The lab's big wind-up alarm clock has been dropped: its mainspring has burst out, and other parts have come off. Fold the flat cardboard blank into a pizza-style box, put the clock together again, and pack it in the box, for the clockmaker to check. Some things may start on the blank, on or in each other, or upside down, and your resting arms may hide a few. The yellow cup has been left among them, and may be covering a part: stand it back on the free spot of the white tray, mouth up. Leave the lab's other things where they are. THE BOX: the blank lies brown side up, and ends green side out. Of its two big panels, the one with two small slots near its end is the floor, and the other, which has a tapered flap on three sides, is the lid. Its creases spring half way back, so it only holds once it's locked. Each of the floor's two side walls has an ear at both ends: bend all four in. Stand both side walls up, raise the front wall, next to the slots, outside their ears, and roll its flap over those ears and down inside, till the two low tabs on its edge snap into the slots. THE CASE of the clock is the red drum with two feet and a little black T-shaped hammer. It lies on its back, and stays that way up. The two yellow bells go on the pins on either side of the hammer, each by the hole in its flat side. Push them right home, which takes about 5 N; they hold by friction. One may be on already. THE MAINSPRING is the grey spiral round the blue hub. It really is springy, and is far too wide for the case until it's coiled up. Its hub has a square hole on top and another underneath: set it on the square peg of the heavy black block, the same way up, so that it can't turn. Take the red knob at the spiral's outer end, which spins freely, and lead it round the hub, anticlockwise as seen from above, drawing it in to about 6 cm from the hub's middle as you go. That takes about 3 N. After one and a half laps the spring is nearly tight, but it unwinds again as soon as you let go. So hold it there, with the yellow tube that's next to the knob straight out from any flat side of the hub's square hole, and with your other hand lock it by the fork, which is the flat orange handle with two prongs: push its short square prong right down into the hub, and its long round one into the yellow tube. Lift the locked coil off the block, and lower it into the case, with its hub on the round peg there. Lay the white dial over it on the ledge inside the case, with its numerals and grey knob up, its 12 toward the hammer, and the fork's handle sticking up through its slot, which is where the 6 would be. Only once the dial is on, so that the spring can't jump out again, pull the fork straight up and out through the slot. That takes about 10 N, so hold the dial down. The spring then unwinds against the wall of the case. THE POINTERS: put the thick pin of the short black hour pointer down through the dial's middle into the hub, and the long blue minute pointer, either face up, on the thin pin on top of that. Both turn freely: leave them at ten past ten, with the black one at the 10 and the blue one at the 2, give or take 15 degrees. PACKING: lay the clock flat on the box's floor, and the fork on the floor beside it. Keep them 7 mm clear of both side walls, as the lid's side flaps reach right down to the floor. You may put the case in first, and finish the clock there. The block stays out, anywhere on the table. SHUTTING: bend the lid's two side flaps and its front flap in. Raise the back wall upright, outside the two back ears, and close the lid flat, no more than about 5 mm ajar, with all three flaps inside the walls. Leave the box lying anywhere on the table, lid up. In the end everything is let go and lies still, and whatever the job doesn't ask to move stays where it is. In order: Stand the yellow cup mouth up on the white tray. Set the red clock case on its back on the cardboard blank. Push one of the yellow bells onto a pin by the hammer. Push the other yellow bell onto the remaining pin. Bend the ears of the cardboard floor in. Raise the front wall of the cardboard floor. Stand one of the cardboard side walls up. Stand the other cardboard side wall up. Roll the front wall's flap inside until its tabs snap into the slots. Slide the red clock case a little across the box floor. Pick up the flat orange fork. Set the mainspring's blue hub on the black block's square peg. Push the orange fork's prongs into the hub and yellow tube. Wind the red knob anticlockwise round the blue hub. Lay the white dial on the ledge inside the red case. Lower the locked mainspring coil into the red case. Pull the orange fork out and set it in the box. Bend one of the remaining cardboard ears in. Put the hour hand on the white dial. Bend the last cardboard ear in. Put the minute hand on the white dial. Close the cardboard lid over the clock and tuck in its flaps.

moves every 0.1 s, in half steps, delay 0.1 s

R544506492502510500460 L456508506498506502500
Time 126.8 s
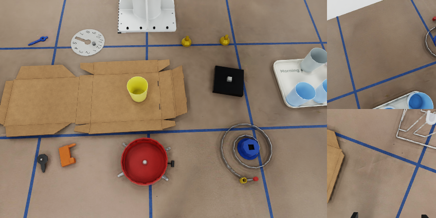C568 R310650327502600500407502464088 L659629330499596471405509530088

R591512483504518500460 L411518515496510504500
R645520471506530500460 L359526523494516508500
R685524463508538498490 L319534532492520510500
R712528459510544498460 L295538537490524510500
R726530458510546498462 L281542538490526512500
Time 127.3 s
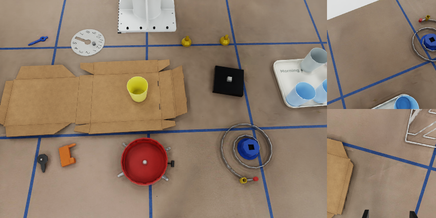C568 R325653324502600503403503475054 L645632332495595469407507535088

R734530456510548498474 L274542540490526512500
R736532456512548498474 L270542542490526512500
R738532456512548500481 L270542542490526512500
R738532456512548500493 L268542542490526512500
R738532458512548500500 L266542542490526514500
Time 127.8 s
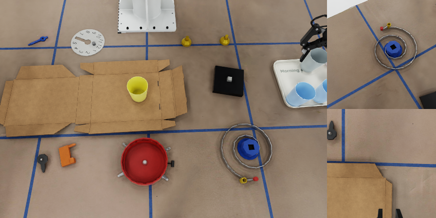C568 R359657317504600507400504499022 L611639338486593465412504547088

R738532458510550498500 L266542542490526514500
R738532456510550498500 L266542542490526514500
R740532456510550498500 L266542542488526514500
R740532456512548498500 L266542542488528514500
R740532456512548498500 L266540542488528512500
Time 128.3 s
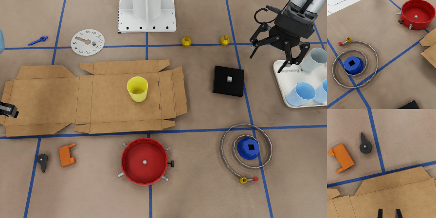C568 R390662311507599511403504523022 L580645343476590463418502557088

R740532456512548498500 L266540542490528512500
R740532456512548498500 L268542542490526512500
R740534458510550498500 L268542544490526512500
R740536458510550498500 L268544544490526512500
R736546458510550498500 L268544544490526512500
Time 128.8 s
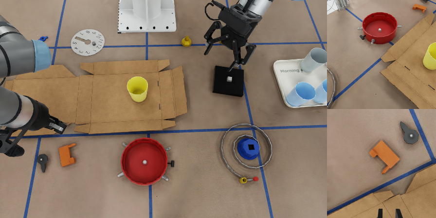C568 R429667303511598515413502549022 L542652349465585462428501569088

R734554460510548496500 L268544542490526512500
R715562462510546496500 L275558530490528514500
R699568465508542494500 L281574518490528514500
R669562472506536496500 L312592497492526514500
R643556477506530496500 L339606478492524512500
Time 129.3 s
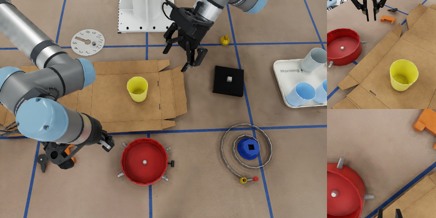C568 R462676297516597517428500569022 L508660354454581463438501579088

R601540486504522496500 L375604470494520512500
R564526492502514498500 L401596466496518510500
R536514495502508498500 L435570476498512506500
R520506499 L459546485498508504500
R512502498 L476524491
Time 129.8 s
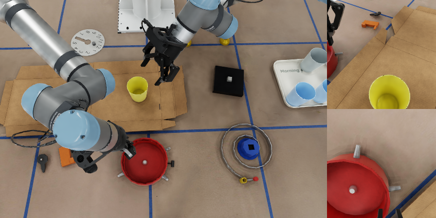C568 R476682295520597517436500577022 L490675350446577466446500584088

R508500500 L488512498
R506498502 L492504500
R506498502 L496502500
R504498502
R504498502
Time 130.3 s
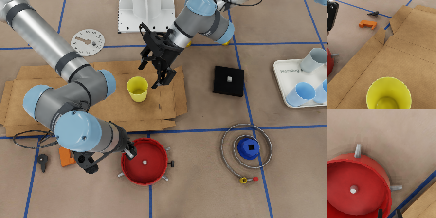C568 R477682295520597517436500577022 L488677349445577466448500585088

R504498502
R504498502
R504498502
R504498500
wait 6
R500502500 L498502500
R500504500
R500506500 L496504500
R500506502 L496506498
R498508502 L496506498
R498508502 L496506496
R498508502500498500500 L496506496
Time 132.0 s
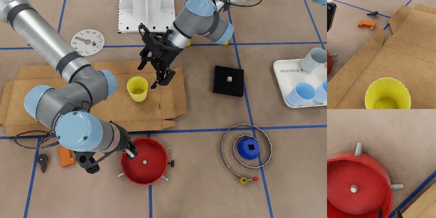C568 R477683295520596517436500577022 L487678349445577466448500585088

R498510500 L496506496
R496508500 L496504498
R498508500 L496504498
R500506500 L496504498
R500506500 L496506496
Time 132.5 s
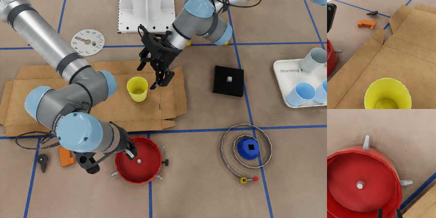C568 R477684295520596517436500577022 L487678349445577466448500585088

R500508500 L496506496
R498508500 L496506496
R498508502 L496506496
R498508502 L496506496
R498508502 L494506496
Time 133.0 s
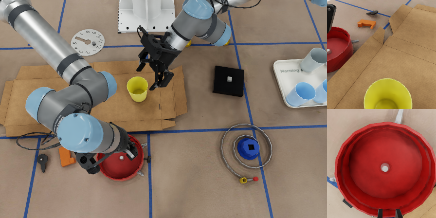C568 R477685295520596517435500576022 L486679348445577466448500585088

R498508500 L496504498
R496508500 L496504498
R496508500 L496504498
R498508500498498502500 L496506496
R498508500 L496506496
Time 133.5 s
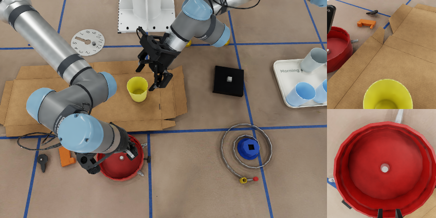C568 R477686295520596517435500576022 L486680348445577466448500585088

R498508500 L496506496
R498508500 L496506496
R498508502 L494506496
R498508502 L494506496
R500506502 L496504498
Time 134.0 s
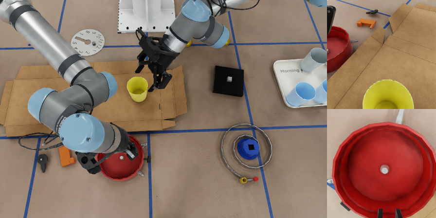C568 R477687295519597517435500576022 L485681348445577466448500585088

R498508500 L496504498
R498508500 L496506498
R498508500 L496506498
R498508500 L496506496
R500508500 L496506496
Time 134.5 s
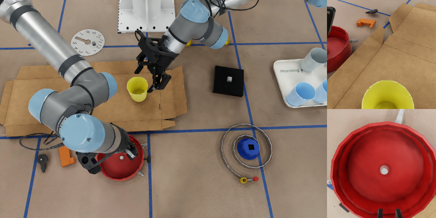C568 R477688295519597517435500576022 L484682348445577466448500585088

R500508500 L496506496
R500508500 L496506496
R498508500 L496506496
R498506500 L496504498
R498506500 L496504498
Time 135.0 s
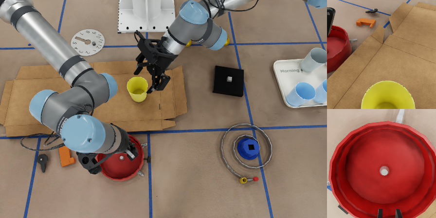C568 R477689295519597517435500576022 L484683347445577466448500585088

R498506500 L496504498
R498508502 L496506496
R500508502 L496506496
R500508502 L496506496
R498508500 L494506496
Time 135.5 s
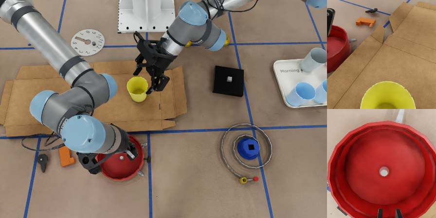C568 R477690295519597517435500576022 L483684347445577466448500585088

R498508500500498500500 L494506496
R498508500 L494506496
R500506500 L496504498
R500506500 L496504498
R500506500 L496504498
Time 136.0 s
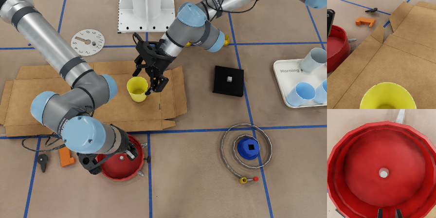C568 R476691295519597517434500575022 L482684346445577466448500585088

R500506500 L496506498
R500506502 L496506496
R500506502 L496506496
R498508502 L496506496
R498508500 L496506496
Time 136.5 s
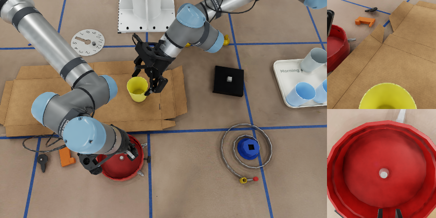C568 R476691295519597517434500575022 L482685346445577466448500585088

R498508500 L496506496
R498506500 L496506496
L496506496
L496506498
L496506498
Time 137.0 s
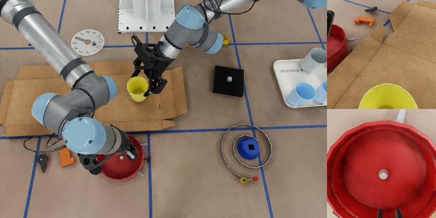C568 R476692295519597517434500575022 L481686346445577466448500585088

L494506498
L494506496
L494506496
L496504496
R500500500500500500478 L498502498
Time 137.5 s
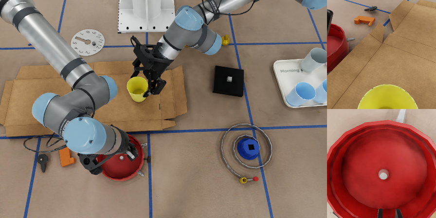C568 R476692295519597517434500575022 L480687345445577466448500585088

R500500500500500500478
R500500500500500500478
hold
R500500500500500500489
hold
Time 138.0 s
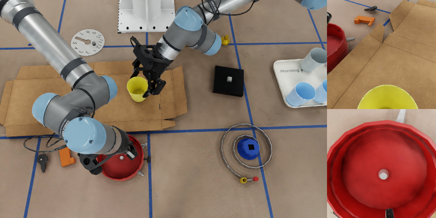C568 R476692295519597517434500575000 L480687345445577466448500585088

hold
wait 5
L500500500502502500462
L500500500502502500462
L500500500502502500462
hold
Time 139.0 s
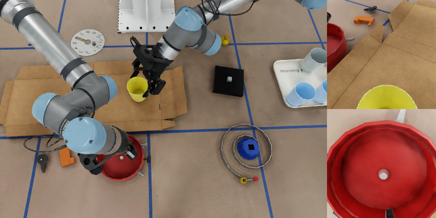C568 R476692295519597517434500575000 L480687346445577467448500585088

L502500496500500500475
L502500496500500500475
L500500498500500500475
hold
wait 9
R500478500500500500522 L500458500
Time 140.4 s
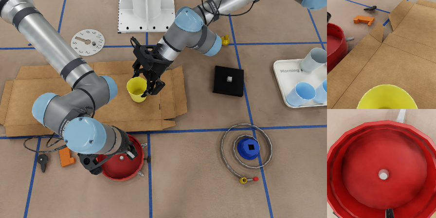C568 R476692295519597517434500575000 L480687345445577467448499586076

R498456500500500500522 L500418500
R490442502500500500522 L516384503500498500490
R478436501500500500522 L534368505500496500490
R458448505500502500512 L572374513500490500490
R442460508 L605384520500486500490
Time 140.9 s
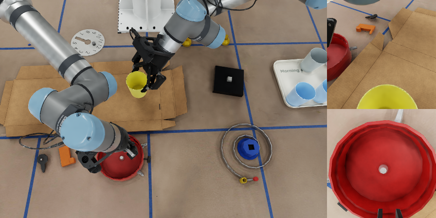C568 R476687296519597517434500575022 L481676345445577467448500585076

R417474513 L649400529500480500490
R395482518 L681412536500476500490
R391488520500504500500 L707434541500472500490
R393492520 L723452544500470500490
R419494515 L733468546500470500490
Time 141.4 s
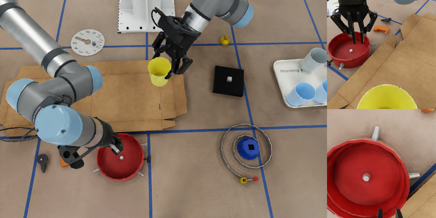C568 R465683298519597517434500576022 L503661350449577461439500579076

R446496508 L737480546500470500490
R466496503 L738486548500470500490
R480498499 L738490548500470500490
R488498500 L738492548500470500490
R492498498 L738494548500470502490
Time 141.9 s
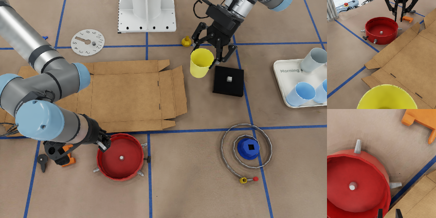C568 R457682300520597517435500576022 L539659357456577454428500569076

R494500498 L738494548500472502490
R494500498 L738494548500472502490
R494500498 L740494549500472500490
R494500498 L740496549500470500490
R494500498 L740498549500470500490
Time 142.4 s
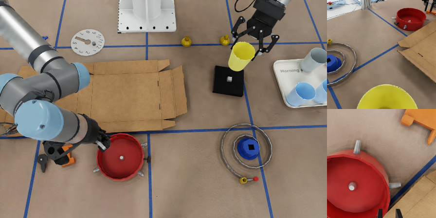C568 R457682300520597517435500576022 L575659364463577448418500558076

R494498498 L740500549500470500490
R496498498 L736522548500470500490
R496498498 L732544548500470500490
L709574543500470500490
L687598541500472500490
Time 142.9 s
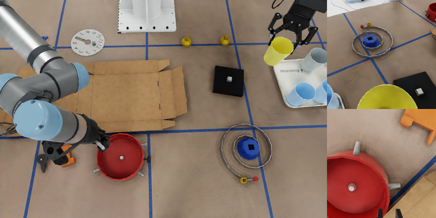C568 R456682300520597517435500576022 L610661371472577443410500544076

L653606533500476500490
L625606528500480500490
L587592521500486500490
L560578514500490500490
L534566509500494500490
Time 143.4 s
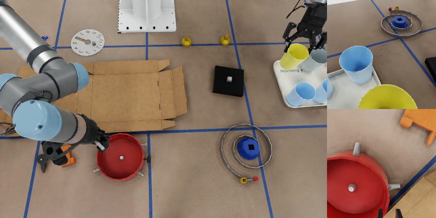C568 R456682300520597517435500576022 L631675375479577440406500534076

L518558505
L508552502
L504548502
L500534502500500502514
L500522500500500502513
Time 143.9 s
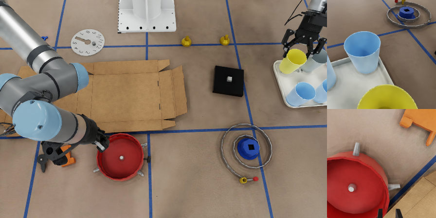C568 R456682300519597517435500576022 L635685376480577439405500531076

L498512500500500502513
L498506500500500500513
L498504500500500500509
hold
hold
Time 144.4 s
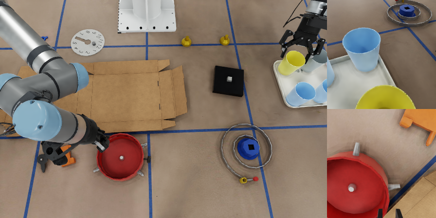C568 R456682300520597517435500576022 L635687376480577439405500531088

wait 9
R502502500 L500498502
R502504500 L502496504
R502506500 L502494504
R500508500 L502492504
R502508500 L504492506
R502510500 L504492506
R502510500 L504492506
R502508500 L504492504
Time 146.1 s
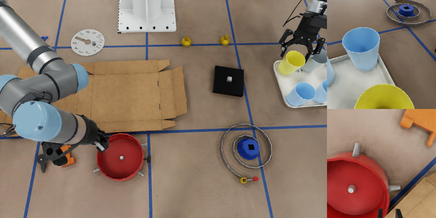C568 R456683299520597516436500576022 L635686377480577439405500531088

R504508502 L504492504
R504508502 L504492504
R504508502 L504492506
R504508500 L504492506
R504508500 L504492506
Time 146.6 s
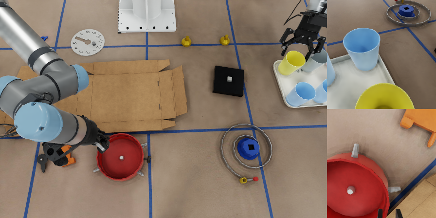C568 R456684299520597516436500576022 L636685377480577439405500531088

R504508500 L502492506
R504508500 L502492506
R504508502 L502492504
R504508502 L504492504
R504508502 L504492504
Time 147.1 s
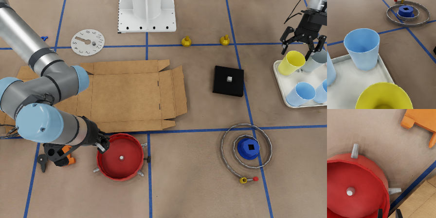C568 R456685299520597516436500576022 L636684378480577439405500531088

R504508500 L504492506
R502508500500502500500 L504492506
R504508500 L504492506
R504508500 L504492506
R504510502 L504492506
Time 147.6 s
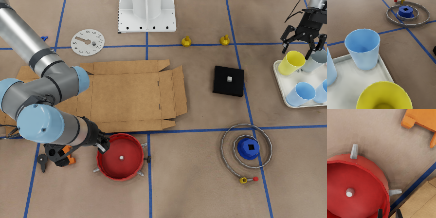C568 R456686299520597516436500577022 L636684379480577439405500531088

R502508502 L502492504
R504508502 L502492504
R502508502 L502492504
R502510500 L504492504
R502510500 L504492506
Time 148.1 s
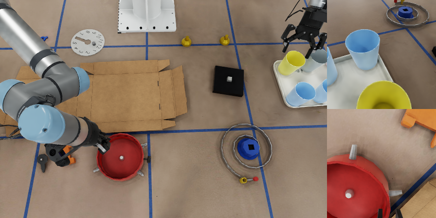C568 R456687299520597516436500577022 L636683379480577439405500531088

R502510500 L504492506
R504508500 L504492506
R504508500 L504490506
R504508502 L504492504
R504508502 L504492504
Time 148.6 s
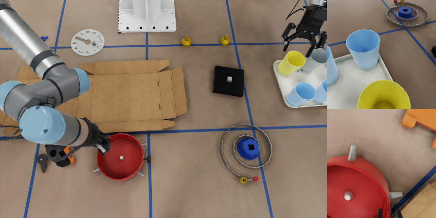C568 R456689299520597516436500577022 L636682380480577439405500531088

R504508502 L504492504
R504508502 L504492504
R504508500 L504492506
R504508500 L502492506
R504508500 L502492506
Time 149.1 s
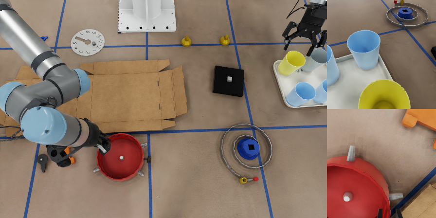C568 R456690299520597516436500577022 L637681381480577439405500531088

R504508500 L502492506
R504506502 L504492504
R504506502 L504492504
R504506502 L504492504
R504508500 L504492504
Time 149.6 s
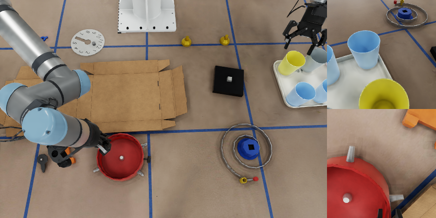C568 R456691299520597516436500577022 L637680382480577439405500531088

R504508500 L504490506
R504508500 L504490506
R504508500 L504490506
R504508502 L502492506
R504508502500502500500 L502492504
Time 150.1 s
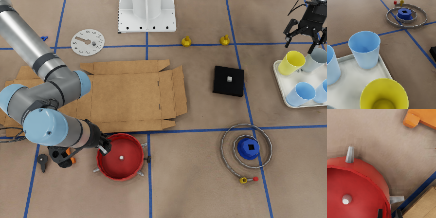C568 R456692299520597516436500577022 L637679382480577439405500531088

R504506502 L502492504
R502504502 L504492504
L504492504
L504492506
L504492506
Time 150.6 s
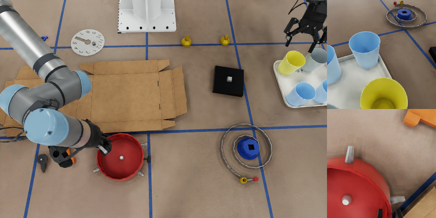C568 R456692299520597516437500578022 L637678383480577439405500531088

L504492506
L504492506
L502492504
R500502500500500500478 L502492504
R500500500500500500478 L502492504
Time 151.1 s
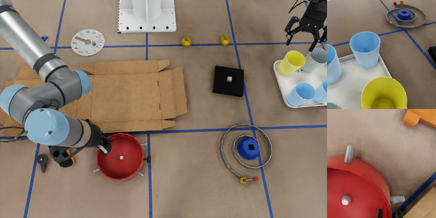C568 R456692299520597516437500578022 L638677384480577439405500531088

R500500500500500500478 L504492504
L504492506
R500500500500500500488 L504492506
R500500498500500500495 L504490506
R500500498500500500495 L504490506
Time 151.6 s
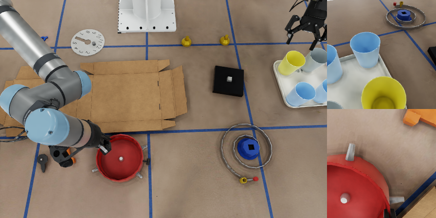C568 R456692299520597516437500578006 L638676385480577439405500531088

R500500498500500500495 L502492504
L502494502
R500500500 L500500500
hold
R500498500
R498496500
R498494502
R498494502
R498496500
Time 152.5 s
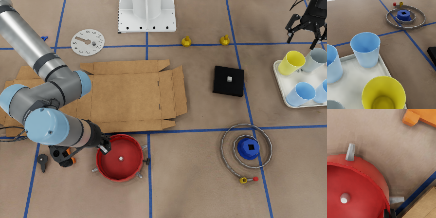C568 R456692300520597516437500578005 L638676385480577439405500531088

R500496500
hold
hold
L501478518502500498460
L501456538506502498460
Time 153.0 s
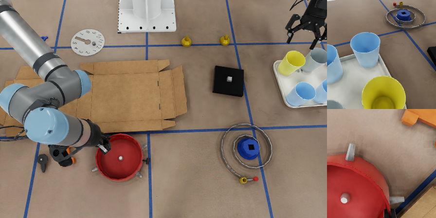C568 R456692300520597516437500578005 L638676385480577439405500531088

R500464498 L468456551524508489460
R500432498 L434462556541514481490
R496410510500496500495 L382476562567522468461
R489400522500492500495 L346484565585528459476
R489422522500492500495 L366486551573524467486
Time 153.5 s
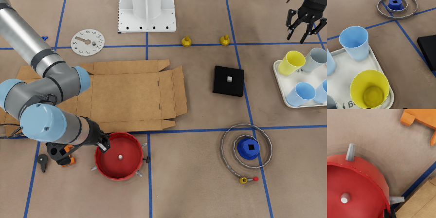C568 R456688300520597516437500577005 L633672391483584449406502535048

R482438547500484500495 L356486553577524465486
R485460539500486500495 L386484542561518472500
R478468561500480500495 L374490546567520468500
R482478549500484500495 L397488538555516474500
R475482577500474500495 L380496544563520466500
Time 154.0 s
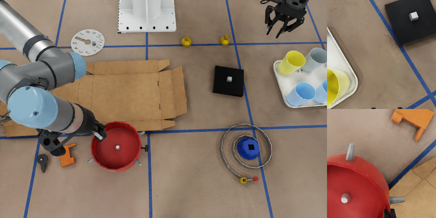C568 R454677306518597517431500573005 L611672399498599489413504549034

R482490563500480500495 L397494538553516470500
R475490587500472500495 L378502544563520462500
R480494567500478500495 L397500538553518468500
R475498589500470500495 L370508545564522456500
R470502607500464500495 L348516555574526447500
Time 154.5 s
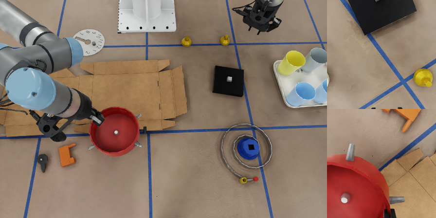C568 R451675316516597519424500565005 L596672404514598516418503557034

R463506629500456500495 L354542553582530437500
R461508643500452500495 L364562551584532431500
R461508643500452500495 L401572539576528437500
R461508639502452500495 L435578528564526442500
R466514621502458500495 L461558519545518460500
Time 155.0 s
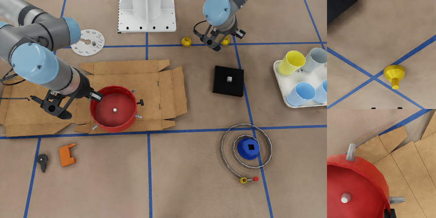C568 R446676333512597522412500548005 L577680410545577545428502569034

R470520605502464500495 L480540511529512475500
R479538577500474500495 L490522508516506487500
R486554554500482500495 L496512506508502492500
R493566532500490500495 L498506504
R497572518500494500495 L500504502
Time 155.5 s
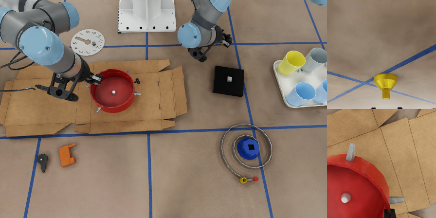C568 R441680350507597525404500530005 L573687412561558555433500574034

R498564508
R498554504
R498542502
R500536502
R500524500
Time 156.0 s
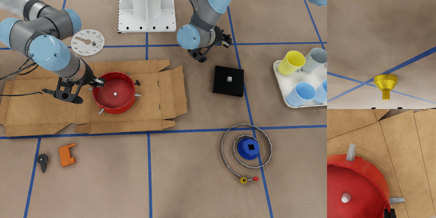C568 R441688351507597525404500528005 L573687412561557555433500574034

R500518500
R500510500
R500506500
R500504500
hold
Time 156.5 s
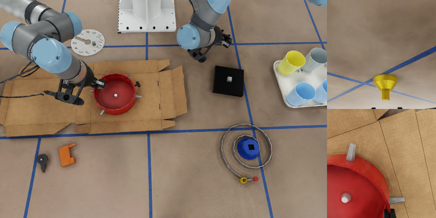C568 R441691351507597525404500528005 L573687413561557555433500574034

hold
L500500502
L502502502
R500504500 L504504504
L504506504
L506506504
L506506504
R500502500 L506506504
R502500500 L506506504
L506506504
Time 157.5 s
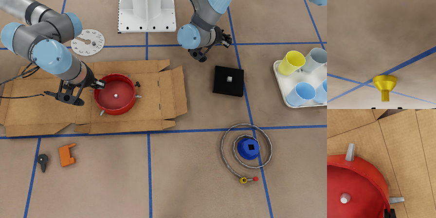C568 R441692351507597525404500528005 L573688413561557555433500574034

L506506504
L506506504
L506506504
L506506504
L506506504
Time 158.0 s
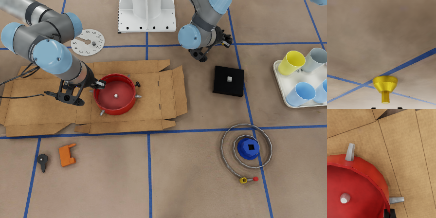C568 R441692351507597525404500528005 L574689414561557555433500574034

L506506504
L506508504
L506508504
L506508504
L506506504
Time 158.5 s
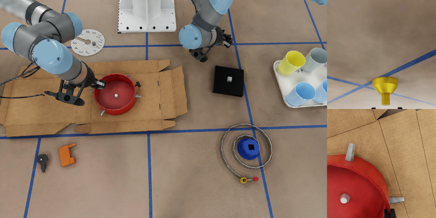C568 R441692351507597525404500528005 L574690414561557555433500574034

L506506504
L506506502
L506506502
L506508502
L506508504
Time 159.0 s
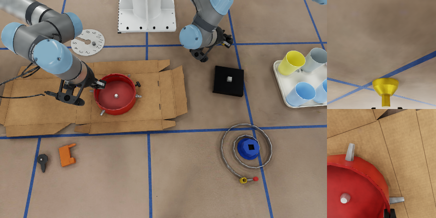C568 R441692351507597525404500528005 L575690415561557555433500574034

L506508504
L506508504
L506508504
L508508504
L506506504
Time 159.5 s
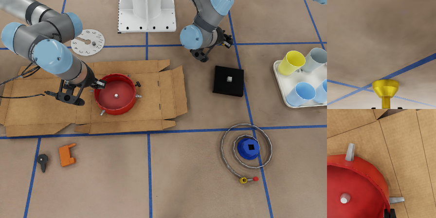C568 R441692351507597525404500528005 L576691415561557555433500574034

L506506504
L506506504
L506506504
L506506504
L506506504
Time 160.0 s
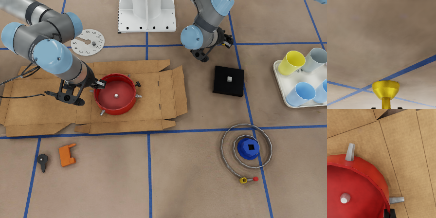C568 R441692351507597525404500528005 L576692416561557555433500574034

L506506504500500500500
L506506502
L506506502
L506506502
L506506504
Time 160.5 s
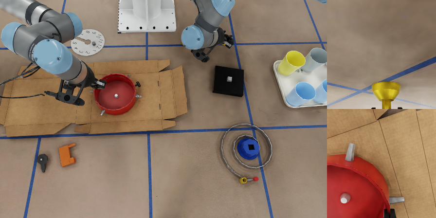C568 R441692351507597525404500528005 L577693416561557555433500574034

L506506504
L506506504
L506506504
L506506502
L504504502
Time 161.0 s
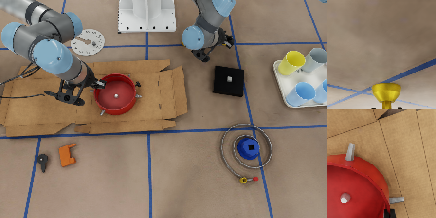C568 R441692351507597525404500528005 L578694417561557555433500574034

L502504502
L502502500500500500466
L502502500500500500466
L502502500500500500466
hold
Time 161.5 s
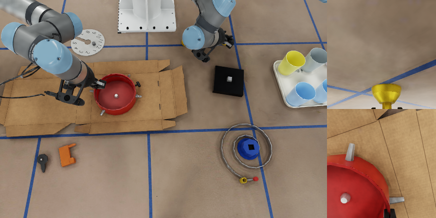C568 R441692351507597525404500528005 L578694417561557555433500574027

L502500500500500500481
L502500500500500500487
L502500500500500500487
L500500500500500500487
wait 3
R500502500 L498464498
R500504500 L498428498
L479410479498502512490
L461402461495506522490
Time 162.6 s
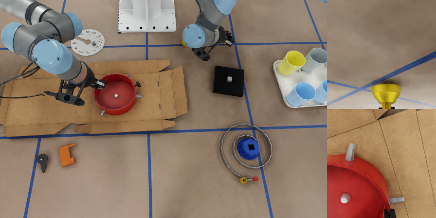C568 R441692351507597525404500528005 L578692417561557555433500574014

L427412425490510544490
L396424398488516560490
L367432369485520576490
L345436352483522585490
L332442338483524593490
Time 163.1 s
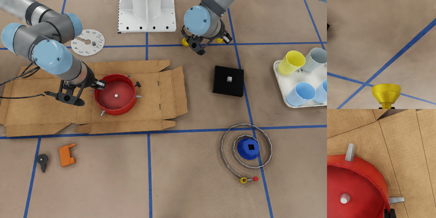C568 R441692351507597525404500528005 L566679406548573549439488578014

L324446332481524597490
L320462326485524598490
L320478322487524598490
L324502320491524596490
L328522318493524594490
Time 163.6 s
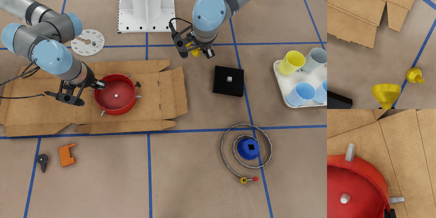C568 R441692351507597525404500528005 L542673384516591539458470586014

L332538320497522594490
L334546320499522592490
L348548333499522586490
L361546345499520578490
L385538370500518566490
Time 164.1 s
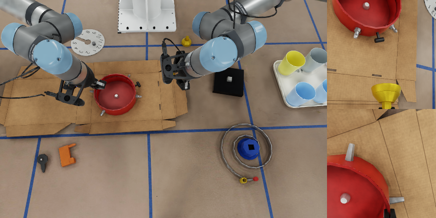C568 R441692351507597525404500528005 L513679355471588538489458590014

L406532391500514556490
L427534419500512544490
L442538442501508534490
L461544471501506524490
L474550491500504514490
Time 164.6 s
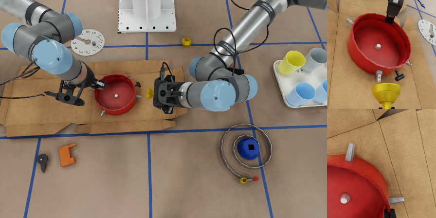C568 R441692351507597525404500528005 L498685339451577541507457590013

L486554508500502508490
L489558520
L493556522
L495552524
L495538518
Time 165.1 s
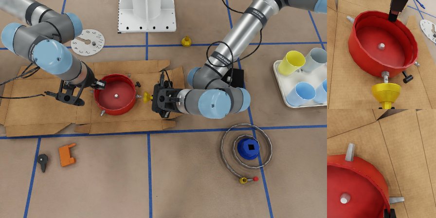C568 R441692351507597525404500528005 L496693340447574541511458590013

L496524512
L498514506
L498506502
hold
hold
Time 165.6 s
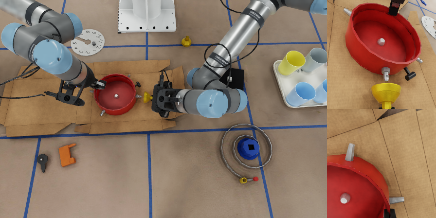C568 R441692351507597525404500528005 L496697342447574541511458590013

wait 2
L496500500
L494500502
L494500502
L492500502
L492500502
L492500502
L492500502
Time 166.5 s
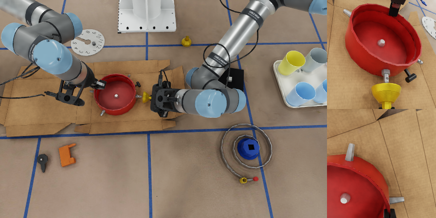C568 R441692351507597525404500528005 L495697342447574541511458590013

L492500502
L494500500
L494500500
L494500500
L494500500
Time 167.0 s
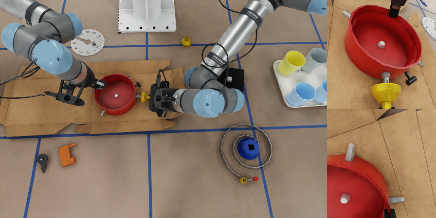C568 R441692351507597525404500528005 L494697342447574541511458590013

hold
L496500500
L496500502
L496500502
L494500502
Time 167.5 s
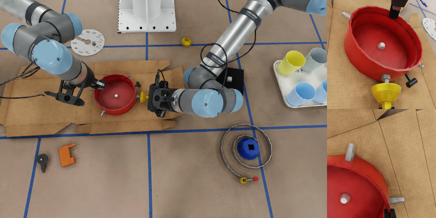C568 R441692351507597525404500528005 L493697342447574541511458590013

L494500500
L494500500
L494500500
L496500500
L496500500
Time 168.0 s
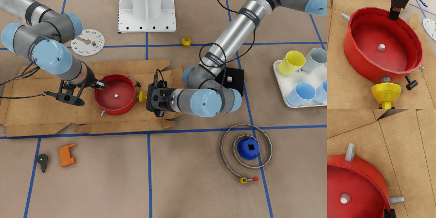C568 R441692351507597525404500528005 L491697342447574541511458590013

L494500500
L494500502
L494502502
L496502502
L496502500
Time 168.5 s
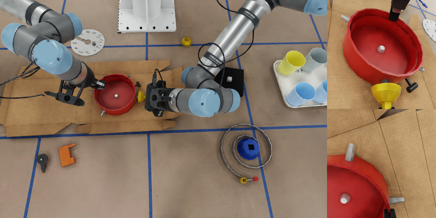C568 R441692351507597525404500528005 L490697342447574541511458590013

L494500500
L494500500
L494500500
L496500500
L496502500
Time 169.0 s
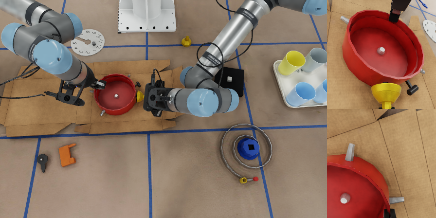C568 R441692351507597525404500528005 L489697342447574541511458590013

L494500502
L492500502
L500500500
hold
L502498500
L504498500
L506498500
L506498500
L504498502
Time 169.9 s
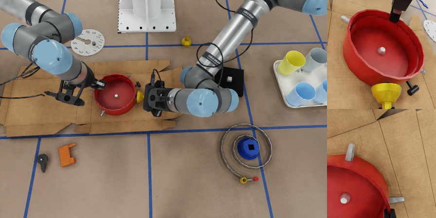C568 R441692351507597525404500528005 L489697342447574541510458590013

L504498500
L504498500
L504500500500500500517
L504500500500500500517
L504500500500500500517
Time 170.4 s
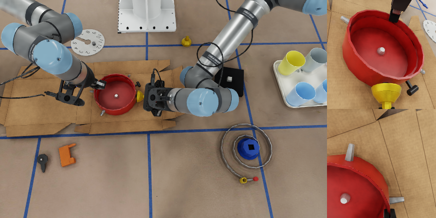C568 R441692351507597525404500528005 L489697343447574541510458590013

L504500500500500500517
L504500500500500500509
L506500500
L504500500
L504500498
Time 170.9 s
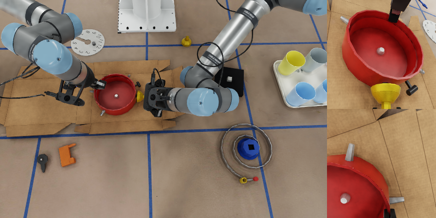C568 R441692351507597525404500528005 L490697343447574541511458590030

hold
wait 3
L523472485
L541444469500498498500
L557428484502478488500
L566420504505458478500
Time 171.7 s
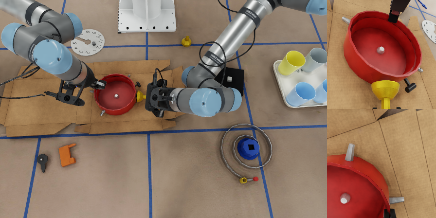C568 R441692351507597525404500528005 L492694341447575541510457590030

R500498502 L572424547509424462500
R502496504500504500495 L575428581514398448500
R504496508500514500495 L578430611522376441500
R508496514500524500495 L579432635528364437500
R513496522500534500495 L583432645538356437500
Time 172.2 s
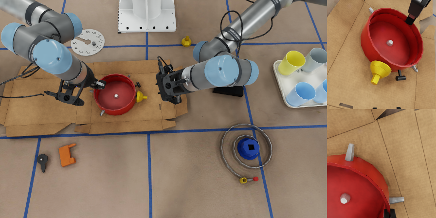C568 R441692351507597525405500530005 L502684348451583525466455582030

R517496527500544500495 L585432649546354440500
R519496531500550500495 L587438653556352448500
R521496531500552500495 L585444655564352454500
R519498529500548500495 L585460657569352466500
R517498527500542498495 L582474659575352477500
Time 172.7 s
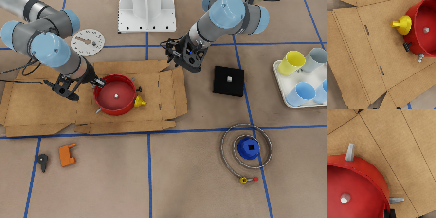C568 R443692355512597522414499550005 L515675370463592515410461521030

R513500518500530498495 L582488659576352491500
R508502512500518498495 L580500661578350503500
R506502508500510500495 L580504665579348517500
R504502504 L582508669579344529500
L584514669579338541500
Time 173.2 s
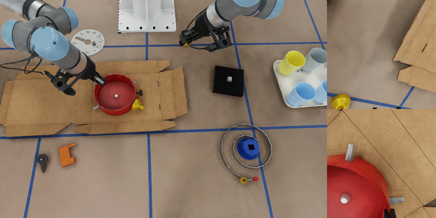C568 R445692357516597520422500562005 L525673389458589518418471452030

L584520669576332551500
L573538643570334561500
L562558616564336568500
L549566586554352568500
L538568557544370564500
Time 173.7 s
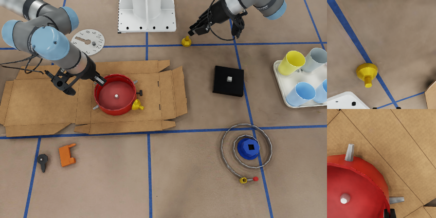C568 R445692357516597520423500563005 L534679409433574502478483404030

L531550533532404549500
L523532519521440533500
L516516511511468518500
L508508506506484510500
L504504504504492504500
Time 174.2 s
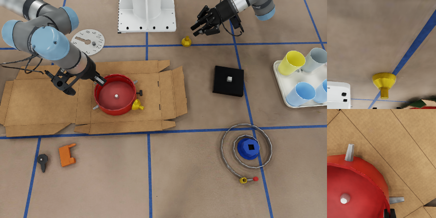C568 R445692357516597520423500563005 L538687414422558478527499404030

hold
hold
hold
hold
L498502500
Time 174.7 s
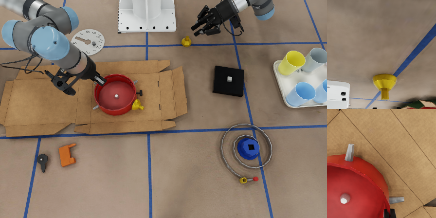C568 R445692357516597520423500563005 L538687415422558476529500404030

L496502500
L496504500
L494504500
L492506498
L492506498
L492506498
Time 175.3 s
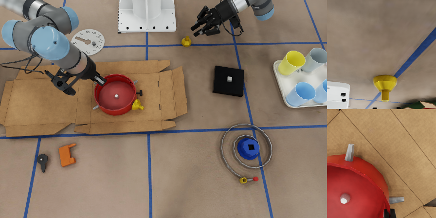C568 R445692357516597520423500563005 L538688415422558476529501404030

L492504498
L492504498
L492504498
L492504498
L492504498
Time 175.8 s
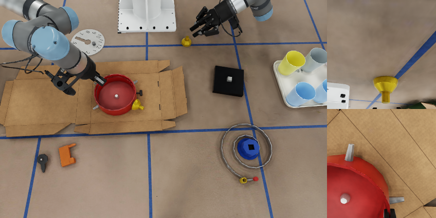C568 R445692357516597520423500563005 L537688415422558476529501404030

L492504498
L492506498
L494506498
L494504498
L494504498
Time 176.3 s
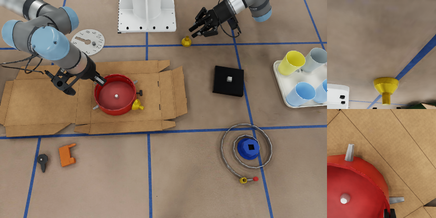C568 R445692357516597520423500563005 L536689415422558476529501404030

L494504498
L492504496
L492504496
L492504496
L492504498
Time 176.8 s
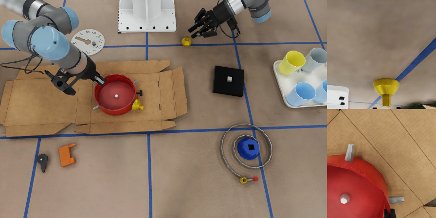C568 R445692357516597520423500563005 L535690414422558476529501404030

L492504498
L492504498
L492504498
L492504498
L492504498
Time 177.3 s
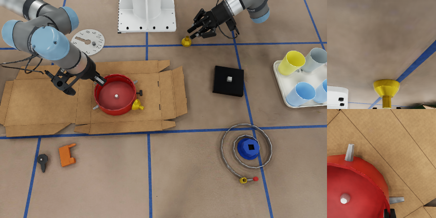C568 R445692357516597520423500563005 L535691414422558476529501404030

L492506496
L492506496
L492506496
L492504498
L494504498
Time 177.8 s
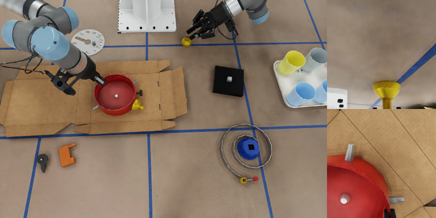C568 R445692357516597520423500563005 L534692414422558476529501404030

L494504498
L494504498
L494504498
L492504498
L492504498
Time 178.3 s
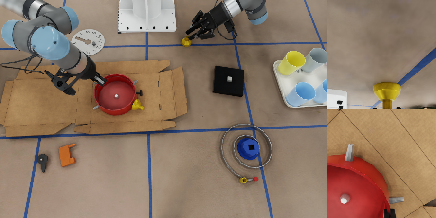C568 R445692357516597520423500563005 L533693414422558476529501404030

L492504496
L492504496
L492504496
L492504498
L492504498
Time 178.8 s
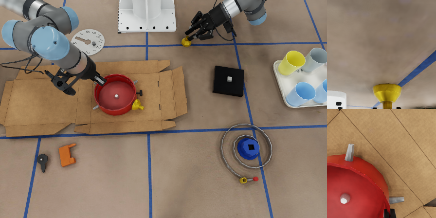C568 R445692357516597520423500563005 L532693414422558476529501404030

L492504498
L492504498
L492504498
L492504498
L494502498
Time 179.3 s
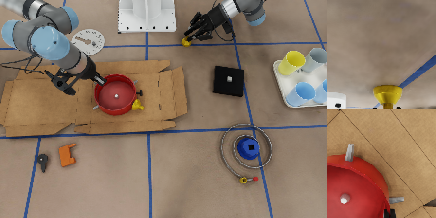C568 R445692357516597520423500563005 L531694414422558476529501404030

L496500498
L496500498498500502470
L498498498498500502470
L498498498498500502470
hold
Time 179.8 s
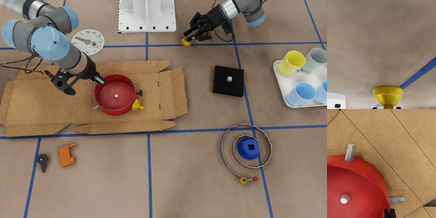C568 R445692357516597520423500563005 L531695413422558476529500404023

L498500500500500500484
L498500500500500500486
L498500500500500500486
L498500500500500500486
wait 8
L500460500500502500490
L498422498498504498490
L479402485487528486490
L461396471475550473490
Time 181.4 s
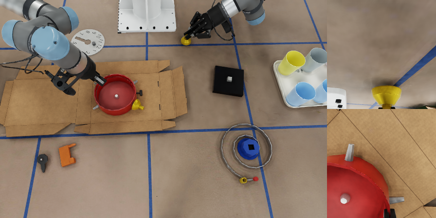C568 R445692357516597520423500563005 L531693413422557476529500404014

L438408454460580457490
L420420439448604444490
L408428431440620436490
L403434425434630430490
L403440417430634432490
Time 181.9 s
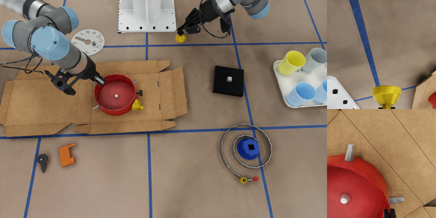C568 R445692357516597520423500563005 L522680408429570491492480402014

L403446411426636435490
L410466399416636451490
L414484389409640465490
L422508377402642487490
L429532365398642504490
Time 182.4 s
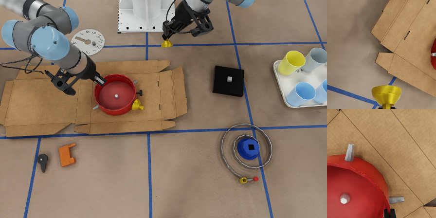C568 R445692357516597520423500563005 L506673393454589500423460450014

L437546362397642516490
L441554360399638526490
L450552374409624529490
L458548388419610527490
L465550415435588522490
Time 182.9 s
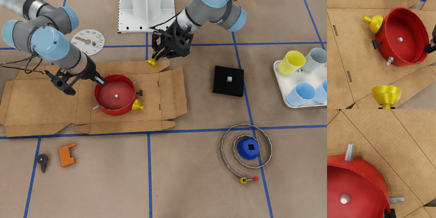C568 R445692357516597520423500563005 L496680374444582492421449534014

L468552435449570518490
L471554461466548513490
L475556481478532509490
L476556497488518506490
L478558507494510502490
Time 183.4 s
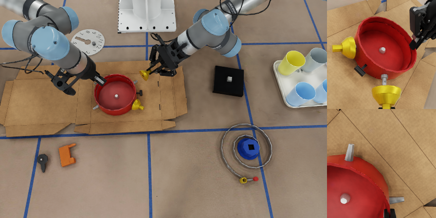C568 R445692357516597520423500563005 L492687365434575493443456569014

L477556515
L479552515
L486538511
L490524508
L494514506
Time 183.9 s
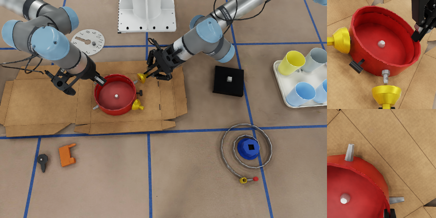C568 R445692357516597520423500563005 L489696367434575494446458573014

L496506504
hold
hold
hold
hold
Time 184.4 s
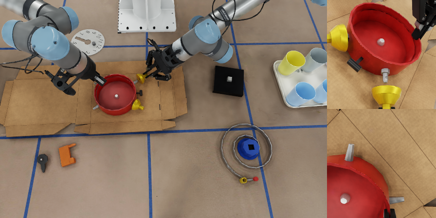C568 R445692357516597520423500563005 L488697367434575494446458573014

hold
L502498498
L500498496
L500496494
L498496492
L498496490
L496496490
L496498490
L496498490
L494498490
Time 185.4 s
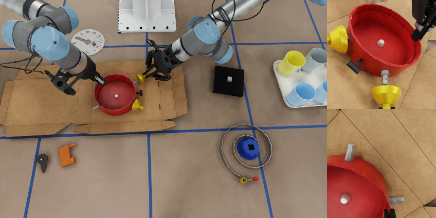C568 R445692357516597520423500563005 L487697367434575494446457573014

L494498490
L494498490
L494498490
L496498492
L496498492
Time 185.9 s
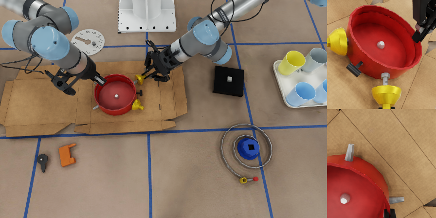C568 R445692357516597520423500563005 L486697366434575494446457573014

L496498492
L496498492
L496498492
L496498492
L496498492
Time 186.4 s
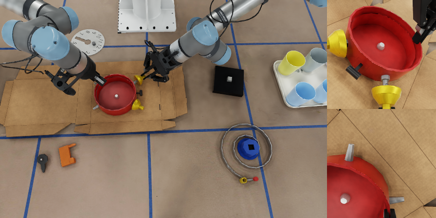C568 R445692357516597520423500563005 L486697365434575494446457573014

L494498492
L494498492
L494498490
L494498490
L494498492
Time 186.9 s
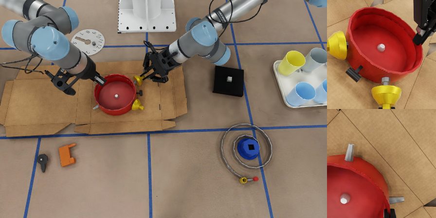C568 R445692357516597520423500563005 L485697364434575494446458573014

L492498492
L494498492
L494498492
L494498492
L494498492
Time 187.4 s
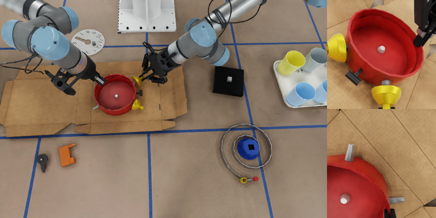C568 R445692357516597520423500563005 L484697364434575494446458573014

L494498492
L494498494
L494498494
L494498492
L494498492
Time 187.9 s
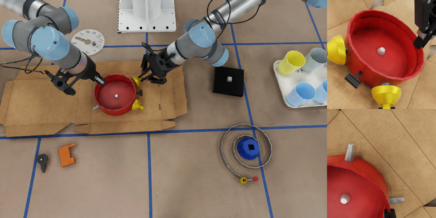C568 R445692357516597520423500563005 L483697363434575494446458573014

L494498492
L494498492
L496498494
L500500500
hold
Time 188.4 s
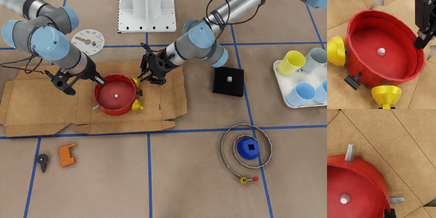C568 R445692357516597520423500563005 L483697363434575495446457573014

hold
L504498502
L504498502
hold
hold
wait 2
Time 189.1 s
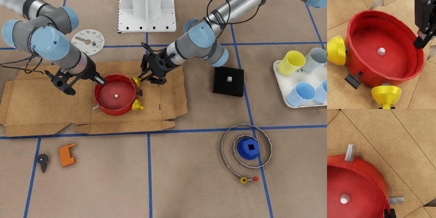C568 R445692357516597520423500563005 L483697363434575494446458573014

hold
hold
hold
L496500498
L496500496
L494500496
L494500496
L494498496
L496498496
L496498496
L498498496
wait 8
L498500498500500500516
L498500498500500500516
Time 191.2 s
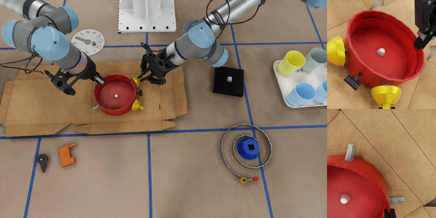C568 R445692357516597520423500563005 L483697363434575495446457573014

L498500498500500500516
L498498498500500500516
L500500498500500500509
hold
hold
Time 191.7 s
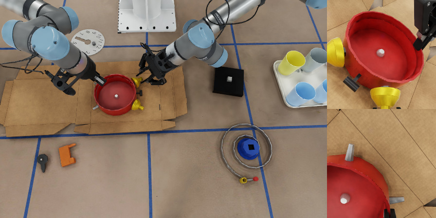C568 R445692357516597520423500563005 L482696363434575495446457573030

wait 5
L526472503
L552442504
L579416485496506498470
L597398465492512496470
L609394422482526489470
L616396384475538485490
L623418348469548485484
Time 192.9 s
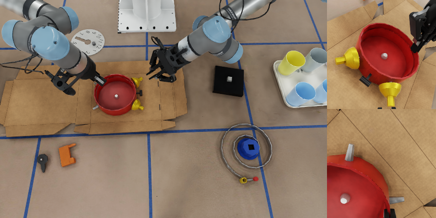C568 R445692357516597520423500563005 L493685358435576495449461577009

L630440322463554483500
L633476309461556485500
L635506301458558487500
L627528310460556489500
L618542322462554491500
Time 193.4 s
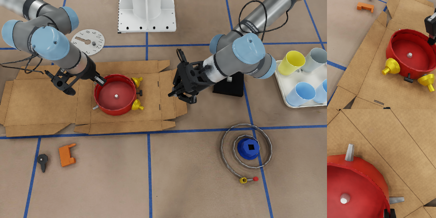C568 R445692357516597520423500563005 L513678332440580497470481593000

L589562367466546493500
L561578408470540495500
L536564447480528497500
L517546473486518498500
L508526488494510500500
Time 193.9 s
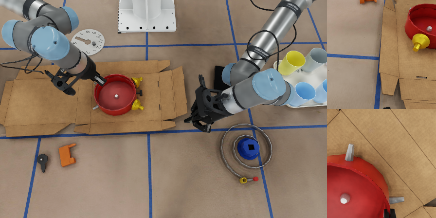C568 R445692357516597520423500563005 L525687313443582497492497600000

L502512494
L500506498
hold
hold
hold
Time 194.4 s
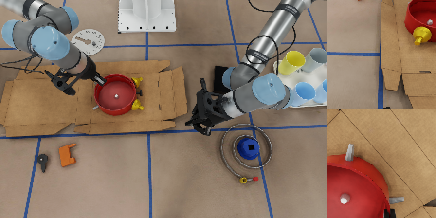C568 R445692357516597520423500563005 L526690312443582498495499600000

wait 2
R502500502 L488520504
R500502502 L476542507498500500500
L470554507
L464560509
L466550507
L466538505
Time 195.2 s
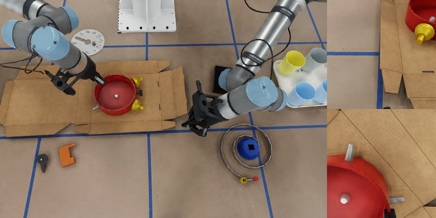C568 R445692357516597520423500563005 L523695312443582497495500600000

L460522505
L452508506
L444488510
L438470512
L437464514
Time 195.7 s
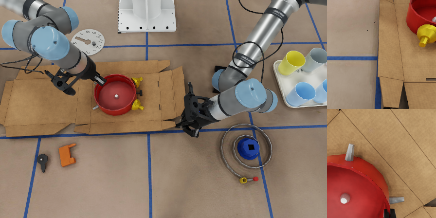C568 R445692357516597520423500563005 L517697313443582497495500600000

L439460514
L456470510
L470480509
L482490507
L490496506
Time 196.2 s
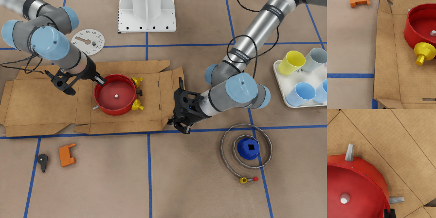C568 R445692357516597520423500563005 L510693314443582497495500600000

L494498504
L496500504
L496500502
L498502502
hold
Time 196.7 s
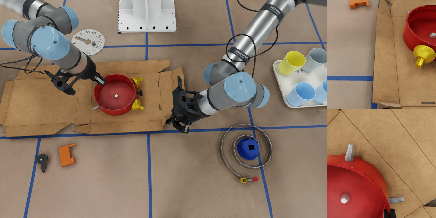C568 R445692357516597520423500563005 L509692315443582497495500600000

hold
L500496500
L502492500
L520474501
L538460501
L558446504
L570438506
L563442528
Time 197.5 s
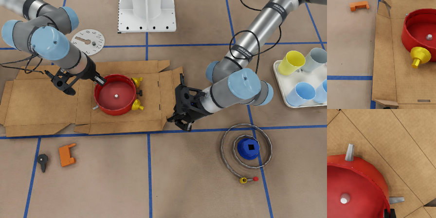C568 R445692357516597520423500563005 L511688315443582497495500600000

L552450550
L535464589
L520476625
L508488664
L501494694500498502500
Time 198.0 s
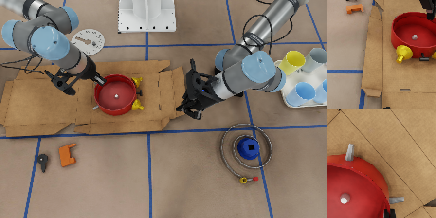C568 R445692357516597520423500563005 L518681325443582497495500600000

L507508710500498508500
L512522719500498512500
L518534717499500518500
L523544711499500522500
L523544689499500524500
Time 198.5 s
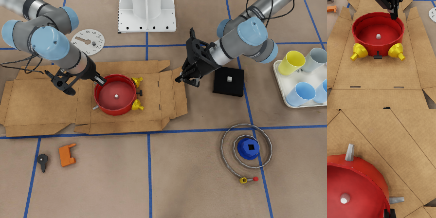C568 R445692357516597520423500563005 L518683356439579496495500600000

L522542667499500522500
L511550632499500518500
L500558604500500514500
L488564568500500510500
L479570539500500506500
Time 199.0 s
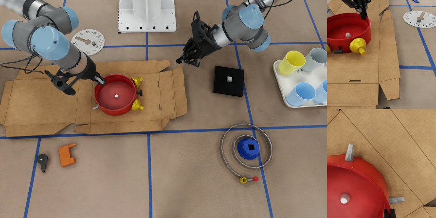C568 R445692357516597520423500563005 L520690379431572496495500600000

L475560519
L474548507
L468532499
L462518497
L454496490
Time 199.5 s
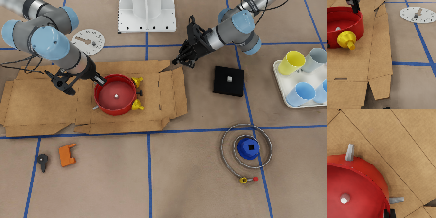C568 R445692357516597520423500563005 L516698383430571496495500600000

L446480486
L445468482
L443460482
L453462482
L467468485
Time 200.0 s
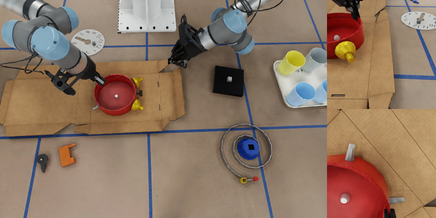C568 R445692357516597520423500563005 L508695381430571496495500600000

L492464490
L514460494
L542448497
L566436500
L577440483
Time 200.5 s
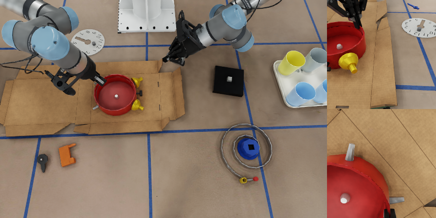C568 R445692357516597520423500563005 L506690380429571496495500600000

L583446465500500496500
L585464425500500494500
L586480393500500490500
L587492369500500488500
L587502353500498488500
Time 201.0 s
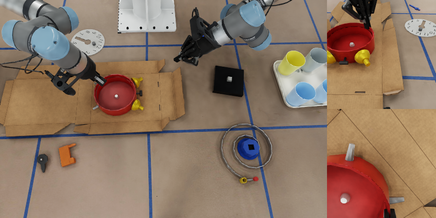C568 R445692357516597520423500563005 L518682373431572496495500600000

L577506361500498490500
L569510372500500490500
L548528398500500492500
L531544419500500494500
L512558446
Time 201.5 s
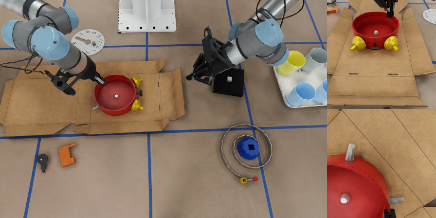C568 R445692357516597520423500563005 L529684354435576496495500600000

L497566466
L495552480
L494536488
L496522496
L500512498
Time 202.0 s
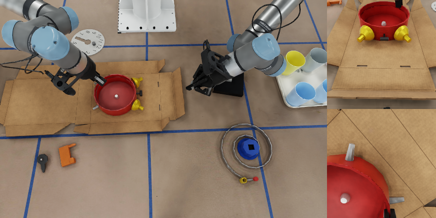C568 R445692357516597520423500563005 L529692349436577496494500600000

L500506498
hold
hold
hold
hold
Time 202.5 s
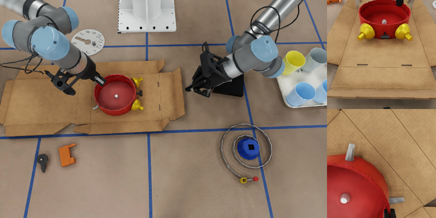C568 R445692357516597520423500563005 L528693348436577496495500600000

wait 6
L496506500
L492512500
L480512499
L470508499
L448496498
L432484498
L418470497
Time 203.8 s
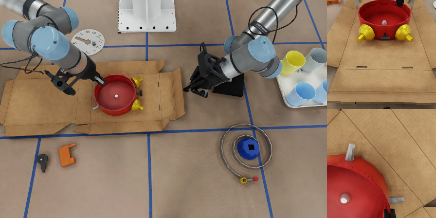C568 R445692357516597520423500563005 L527693348436577496495500600000

L406456497
L400454496
L398454498
L414464499
L428472499
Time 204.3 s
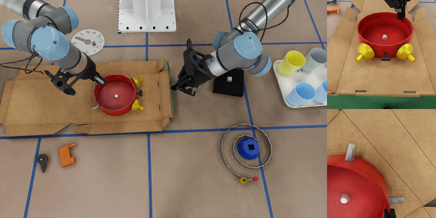C568 R445692357516597520423500563005 L513688347436577496494500600000

L458476501
L482478501
L512472504
L538464505
L552462496
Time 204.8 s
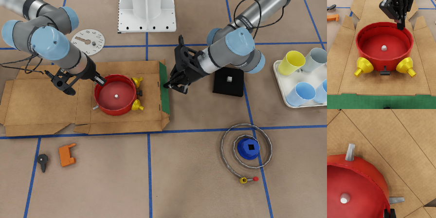C568 R445692357516597520423500563005 L507684347436577496495500600000

L558460488
L543468466
L530474447
L509480404
L495484368
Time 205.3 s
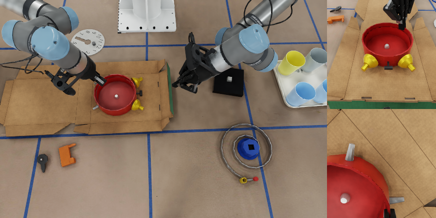C568 R445692357516597520423500563005 L515679344436577496494500600000

L480486339502500498500
L472488323504502496500
L444506340519504483540
L417522361533506469540
L397538400548508456540
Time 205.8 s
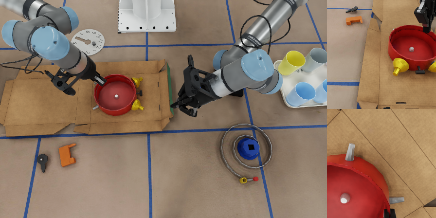C568 R445692357516597520423500563005 L512678322438579499495497600000

L384546434556510446540
L391554462554508450535
L405560483550508456520
L430572500535506469510
L450584512525504479510
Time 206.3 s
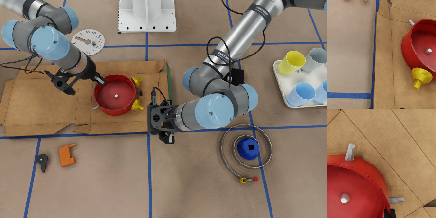C568 R445692357516597520423500563005 L497686311460589523495473596045

L469580515514502489500
L481572515506502494500
L487554516
L491538516
L491522522498500500495
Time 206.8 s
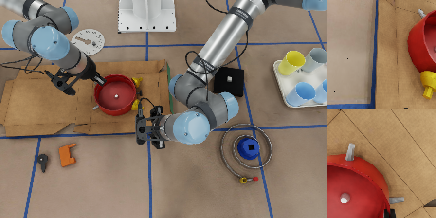C568 R445692357516597520423500563005 L493697312466589530495466594051

L493510528498500502495
L493494534488498506485
L497486540480498507485
L497480542461496515466
L496480546447496520467
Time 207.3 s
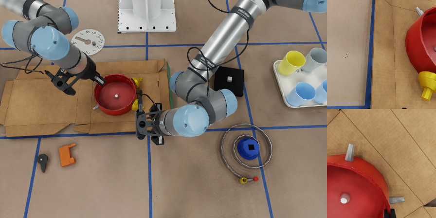C568 R445692357516597520423500563006 L492697315464590526495470595041

L497484538443496520476
L497486528445496520477
L497490520459498515479
L498494512474498509488
L496496508486500506488
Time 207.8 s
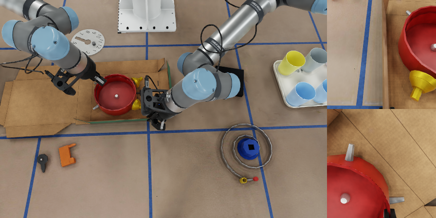C568 R445692358516597520423500563006 L492695320456590502495496600012

L496500506494500504488
L496500504
L496500504
L496502504
L496502504
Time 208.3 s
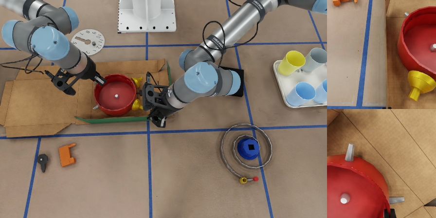C568 R445692357516597520423500563006 L492695320454589498495500600004

L496502504
L496502504
L496502504
L496502504
L498500504
L498500502
L498500504
L498502502
L498502504
L498502504
L498500504
R500502502500500500515 L498500502
R500502502500500500515 L498500502
R500502502500500500515 L498502502
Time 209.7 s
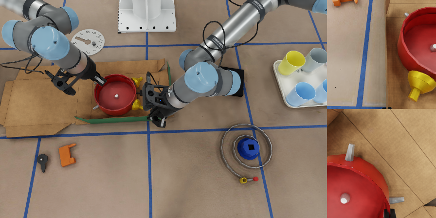C568 R445692357516597520423500563005 L492695320454589497495500600004

R500502502500500500515 L498502504
R500500502500500500509 L498502504
L498502502
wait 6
R502472500500498500500
R502444502500496502500
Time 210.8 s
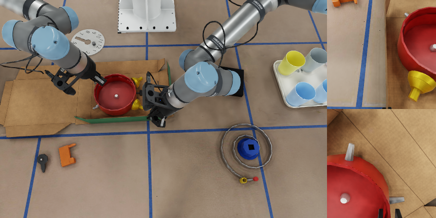C568 R445692358516597520423500563020 L492695320454589497495500600004

R510440508496478506479
R517442515492462510479
R531460529483428519479
R545476542479400527490
R556488554471374533490
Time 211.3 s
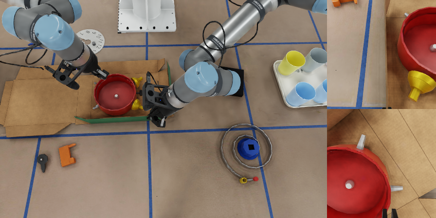C568 R447685360509598519414498551005 L492695320454589497495500600004

R564494560467358537500
R568496564459348535500
R572498567453342530500
R576496567447340522500
R580496567445340514500
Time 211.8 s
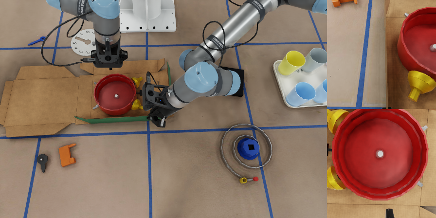C568 R456685369485599497403485483000 L492695320454589497495500600004

R584496567444340504500
R584496569442340496500
R584496569446344486500
R582496569449348478500
R574494565455362474500
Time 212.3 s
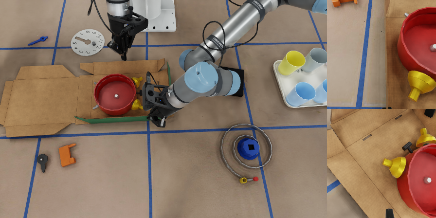C568 R467685378499593464440470425000 L492695320454589497495500600004

R564494558461376475500
R550508548469398477500
R539526537475416481500
R527554523483442485500
R516580513488464492500
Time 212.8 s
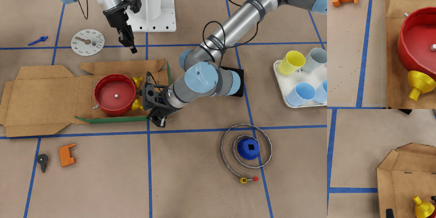C568 R477685386538582458493457410000 L492695320454589497495500600004

R508586504494480494500
R504584500496490498500
R502566496
R502548494
R503530482
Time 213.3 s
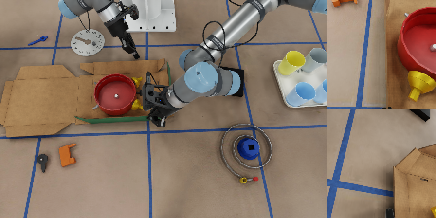C568 R479697388548579461505453412000 L492695320454589497495500600004

R503516472
R503498458
R504484448
R504476452
R503474458
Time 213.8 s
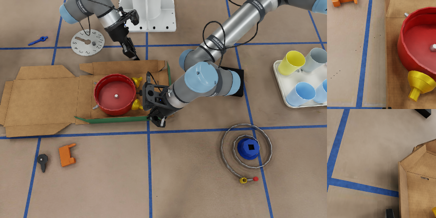C568 R479699384548579461505453412000 L492695320454589497495500600004

R501470476
R502466492
R500452514
R499438532
R505434538502496500540
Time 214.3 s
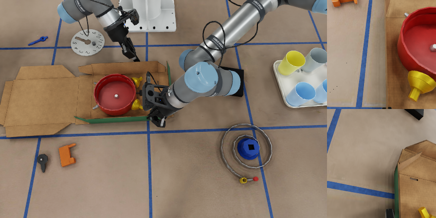C568 R480694381548579461505453412000 L492695320454589497495500600004

R515434541502492502540
R535448527504482504540
R555460516506472506540
R598472499508450512540
R635478485511432514540
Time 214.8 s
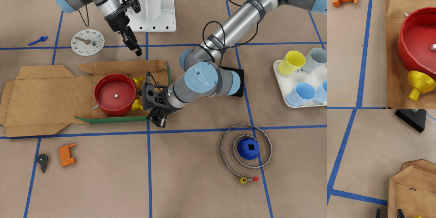C568 R483686386549580465512454412033 L492695320454589497495500600004

R661486476513420518540
R675486470515412521540
R663486470513418518539
R645486471511426516525
R603488480508448510510
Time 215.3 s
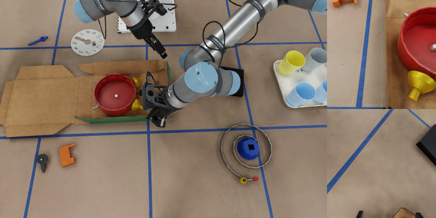C568 R506684384550586491550463421077 L492695320454589497495500600004

R567490484506466506505
R536494489504482504500
R518496493502490502500
R508498494
R504500496
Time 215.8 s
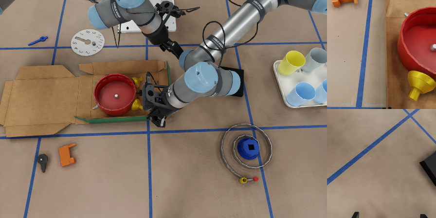C568 R516683382547588502564467431085 L492695320454589497495500600004

R502500496
R502500496
R502500496
R500520494
R500542492
R500560494
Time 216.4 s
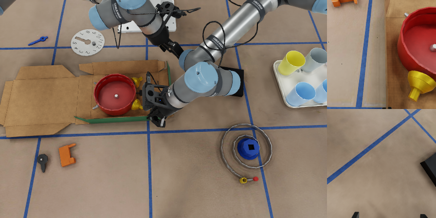C568 R516684382547588503565468431085 L492695320454589497495500600004

R500572494
R500566498
R500556500
R494540500
R488528500
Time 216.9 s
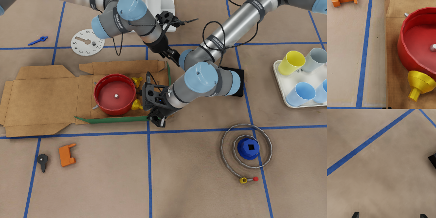C568 R516692381547588503565468431085 L492695320454589497495500600004

R474518497
R462514495
R456510490
R458504487
R465500479
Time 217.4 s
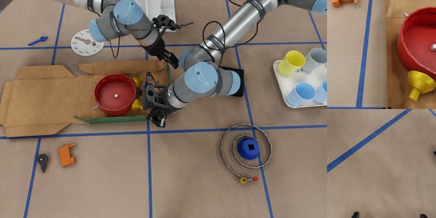C568 R513696380547588503565468431085 L492695320454589497495500600004

R471498475
R477494463
R482490453
R482488447
R482488443
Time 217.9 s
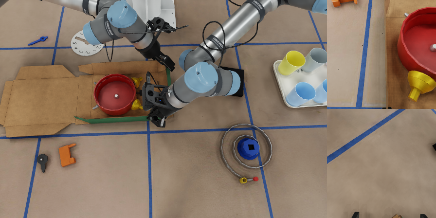C568 R509695377547588503565467432085 L492695320454589497495500600004

R486486451
R487488460
R485490471
R481490479
R468490487
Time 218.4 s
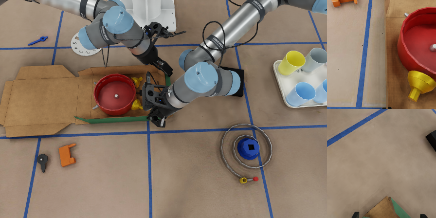C568 R507693370547588503565468431085 L492695320454589497495500600004

R454488490
R444490492
R438494492
R440500494
R444506494
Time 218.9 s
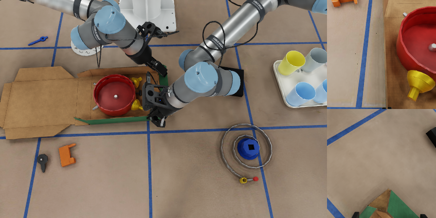C568 R501692369547588503565467432085 L492695320454589497495500600004

R450512494
R456516494
R468512497
R478510497
R484508497
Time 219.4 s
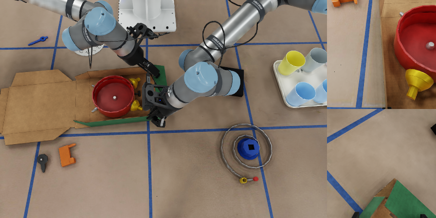C568 R495693368547588503565467432085 L492695320454589497495500600004

R486508498
R488508498
R488508498
R490508498
R490508498
R490508498 L500500502500500498514
R490508498 L500500502500500498512
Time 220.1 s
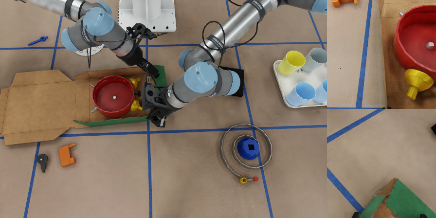C568 R494693368548588503565467432085 L492695320454589497495500600004

R490508500 L500500502500500498512
R490508500 L500500502500500500512
R494504500
R494504500
R494502500
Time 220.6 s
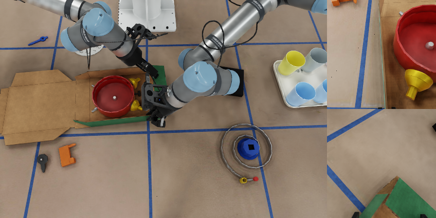C568 R493693368547588503565467432085 L492695321455589498495500600016

R496502500
R496502500
hold
hold
hold
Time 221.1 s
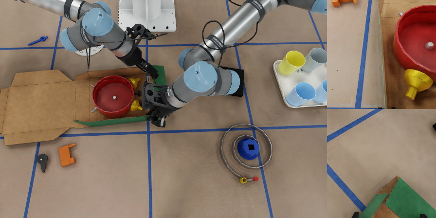C568 R493693368547588503565467432085 L492695321454589497495500600016

L502468498
L502436498
L506418502506488498534
L512410504512474496534
L523428515524446493534
L533446525536422491534
L543462534548396490520
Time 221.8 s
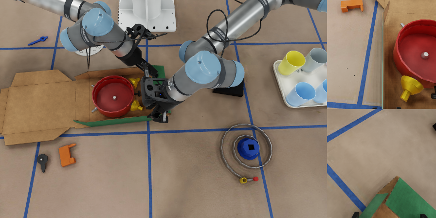C568 R493693368547588503565467432085 L493685322456590497484495599038

L551470540556376490505
L556476546564364496500
L558478550568356504500
L556480550566358512500
L552480550563362520500
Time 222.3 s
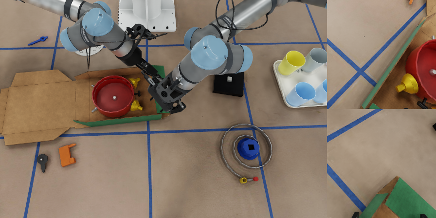C568 R493693368547588503565467432085 L500680328460592498430471565051

L545482542555378522500
L539484535547392522500
L529498527535418517500
L521514521526440513500
L513516514516462509500
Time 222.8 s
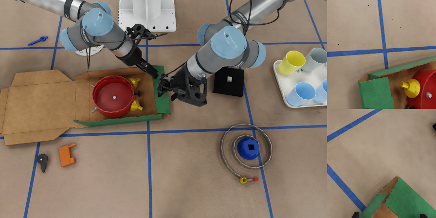C568 R493693368547588503565467432085 L507678334453588495412453504051

L508514508510478506500
L504508504506488504500
L502506502502494502500
hold
hold
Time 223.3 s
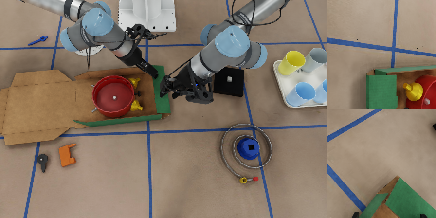C568 R493693368547588503565467432085 L508680335451587494414450490051

hold
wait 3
L494524500
L490550498
L488560498
L486558496
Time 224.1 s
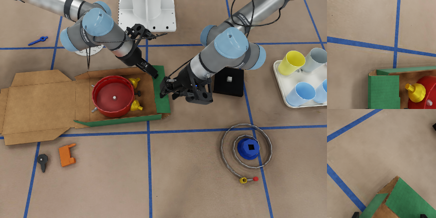C568 R493693368547588503565467432085 L508683335451587494414450490051

L484546497
L482536497
L476522497
L470514495
L462506495
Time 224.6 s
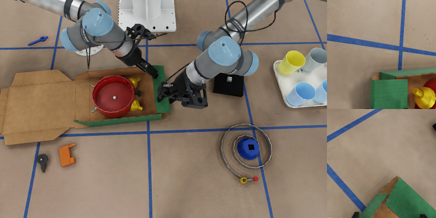C568 R493693368547588503565467432085 L506689335451587494414450490051

L456502494
L454500494
L456500494502502500500
L468506495502502494500
L476510497502502490500
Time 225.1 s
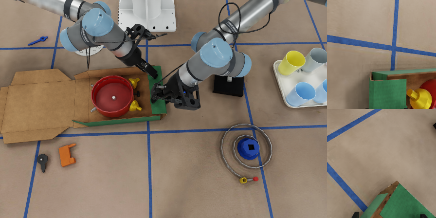C568 R493694368547588503565468431085 L500690334451587494414450490051

L486518500503502482485
L492524500503500476485
R484470499 L498528500505500462485
R468438499 L504530500506500452490
R444412494500500502460 L510530502506500440485
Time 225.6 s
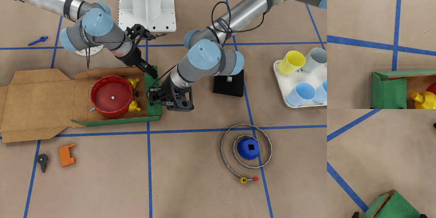C568 R492693368547588503565468431085 L498693334460592495409460489037

R428396489502500502460 L516530503508500434487
R403412477504498508460 L522524505508500434476
R383430464508496514490 L524516505508502440477
R354452449511492522460 L522510505506502456476
R330470436513488526464 L516504503503502470478
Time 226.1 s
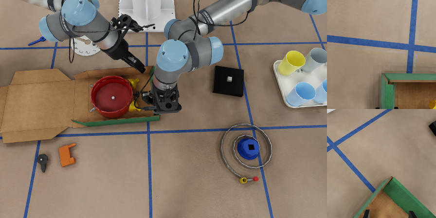C568 R482681366545589504566470431058 L500697334488599498402488488023

R312480427515486531477 L508502502503500484487
R303484423517486533476 L506502500500500492488
R311490425517486533483 L502500500500500496490
R322494430515488531495 L500500500500500498491
R368518447513490526500 L500500500500500498491
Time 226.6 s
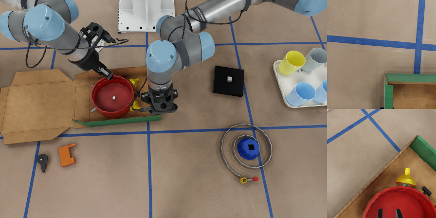C568 R453678354528595514575487435022 L501698334500600500401500488010

R407540465511490522500 L500500500500500498491
R445542480507494516500
R470532489506496510500
R488518494504498506500
R496508496
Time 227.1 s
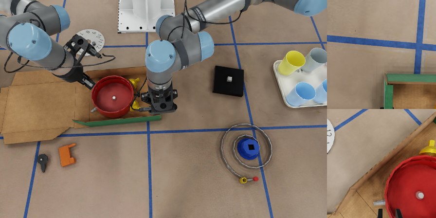C568 R439683349517597520578499438022 L501698334500600500401500488010

hold
hold
hold
hold
hold
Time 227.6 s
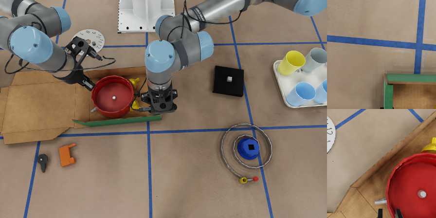C568 R438683349516597521578501438022 L501698334501600500401501488010

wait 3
R500502502 L500500500500500502519
R502502504 L500500500500500502519
R502504504 L500500500500500502519
R504506506 L500500500500500502519
R504508506 L502500500500500500509
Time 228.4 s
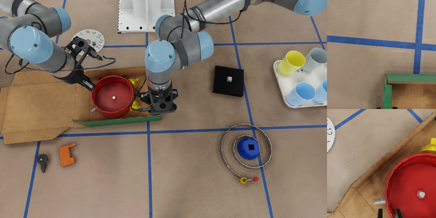C568 R439683349516597521578500438022 L501698334500600500401500488024

R504508508
R502510508
R502510508
R502510508
R502510506 L500496500
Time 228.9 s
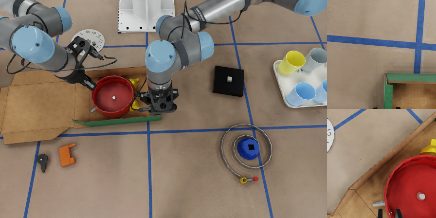C568 R439684349516597520578500438022 L501698334500600500401500488029

R502510506 L500494498
R502510506 L500492498
R502510508 L500492498
R502510508 L500492498
R502510508 L500490498
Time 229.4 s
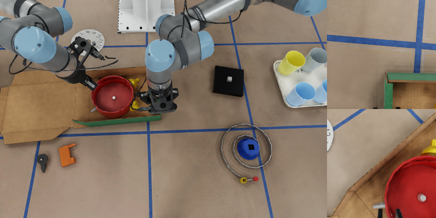C568 R440685350516597520578500438022 L501698335501600500401501488029

R502510508 L500490498
R502510508 L500490498
R502510508 L500492498
R502510508 L502492498
R502510508 L502492498
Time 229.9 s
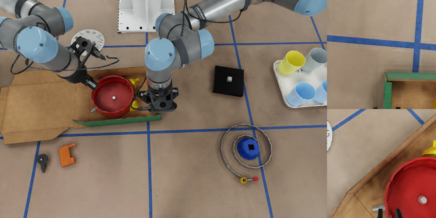C568 R440686351516597520578500438022 L501696335501600500401501488029

R502510508 L502492498
R502510506 L502492498
R502510506 L500492498
R502510506 L500492498
R502510508 L500492498
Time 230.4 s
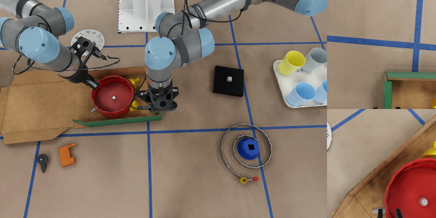C568 R441687351516597520578500438022 L501695335501600500401501488029

R502508508 L500490498
R502508508 L500490498
R502510508 L500490498
R502510508 L500490498
R502510508 L500492498
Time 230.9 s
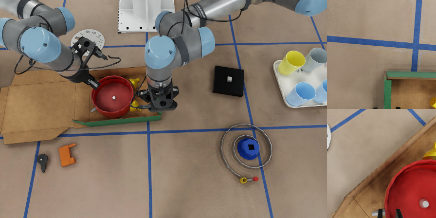C568 R441687352516597520578500438022 L501694335501600500401501488029

R502510508500500500500 L500492498
R502510506 L502492498
R502510506 L502492498
R502510506 L502490498
R502510508 L502490498
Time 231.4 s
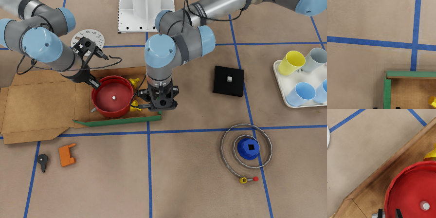C568 R442688352516597520578500438022 L501693335501600500401501488029

R502510508 L500490498
R502510508 L500492498
R500510508 L500492498
R500510508 L500492496
R500510508 L500492496
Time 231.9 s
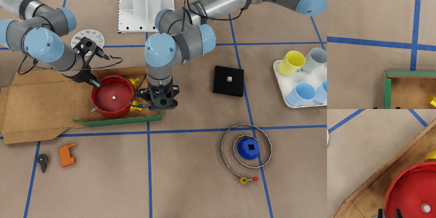C568 R442689353516597520578500438022 L501692335501600500401501488029

R502510508 L500490496
R502510508 L500490498
R502510506 L498490498
R502510506500502500500 L498488498
R502508506 L500490498
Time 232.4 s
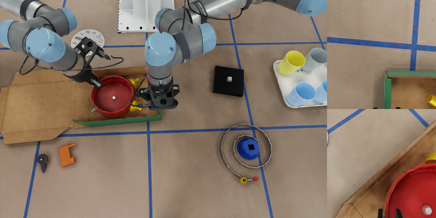C568 R443690354516597520578500438022 L502691335501600500401501488029

R502508508 L500488498
R502510508 L498488498
R500508506 L500490498
R500508506 L500492498
R498506504 L500492498
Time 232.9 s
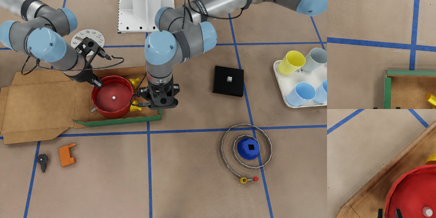C568 R443691354517597520578500437022 L502690335501600500401501488029

R498504504 L500492498
R498504504 L500490498
R498504504 L500490498
R498504504 L500490498
R500504504 L500490498
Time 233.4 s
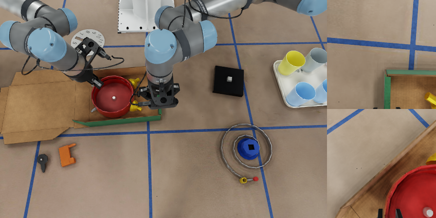C568 R443691355517597520578500437022 L502689335501600500401501488029

R500504502 L500492498
R500502502500500500478 L500492498
R500502502500500500478 L498492498
R500502500500500500478 L498490498
R500500500 L498490498
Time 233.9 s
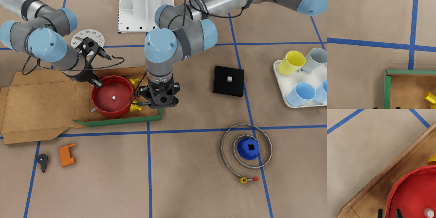C568 R443691355517597520578500437022 L502688335501600500401501488029

R500500500500500500488 L498488496
R500500500500500500495 L498488496
R500500500500500500495 L498488496
R500500500500500500495 L498490498
L498492498
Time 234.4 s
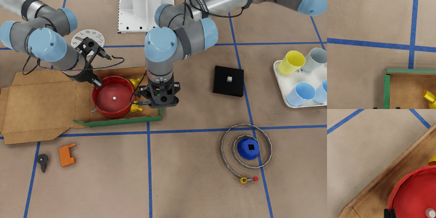C568 R443691355517597520578500437005 L502687335501600500401501488029

L498494498
L498494498
L498496498
L498496498
L498498498
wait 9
R502496500 L506470496502498500540
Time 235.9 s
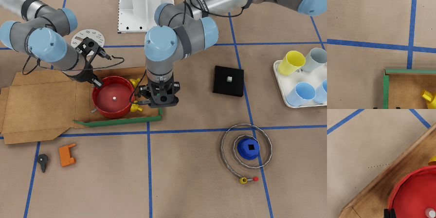C568 R443691355517597520578500437005 L501686334500600500401500488029

R504492500 L514442492502494500540
R518492503 L551440474502480502540
R530492503 L586446457504466502540
R550494506 L634464433506448504531
R564494508500498498495 L673478414508434504516
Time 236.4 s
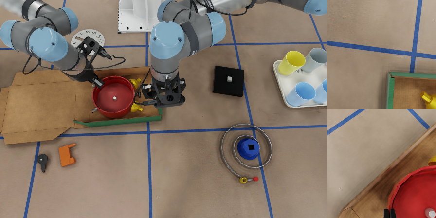C568 R444691355516597520578500437006 L506679331500600501402500482064

R562498508 L698484401508424504505
R560498508 L712486393508418504506
R544502506 L720488390508416504500
R532506503 L726492388508414504500
R520506503500498500517 L726508390508412504500
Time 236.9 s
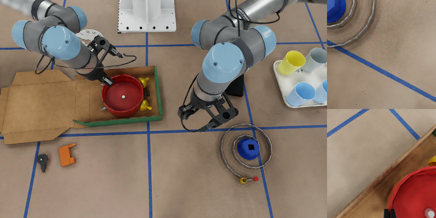C568 R453691356517596520578500437006 L534676316496600504416499446074

R512504500500498500517 L724524390508412506500
R502472494500498500517 L708546399508416506500
R492438486500500500517 L691564407508420506500
R481420469500504500540 L661568422506432506500
R472410451500506498540 L636566437504442504500
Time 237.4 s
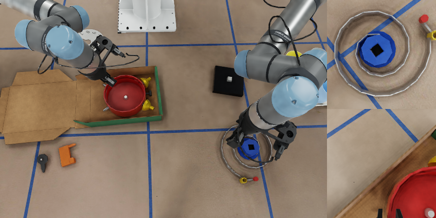C568 R454689356516596521578500438022 L566680300491600505447500415075

R455426422502512496540 L596550457504460504500
R443442400504518494540 L561534474502474502500
R425456365506526492540 L536520487502486502500
R410466339506532492534 L520510495500492500500
R398470316508536490520 L512506498
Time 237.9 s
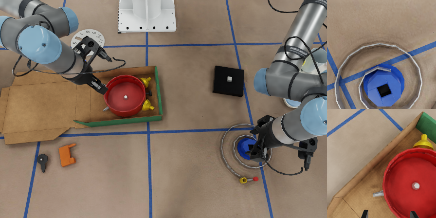C568 R447679344520596521574499432062 L579687293488599504465500406075

R391472304508538490521 L508504500
R387484298508540488514 L506504502
R385496296508542488500 L504502502
R389528302508544486500 L504502502
R393554308508544486500 L504502502
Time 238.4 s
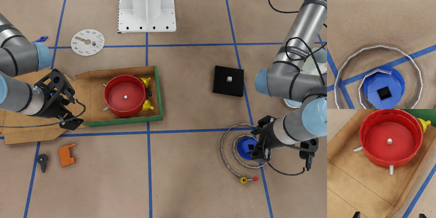C568 R431677315529594520559499419083 L580687293488599504466500406075

R404578329508540486500
R413592349506536488500 L504502502
R428588377504530490500
R439580400504526492500
R458556430502518494500
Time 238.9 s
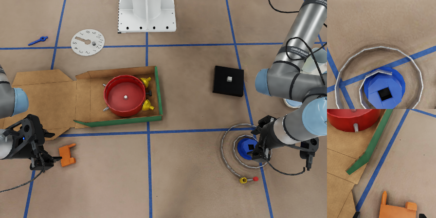C568 R418687292538591517542500409083 L580688293488599504466500406075

R474534455502512496500
R487516476500506498500
R494506486
R498500492
R500496494
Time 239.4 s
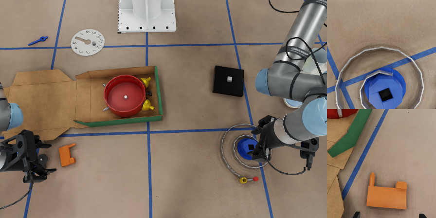C568 R413695284541590515535500406083 L580688293489599504466500406075

R500496496
R500496496
R502496496 L498502500
R502498498 L500504500
R504500498 L500506498
R506500498 L500508498
R506502500500502498500 L500508498
R508504500 L500508500
R510504502 L500508500
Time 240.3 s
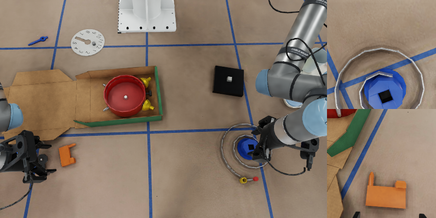C568 R413695284541590515535500406083 L581688293489599504466500406075

R510504502 L498508500
R510504502 L500508500
R508504502 L500508500
R508504502 L498508500
R508504502 L498508500
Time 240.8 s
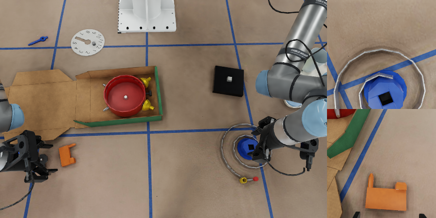C568 R414696284542590515534500406083 L581689293489599504466500406075

R510504502 L498508500
R510504502 L500510500
R510504502 L500510500
R508504500 L500508500
R508504500500502500500 L500508500
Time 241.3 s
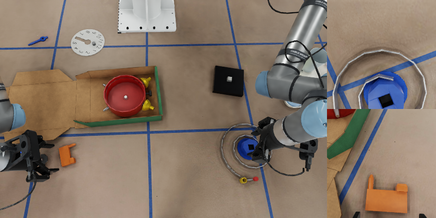C568 R414697284542590515534500406083 L581691293489599504466500406075

R508504500 L498508498
R510504502 L498508498
R510504502 L498508498
R510504502 L500508500
R510504502 L500510500
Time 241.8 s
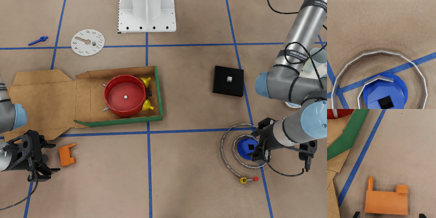C568 R415697285542590515533500406083 L582692293489599504466500406075

R510504502 L500510500
R508504502 L500510500
R508504502 L500508500
R508504502 L498508500
R510504502 L498508500
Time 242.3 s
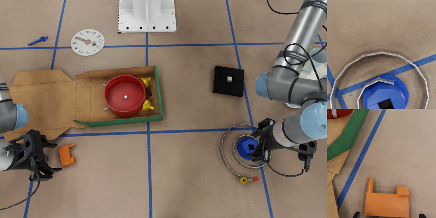C568 R416698285542590514533500406083 L582693293489599504466500406075

R510504502 L498508500
R510504502500502500500 L500508500
R510504502 L500508500
R510504502 L500510500
R508504500 L500508500
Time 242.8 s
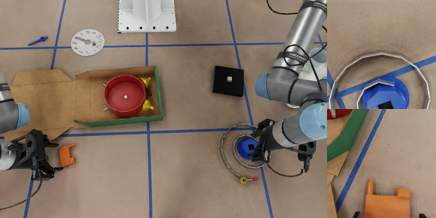C568 R417699286542590514533500405083 L582694293489599504466500406075

R508504500 L498508500
R508504500 L498508500
R508504502 L498508500
R510504502 L500508500
R510504502 L500510498
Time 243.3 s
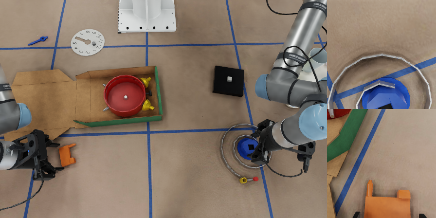C568 R417700286542590514532500405083 L583695293489599504466500406075

R510504502 L500510498
R510504502 L500510498
R508504502 L498508500
R508504502 L498506500
R508504502 L498506500
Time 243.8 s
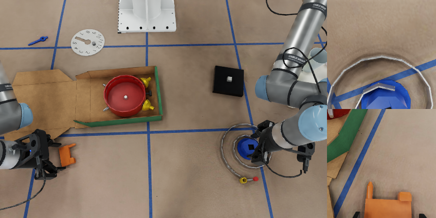C568 R418701286542590514532500405083 L583696293489599504466500406075

R508504502500502500500 L498508500
R508504502 L500508500
R510504502 L500508500
R510504502 L500508500
R508504500 L500508500
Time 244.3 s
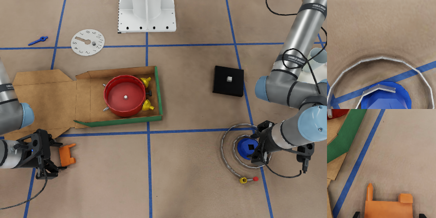C568 R419702287542590514531500405083 L583697293489599504466500406075

R508502500 L498506500
R506500500 L498504500
R506500500500500500460 L496504500500502500460
R504500500500500500460 L496502500500502500460
R504500500500500500460 L498502500500502500460
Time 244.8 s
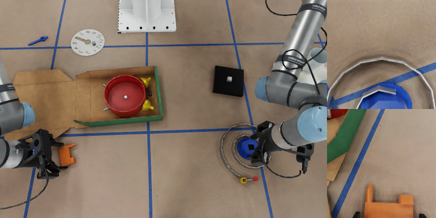C568 R419702287542590514531500405083 L583698293489599504466500406075

R504498500
R504498500500500500460 L498500500500502500460
R504498500500500500460 L498500500500500500460
R504498500500500500460 L498500500500500500460
R502498500500500500460 L498500500500500500460
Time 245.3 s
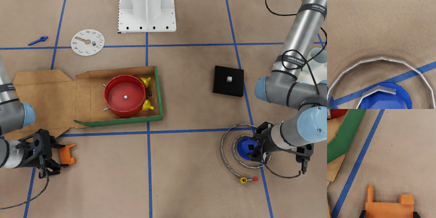C568 R419702287542590514531500405067 L583698292489599504466500406057

R502500500
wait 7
R500462500 L500470502
R500424500500502500490 L500442504502498500490
R508402510500528508490 L497428526500486500490
R509392518502554514490 L500422544500474500490
R523400535503590524490 L495432584500452500490
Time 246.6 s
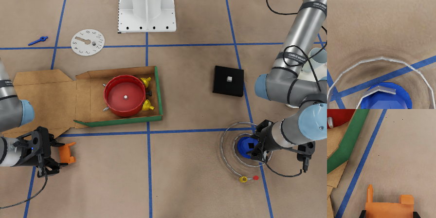C568 R421696287541590513528500404067 L582693294489599504467500406057

R530410547505620532490 L488444620500432500490
R538420559509642538490 L485454652500414500490
R544424568513656540490 L478464677500402500490
R544426572519662541490 L475470689500396500490
R543426574525666539490 L475476697500392500490
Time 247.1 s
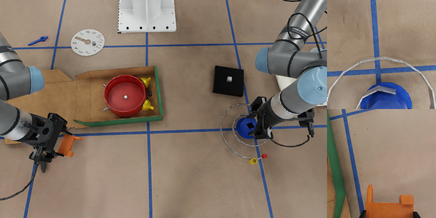C568 R427682293527596495467504406067 L580685311488599500502500400057

R549430578531666533490 L475486699500390500490
R557434580535668529490 L475494701500390500490
R575440585541668519490 L475502697500392500490
R587448591544668514490 L475506691500394500490
R605456596546668504490 L478508669500406500490
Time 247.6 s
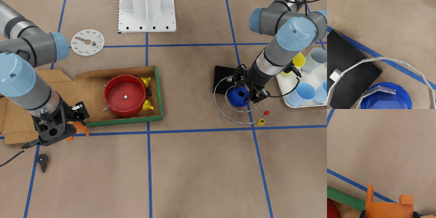C568 R435673305506600498406505465067 L576684341490599494556500417057

R619464600548668496490 L483508647500418500490
R628468603546668488490 L488506602500442500490
R634472605545668482490 L494502566498464500490
R636474603541664475490 L497500536498480500490
R611478584531632477490 L499500518498490500490
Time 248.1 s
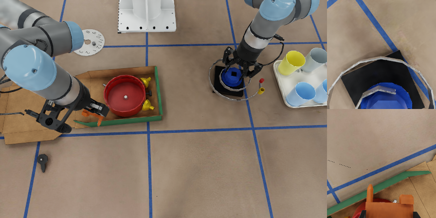C568 R452668318514598513412506548067 L573685361493599491583500444057

R609480586529636473490 L502500508
R588484569523608477490
R593482573519616471490
R603480578515628465490
R605480578513630462490
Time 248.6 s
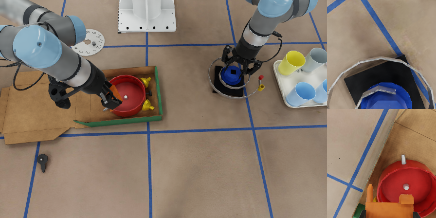C568 R467665329534594510458505591067 L573686362494599490584500446057

R605480578511632460490
R596480571509620462490
R584480563507606466490
R558482546505576474490
R537488529505548484490
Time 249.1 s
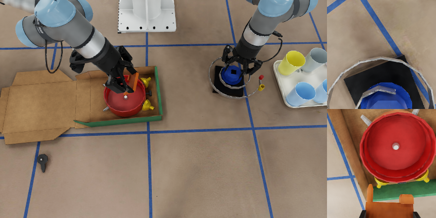C568 R482663340549586488519503598067 L573685363494599490584500446057

R517492517502526490490
R508496508502514496490
R502498504500506498490
hold
hold
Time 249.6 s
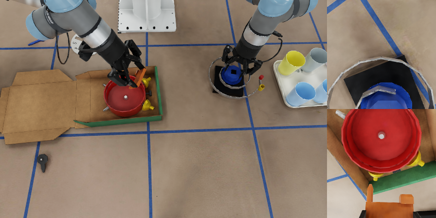C568 R485662342551584481534500594067 L573685363494599490584500446057

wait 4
L500504500
L500506500
L500508500
L500508502
L500510502
L498510502
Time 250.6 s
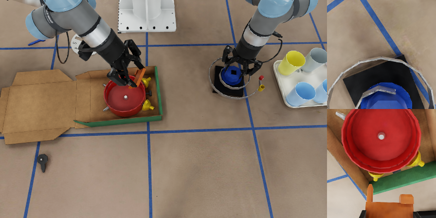C568 R485662343551584481534500594067 L573686362494599490584500446057

L500508502
L500508502
L500508502
L500510502
L500510502
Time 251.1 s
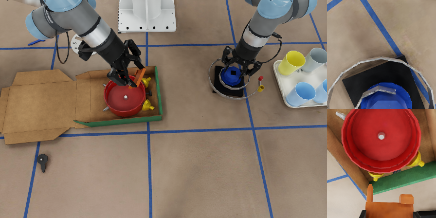C568 R485662343551584481534500594067 L573687362494599490584500446057

L500510502
L498510502
L498510502
L498510502
L498510502
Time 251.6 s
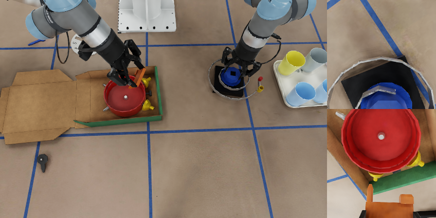C568 R485662343551584481534500594067 L573688362494599490584500446057

L498510502
L500510502
L500508502
L500508502
L500508502
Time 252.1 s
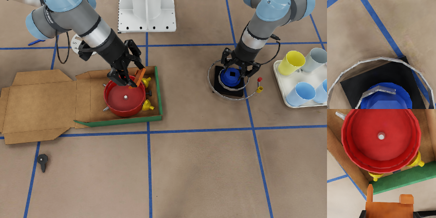C568 R485662343551584481534500594067 L573689362494599490584500446057

L500510502
L500510502
L498510502
L498508502
L498508502
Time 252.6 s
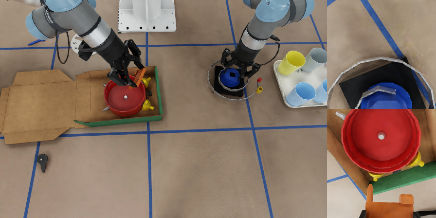C568 R485662343551584481534500594067 L573690363494599490584500446057

L498510502
L498510502
L498510502
L500508502
L500508502
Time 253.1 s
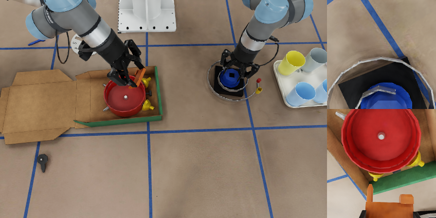C568 R485662343551584481534500594067 L573692363494599490584500446057

L500510502
L500510502
L498510502
L498508502
L498504500
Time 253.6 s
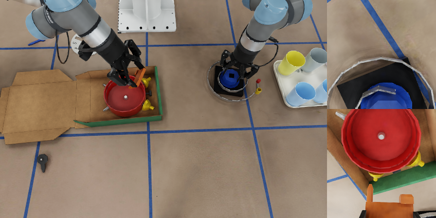C568 R485662343551584481534500594067 L573693363494599490584500446057

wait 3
L480502501
L460502501
L440502500
L424500499
L416500499
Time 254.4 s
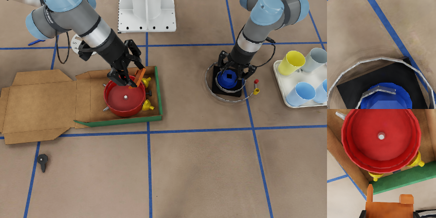C568 R485662343551584481534500594067 L570693362494599490585499447057

L414498499
L412498499
L412498499
L412498497
L412498497
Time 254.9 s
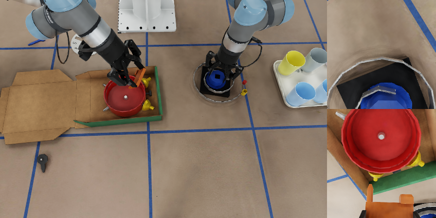C568 R485662343551584481534500594067 L558693362494599490585499447057

L412498497
L412498499
L418498499
L426498499
L444498500502500502518
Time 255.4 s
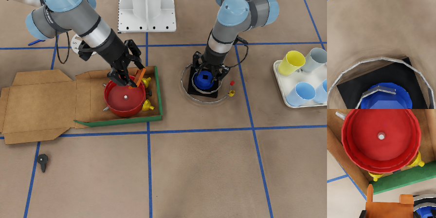C568 R485662343551584481534500594067 L546693361494599490585499447057

L462498501502500502518
L476498501502500502518
L486498504500500502518
L492500504500500502515
L498502504
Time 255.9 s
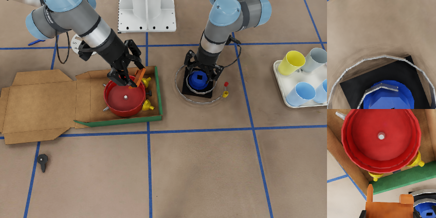C568 R485662343551584481534500594067 L540693361493599490584500446075

hold
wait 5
L500456500
L500412498
L496382490496530492460
L495362480491560486460
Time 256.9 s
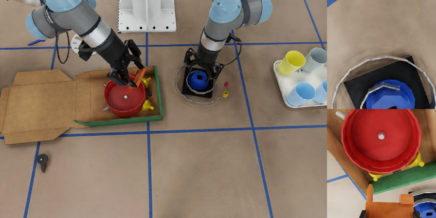C568 R485662343551584481534500594067 L540689362493599490584500446075

L489368468485598475460
L485376459481628469490
L484386453475648467467
L482392449471660465482
L480394447465664469492
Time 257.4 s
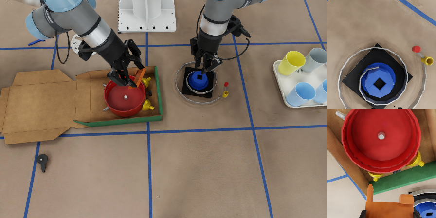C568 R485662343551584481534500594067 L538670357498599484547487413034

L478396445461666475492
L478396445455668480500
L476398445452668488500
R536502505 L474414453450668496500
R574506511 L469428459450668502500
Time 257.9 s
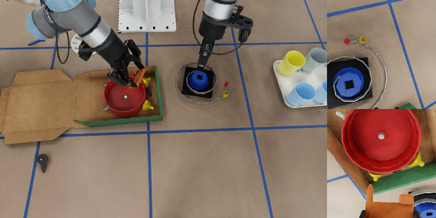C568 R485662343551584481534500594067 L535655349489594469463467413026

R612510516 L465462475452666512500
R637514521 L460492487453664518500
R651514523 L460520499459652523500
R657514526 L462538507465640525500
R647512523 L470544511473618523500
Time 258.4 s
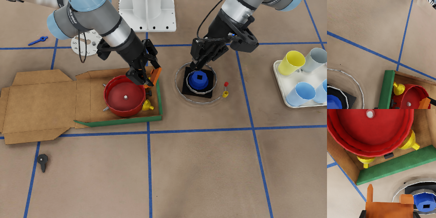C568 R498663344552584481534500594067 L529650346458586470418450472026

R635512523 L476544511477600521500
R597508517 L484530509485570515500
R564506512 L490518506490544510500
R536504507 L496508502494524506500
R520504505 L498502498496512502500
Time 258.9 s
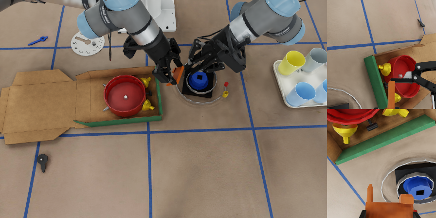C568 R518664347552584481534500594067 L525657348437577489423441524026

R510502504
R506502504
hold
hold
hold
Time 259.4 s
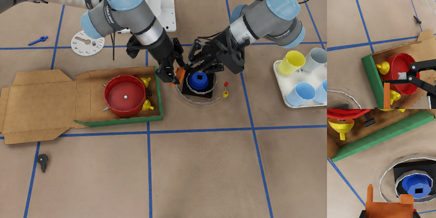C568 R520664347551584481534500594067 L524657348437577491424441528026

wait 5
L498502502
L498504502
L496506502
L496508502
L494508502
L492508504
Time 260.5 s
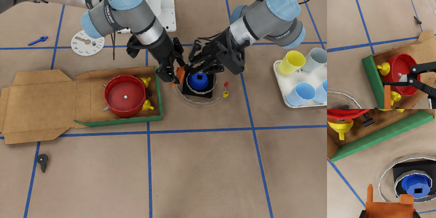C568 R520664348551584481534500594067 L524657347437577490424441528026

L492508504
L492506504
L492506502
L492506502
L492508502
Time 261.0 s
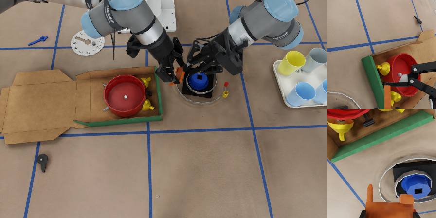C568 R520665348551584481534500594067 L524658347437577490424441528026

L492508504
L494508504
L494508504
L494508504
L492506502
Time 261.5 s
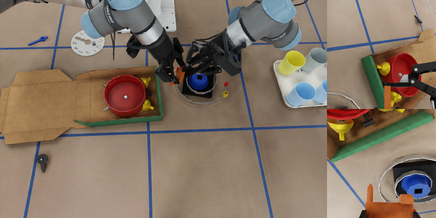C568 R520665348551584481534500594067 L523659347437577490424441528026

L492506502
L492506502
L492508502
L492508504
L492508504
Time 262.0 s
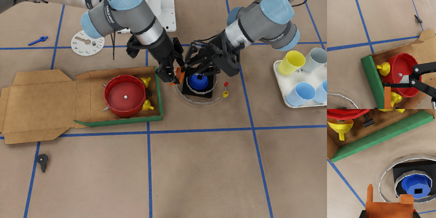C568 R520665348551584481534500594067 L522660347437577490424441528026

L492508504
L492508504
L492508502
L494508502
L494506502
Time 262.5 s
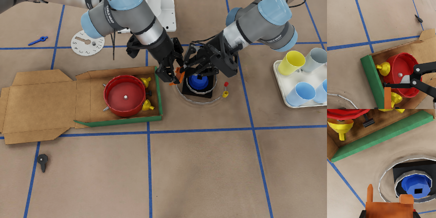C568 R520665348551584481534500594067 L521661347437577490424441528026

L494506504
L492506504
L492508504
L492508504
L492508502
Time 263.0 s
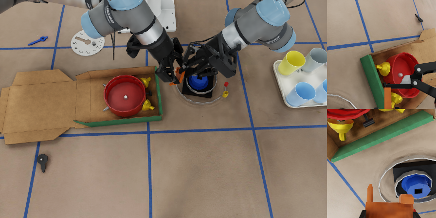C568 R520665348551584481534500594067 L521662347437577490424441528026

L492508502
L492508502
L492506504
L492506504
L492506504
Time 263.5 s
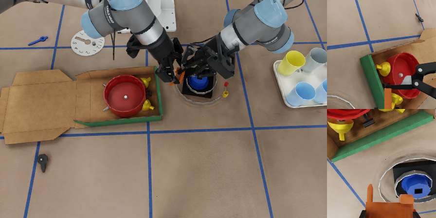C568 R520665348551584481534500594067 L520663347437577490424441528026

L492508504
L492508504
L494508502
L494506502
L494506502
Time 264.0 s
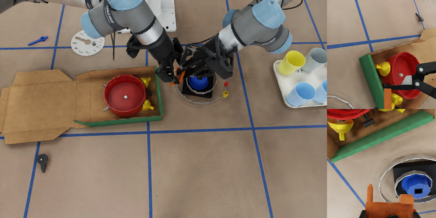C568 R520665348551584481534500594067 L519664347437577490424441528026

L494506504
L492508504
L492508504
L492508504
L492508502
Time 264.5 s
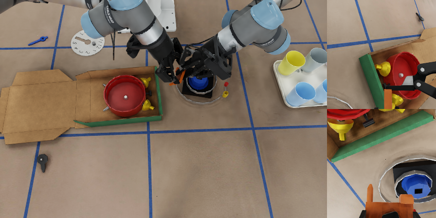C568 R520665348551584481534500594067 L518665347437577490424441528026

L492508502
L494506502
L496504502
L496502504500500502474
L496502504500500502474
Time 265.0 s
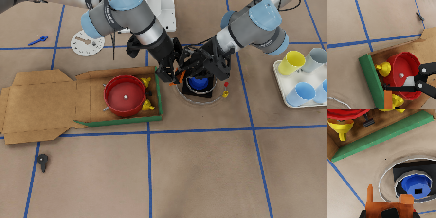C568 R520665348551584481534500594067 L518666347437577490424441528026

L498500504500500502474
hold
L500502502500500500489
L500502502500500500490
L500502502500500500490
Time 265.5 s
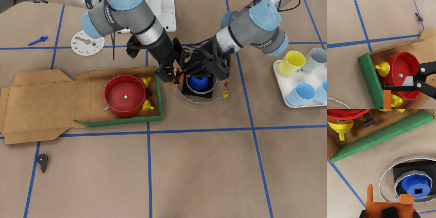C568 R520665348551584481534500594067 L517666348436576490425440528011

L500502502500500500490
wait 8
R500500500500500500516
R500500500500500500516
R500500500500500500516
R500500500500500500516
R500500500500500500516
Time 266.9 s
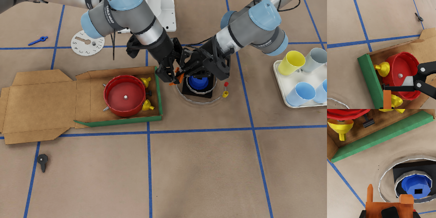C568 R520665348551584481534500594075 L517666348436576490425440528011

R500500500
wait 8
L528502489
L557506480
L591508479494520492490
L619508482489538486490
R534506503500494502460 L642506491479568475490
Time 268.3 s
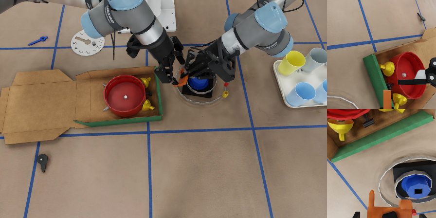C568 R520665348551584481534500594083 L521666346436576491425441528011

R568512508502486504460 L660504502473592467490
R602518514502480506460 L676502512465610463490
R625524520504474506490 L683498518459620463490
R639526523502472506460 L693498529453626466490
R645530525502470506470 L705498535447632470490
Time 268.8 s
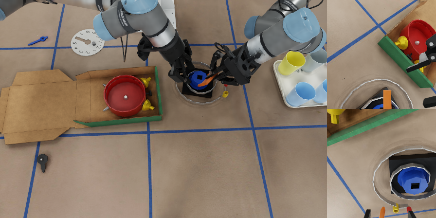C568 R530666348551585485528500596049 L546667346450586505438460568011

R643538525502470508483 L711500539445634474490
R643548525502470508483 L717502546443634478490
R635560525502470508489 L701502543447624482490
R631570525502470508500 L683502540450612486490
R615570522502472506500 L635500531464584491490
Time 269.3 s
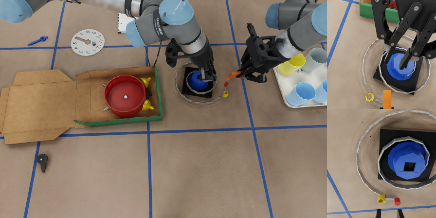C568 R551672351549587493513501599026 L573668351465593508486487598011

R601568522502476506500 L587500521476554493490
R571550517502482504500 L548500512488530498490
R546532514502488502500 L524500507494514498490
R526518509502494502500 L512500502496506500490
R514510506 L506500502
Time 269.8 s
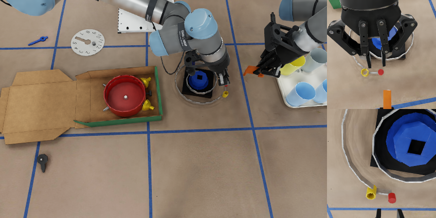C568 R565681353547588499502500600026 L586668354470595506514499599011

R508506506
R504504506
R504502506
R502502506
R502502504
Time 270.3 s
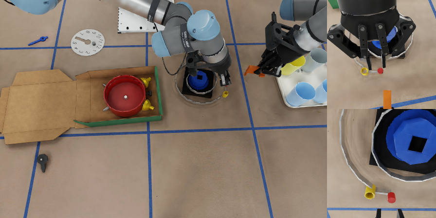C568 R566682353547588500501500600026 L587668354470595505515500599011

R502504504
R502506506
R504508506
R504508506
R504508506
R504508504
R504510504
R504510504
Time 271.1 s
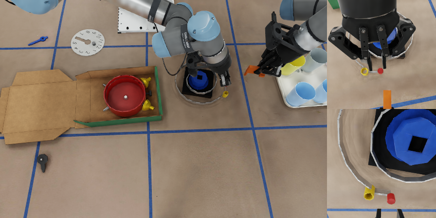C568 R566683354547588500501500600026 L587668354469595505515500599011

R506510506
R506508506
R506508506
R504508504
R504510504
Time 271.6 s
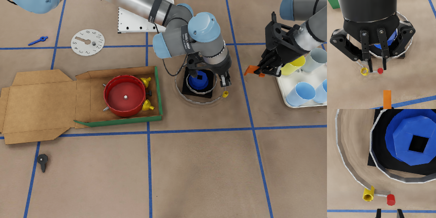C568 R567684354547588500501500600026 L587668354470595505515500599011

R504510504
R504510506
R504508506
R504508506
R504508506
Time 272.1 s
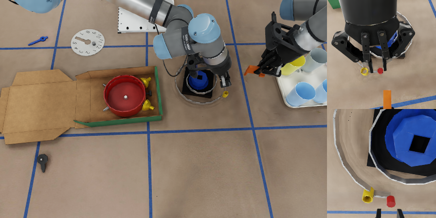C568 R567685354547588500501500600026 L587668354470595505515500599011

R506510504
R506510504
R506510504
R504510504
R504510506
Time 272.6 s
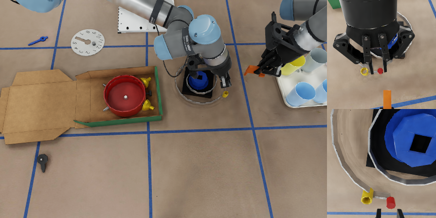C568 R567686354547588500501500600026 L587668354469595505515500599011

R504508506
R504508506
R504508506
R504508504
R504510504
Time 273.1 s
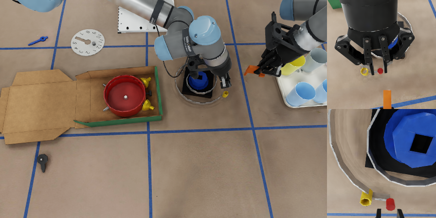C568 R568687354547588500501500600026 L587668354469595505515500599011

R504510504
R506510504
R506510506
R506508506
R504508506
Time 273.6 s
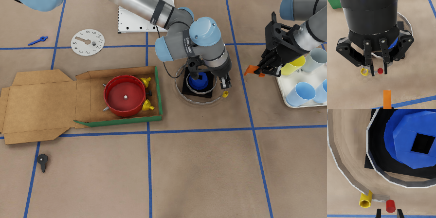C568 R568688354547588500501500600026 L587668354469595505515500599011

R504508506
R504508504
R504510504
R504510504
R504510506
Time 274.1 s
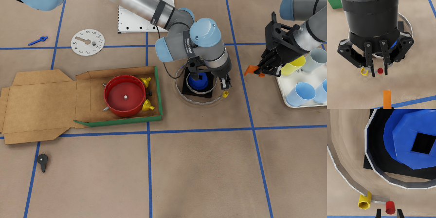C568 R569689355547588500501500600026 L587668354469595505515500599011

R504510506
R504508506
R504508504
R504508504
R504508504
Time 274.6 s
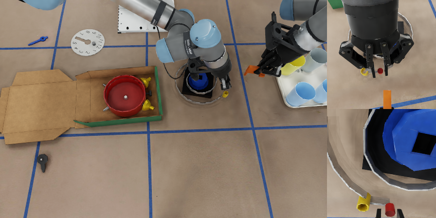C568 R569691355547588500501500600026 L587668354469595505515500599011

R504508506
R506508506
R506508506
R506508506
R504506504
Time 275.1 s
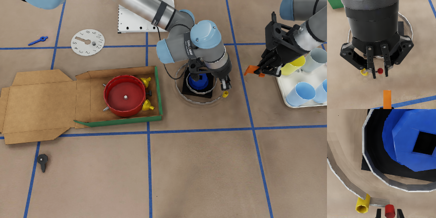C568 R569691355547588500501500600026 L587668354469595505515500599011

R502506504
R502504504500498500474
R502504504500498500474
R502502504500498500474
R502502504
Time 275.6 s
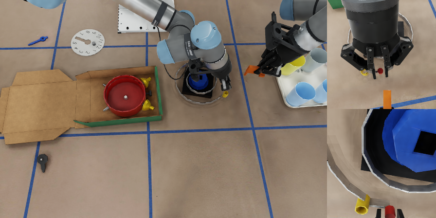C568 R569692355547588500501500600026 L587668354469595505515500599011

R502502504500500500485
R502502504500500500485
R502502504500500500485
R502502504
R502502504
R500502504
R500502504
R500502504
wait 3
R501500522
R503500540
R498500570
R491502594
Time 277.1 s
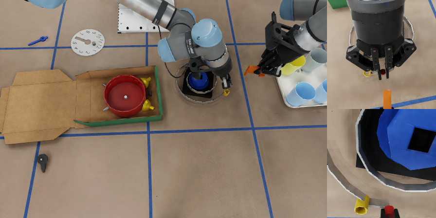C568 R570692357547588500500500600015 L587668354469595505515500599011

R468502619
R447502636
R415502635
R387500632
R358500605
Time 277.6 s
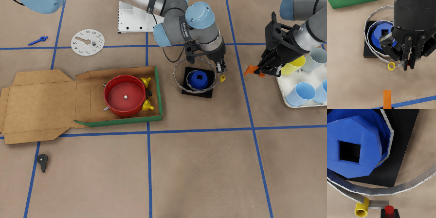C568 R565692375547588500500500600015 L587668354469595505515500599011

R339500582
R326500542
R320500508
R327500464
R334500428
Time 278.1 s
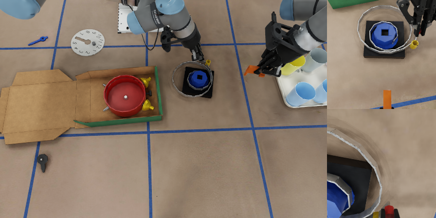C568 R545692386547588500500500600015 L587668354469595505515500599011

R360500391
R385500366
R425500345
R458500330
R504500330
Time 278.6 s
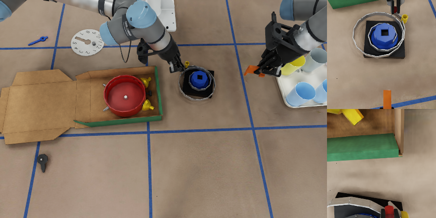C568 R523692370547588500500500600015 L587668354469595505515500599011

R540500333
R579500355
R609500374
R635498413
R652498445
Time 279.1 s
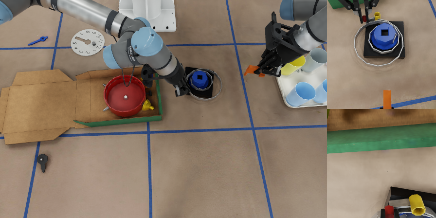C568 R531692347547588500500500600015 L587668354469595505515500599011

R654500493
R653500529
R637500577
R618500608
R579500635
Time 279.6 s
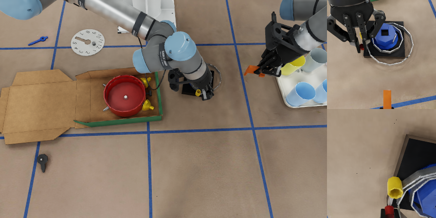C568 R551692345547588500500500600015 L587668354469595505515500599011

R547500652
R499500654
R459500651
R415500627
R384500606
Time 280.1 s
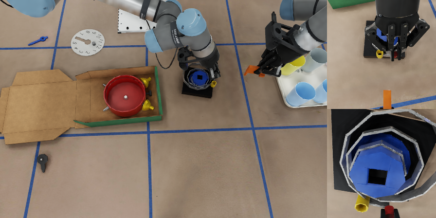C568 R559692368547588500500500600015 L587668354469595505515500599011

R364500565
R351500531
R358500491
R369500459
R392500430 L464508505
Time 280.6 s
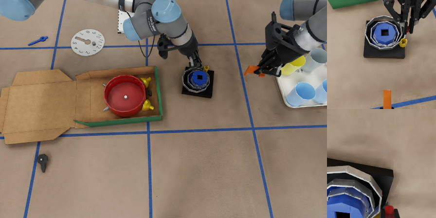C568 R540692378547588500500500600015 L587668354469595505515500599011

R413500413 L428516511
R439500408 L391524518500498500490
R459500405 L365528523
R479500411 L351532527
R493500416 L345532529502496500490
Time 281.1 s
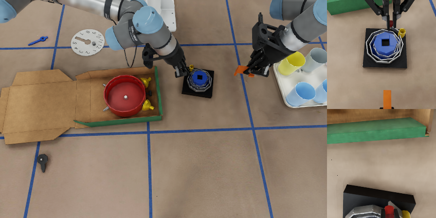C568 R529692366547588500500500600015 L576670355470595504515500599011

R505500428 L343532530
R510500438 L343532530
R510500450 L355532529500496500490
R509500460 L369530525
R507500472 L405522519
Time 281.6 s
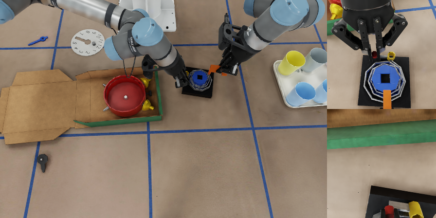C568 R529692357547588500500500600015 L553675359470595504513500599011

R503500482 L437514514
R500500488 L466508509
R498500492 L482506505
R498500494 L490504504
R498500494 L494504502
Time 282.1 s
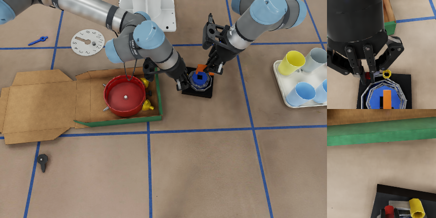C568 R530692355547588500500500600015 L544677361470595504512500599011

R498500494 L496502502
R498500496
hold
hold
hold
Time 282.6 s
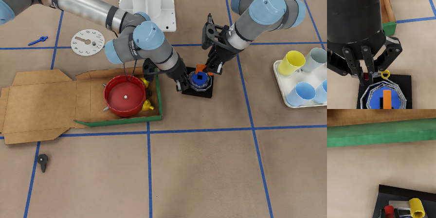C568 R530692354547588500500500600015 L544677361470595504512500599011

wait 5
R500500502500488500490
R502500502500474500490
R502500502500464500490
R502500500500456500490
R502500500500454500490 L482506503
R500500500500452500490 L462512505
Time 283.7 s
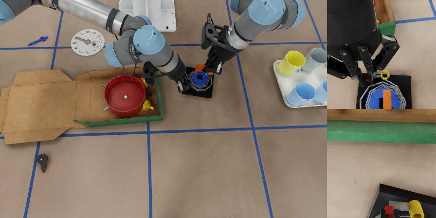C568 R530692354546588506487500599015 L543677361470595504512500599011

R500500500500464500490 L448518506
R500500498500474500490 L440520508
R500500498500486500490 L452516506
R500500498500492500490 L466512505
L480506503
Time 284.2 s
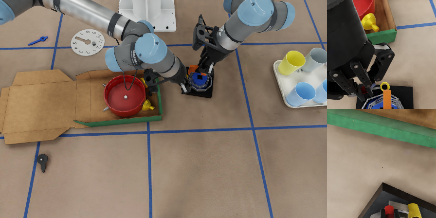C568 R530692354545588514470500595015 L537679362470595504512500599011

L490504502
L496502500
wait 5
L498502500
L498502500
L498504500
L500506500
L500508500
L500508500
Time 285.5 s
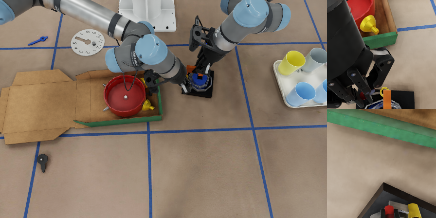C568 R530692354544588515469500595015 L535680362470595504512500599011

L500508500
L500508502500498500490
L500508502
L500508502
L500508500
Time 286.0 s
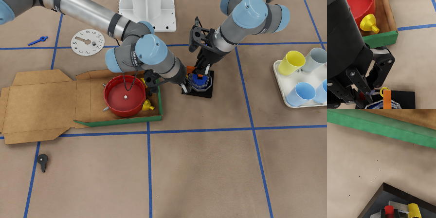C568 R530692354544588515469500595015 L535681362470595504512500599011

L502508500
L502508500
L502508500
L502508500
L500508500
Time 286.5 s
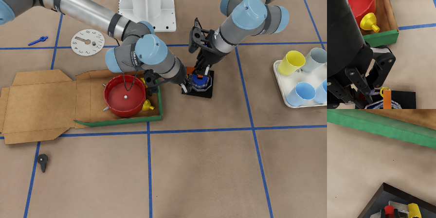C568 R530692354544588515469500595015 L535682362469595504511500599011

L500508500
L500508500
L500508500
L500508500
L500506500
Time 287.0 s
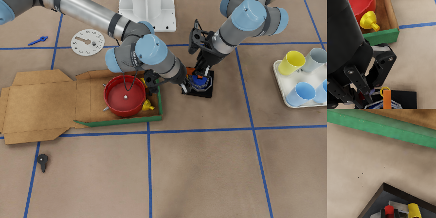C568 R530692354544588515469500595015 L535684362470595504511500599011

L500504502
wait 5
L502502500
L502504500
L502508500
L502510500
L502514500
L502514500
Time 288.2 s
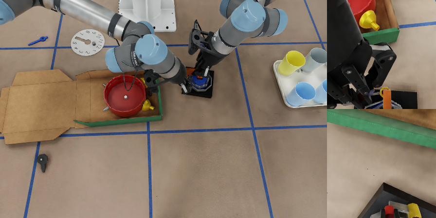C568 R530692354544588515469500595015 L535685362469595503511500599011

L502514500
L502516500
L500516500
L500516500
L500516500
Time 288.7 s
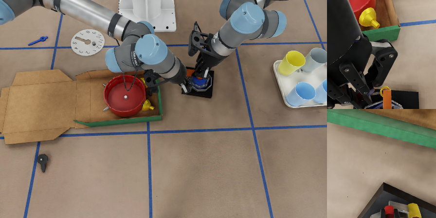C568 R530692354544588515469500595015 L535687362469595503511500599011

L500512500
L500508500
L500500500
hold
L500498500
hold
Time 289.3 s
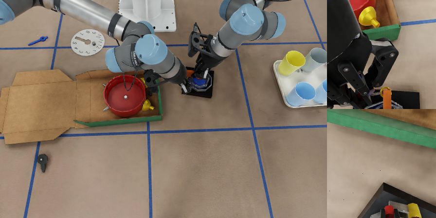C568 R530692354544588515469500595014 L535688362469595503511500599011

hold
hold
R500500500500500500514
R500500500500500500512
R500500500500500500512
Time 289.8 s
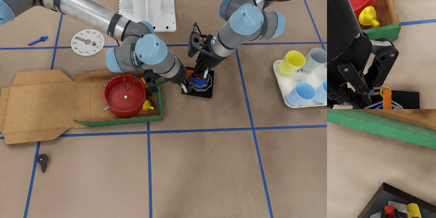C568 R530692354544588515469500595014 L535688362470595504511500599011

R500500500500500500512
R500500500500500500510
hold
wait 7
R482464495
R462426489
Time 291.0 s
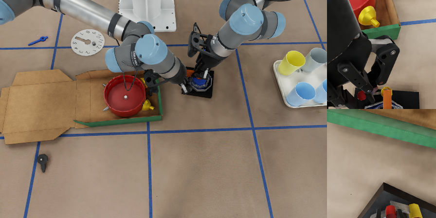C568 R530692354544588515469500595026 L535687362470595504511500599011

R440398490500502502500
R424384491500504502500
R403398515500512506500 L500500500500500502540
R387418536498518512500 L500500500500500502540
R360440567497528518500 L500500500500500502540
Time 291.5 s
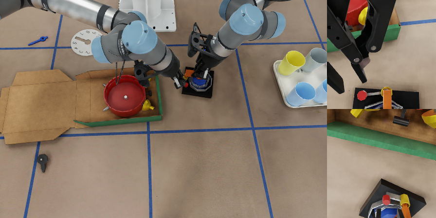C568 R521679353544589514471500596026 L535687362470595504511500599011

R337454590495536524500 L500500500500500500540
R318470614497540528500 L510504498498514494540
R305478625497544530500 L518506499496528490535
R297490629499546530500 L526506497494542486521
R295498631499546532500 L528504497495552484522
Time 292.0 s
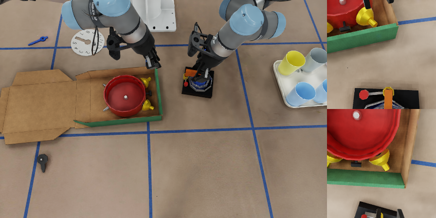C568 R497672366534594505489499599026 L535687362471595505516500599056

R293506633501546532500 L530502497495556484511
R293512633503546532500 L530502497495558482500
R293516633503546532500 L526502497495552484500
R293520633505546532500 L524502499494546486500
R297530631505546530500 L518502499496532490500
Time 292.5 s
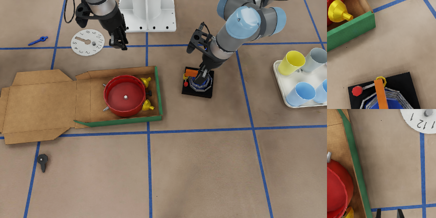C568 R466673386519598499513498599026 L539688362481598509543501590072

R301540629505546530500 L512500498498520494500
R330570612503538526500 L508500498498512496500
R357596595503532522500 L504500498500506498500
R391604570503522516500
R420606553502516510500
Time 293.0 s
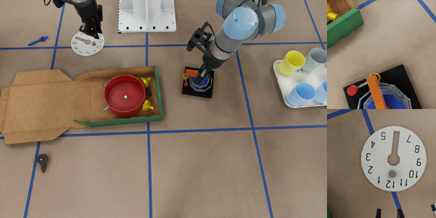C568 R440680403505600499533499594026 L541688362485598509552500585072

R447582534502510506500
R467556521502506504500
R482532513
R492516508
R496508504
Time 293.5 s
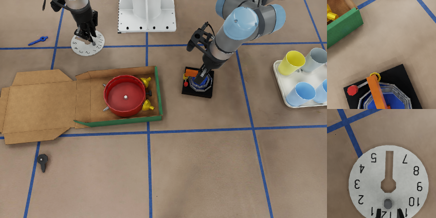C568 R431692409501600500540500592026 L541688362485598510553500585072

R498504504
R500504502
hold
R500504502
R500506502
R500508502
R500510502
R500510502
R500510502
R500510502
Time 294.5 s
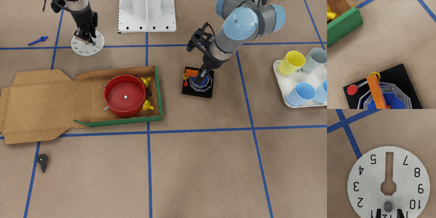C568 R430694409500600500540500592026 L541688361485598510553500585072

R500510502
R500508502
R500508502 L500502500
R500508504 L500504500
R500510504 L500506500
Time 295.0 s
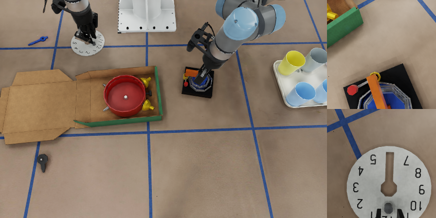C568 R430695409500600500540500592026 L541688361485598509553500585072

R500510502 L500508502
R500510502 L500510502
R500510502 L500510502500498500500
R500510502 L500510502
R500510502 L500510502
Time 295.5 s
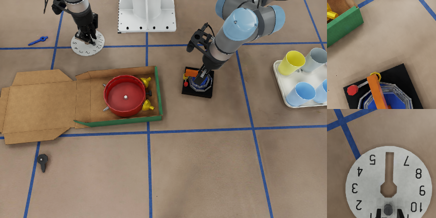C568 R430696409500600501540499592026 L541689361485598509553500585072

R500510502 L502508502
R500510502 L502508502
R502510502 L502510502
R502510502 L502510502
R502510502 L502510502
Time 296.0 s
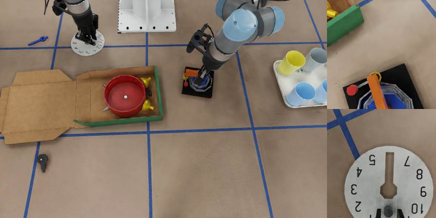C568 R430697409500600501540499592026 L541690361485598509552500585072

R502510502 L500510502500498498500
R502510502 L500512502
R502510502 L500512502
R502510500 L500510502
R502506500 L500508502
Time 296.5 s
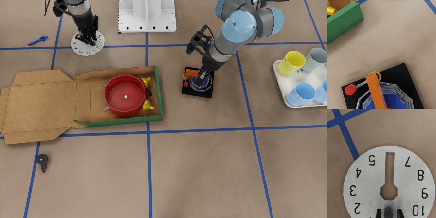C568 R430699409500600501540499592026 L542691361485599509552500586072

R502506500 L500508502
R502506502 L500508502
R502508502 L500508502
R502510502 L500510502500498500500
R502510502 L500510502
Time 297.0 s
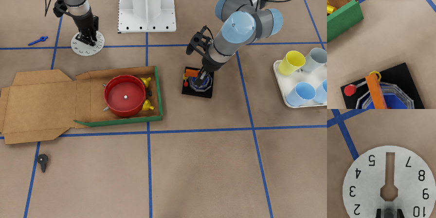C568 R430699409500600501540499592026 L542692361485599509551500586072

R502510502 L500510502
R502510502 L500510502
R502508502 L500510502
R502506502 L500508502
R502504500 L500506502
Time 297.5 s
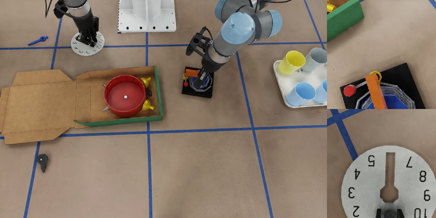C568 R429701409500600501540499592026 L541693361485599508551500586072

R502502500498500500474 L500504502500500500460
R502502500498500500474 L500502502500500500460
R502500502498500500474 L500502502500500500460
hold
R502500502500500500485 L502502500500500500460
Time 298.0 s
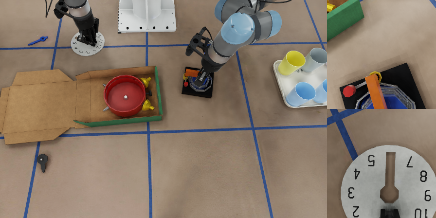C568 R430701409500600500540500592015 L541693361485599508551500586057

R502500502500500500486 L502502500500500500460
R500500500500500500486 L500500500500500500460
R500500500500500500486
L500498500
L502496502
hold
L502480502
L502466500
L500446500
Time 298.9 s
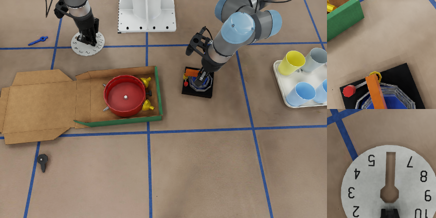C568 R430701409500600500540500592014 L541693361485599508551501586057

L500430500
R500476498 L484428495
R500454498 L468430491500496500490
R499442480500494500490 L427442481500492500490
R495436464500490500490 L391452472500488500490
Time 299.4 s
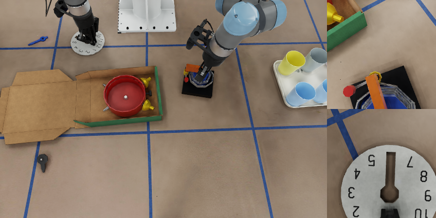C568 R430699409500600500540500592014 L540684361485599508550500587057

R491438428500480500490 L345462461500484500490
R488442397500472500490 L312470453500480500490
R485438359500460500490 L286480448500478500490
R482436333500452500490 L270486446500476500490
R479434315500448500490 L262494446500476500490
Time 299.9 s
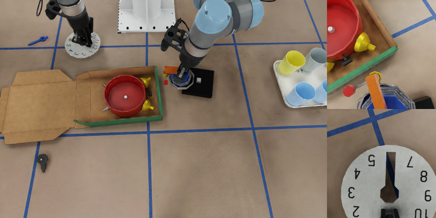C568 R428690398500600500529500596014 L517679355484599507542500591057

R477432305500446500490 L258500445500474500490
R479436315500448500490 L270504448500476500490
R478438325500452500490 L282506450500478500490
R481448351500458500490 L323518460500482500490
R484456373500466500490 L363528469500484500490
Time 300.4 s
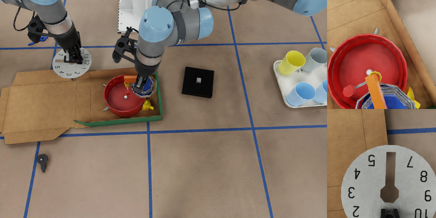C568 R425681370500600500502500600014 L483679347484599505531500595057

R489468412500476500490 L409526481500488500490
R494480444500484500490 L444520490500492502490
R497488468500492500490 L470510495
R499494484 L484504499
R498496492 L492500500
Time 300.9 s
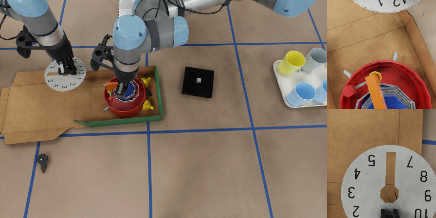C568 R424676358500600500490500599014 L469683344483599504525500597057

R498498496 L494500500
L496498502
L496498502
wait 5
L498500500
L500504500
L500506500
L500508500
L502510500
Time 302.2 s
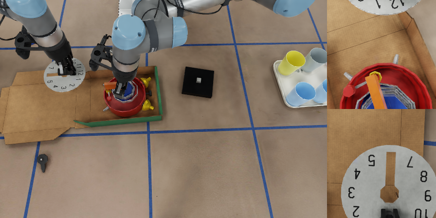C568 R423676357500600500490500599014 L468683344483598504525501597057

L502510500
L502510502
L502510502
L504510502
L504512500
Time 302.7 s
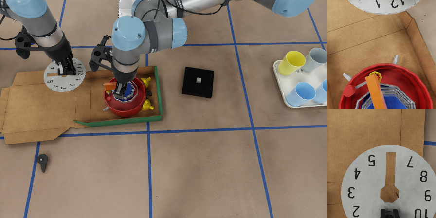C568 R424676357500600500490500599014 L468684344483598504525501597057

L506512500
L506514500
L506514500
L506514500
L506514500
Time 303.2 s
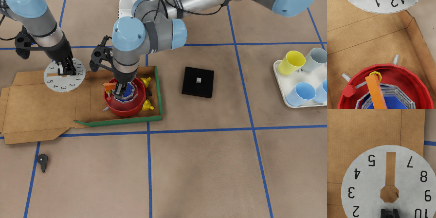C568 R424676357500600500490500599014 L468685344482598504525501597057

L506514500
L506514500
L506514500
L506514500
L506514500
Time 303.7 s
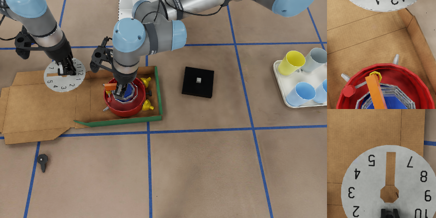C568 R424676357500600500490500599014 L468686344482598504525501597057

L506514500
L506514500
L506516500
L506514500
L506514500
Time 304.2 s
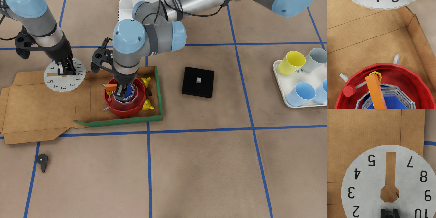C568 R424676357500600500490500599014 L468687344482598504525501597057

L506514498
L506514498
L506514498
L506514500
L506514500
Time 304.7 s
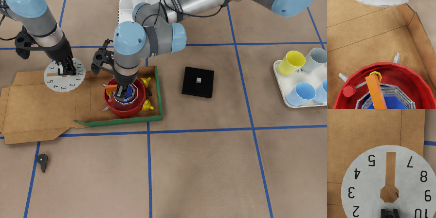C568 R424676357500600500490500599014 L468688344483598504525501597057

L504514500
L506514500
L506514500
L506514500
L506514500
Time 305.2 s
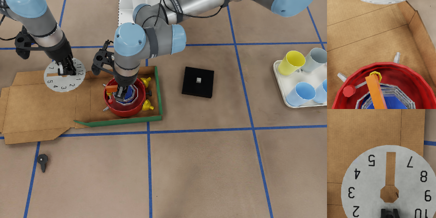C568 R424676357500600500490500599014 L468690344482598504525501597057

L506514500
L506514500
L506514500
L506514500
L506514498
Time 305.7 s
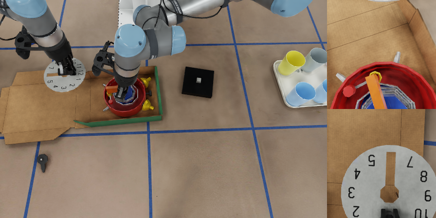C568 R424676357500600500490500599014 L468691344482598504525501597057

L506514498
L506514498
L504514500
L504514500
L504512500
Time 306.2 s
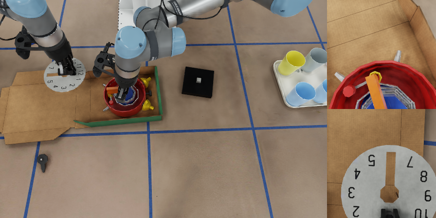C568 R424676357500600500490500599014 L468692344483598504525501597057

L504512500
L502510500
L502510498
L502510498
L502510498
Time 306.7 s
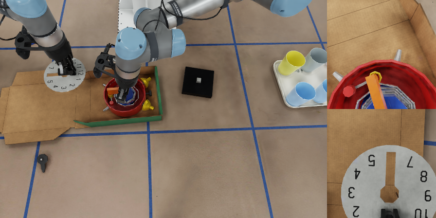C568 R424676357500600500490500599014 L468693344483598504525501597057

L500510498
L500510498
L500510498
L502510500
L502510500
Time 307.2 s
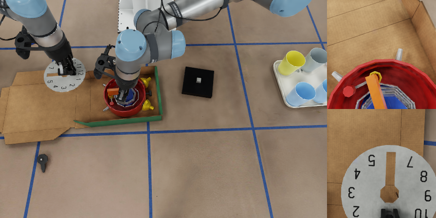C568 R424676357500600500490500599014 L468695344483598504525501597057

L502508500
L502508498
L502510498
L500510498
L500510498
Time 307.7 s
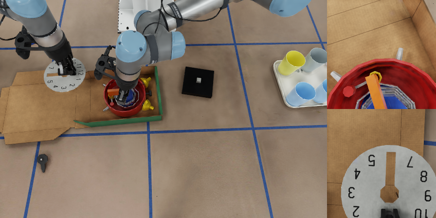C568 R424676357500600500490500599014 L469696344483598504525501597057

L500508500
L500506500
hold
hold
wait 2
L502502500500500498514
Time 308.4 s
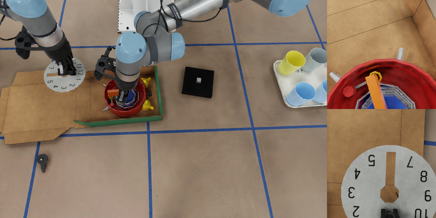C568 R424676357500600500490500599014 L468697344483598504525501597057

L502500500500500498513
L502500500500500498513
L502500500500500498513
L502500500500502500510
hold
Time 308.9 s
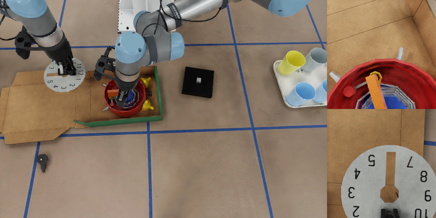C568 R424676357500600500490500599014 L468697344483599504524500597070

hold
hold
hold
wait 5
L500464498
L500430498
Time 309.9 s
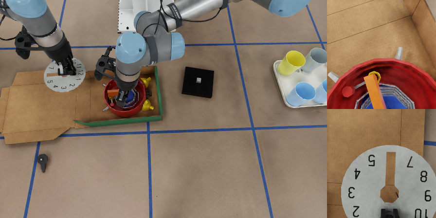C568 R424676357500600500490500599014 L468697344483598504525500597069

L510398506500512500500
L519380515500526500500
R544500490 L543382536498558500500
R587500481 L564392552496584500500
R641500469 L580412567480608499460
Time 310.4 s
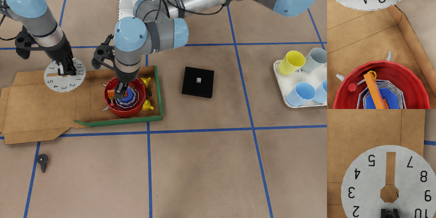C568 R424676357500600500490500599014 L470685345483598505532500595069

R680500460 L589430573466624501460
R702500455 L591448575450632504460
R714500452 L589462577440636508490
R706506453 L587470575434636510460
R694512457 L585472575429636514461
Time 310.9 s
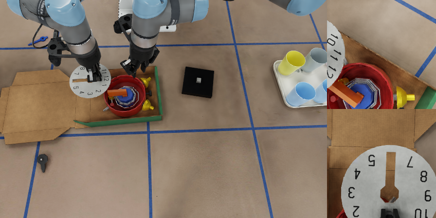C568 R450676351500600500490500599014 L484673356484599497584515553034

R665520464 L578474569431626514472
R639524471 L570476565435616514472
R599520479 L558478554446598510484
R562514488 L548480548454582508500
R536508493 L533486533468556507500
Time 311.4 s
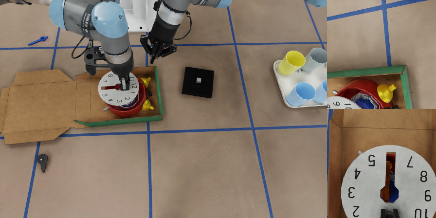C568 R473679345500600500490500599014 L495670366469593479595528485000

R518504497 L521490523480536503500
R510502498 L510494512488520504500
R506500500 L504498506494510502500
R506500500
R504498500
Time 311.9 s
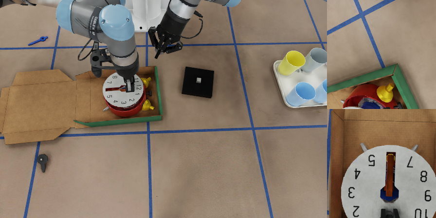C568 R476680345500600500490500599014 L499668369463589476589528464000

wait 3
R502502500
R500504500
R500506500
R500508500
R500508502
R498510502
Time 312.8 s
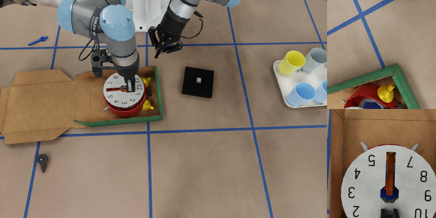C568 R477680345500600500490500599014 L499668369462589475589528463000

R498510502
R496510502
R496512500
R496512500
R496512500
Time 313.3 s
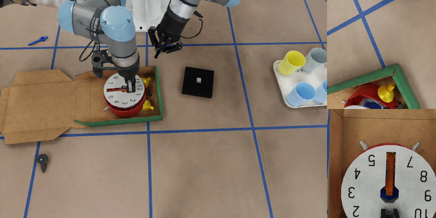C568 R477681345500600500490500599014 L498668369462589475589528463000

R496512500
R496510502
R496510502
R496510502
R496510500
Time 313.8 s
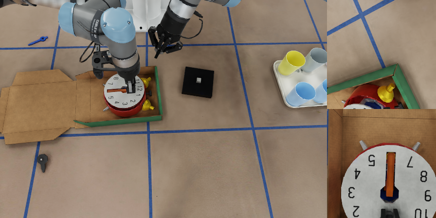C568 R477682345500600500490500599014 L498668369462589475589528463000

R496510500
R496512500
R496512500
R496510502
R496510502
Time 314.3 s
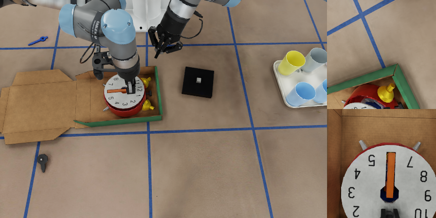C568 R477683345500600500490500599014 L498668369462589475589528463000

R498510502
R498510500
R498510500
R498512500
R498512500
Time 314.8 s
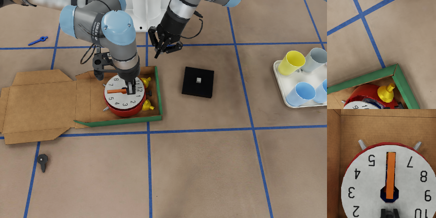C568 R477685345500600500490500599014 L499668369462589475589528463000

R498510500
R498510500
R498510500
R498510502
R498510502
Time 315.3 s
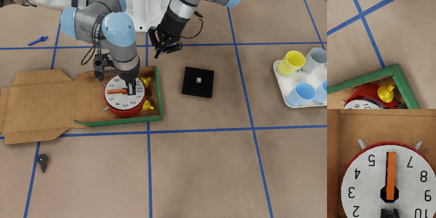C568 R477686345500600500490500599014 L499668369462589475589528463000

R498510502
R496510500
R496512500
R496512500
R496512500
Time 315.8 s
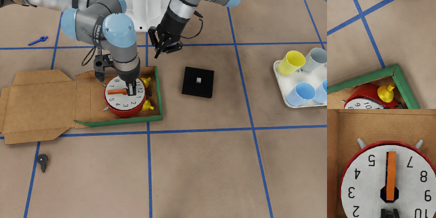C568 R477687345500600500490500599014 L499668369462589475589528463000

R496512500
R496512500
R496512502
R498510502
R498510502
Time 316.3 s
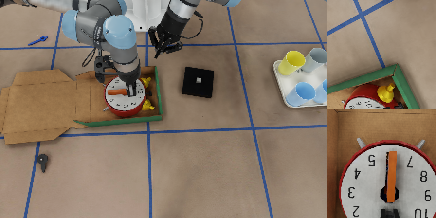C568 R477688345500600500490500599014 L499668369462589475589528463000

R498510500
R500500500
hold
R498498500
R498496502
R498496502
R496496502
R496496500
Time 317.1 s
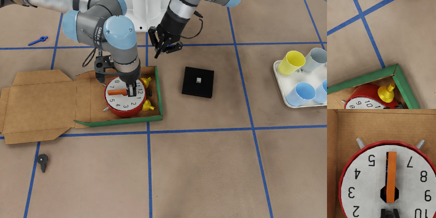C568 R477688345500600500490500599014 L499668369462589475589528463000

R494496500
R494498500
R492498500
R494498500
R494502500
R494504498
R494506498
R496506498
R496508498
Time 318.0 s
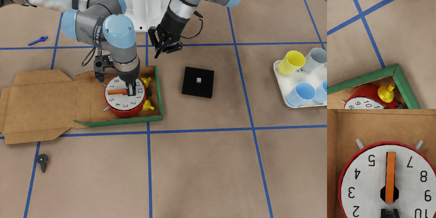C568 R477688345500600500489500599014 L499668369462589475589528463000

R496508498
R496510498
R496508500
R496508500
R500500500
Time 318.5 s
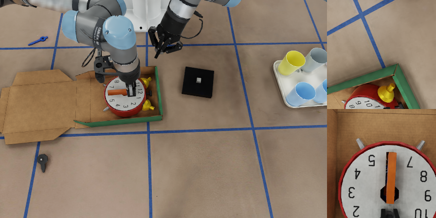C568 R477688345500600500490500599014 L499668369462589475589528463000

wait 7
R500502500
R500504500
R500506500
R500508500
R500510500
R500500500
R500500500
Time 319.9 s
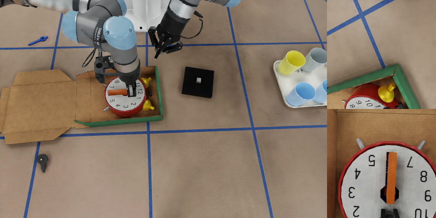C568 R477689345500600500490500599014 L499668369462589475589528463000

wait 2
R500500500
R498502500
R498504500
R498506500
R498508500
R498508500
R496510500
R496512500
R496512500
R496512500
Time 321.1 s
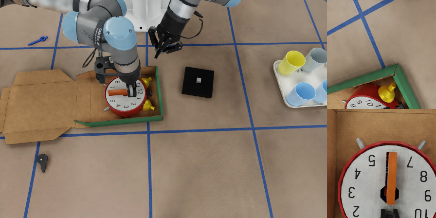C568 R477689345500600500490500599014 L499668369462589475589528463000

R496514500
R496512502
R496512502
R496512502
R496512500
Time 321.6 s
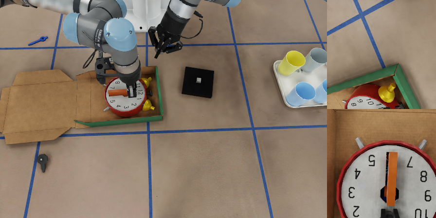C568 R477690345500600500490500599014 L499668369462589475589528463000

R496512500
R496510500
R496508500
R496506500
R496506500
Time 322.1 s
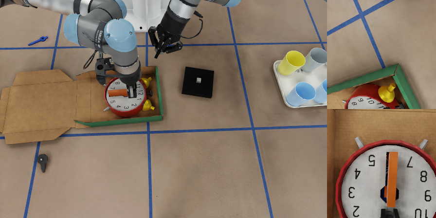C568 R477691345500600500490500599014 L499668369462589475589528463000

R496506502
R496504502
R498504500
R498502500
hold
R498502500500500500514
R498500500500500500514
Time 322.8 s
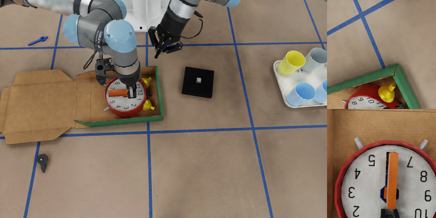C568 R477692345500600500490500599014 L499668369462589475589528463000

R498500500500500500514
R498500500500500500514
R498500500500500500513
hold
hold
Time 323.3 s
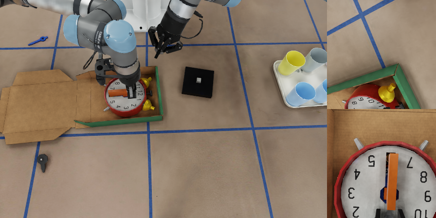C568 R476692345500600500490500599028 L499668369462589475589528463000

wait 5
R500468500
R500434500
R492420492506484492540
R487414486511468484540
R477426475519440473540
R465440467527420463540
R457452458534402453540
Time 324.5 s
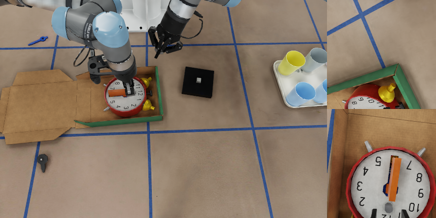C568 R475681343506600504477497597047 L499668369462589475589528463000

R452458452538390447528
R448464452540384445514 L465518479
R446466452542380443515 L430538455
R453478462548380446509 L396556432
R463492473548388454500 L373568417
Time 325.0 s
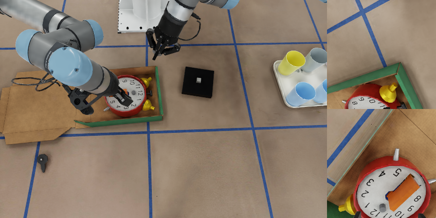C568 R468676338519594529432491573081 L497670368462589476589527463000

R473498481543404462500 L396554432
R480514495549404468500 L404552437
R486528506553400474500 L416550443
R490534514553404480500 L430554453
R493536520553410484500 L441560462
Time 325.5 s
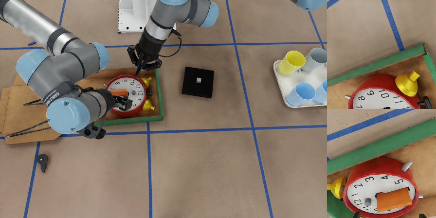C568 R463677335513581558404496527083 L480679357462589476589527464000

R495528522542428487500 L461546473
R497518524532448491500 L475532483
R499506520522468495500 L486518492
R502500514512482496500 L492508496
R502500508506492498500 L496504498
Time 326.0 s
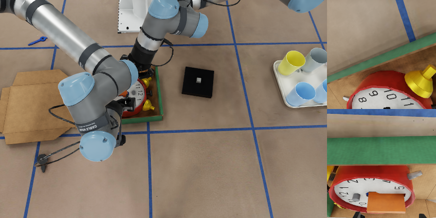C568 R462681337495568573400499494083 L474686353462589476589527464000

R502500504
R502500502
hold
R504500502
R504498502
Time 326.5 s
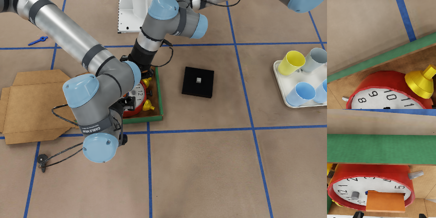C568 R462681337494567574400500492083 L474686353462589475589528463000

R504498502
R504500502
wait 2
R502500504 L498502500
R502502504
R502502506 L496504498
R502504506 L496506498
R500506506 L496506498
R498506506 L496508498
R498508508 L496508498
R498506508 L496508498
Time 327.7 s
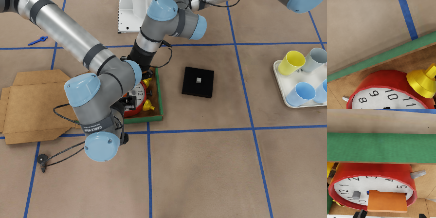C568 R463682338494567574400500492083 L473687353462589475589528463000

R498506506 L498506498
R498506506 L498506498
R498506506 L498506498
R498506506 L498506498
R498508508 L498506498
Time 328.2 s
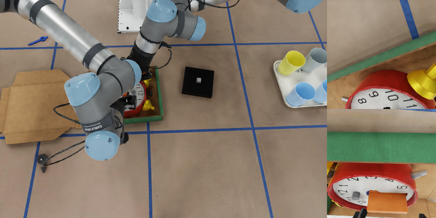C568 R463682339494567574400500492083 L473688352462589475589528463000

R498508508 L496506498
R498508508 L496506498
R498508508 L496508498
R498506506 L498506500
R498506506 L498506500
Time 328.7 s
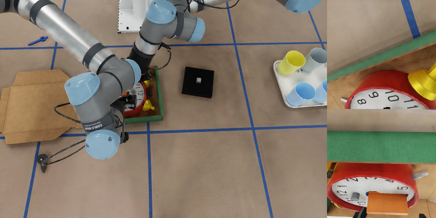C568 R463683339494567574400500492083 L472689352462589475589528463000

R498506508 L498506500
R498508508 L498506500
R500508508 L498506498
R500508508 L498506498
R500508508 L498506498
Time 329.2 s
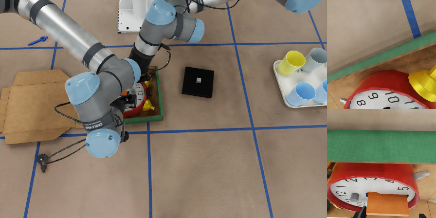C568 R463684340494567574400500492083 L472690352462589475589528463000

R498508508 L498506500
R498506506 L498504500
R498506506
R498506506 L498504500
R498506508
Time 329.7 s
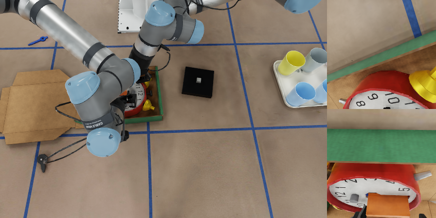C568 R463684341494567574400500492083 L472690351462589475589528463000

R498508508 L500504500
R498508508
R498508508 L500504500
R498508508
R498506506
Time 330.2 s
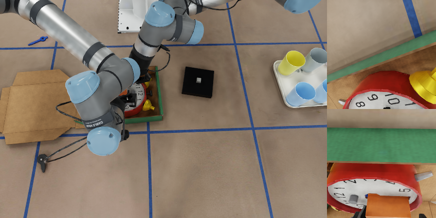C568 R463685342494567574400500492083 L472691351462589475589528463000

R498506506
R498506508
R498506508
R498508508
R498508508
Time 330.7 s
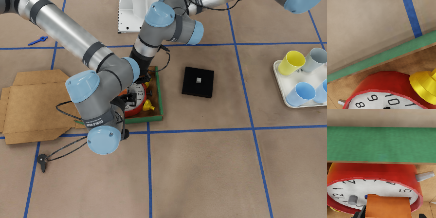C568 R463686343494567574400500492083 L472691351462589475589528463000

R498508508
R498506508
R500506508
R500506508
R500508508
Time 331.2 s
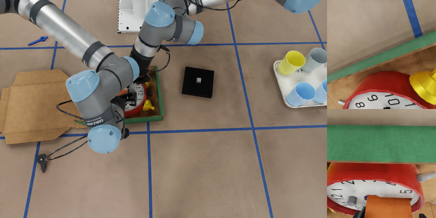C568 R463686344494567574400500492083 L472691351462589475589528463000

R498508508
R498508508
R498508508
R498506506
R498504504
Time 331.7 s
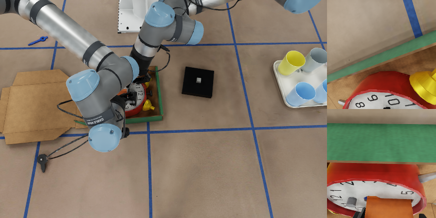C568 R463687345494567574400500492083 L472691351462589475589528463000

R498504504
R498502502500500500460
R498502502500500500460
R498502502500500500460
hold
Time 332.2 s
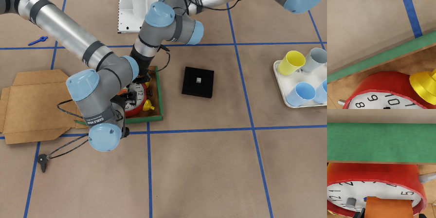C568 R462688345494567574400500492078 L472691351462589475589528463000

R500502502500500500460
R500502502502500500460
R500502500502500502460
R500502500502500502460
hold
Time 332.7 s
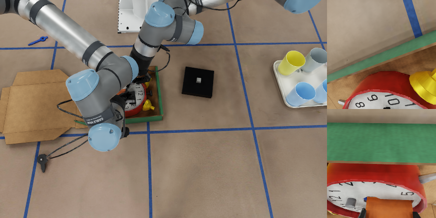C568 R462688345494567574400500492068 L472691351462589475589528463000

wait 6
L500502500
L500504500
R500488500
R500476500
R500464500
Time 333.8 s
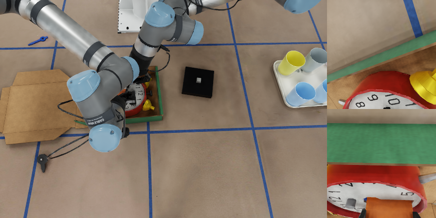C568 R462688345494567574400500492068 L471691351462589475589528463000

R502454498
R500438496 L502504500
R498424496498500498490
R486430498484486491490
R474442499473472485490
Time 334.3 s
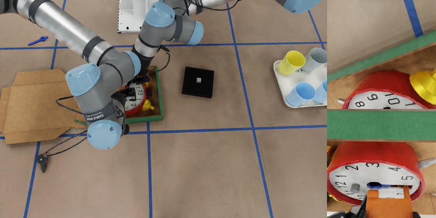C568 R463682345493566574400500491068 L471691351462589475589528463000

R456462502451448474490
R442478502433430466490
R434490506417414457490
R430496508410406451490
R430500502408402441490 L516470509
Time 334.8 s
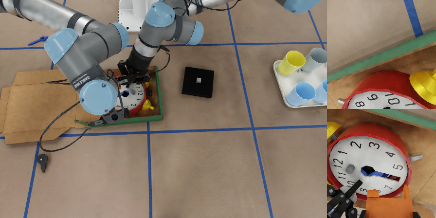C568 R456676346486585552408507463068 L471691351462589475589528463000

R432500498410400433490 L529438517
R436504488419400421490 L547416524500516496526
R439506482429400411490 L559402524500532494526
R443510474441400404490 L576420515500566488526
R443512470452398398490 L584440507503594484526
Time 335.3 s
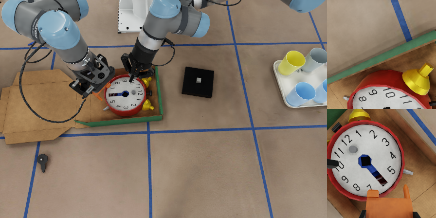C568 R445678345507600507443509418068 L476683354462590478587527458008

R443512468459402401490 L596456501501626478511
R443516468463406405490 L606468496501650474500
R447526472469414413490 L612472494497666472500
R453538476473424423490 L618472490493674472500
R469556485480442441490 L620472488489684472500
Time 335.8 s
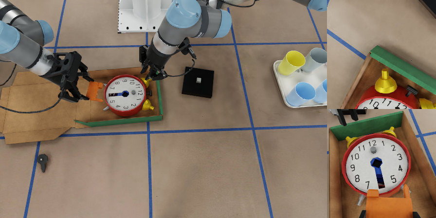C568 R440681340550587501489508401068 L490677355467594501549518415027

R484572493485460459490 L629472487483692471500
R496558496491476478490 L635472485479702475500
R500542498494488488490 L641468485473714477500
R504526500498494494490 L643468483469718481500
R504512498 L647468483467722485500
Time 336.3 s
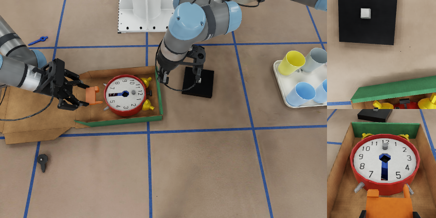C568 R437689339566575507510501401068 L504675354484598513481510402027

R504506498 L641470483466714489500
R502502498 L637474483466706491500
L623476484470684493500
L607478486474660495500
L582482489480622495500
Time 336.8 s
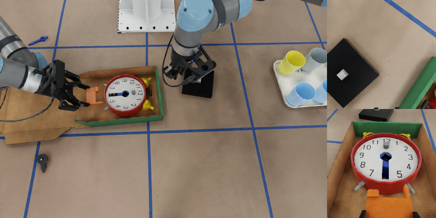C568 R437690339567574508511500401068 L519672352497600507415501447027

R502500496 L556486490486582498500
R502500496 L532490493492546498500
R502500496 L516494495496522500500
L508496496498510500500
L504496496
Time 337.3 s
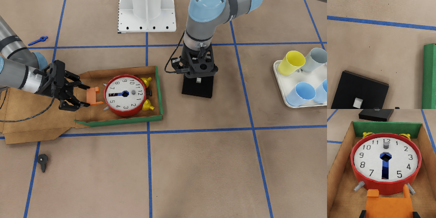C568 R437690339567574508511500401068 L527670351500600501401500487027

L502498496
L502498496
L502498496
L502498496
L502498496
L502498496
hold
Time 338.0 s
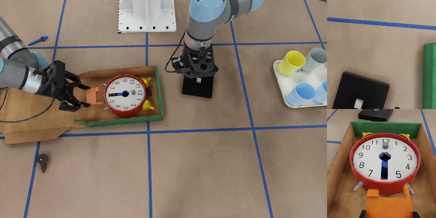C568 R437690339567574508511500401068 L527670351500600501401500489027

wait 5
R500502502
R500504502
R500506502
R502508502
R502510502
R502512502498500500490
R502512502
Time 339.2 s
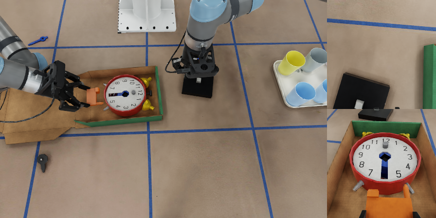C568 R437691339567574507511500401068 L528670350500600500401500489027

R502508502
R502508502
R502508502
R502510502
R502512502
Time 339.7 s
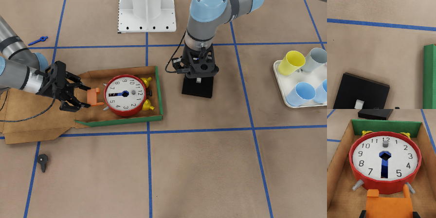C568 R437692339567574507511499401068 L528670350500600500401500489027

R502512502
R504510502
R504510502
R502508502
R502508502
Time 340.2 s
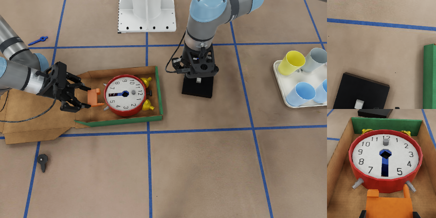C568 R437693339567574507511499401068 L528670351500600500401500489027

R502508502
R504510502
R504510502498500500490
R504510502
R504510502
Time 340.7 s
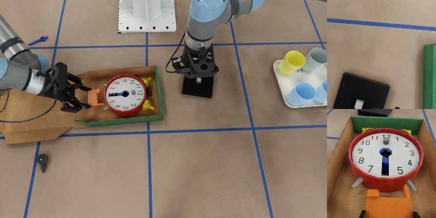C568 R437694339567574507511499401068 L528670351500600500401500489027

R502510502
R502510502
R502510502
R502510502
R502510502
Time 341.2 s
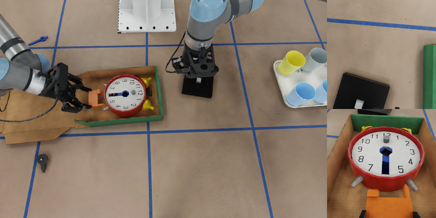C568 R438695339567574506511498401068 L528670351500600500401500489027

R502510502
R504510502
R504510502
R504510502
R504508500
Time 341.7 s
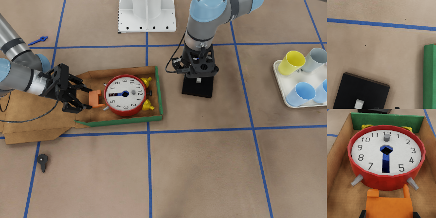C568 R438696339567574506511498401068 L528670351500600500401500489027

R502508500
R502508500
R502510502
R502510502
R504510502
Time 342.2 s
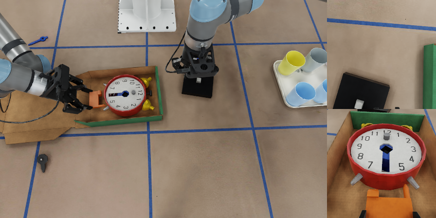C568 R438697339567574506511498401068 L528670351500600500401500489027

R504510502
R504510502
R502510502
R502508502
R502508502
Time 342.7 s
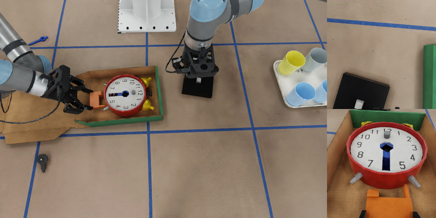C568 R438699339567574506511498401068 L528670351500600500401500489027

R502510502
R504510502
R504510500
R504508500
R502506500
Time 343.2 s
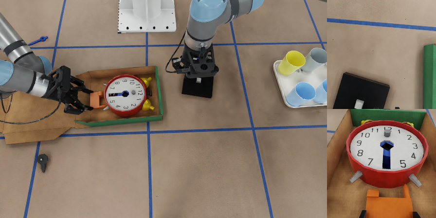C568 R438700340567574506511498401068 L528670351500600500401500489027

R502504502
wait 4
R504502500
R506502500
R506502500498500500514
R504500500498500500509
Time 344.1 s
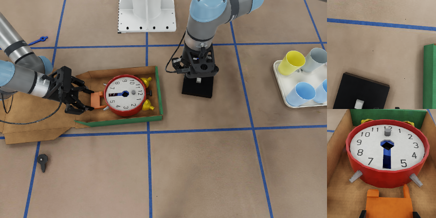C568 R438700340567574506511498401068 L528670351500600500401500489027

R502500500498500500509
R502500500498500500509
R500500500500500500509
hold
hold
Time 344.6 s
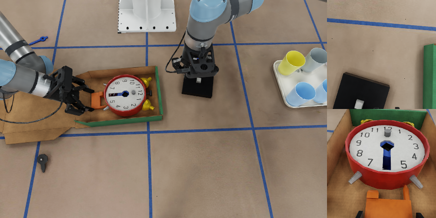C568 R439700340567574505511497401076 L528670351500600500401500489027

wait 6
R474470497
R450442494
R442416496500500500460
R442400496500500500460
R458402491500500504460
R475408485502500508490
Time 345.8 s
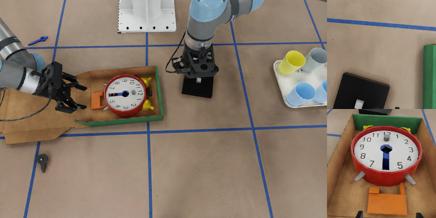C568 R433692339567574506511498401071 L528670351500600500401500489027

R485430465503498518460
R492450448507498528460
R495470412510496546464
R500482382514496561464
R501488368516496567470
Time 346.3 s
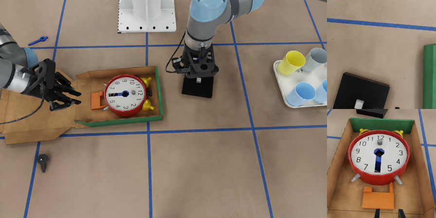C568 R431683332557582508512501401023 L528670351500600500401500489027

R499490366518496567484
R498496384518496561500
R496502400516496553500
R495524428513498540500
R496542450509498528500
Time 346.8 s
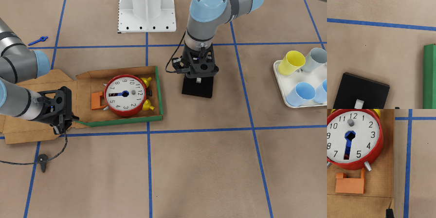C568 R431682313528595516511513402000 L528670351500600500401500489027

R497558470505500518500
R498570486502500510500
R500568498
R502560502
R502544510
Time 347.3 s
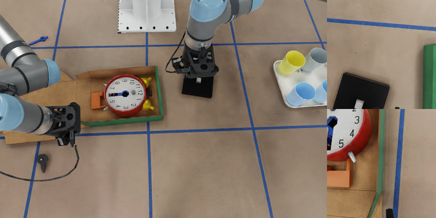C568 R430690308519596519510517402000 L528670351500600500401500489027

R502532514
R501520532
R498514550
R498510568
R501506580
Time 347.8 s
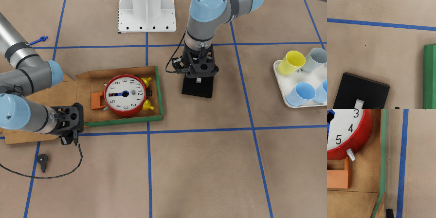C568 R430694311519596518510517402000 L528670351500600500401500489027

R503504576
R506504570
R500496550
R497490532
R480466507
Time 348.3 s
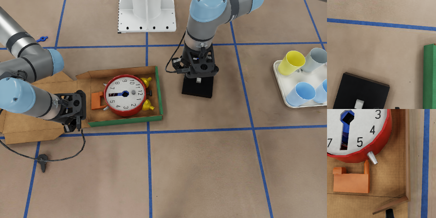C568 R431694321519596518510517402000 L528670351500600500401500489027

R466444489
R451434468502516508540
R440430450504532514540
R432446434505564526540
R429462419509592536540
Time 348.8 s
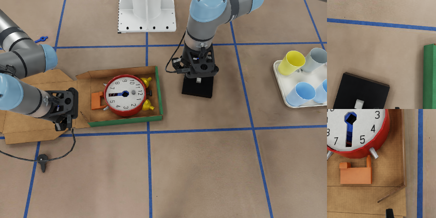C568 R426687319517597518504518402005 L528670351500600500401500489027

R427474405508618546539
R424484397510634554523
R420492391512646558510
R420494389512650560510
R418514389518644555500
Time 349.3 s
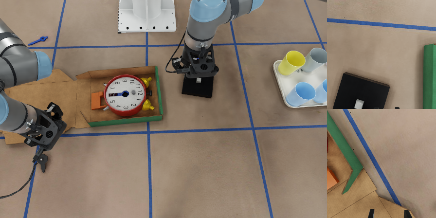C568 R415683305504598517444516419048 L528670351500600500401500489027

R420530389522634549500
R426542399523614539500
R435550410523598531500
R454538436517568521500
R469526459512542512500
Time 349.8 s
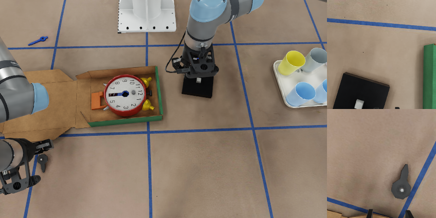C568 R403688289495596528404503472050 L528670351500600500401500489027

R485514479506524506500
R492506490502512502500
R496502496
hold
hold
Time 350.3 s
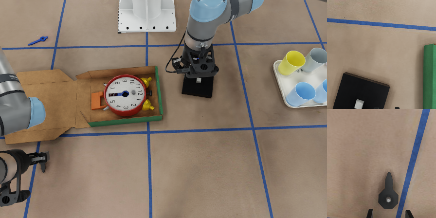C568 R401691285495594532401500486050 L528670351500600500401500489027

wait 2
R498502500
R498504500
R500506500
R498508502
R498510502
R500512502
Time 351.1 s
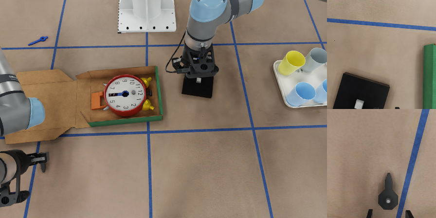C568 R401691285496595532401500487050 L528670351500600500401500489027

R500512502
R502512504
R502512504
R504512504
R504512504
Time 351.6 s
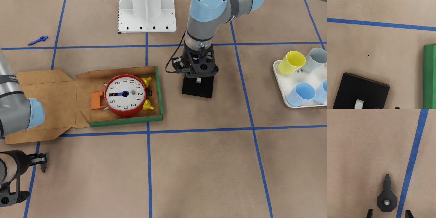C568 R400692285496595532401500487050 L527670351500600500401500489027

R504512504
R504512502
R504510502
R506510502
R506510502
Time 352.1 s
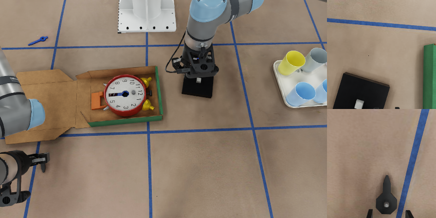C568 R400693285496595532401500487050 L527670351500600500401500489027

R506510502
R506510504
R506510504
R506510504
R506510502
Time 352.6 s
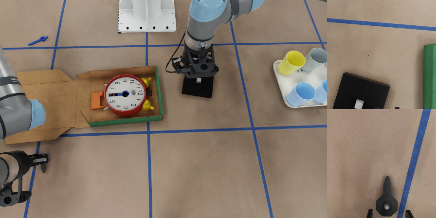C568 R400694285496595532401500487050 L527670351500600500401500489027

R504512502
R504512502
R506510502
R506510502
R506510502
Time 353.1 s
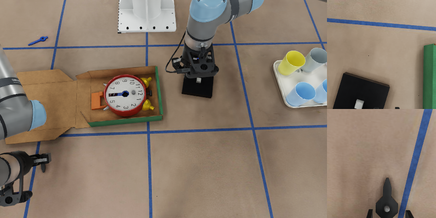C568 R400696285496595532401500487050 L527670351500600500401500489027

R506510502
R506510504
R506510504502500502500
R506510504
R504510502
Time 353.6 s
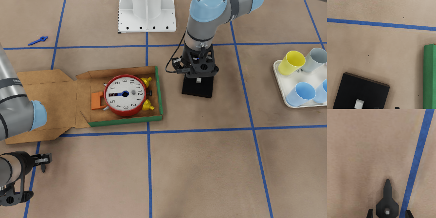C568 R400697285496595532401500487050 L527670351500600500401500489027

R504510502
R504510502
R506510502
R506510502
R506508502
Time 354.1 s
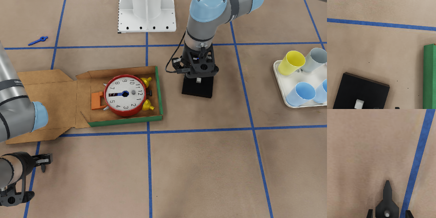C568 R400698285495594533401499488050 L527670351500600500401500489027

R506506502
R504504502500500500460
R504502502500500500460
R504502502500500500460
R504502502
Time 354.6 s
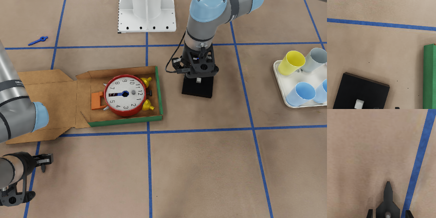C568 R400699285495594533401499488050 L527670351500600500401500489027

R504502502500498500461
R504502502500498500467
R504502502500498500467
R500500500500500500467
hold
R500498500
hold
R500466502
R502432502500498500490
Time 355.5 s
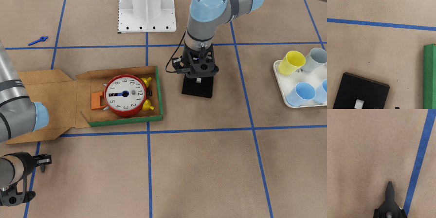C568 R400699285495594533401499488033 L527670351500600500401500489027

R513416516498480498490
R523410529496462496490
R548422556492430494490
R569434578490402492490
R592444601488376490490
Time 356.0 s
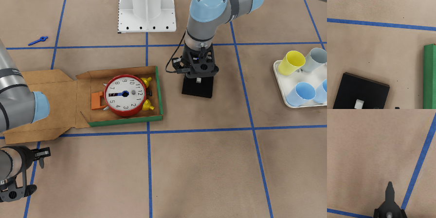C568 R404688288492595530404501473033 L527670351500600500401500489027

R608448616486358488490
R618452624485346485490
R624456628485340485490
R625468631489338484490
R627480633491336482490
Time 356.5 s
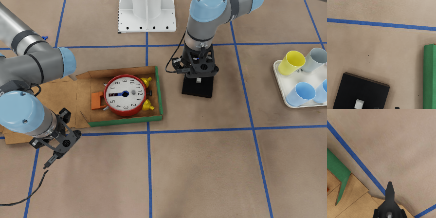C568 R421680305483598513446502416033 L527670351500600500401500489027

R629494633495336480490
R631506631499336480490
R633514631503336480490
R634518629507338480490
R626520621509348482490
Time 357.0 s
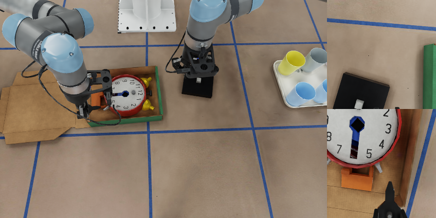C568 R440679324489599498529501404033 L527670351500600500401500489027

R616520614511358484490
R599516596508378488490
R583514581508398490490
R558510556506428492490
R539504537504454494490
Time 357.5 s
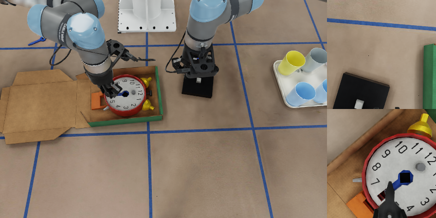C568 R457682340498600499584501445033 L527670351500600500401500489027

R523502521502474496490
R512500512502488498490
R508498506
R504498504
R504498502
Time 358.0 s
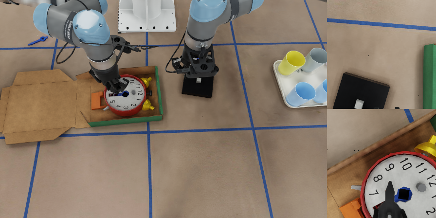C568 R460683343500600500591500458033 L527670351500600500401500489027

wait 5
R516508503
R534514501
R542518501
R546518500
R540520501
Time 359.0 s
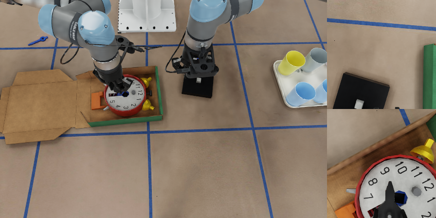C568 R463684343500600501591500459033 L527670351500600500401500489027

R532522501
R520526501
R512528498
R506522498
R504516498
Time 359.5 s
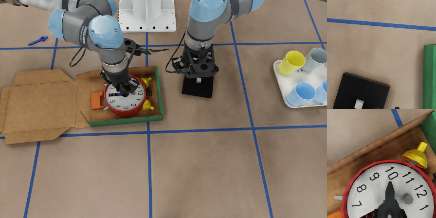C568 R468687344500600501591500459033 L527670351500600500401500489027

R502508498
R502504498
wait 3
R500502498
R500504498
R500506498
R498506498
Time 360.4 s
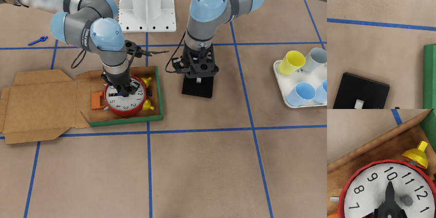C568 R468689344500600501591500459033 L528670351500600500401500489027

R498506498
R498506498
R498508500
R498508500
R498510500
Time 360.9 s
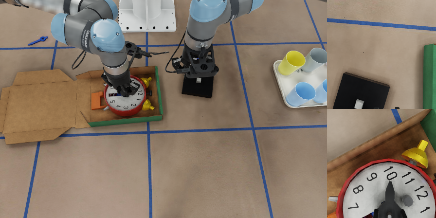C568 R468690343500600500591500459033 L528670351500600500401500489027

R498510500
R498510500
R498510500
R498510500
R498510500
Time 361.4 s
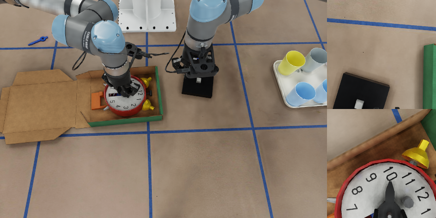C568 R469691343501600500591500459033 L528670351500600500401500489027

R498510500
R498510500
R498508500
R498506500
R496504500
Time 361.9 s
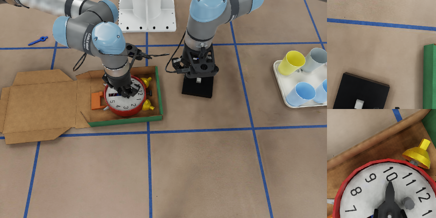C568 R469692343501600500591500459033 L528670351500600500401500489027

R496502500
R496502500
R496502500
R496502500
R496502500
R500500500
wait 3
R500500500500500500514
R500500500500500500509
R500500500500500500509
R500500500500500500509
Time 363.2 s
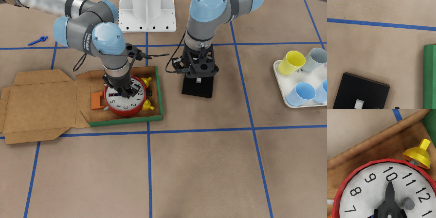C568 R469692343501600500591500459033 L528670351500600500401500489027

R500500500500500500509
hold
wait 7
R500468500
R500434500
R490414506500510498460
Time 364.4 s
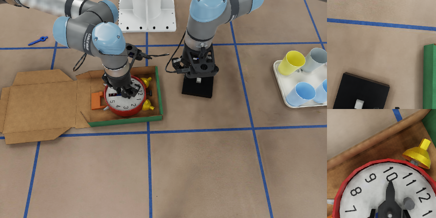C568 R469692343500600500591500459042 L528670351500600500401500489027

R480404511500520496460
R459422525500542492460
R435448538500562490490
R404470559499594484469
R377484576499620480485
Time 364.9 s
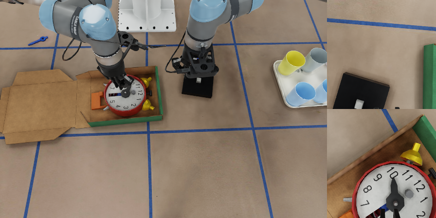C568 R464680346503600500584498446009 L528670351500600500401500489027

R357492591499638476500
R342496604499646472500
R342500604497622472500
R344504603495594472500
R365506589493560476500
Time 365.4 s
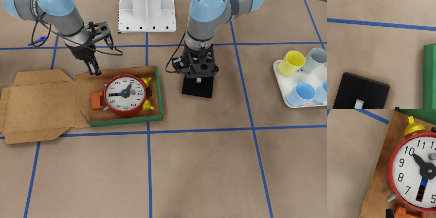C568 R446680358512599494537490408000 L528670351500600500401500489027

R383508578493534480500
R410520559492518486500
R430534546494508490500
R453554528494504492500
R471570515
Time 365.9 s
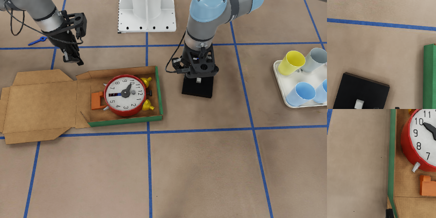C568 R427682370520597487511484402000 L528670351500600500401500489027

R484572505
R492568502
R496554496
R498542492
R500526492
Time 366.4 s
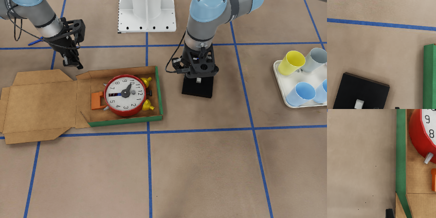C568 R424692372522596485510482402000 L528670351500600500401500489027

R502516494
R502508496
R502504496
hold
hold
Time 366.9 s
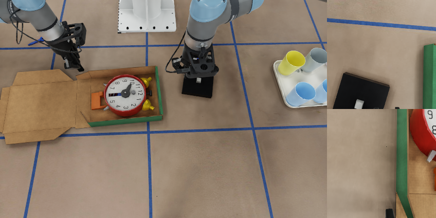C568 R424695371522596485510482402000 L528670351500600500401500489027

R502500486
R505500474
R510500450
R512500432
R517500427
R521500427
R516496441
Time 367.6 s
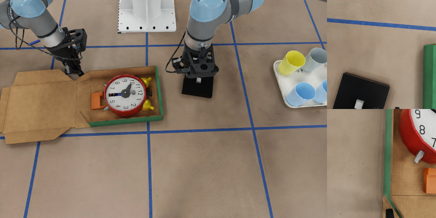C568 R425695364523596485510482402000 L528670351500600500401500489027

R512494454
R495478476
R480460493
R460440513502506502540
R443422526502512502540
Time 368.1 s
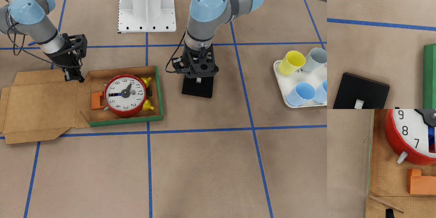C568 R426693358522596485510482402000 L528670351500600500401500489027

R432434544504538502540
R430450558506564504540
R421468579510606504529
R414482599514638506513
R404490615516664507500
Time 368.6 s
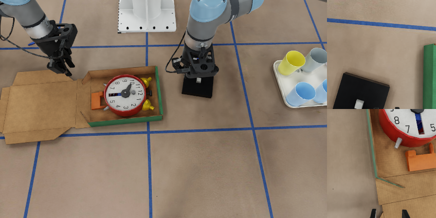C568 R417685365517597483486485402040 L528670351500600500401500489027

R400494623516678505500
R395496630518688503500
R391498636518698501500
R387498642518706497500
R383498648518716493500
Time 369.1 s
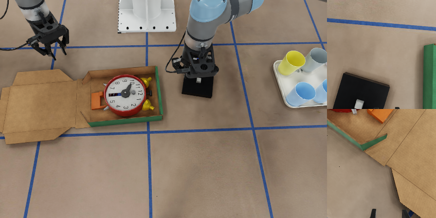C568 R404684381501599485419492442040 L528670351500600500401500489027

R378510656518720491500
R374522662516724487500
R376540664515716485500
R376556664513708484500
R385564650511688484500
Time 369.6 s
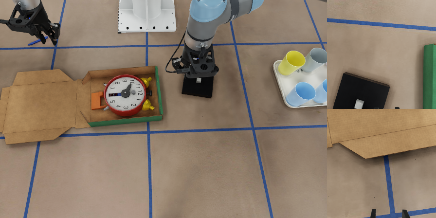C568 R391686398496600494402497520040 L528670351500600500401500489027

R391568638508670486500
R410558609506634490500
R429542582504600492500
R450528554504566496500
R471514529502538498500
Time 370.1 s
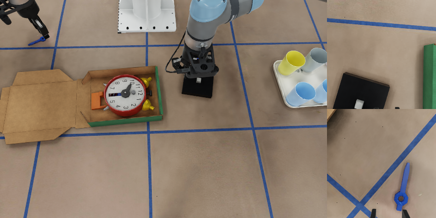C568 R380693413499600499434500576040 L528670351500600500401500489027

R483506515502518500500
R492504506500508500500
R496502504
hold
hold
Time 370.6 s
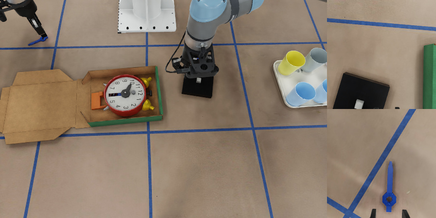C568 R376694417500600500447500585040 L528670351500600500401500489027

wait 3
R496502498
R496504498
R496506498
R496506498
R498506498
R498506498
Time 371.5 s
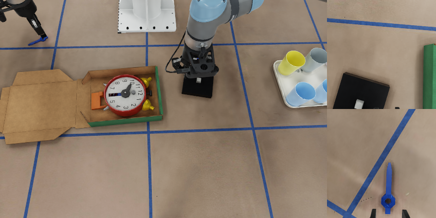C568 R376695417500600500447500585040 L528670351500600500401500489027

R500506498
R500508498
R502506498
R502506498
R502506498
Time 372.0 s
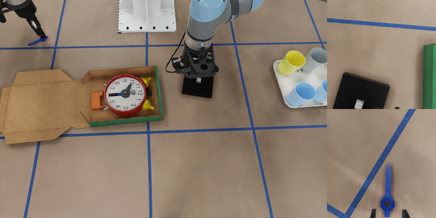C568 R375696417499600500447500585040 L527670351500600500401500489027

R502506498
R502506498
R502506498
R502508496
R502508496
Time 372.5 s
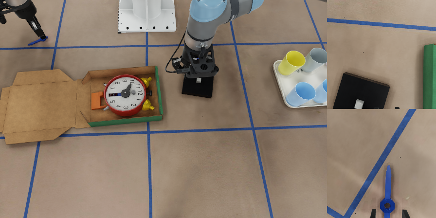C568 R374697417499600500447500585040 L527670351500600500401500489027

R502508496
R502506498
R502506498
R502506498
R502506498
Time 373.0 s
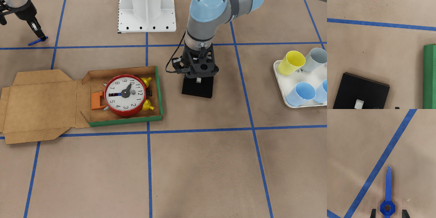C568 R374698417499600500447500585040 L527670351500600500401500489027

R502506498
R502506498
R502508498
R502508498
R502508498
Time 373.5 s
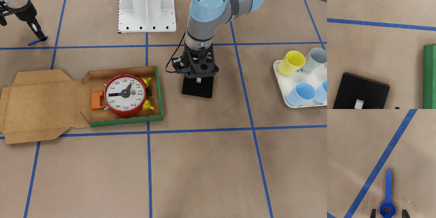C568 R374699417499600500447500585040 L527670351500600500401500489027

R502506498
R502506498
R502506498
R502506498
R502506498
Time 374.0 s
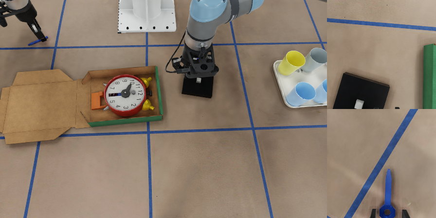C568 R373700416499600500447500585040 L527670351500600500401500489027

R502506498
R502508498
R504508498
R504508498
R504506498
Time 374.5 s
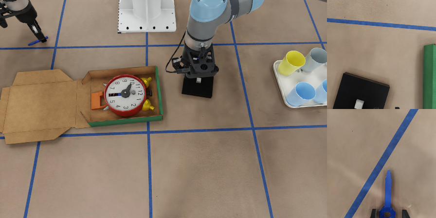C568 R373702416499600500447500585040 L527670351500600500401500489027

R504506498
R504506498
R504506498
R504508498
R500500500
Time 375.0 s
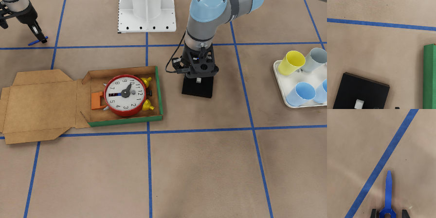C568 R373702416500600500447500585040 L527670351500600500401500489027

hold
R500498500
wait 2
R500496500
R502496500500500500460
R502498500500500500460
R502498500500500500460
hold
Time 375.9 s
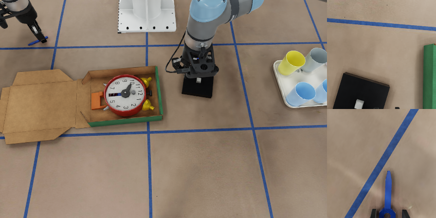C568 R373702416500600500447500585035 L527670351500600500401500489027

R502498500500500500471
R502500500500500500476
R502500500500500500476
R502500500500500500477
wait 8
R502470500
R502440500
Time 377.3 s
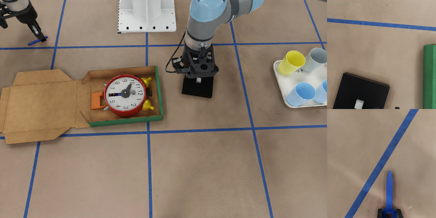C568 R373702416499600500447500585023 L527670351500600500401500489027

R512418492500494500490
R521408483500488500490
R549418464500476500490
R574430447500464500490
R613438422500446500490
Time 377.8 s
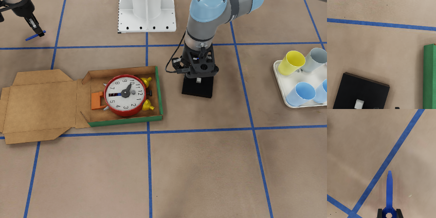C568 R375693415500600500445500583023 L527670351500600500401500489027

R648442401500430500490
R672444384500418500490
R687444373500412500490
R695450365500408500490
R701458361500406500490
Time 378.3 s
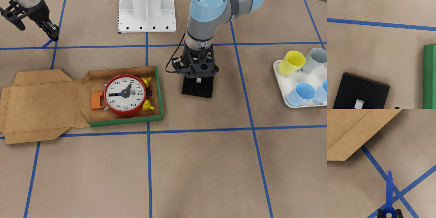C568 R398684400500600500418500557023 L527670351500600500401500489027

R701474359500404500490
R705486359500404500490
R705496359500404500490
R707504359500404500490
R707508359500406500490
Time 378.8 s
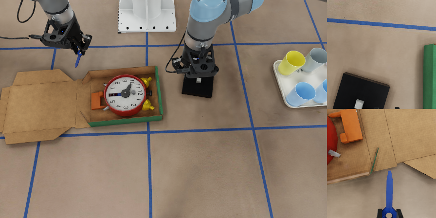C568 R426680381500600499401500516023 L527670351500600500401500489027

R707510361500406500490
R695510369500410500490
R682510376500416500490
R656508393500428500490
R631506409500440500490
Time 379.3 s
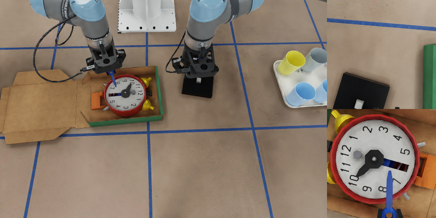C568 R459682360500600500407500464023 L527670351500600500401500489027

R590504435500458500490
R558502458500474500490
R531500475500486500490
R514500487500492500490
R506500492
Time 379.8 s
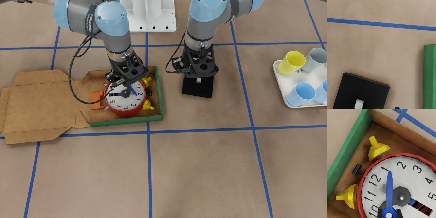C568 R472683351500600500417500445023 L527670351500600500401500489027

R502500496
hold
hold
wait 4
R491504480
R481508463
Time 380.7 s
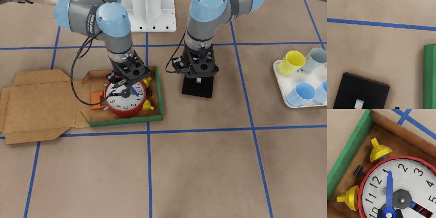C568 R473683350500600500418500443023 L527670351500600500401500489027

R477512459
R477514459
R483520469
R487524482
R490522490
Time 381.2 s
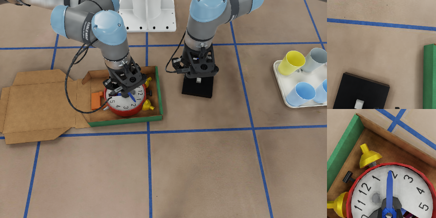C568 R470685345500600500418500443023 L527670351500600500401500489027

R494516496
R496510498
R496506500
R496504500
R496504500
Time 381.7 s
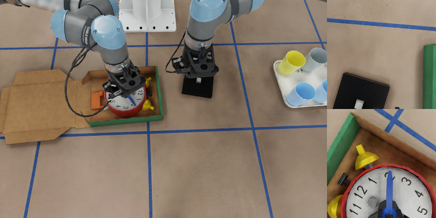C568 R470687344500600500418500443023 L527670351500600500401500489027

R496504502
R496502502
R496502502
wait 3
R498504502
R498504502
R498506502
R498508504
R500508504
R500508504
R502510504
R500510502
R502510502
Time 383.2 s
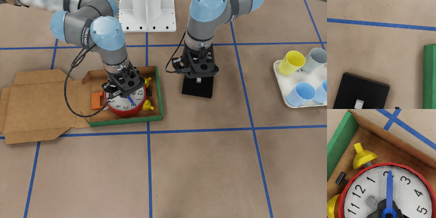C568 R469688344500600500417500443023 L527670351500600500401500489027

R500510502
R502510502
R502512502
R502510502
R502510502
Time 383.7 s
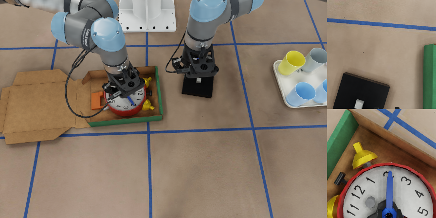C568 R469689344500600500417500443023 L527670351500600500401500489027

R500510502
R500510502
R500510502
R500508502
R502506502
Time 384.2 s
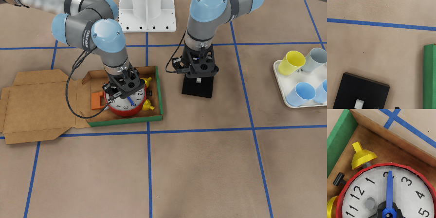C568 R469690344500600500418500443023 L527670351500600500401500489027

R502506502
R502504502
R502504502
R502504502
hold
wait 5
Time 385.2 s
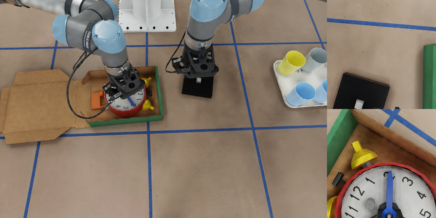C568 R469691344500600500418500443023 L527670351500600500401500489027

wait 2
R500498500498500500514
R500498500498500500508
R500498500498500500508
R500498500500500500508
R500498500500500500507
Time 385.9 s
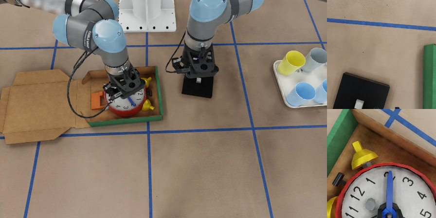C568 R469691344500600499418500443029 L527670351500600500401500489027

hold
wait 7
R500466500
R500434498
R492414502498498500469
R486402504496494502469
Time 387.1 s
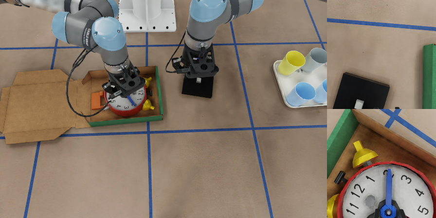C568 R469688344500600499418500443031 L528670351500600500401500489027

R462416511492486506469
R439432518486478509490
R397452532477464517480
R362466545469454523500
R330474560461440529500
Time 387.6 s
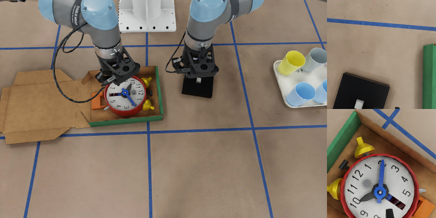C568 R462676346497600494423493436000 L528670351500600500401500489027

R306476567457432532500
R291478573453426534500
R283478574449424536500
R283486578447422532500
R283492578443420528500
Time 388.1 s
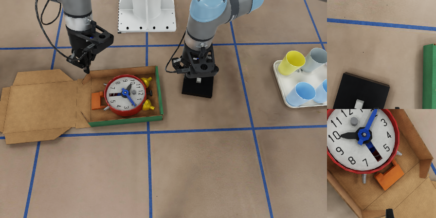C568 R437673355488595472448470420000 L528670351500600500401500489027

R287506581441420520500
R289518583439420514500
R293528585438420508500 L461516481
R295536585436422504500 L423532461
R305542579440426502500 L390546446
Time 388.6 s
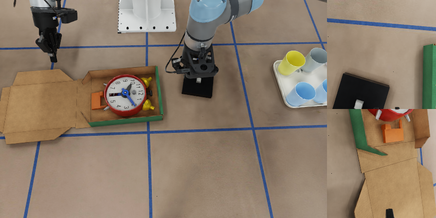C568 R402677369498578438492438422000 L527671350500600500401500489027

R315544574444432500500 L368554437
R352558551456446500500 L374556442
R387572528468460499500 L384554448
R428584507480476499500 L409560463
R456590492488486500500 L429568475
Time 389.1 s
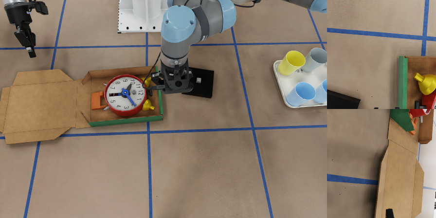C568 R378686379521560423514420442000 L510678341500600500401500489027

R480572491494494500500 L452554486
R490548492 L470540493
R496528494 L482522497
R498514496 L490512500
R498506498 L494506500
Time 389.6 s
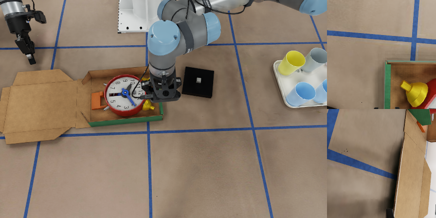C568 R374695378524557422517418445000 L503685339500600500401500489027

L496502502
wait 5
R500502498
R500504496
R502506496
R502506496
R502506496
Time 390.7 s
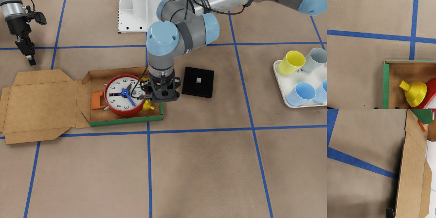C568 R374696378524557421517418446000 L502686339500600500401500489027

R502506496
R502506496
R502508496
R502508496 L500502498
R502508496 L500504498
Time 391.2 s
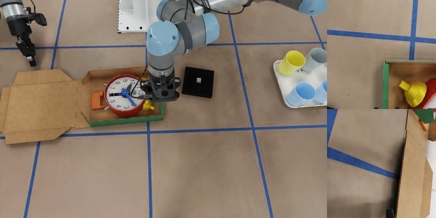C568 R374697377524557421517418446000 L502686339500600500401500489027

R502506496 L500506498
R502506496 L502508498498502500500
R502506496 L502510498
R502506496 L502510500
R502506496 L502512500
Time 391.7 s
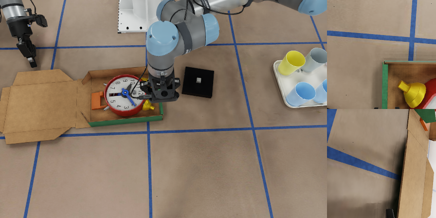C568 R374698376524557421517418446000 L502686339500600500401500489027

R502506496 L504514500
R502506496 L504512500
R502506496 L504512500
R502506496 L506512500
R500506496 L506512500
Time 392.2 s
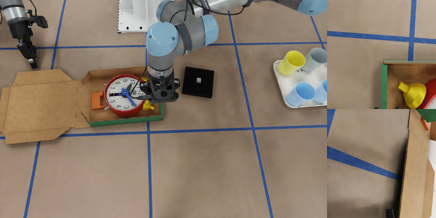C568 R375699376524557421517418446000 L502687339500600499401500490027

R500506496 L506512500
R500504496 L504514500
R502504496 L504514500
R502504496 L504514500
R502506496 L504514500
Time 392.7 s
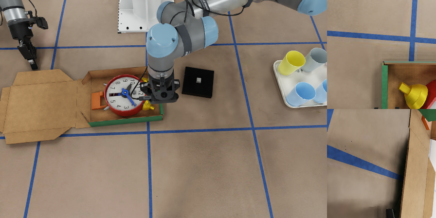C568 R375699375524557421517418446000 L502688338500600499401500490027

R502504498 L504510500
R502504498 L504510500
R502502496 L504510500
R502502496 L504512500
R502502494 L504512500
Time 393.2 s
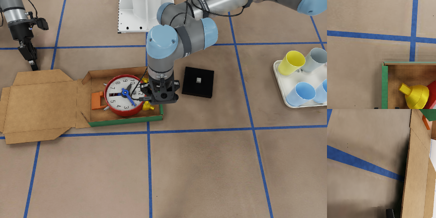C568 R375700374524557421517418446000 L502690338500600499401500490027

R500502494 L504512500
R500502494 L504512500
R500502494 L504512500
R502502494 L504512500
R502502494 L504510500
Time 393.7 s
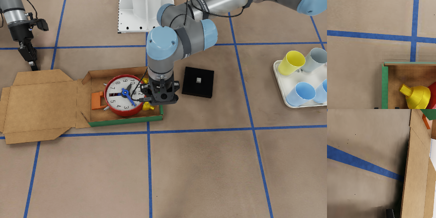C568 R375700373524557421517418446000 L502691338500600499401500490027

R502500494 L504508500
R502500494 L504506500
R502500492 L504506500
R502500492 L504504500
R502500492 L504504500
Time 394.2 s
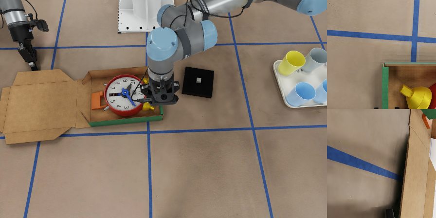C568 R375700372524557421517418446000 L502691338500600499401500490027

R500500492
R500500494
R500500494 L502502500500502498474
R502500494 L502500500500502498474
R502500492 L500500500500502498474
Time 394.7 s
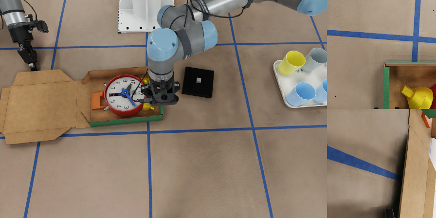C568 R375700371524557421517418446000 L502692338500600499401500490026

R502500492
R502500492 L498498502500500500489
R502500492 L498498502500500500491
R500500492 L498498502500500500491
R500500494 L498498502500500500491
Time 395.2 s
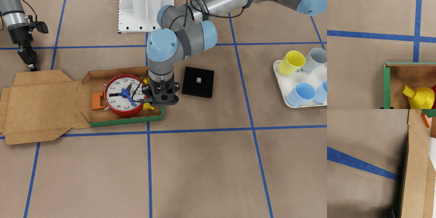C568 R375700370524557421517418446000 L503692338501600499400501490010

R500500496
hold
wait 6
R502496496
R502492494500498498500
R504470490496498494500
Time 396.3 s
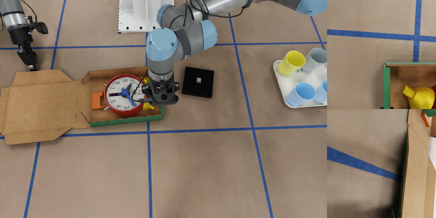C568 R375700369524557422517418445000 L503692339501600500401501490010

R506450490492498488500
R510426488489496480500
R510410486487496476500
R519396485487488472500
R527388485487482468500
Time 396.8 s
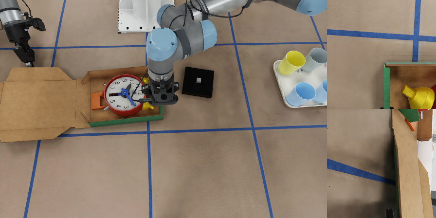C568 R377692368530552420512415449000 L502692339501600499400501490010

R541380483489474466500
R551376480491468464500
R563378478499466462500
R575380479507466458500
R587386477520470457500
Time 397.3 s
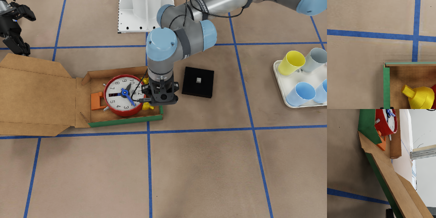C568 R383675365548542423502412453000 L502692339501600499400501490010

R595392477532472455500
R603398478540478457500
R609406480545482460500
R615416482545490466500
R621426484545496472500
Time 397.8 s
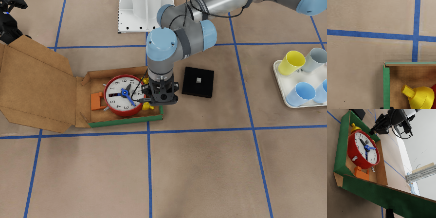C568 R398660361567540437490421439000 L502692339501600499400501490010

R626436488543504477500
R630446491541508483500
R632454495538512487500
R634460495536514489500
R634478501532514493500
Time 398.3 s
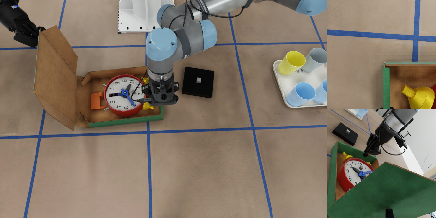C568 R415652360571544445482436425000 L502692339501600499400501490010

R632492503526514495500
R624516508520510497500
R616534514512506496500
R604544516508504498500
R593552517
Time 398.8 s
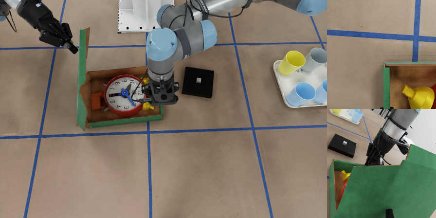C568 R436651360569549448474449418000 L502692338501600499400501490010

R568542512
R544530510
R526518505
R512512502
R506508502
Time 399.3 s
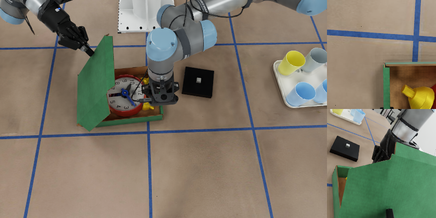C568 R446656362569550448474450417000 L502692338501600499400501490010

R502506502
R500504502
hold
hold
R485486531 L500500500500500500517
R470470561 L500500500500500500517
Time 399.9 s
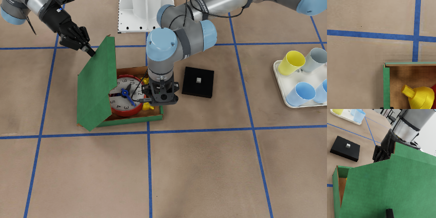C568 R446656362569550448474450417000 L502692338501600499400501490010

R463460589510508498500 L500468498500500500517
R462454607518516499500 L498434498500500500517
R481472597540534495500 L495412482500500500481
R499492584558548494500 L487402468500500502474
R519512573580566493500 L478410431500500502474
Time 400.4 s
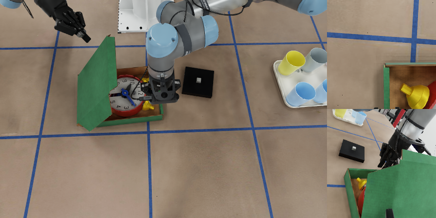C568 R442652374566554448468457416000 L502686338501600499401501490027

R532526565594578491500 L469420401500500502474
R540534561606588492500 L459426362500500500488
R546538562612594492500 L452430334
R544540554613596486500 L432434333504500502500
R540542543613596482500 L414436339506500504500
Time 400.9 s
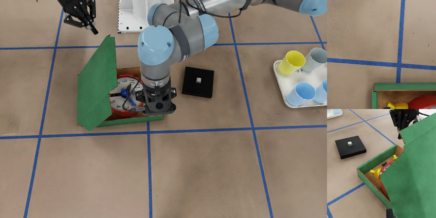C568 R447656384551573455438495421000 L499675324501600499401500490001

R533540521601590474500 L388448374510500508500
R526540501591584467500 L369458407514500510500
R516536487573570467500 L356466439516500513500
R511532478559560466500 L347472459517500515500
R507520480539542475500 L355478473517500515500
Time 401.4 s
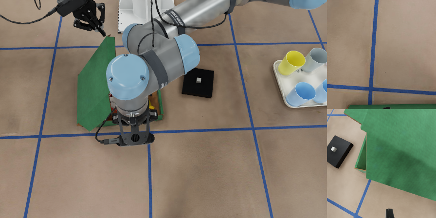C568 R452663388546586478413539471000 L481667303497600505401497489001

R504512486525526483500 L367480479517500515500
R502506490514514491500 L402486489512500510500
R502502494506506494500 L436490494508500506500
L464492499
L482496499
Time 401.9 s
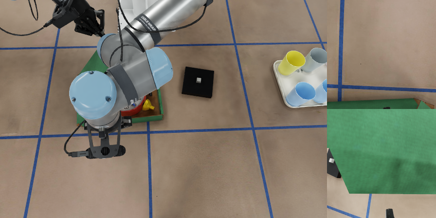C568 R453665386551584483414550489000 L464665300491599512401492489001

L490496502
L494498502
L494498502
L496498502
L496498502
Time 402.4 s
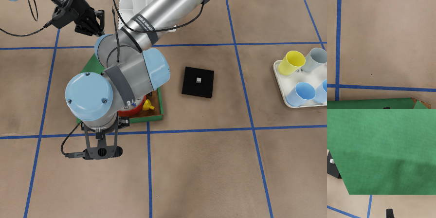C568 R453665386551584483414550489000 L463665300490599512401492489001

L496498502
L496498502
L496498502
L496498502
L496498502
L496498502
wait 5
R500500490 L500502514502500500500
R503500476 L497504528506500500500
R503500464 L497504540508500500500
R504502456 L500510550510500500500
R504502452 L500508554510500500500
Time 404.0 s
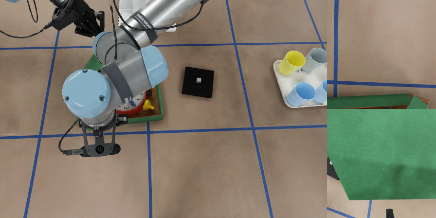C568 R453665383551584483414550489000 L461664302490598514401491489001

R504502450 L500508556510500500500
R504502448 L498508556512500500500
R504502448 L498508556512500500500
R504500448500502502500 L498508554512500500500
R504500450 L498508554510500500500
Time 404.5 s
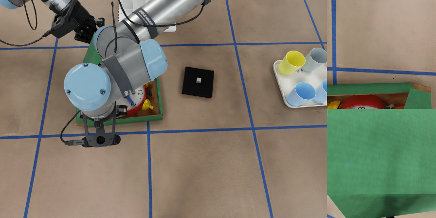C568 R454665376551584483414550489000 L461664310489598519401491489001

R504500452 L498508550510500500500
R504502456 L500508546508500500500
R503502468 L501506534506500500500
R501502478 L503506524
R498502508 L506506490
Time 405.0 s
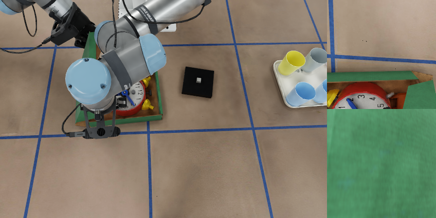C568 R455665370551584483414550490000 L460665317489597524401491489001

R493500536 L509504458498500500500
R488498550 L516504441
R484496557 L519498429492500500500
R472490545 L532496441492498502500
R463484533 L546496458490498502500
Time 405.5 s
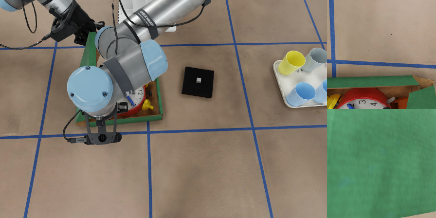C568 R454665374551585483414550490000 L461666313489597523401491489001

R439472518 L571494482488498506500
R420460505 L598496505486498508500
R402450497 L633494527482496509500
R390444490 L661492544478496511500
R396446484 L682490554476494513500
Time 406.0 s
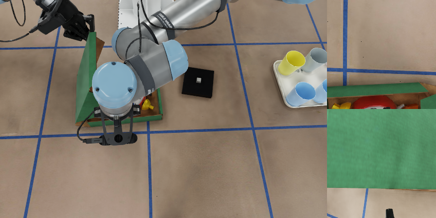C568 R444661377550585483414549490000 L471665311485598517401487489001

R403450479500500496500 L696488561473494515500
R427462461498502492500 L692488561475494515500
R448474446494504486500 L684488559476496513500
R473488421493508480500 L658488552480496511500
R491500402489510474500 L637490543482496509500
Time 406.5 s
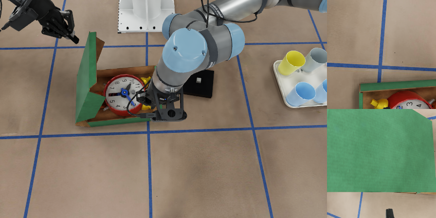C568 R432654373552583482415551490000 L495664318478598505403479489001

R504506394489510472500 L597492529488496508500
R512508394489510472500 L565494518492498504500
R509506420491508480500 L538496509
R506504446494506486500 L522498503
R503502470496502492500 L514498500
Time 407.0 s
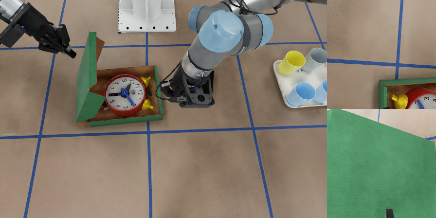C568 R432655358562574475422562491000 L511663324474597498404474489001

R501500484 L510500498
R500500490 L508500496
R500500496 L506500496
L506500496
L506500496
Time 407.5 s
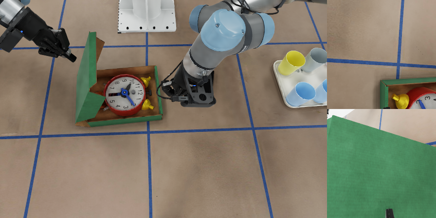C568 R433655356564572474424564491000 L512663324474597497404474489001

L506500496
L506500496
L504500498
hold
hold
hold
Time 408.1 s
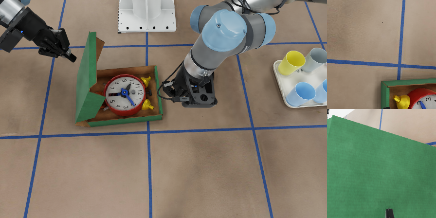C568 R433655355564572474424564491000 L513663324475597497404474489001

hold
R520510503500502502500
R540518507
R560528510502502506500
R574532513502500510500
R582536513504498514500
R586536513503498518500
R588538513503496520500
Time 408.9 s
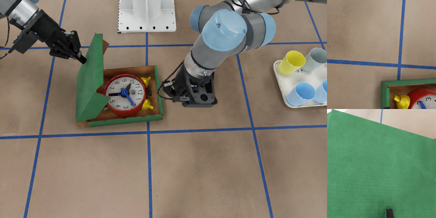C568 R441659356561575474422561492000 L513663324475597497404474489001

R588538513503496520500
R586540513505496520500 L489514528
R584542513505496520500 L480526555
R582550511505496522500 L471536579
R580552511505496522500 L467544595
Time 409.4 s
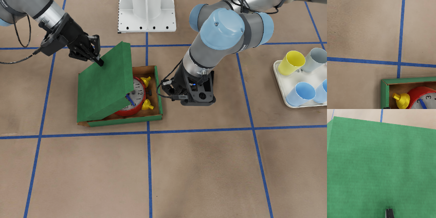C568 R454664358554581477416553491000 L512664326475597497404475489001

R576556511505496522500 L467542593
R570560510507494522500 L469538585
R552546508505496516500 L478528561
R534532507504496512500 L487518540
R520520507502498506500 L493510522
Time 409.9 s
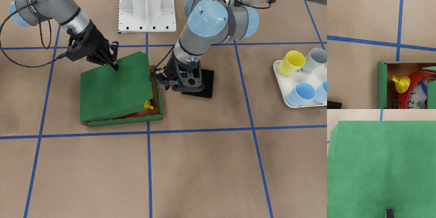C568 R464672359545587480411544491000 L507669339475597497404475489001

R510510504 L496504512
R506506504 L498502506
R504504502
R502502502
hold
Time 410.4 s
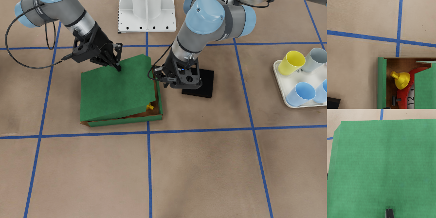C568 R466674359543588481410542490000 L506670341475597497404474489001

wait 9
L478500497500502502500
L454500494
L440504494
L430508496
L438514496
L446518496
L462516499
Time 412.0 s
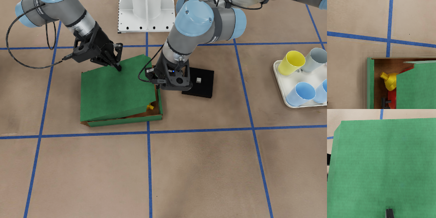C568 R466674360543588481410542490000 L499671340474597497404474490000

L472510501
L512516504500500512500
L550526508497500524500
L570542510497500532500
L580550509497500538500
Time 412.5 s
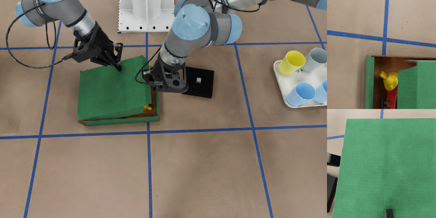C568 R466674360543588481410542490000 L498674340470595497405470490000

L562568506497500540500
L544584506497500540500
L526596503497500538500
L512602502497500538500
L504582506497500528500
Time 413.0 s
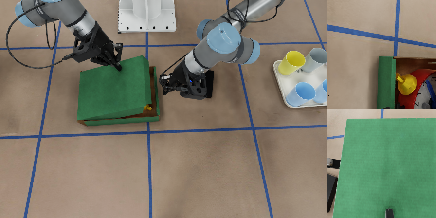C568 R466674360543588481410542490000 L506685340452587495413451491000

L502556506499500520500
L502534504500500510500
L500518504
L500510502
L498504502
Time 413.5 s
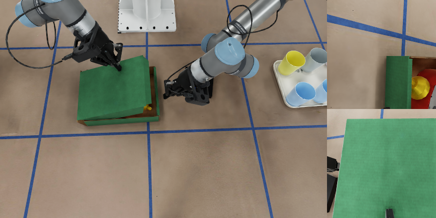C568 R466674360543588481410542490000 L506693341443582494418443491000

hold
hold
hold
hold
hold
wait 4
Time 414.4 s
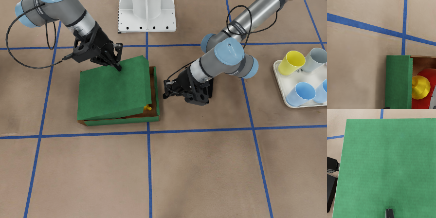C568 R466674359543588481410542490000 L506693341443582494418443491000

hold
R506514502500504500500
R510528502500508500500
R514538502500508500500
R518544505500506500500
R518542505
R516540505
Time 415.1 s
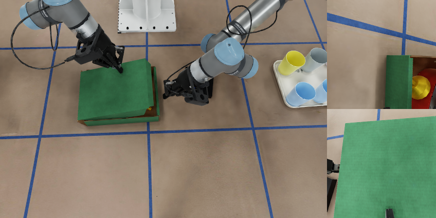C568 R467678359543588479410542493000 L506693341443582494418443491000

R514530504
R510520502
R506512502
R504506502
R504502502
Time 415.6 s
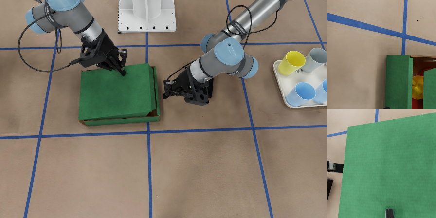C568 R469682360542588479410542494000 L506693341443582494418443491000

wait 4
R502502502 L500502500
R502504502 L498502498
R500506502 L496502498
R500508500 L494502498500502500500
R500508500 L492500498
R500508500 L490500498
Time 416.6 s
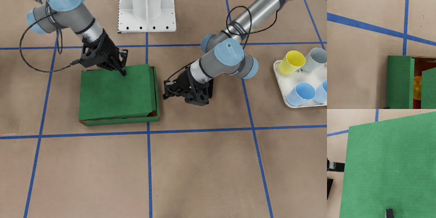C568 R469683360543588479410542494000 L506694341443582494418443491000

R502508500 L490500498
R502508500 L490500496498502502500
R502508500 L490500496
R502508500 L490500496498504502500
R500508500 L490500496
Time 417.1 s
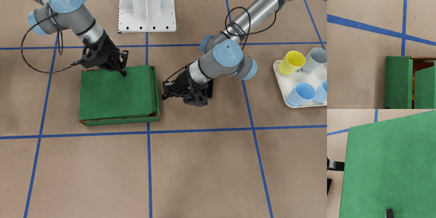C568 R469684360543588479410542494000 L505694340443582495418443492000

R500508500 L490500496
R500506500 L490500498
R500506500 L492500498
R502504500 L492500498
R502504500 L490500498
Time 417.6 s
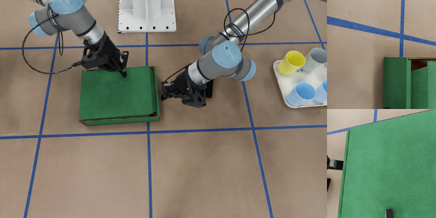C568 R469685360543588479410542494000 L504694340443582495419442493000

R504504500 L490500496500502500500
R504504500 L490500496
R504504500 L490500498
R504504500 L490500496500504500500
R504504500 L492500498
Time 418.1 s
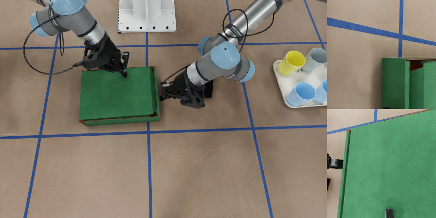C568 R470686360543588479410542494000 L503695340443582495418442494000

R504504500 L492500498
R504504500 L494498498
R506504500 L496498498
R506502500 L498498498
R508502500
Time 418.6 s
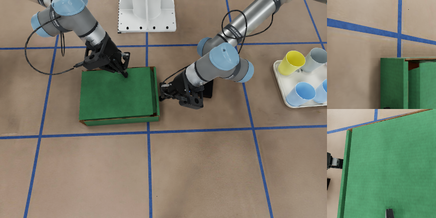C568 R470686360543588479410542494000 L503695340443582496418443495000

R508502500
R508504500 L498498498
R506504500
R506504500
R506504500
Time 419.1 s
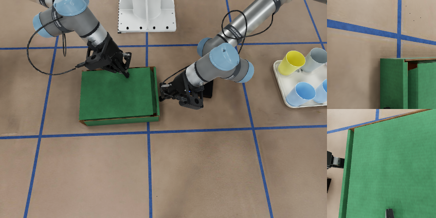C568 R472687360543588479410542494000 L502695339443582496418443495000

R506504500
R504504500
R502504502
R500504502
R498504502
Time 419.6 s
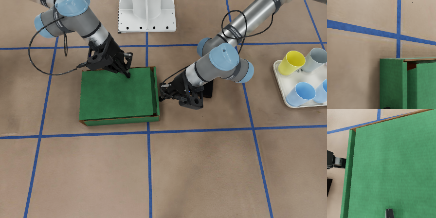C568 R473687360543588479410543494000 L502695339443582496418442495000

R498504502
R498504502
R498504502
R498504502
R498504502
R498504502
R500500500
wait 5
R498478500
R496456498
R480450489502498498500
R465450481504498496500
R427466461508496492500
R398482446512494490500
R362492427516490487500
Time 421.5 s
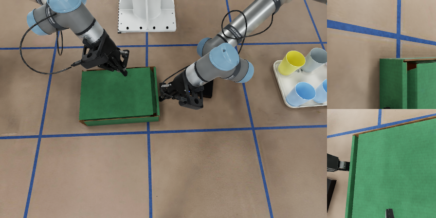C568 R469681358544588481410544494000 L502695339443582496418442495000

R335502412521488485500
R317506405523488485500
R309508401525488483500
R323508410523488485500
R341506420520490487500
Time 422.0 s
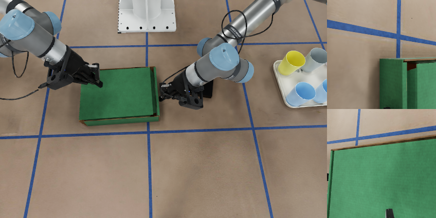C568 R446681345551585493414551494000 L502695339443582496418442495000

R368506435516490489500
R394508448512492490500
R421518461508494492500
R443530472506496494500
R463544481
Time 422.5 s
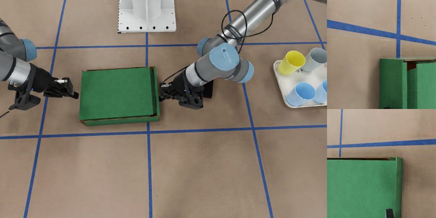C568 R428683336556583502417556494000 L502695339443582496418442495000

R476554489
R486550494
R494544498
R504534500
R514524500
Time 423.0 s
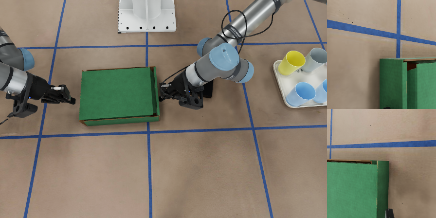C568 R424690334557582504418558494000 L502695339443582496418442495000

R512514500
R510508500
R506504500
hold
hold
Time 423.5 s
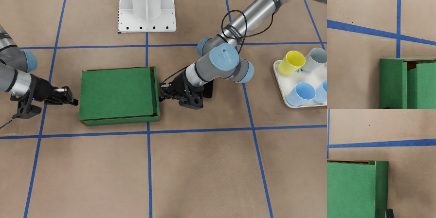C568 R425692334557582504418558495000 L502695339443582496418442495000

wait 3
R502500500
R504500500
R506500500
R506498500
R508500500
R508500500
R508498500
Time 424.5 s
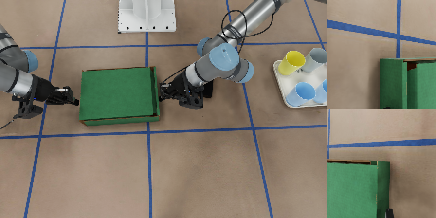C568 R426693334557582504418558494000 L502695339443582496418442495000

R506498500
R506498500
R506498500
R506498500
R508498500
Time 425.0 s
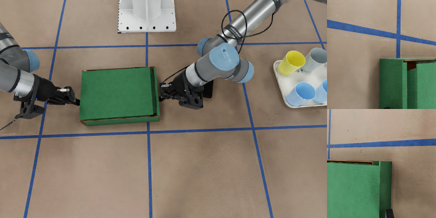C568 R427693334557582504418558495000 L502695339443582496418442495000

R508498500
R508498500
R508498500
R508498500
R508498500
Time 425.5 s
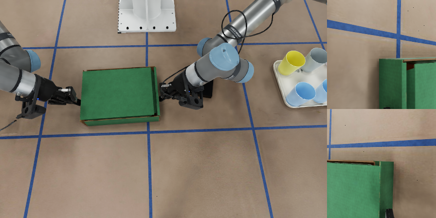C568 R429693334557582504418557495000 L502695339443582496418442495000

R508498500
R506500500
R506500500
R506500500
R506500500
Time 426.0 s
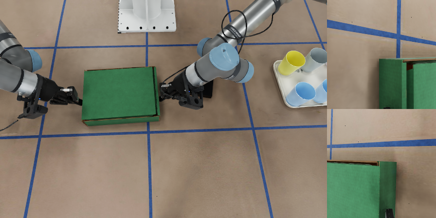C568 R430692334557582504418558495000 L502695339443582496418442495000

R506500500
R506500500
R506500500
R506500500
R506500502
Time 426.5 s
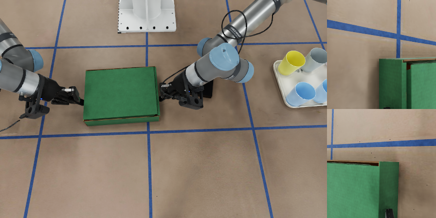C568 R431693334557582504418558495000 L502695339443582496418442495000

R504498502
R500500500
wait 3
L510482500
L522466501
L522452503500500496500
L522444501500500492500
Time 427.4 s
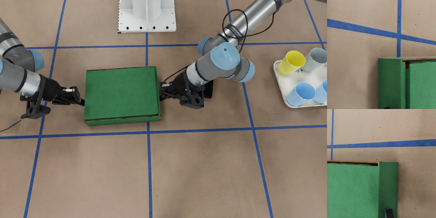C568 R432693334557582504418557495000 L503694340443582496418443495000

R496502500 L508444502501500480500
R496502500 L494442506501498472500
R496502500 L478444507503498464500
R496502500 L468446509503498462500
L452458510503500468500
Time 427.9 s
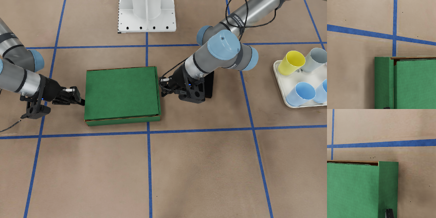C568 R432693334558582504418558494000 L504686340452588497413452494000

L441472514501500476500
L442486512500500486500
L442498510500500492500
L452510506
L462524503
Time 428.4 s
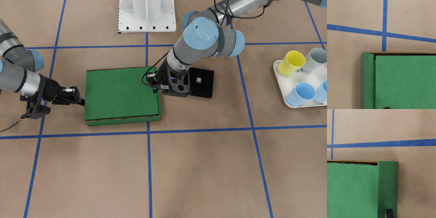C568 R432693334558582504419558494000 L497682342462592497408462493000

L474522501
L484516501
L490510500
L494504500
L496502500
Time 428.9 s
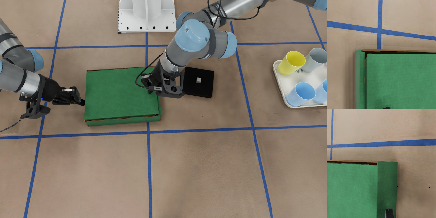C568 R431693334557582504418558494000 L493685342463593498407463493000

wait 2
L498502500
hold
L498504500
L498504500
L498506500
L500506500
L500506500
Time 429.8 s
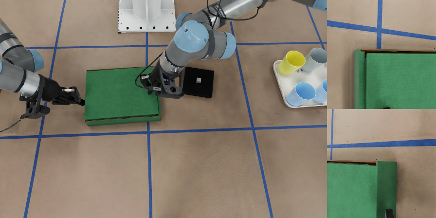C568 R431693334557582504418558494000 L492685342463593498407463493000

L500506500
L500506500
L500506500
L500508500
L500506498
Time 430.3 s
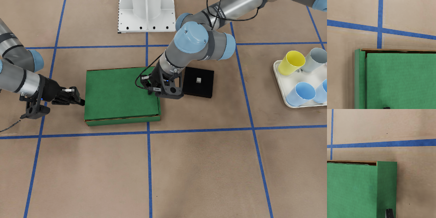C568 R431693334557582504418558494000 L492686342463593498407463493000

L500506498
L500506498
L500506500
L500506500
L500506500
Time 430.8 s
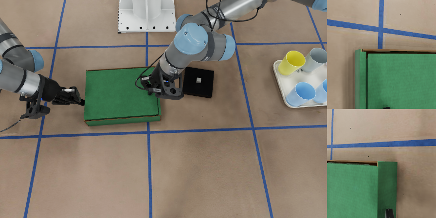C568 R431693334557582504418558494000 L492687342463593498407463493000

L500506500
L500508500
L500500500
hold
hold
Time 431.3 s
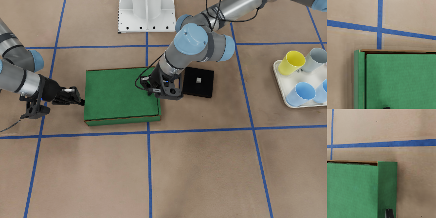C568 R431693334557582504418558494000 L492687342462593497408462493000

hold
R480472499 L516470503
R462444497 L530440503
R438410496500500500540 L562414504500500500540
R422386493500500500540 L592396503500500500540
R416374495500500500540 L610394506500500500540
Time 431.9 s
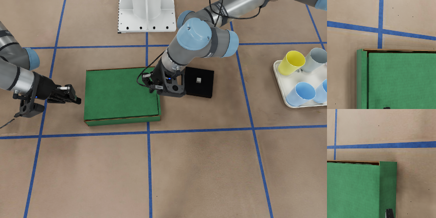C568 R428687334558582504419558494000 L495682343463593498408463493000

R414368495500500500540 L620398506500500500540
R422380495500502500539 L612410506500500500535
R432394496500502500523 L600422506500500500520
R450426498500502500510 L572446505500500500510
R468452499500500502510 L548464502500500500510
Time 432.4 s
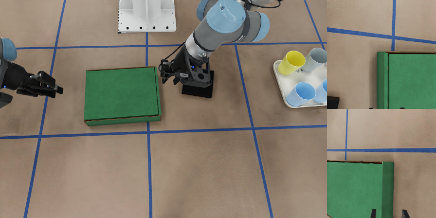C568 R417669333558582504419558495043 L510668344463593498408463493045

R480474499 L528480501
R490488500 L516490501
R494494500 L508494498
R496498500 L506496498
L504498498
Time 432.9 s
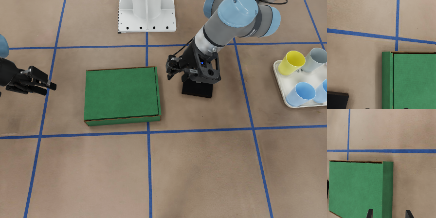C568 R414665333557582504418557494050 L515665344463593498408462493051

hold
hold
hold
hold
hold
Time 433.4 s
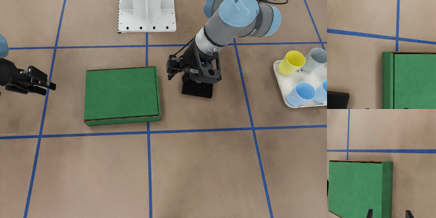C568 R413665333557582504418557494050 L515664344463593498408462493051

hold
hold
hold
hold
hold
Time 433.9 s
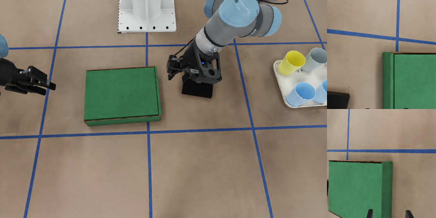C568 R413665333557582504418557495050 L515664344463593498408463493051

hold
hold
hold
hold
hold
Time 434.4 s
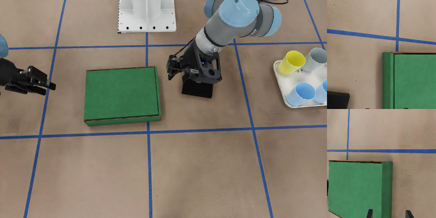C568 R413665333557582504418557495050 L515664344463593498408463493051

done
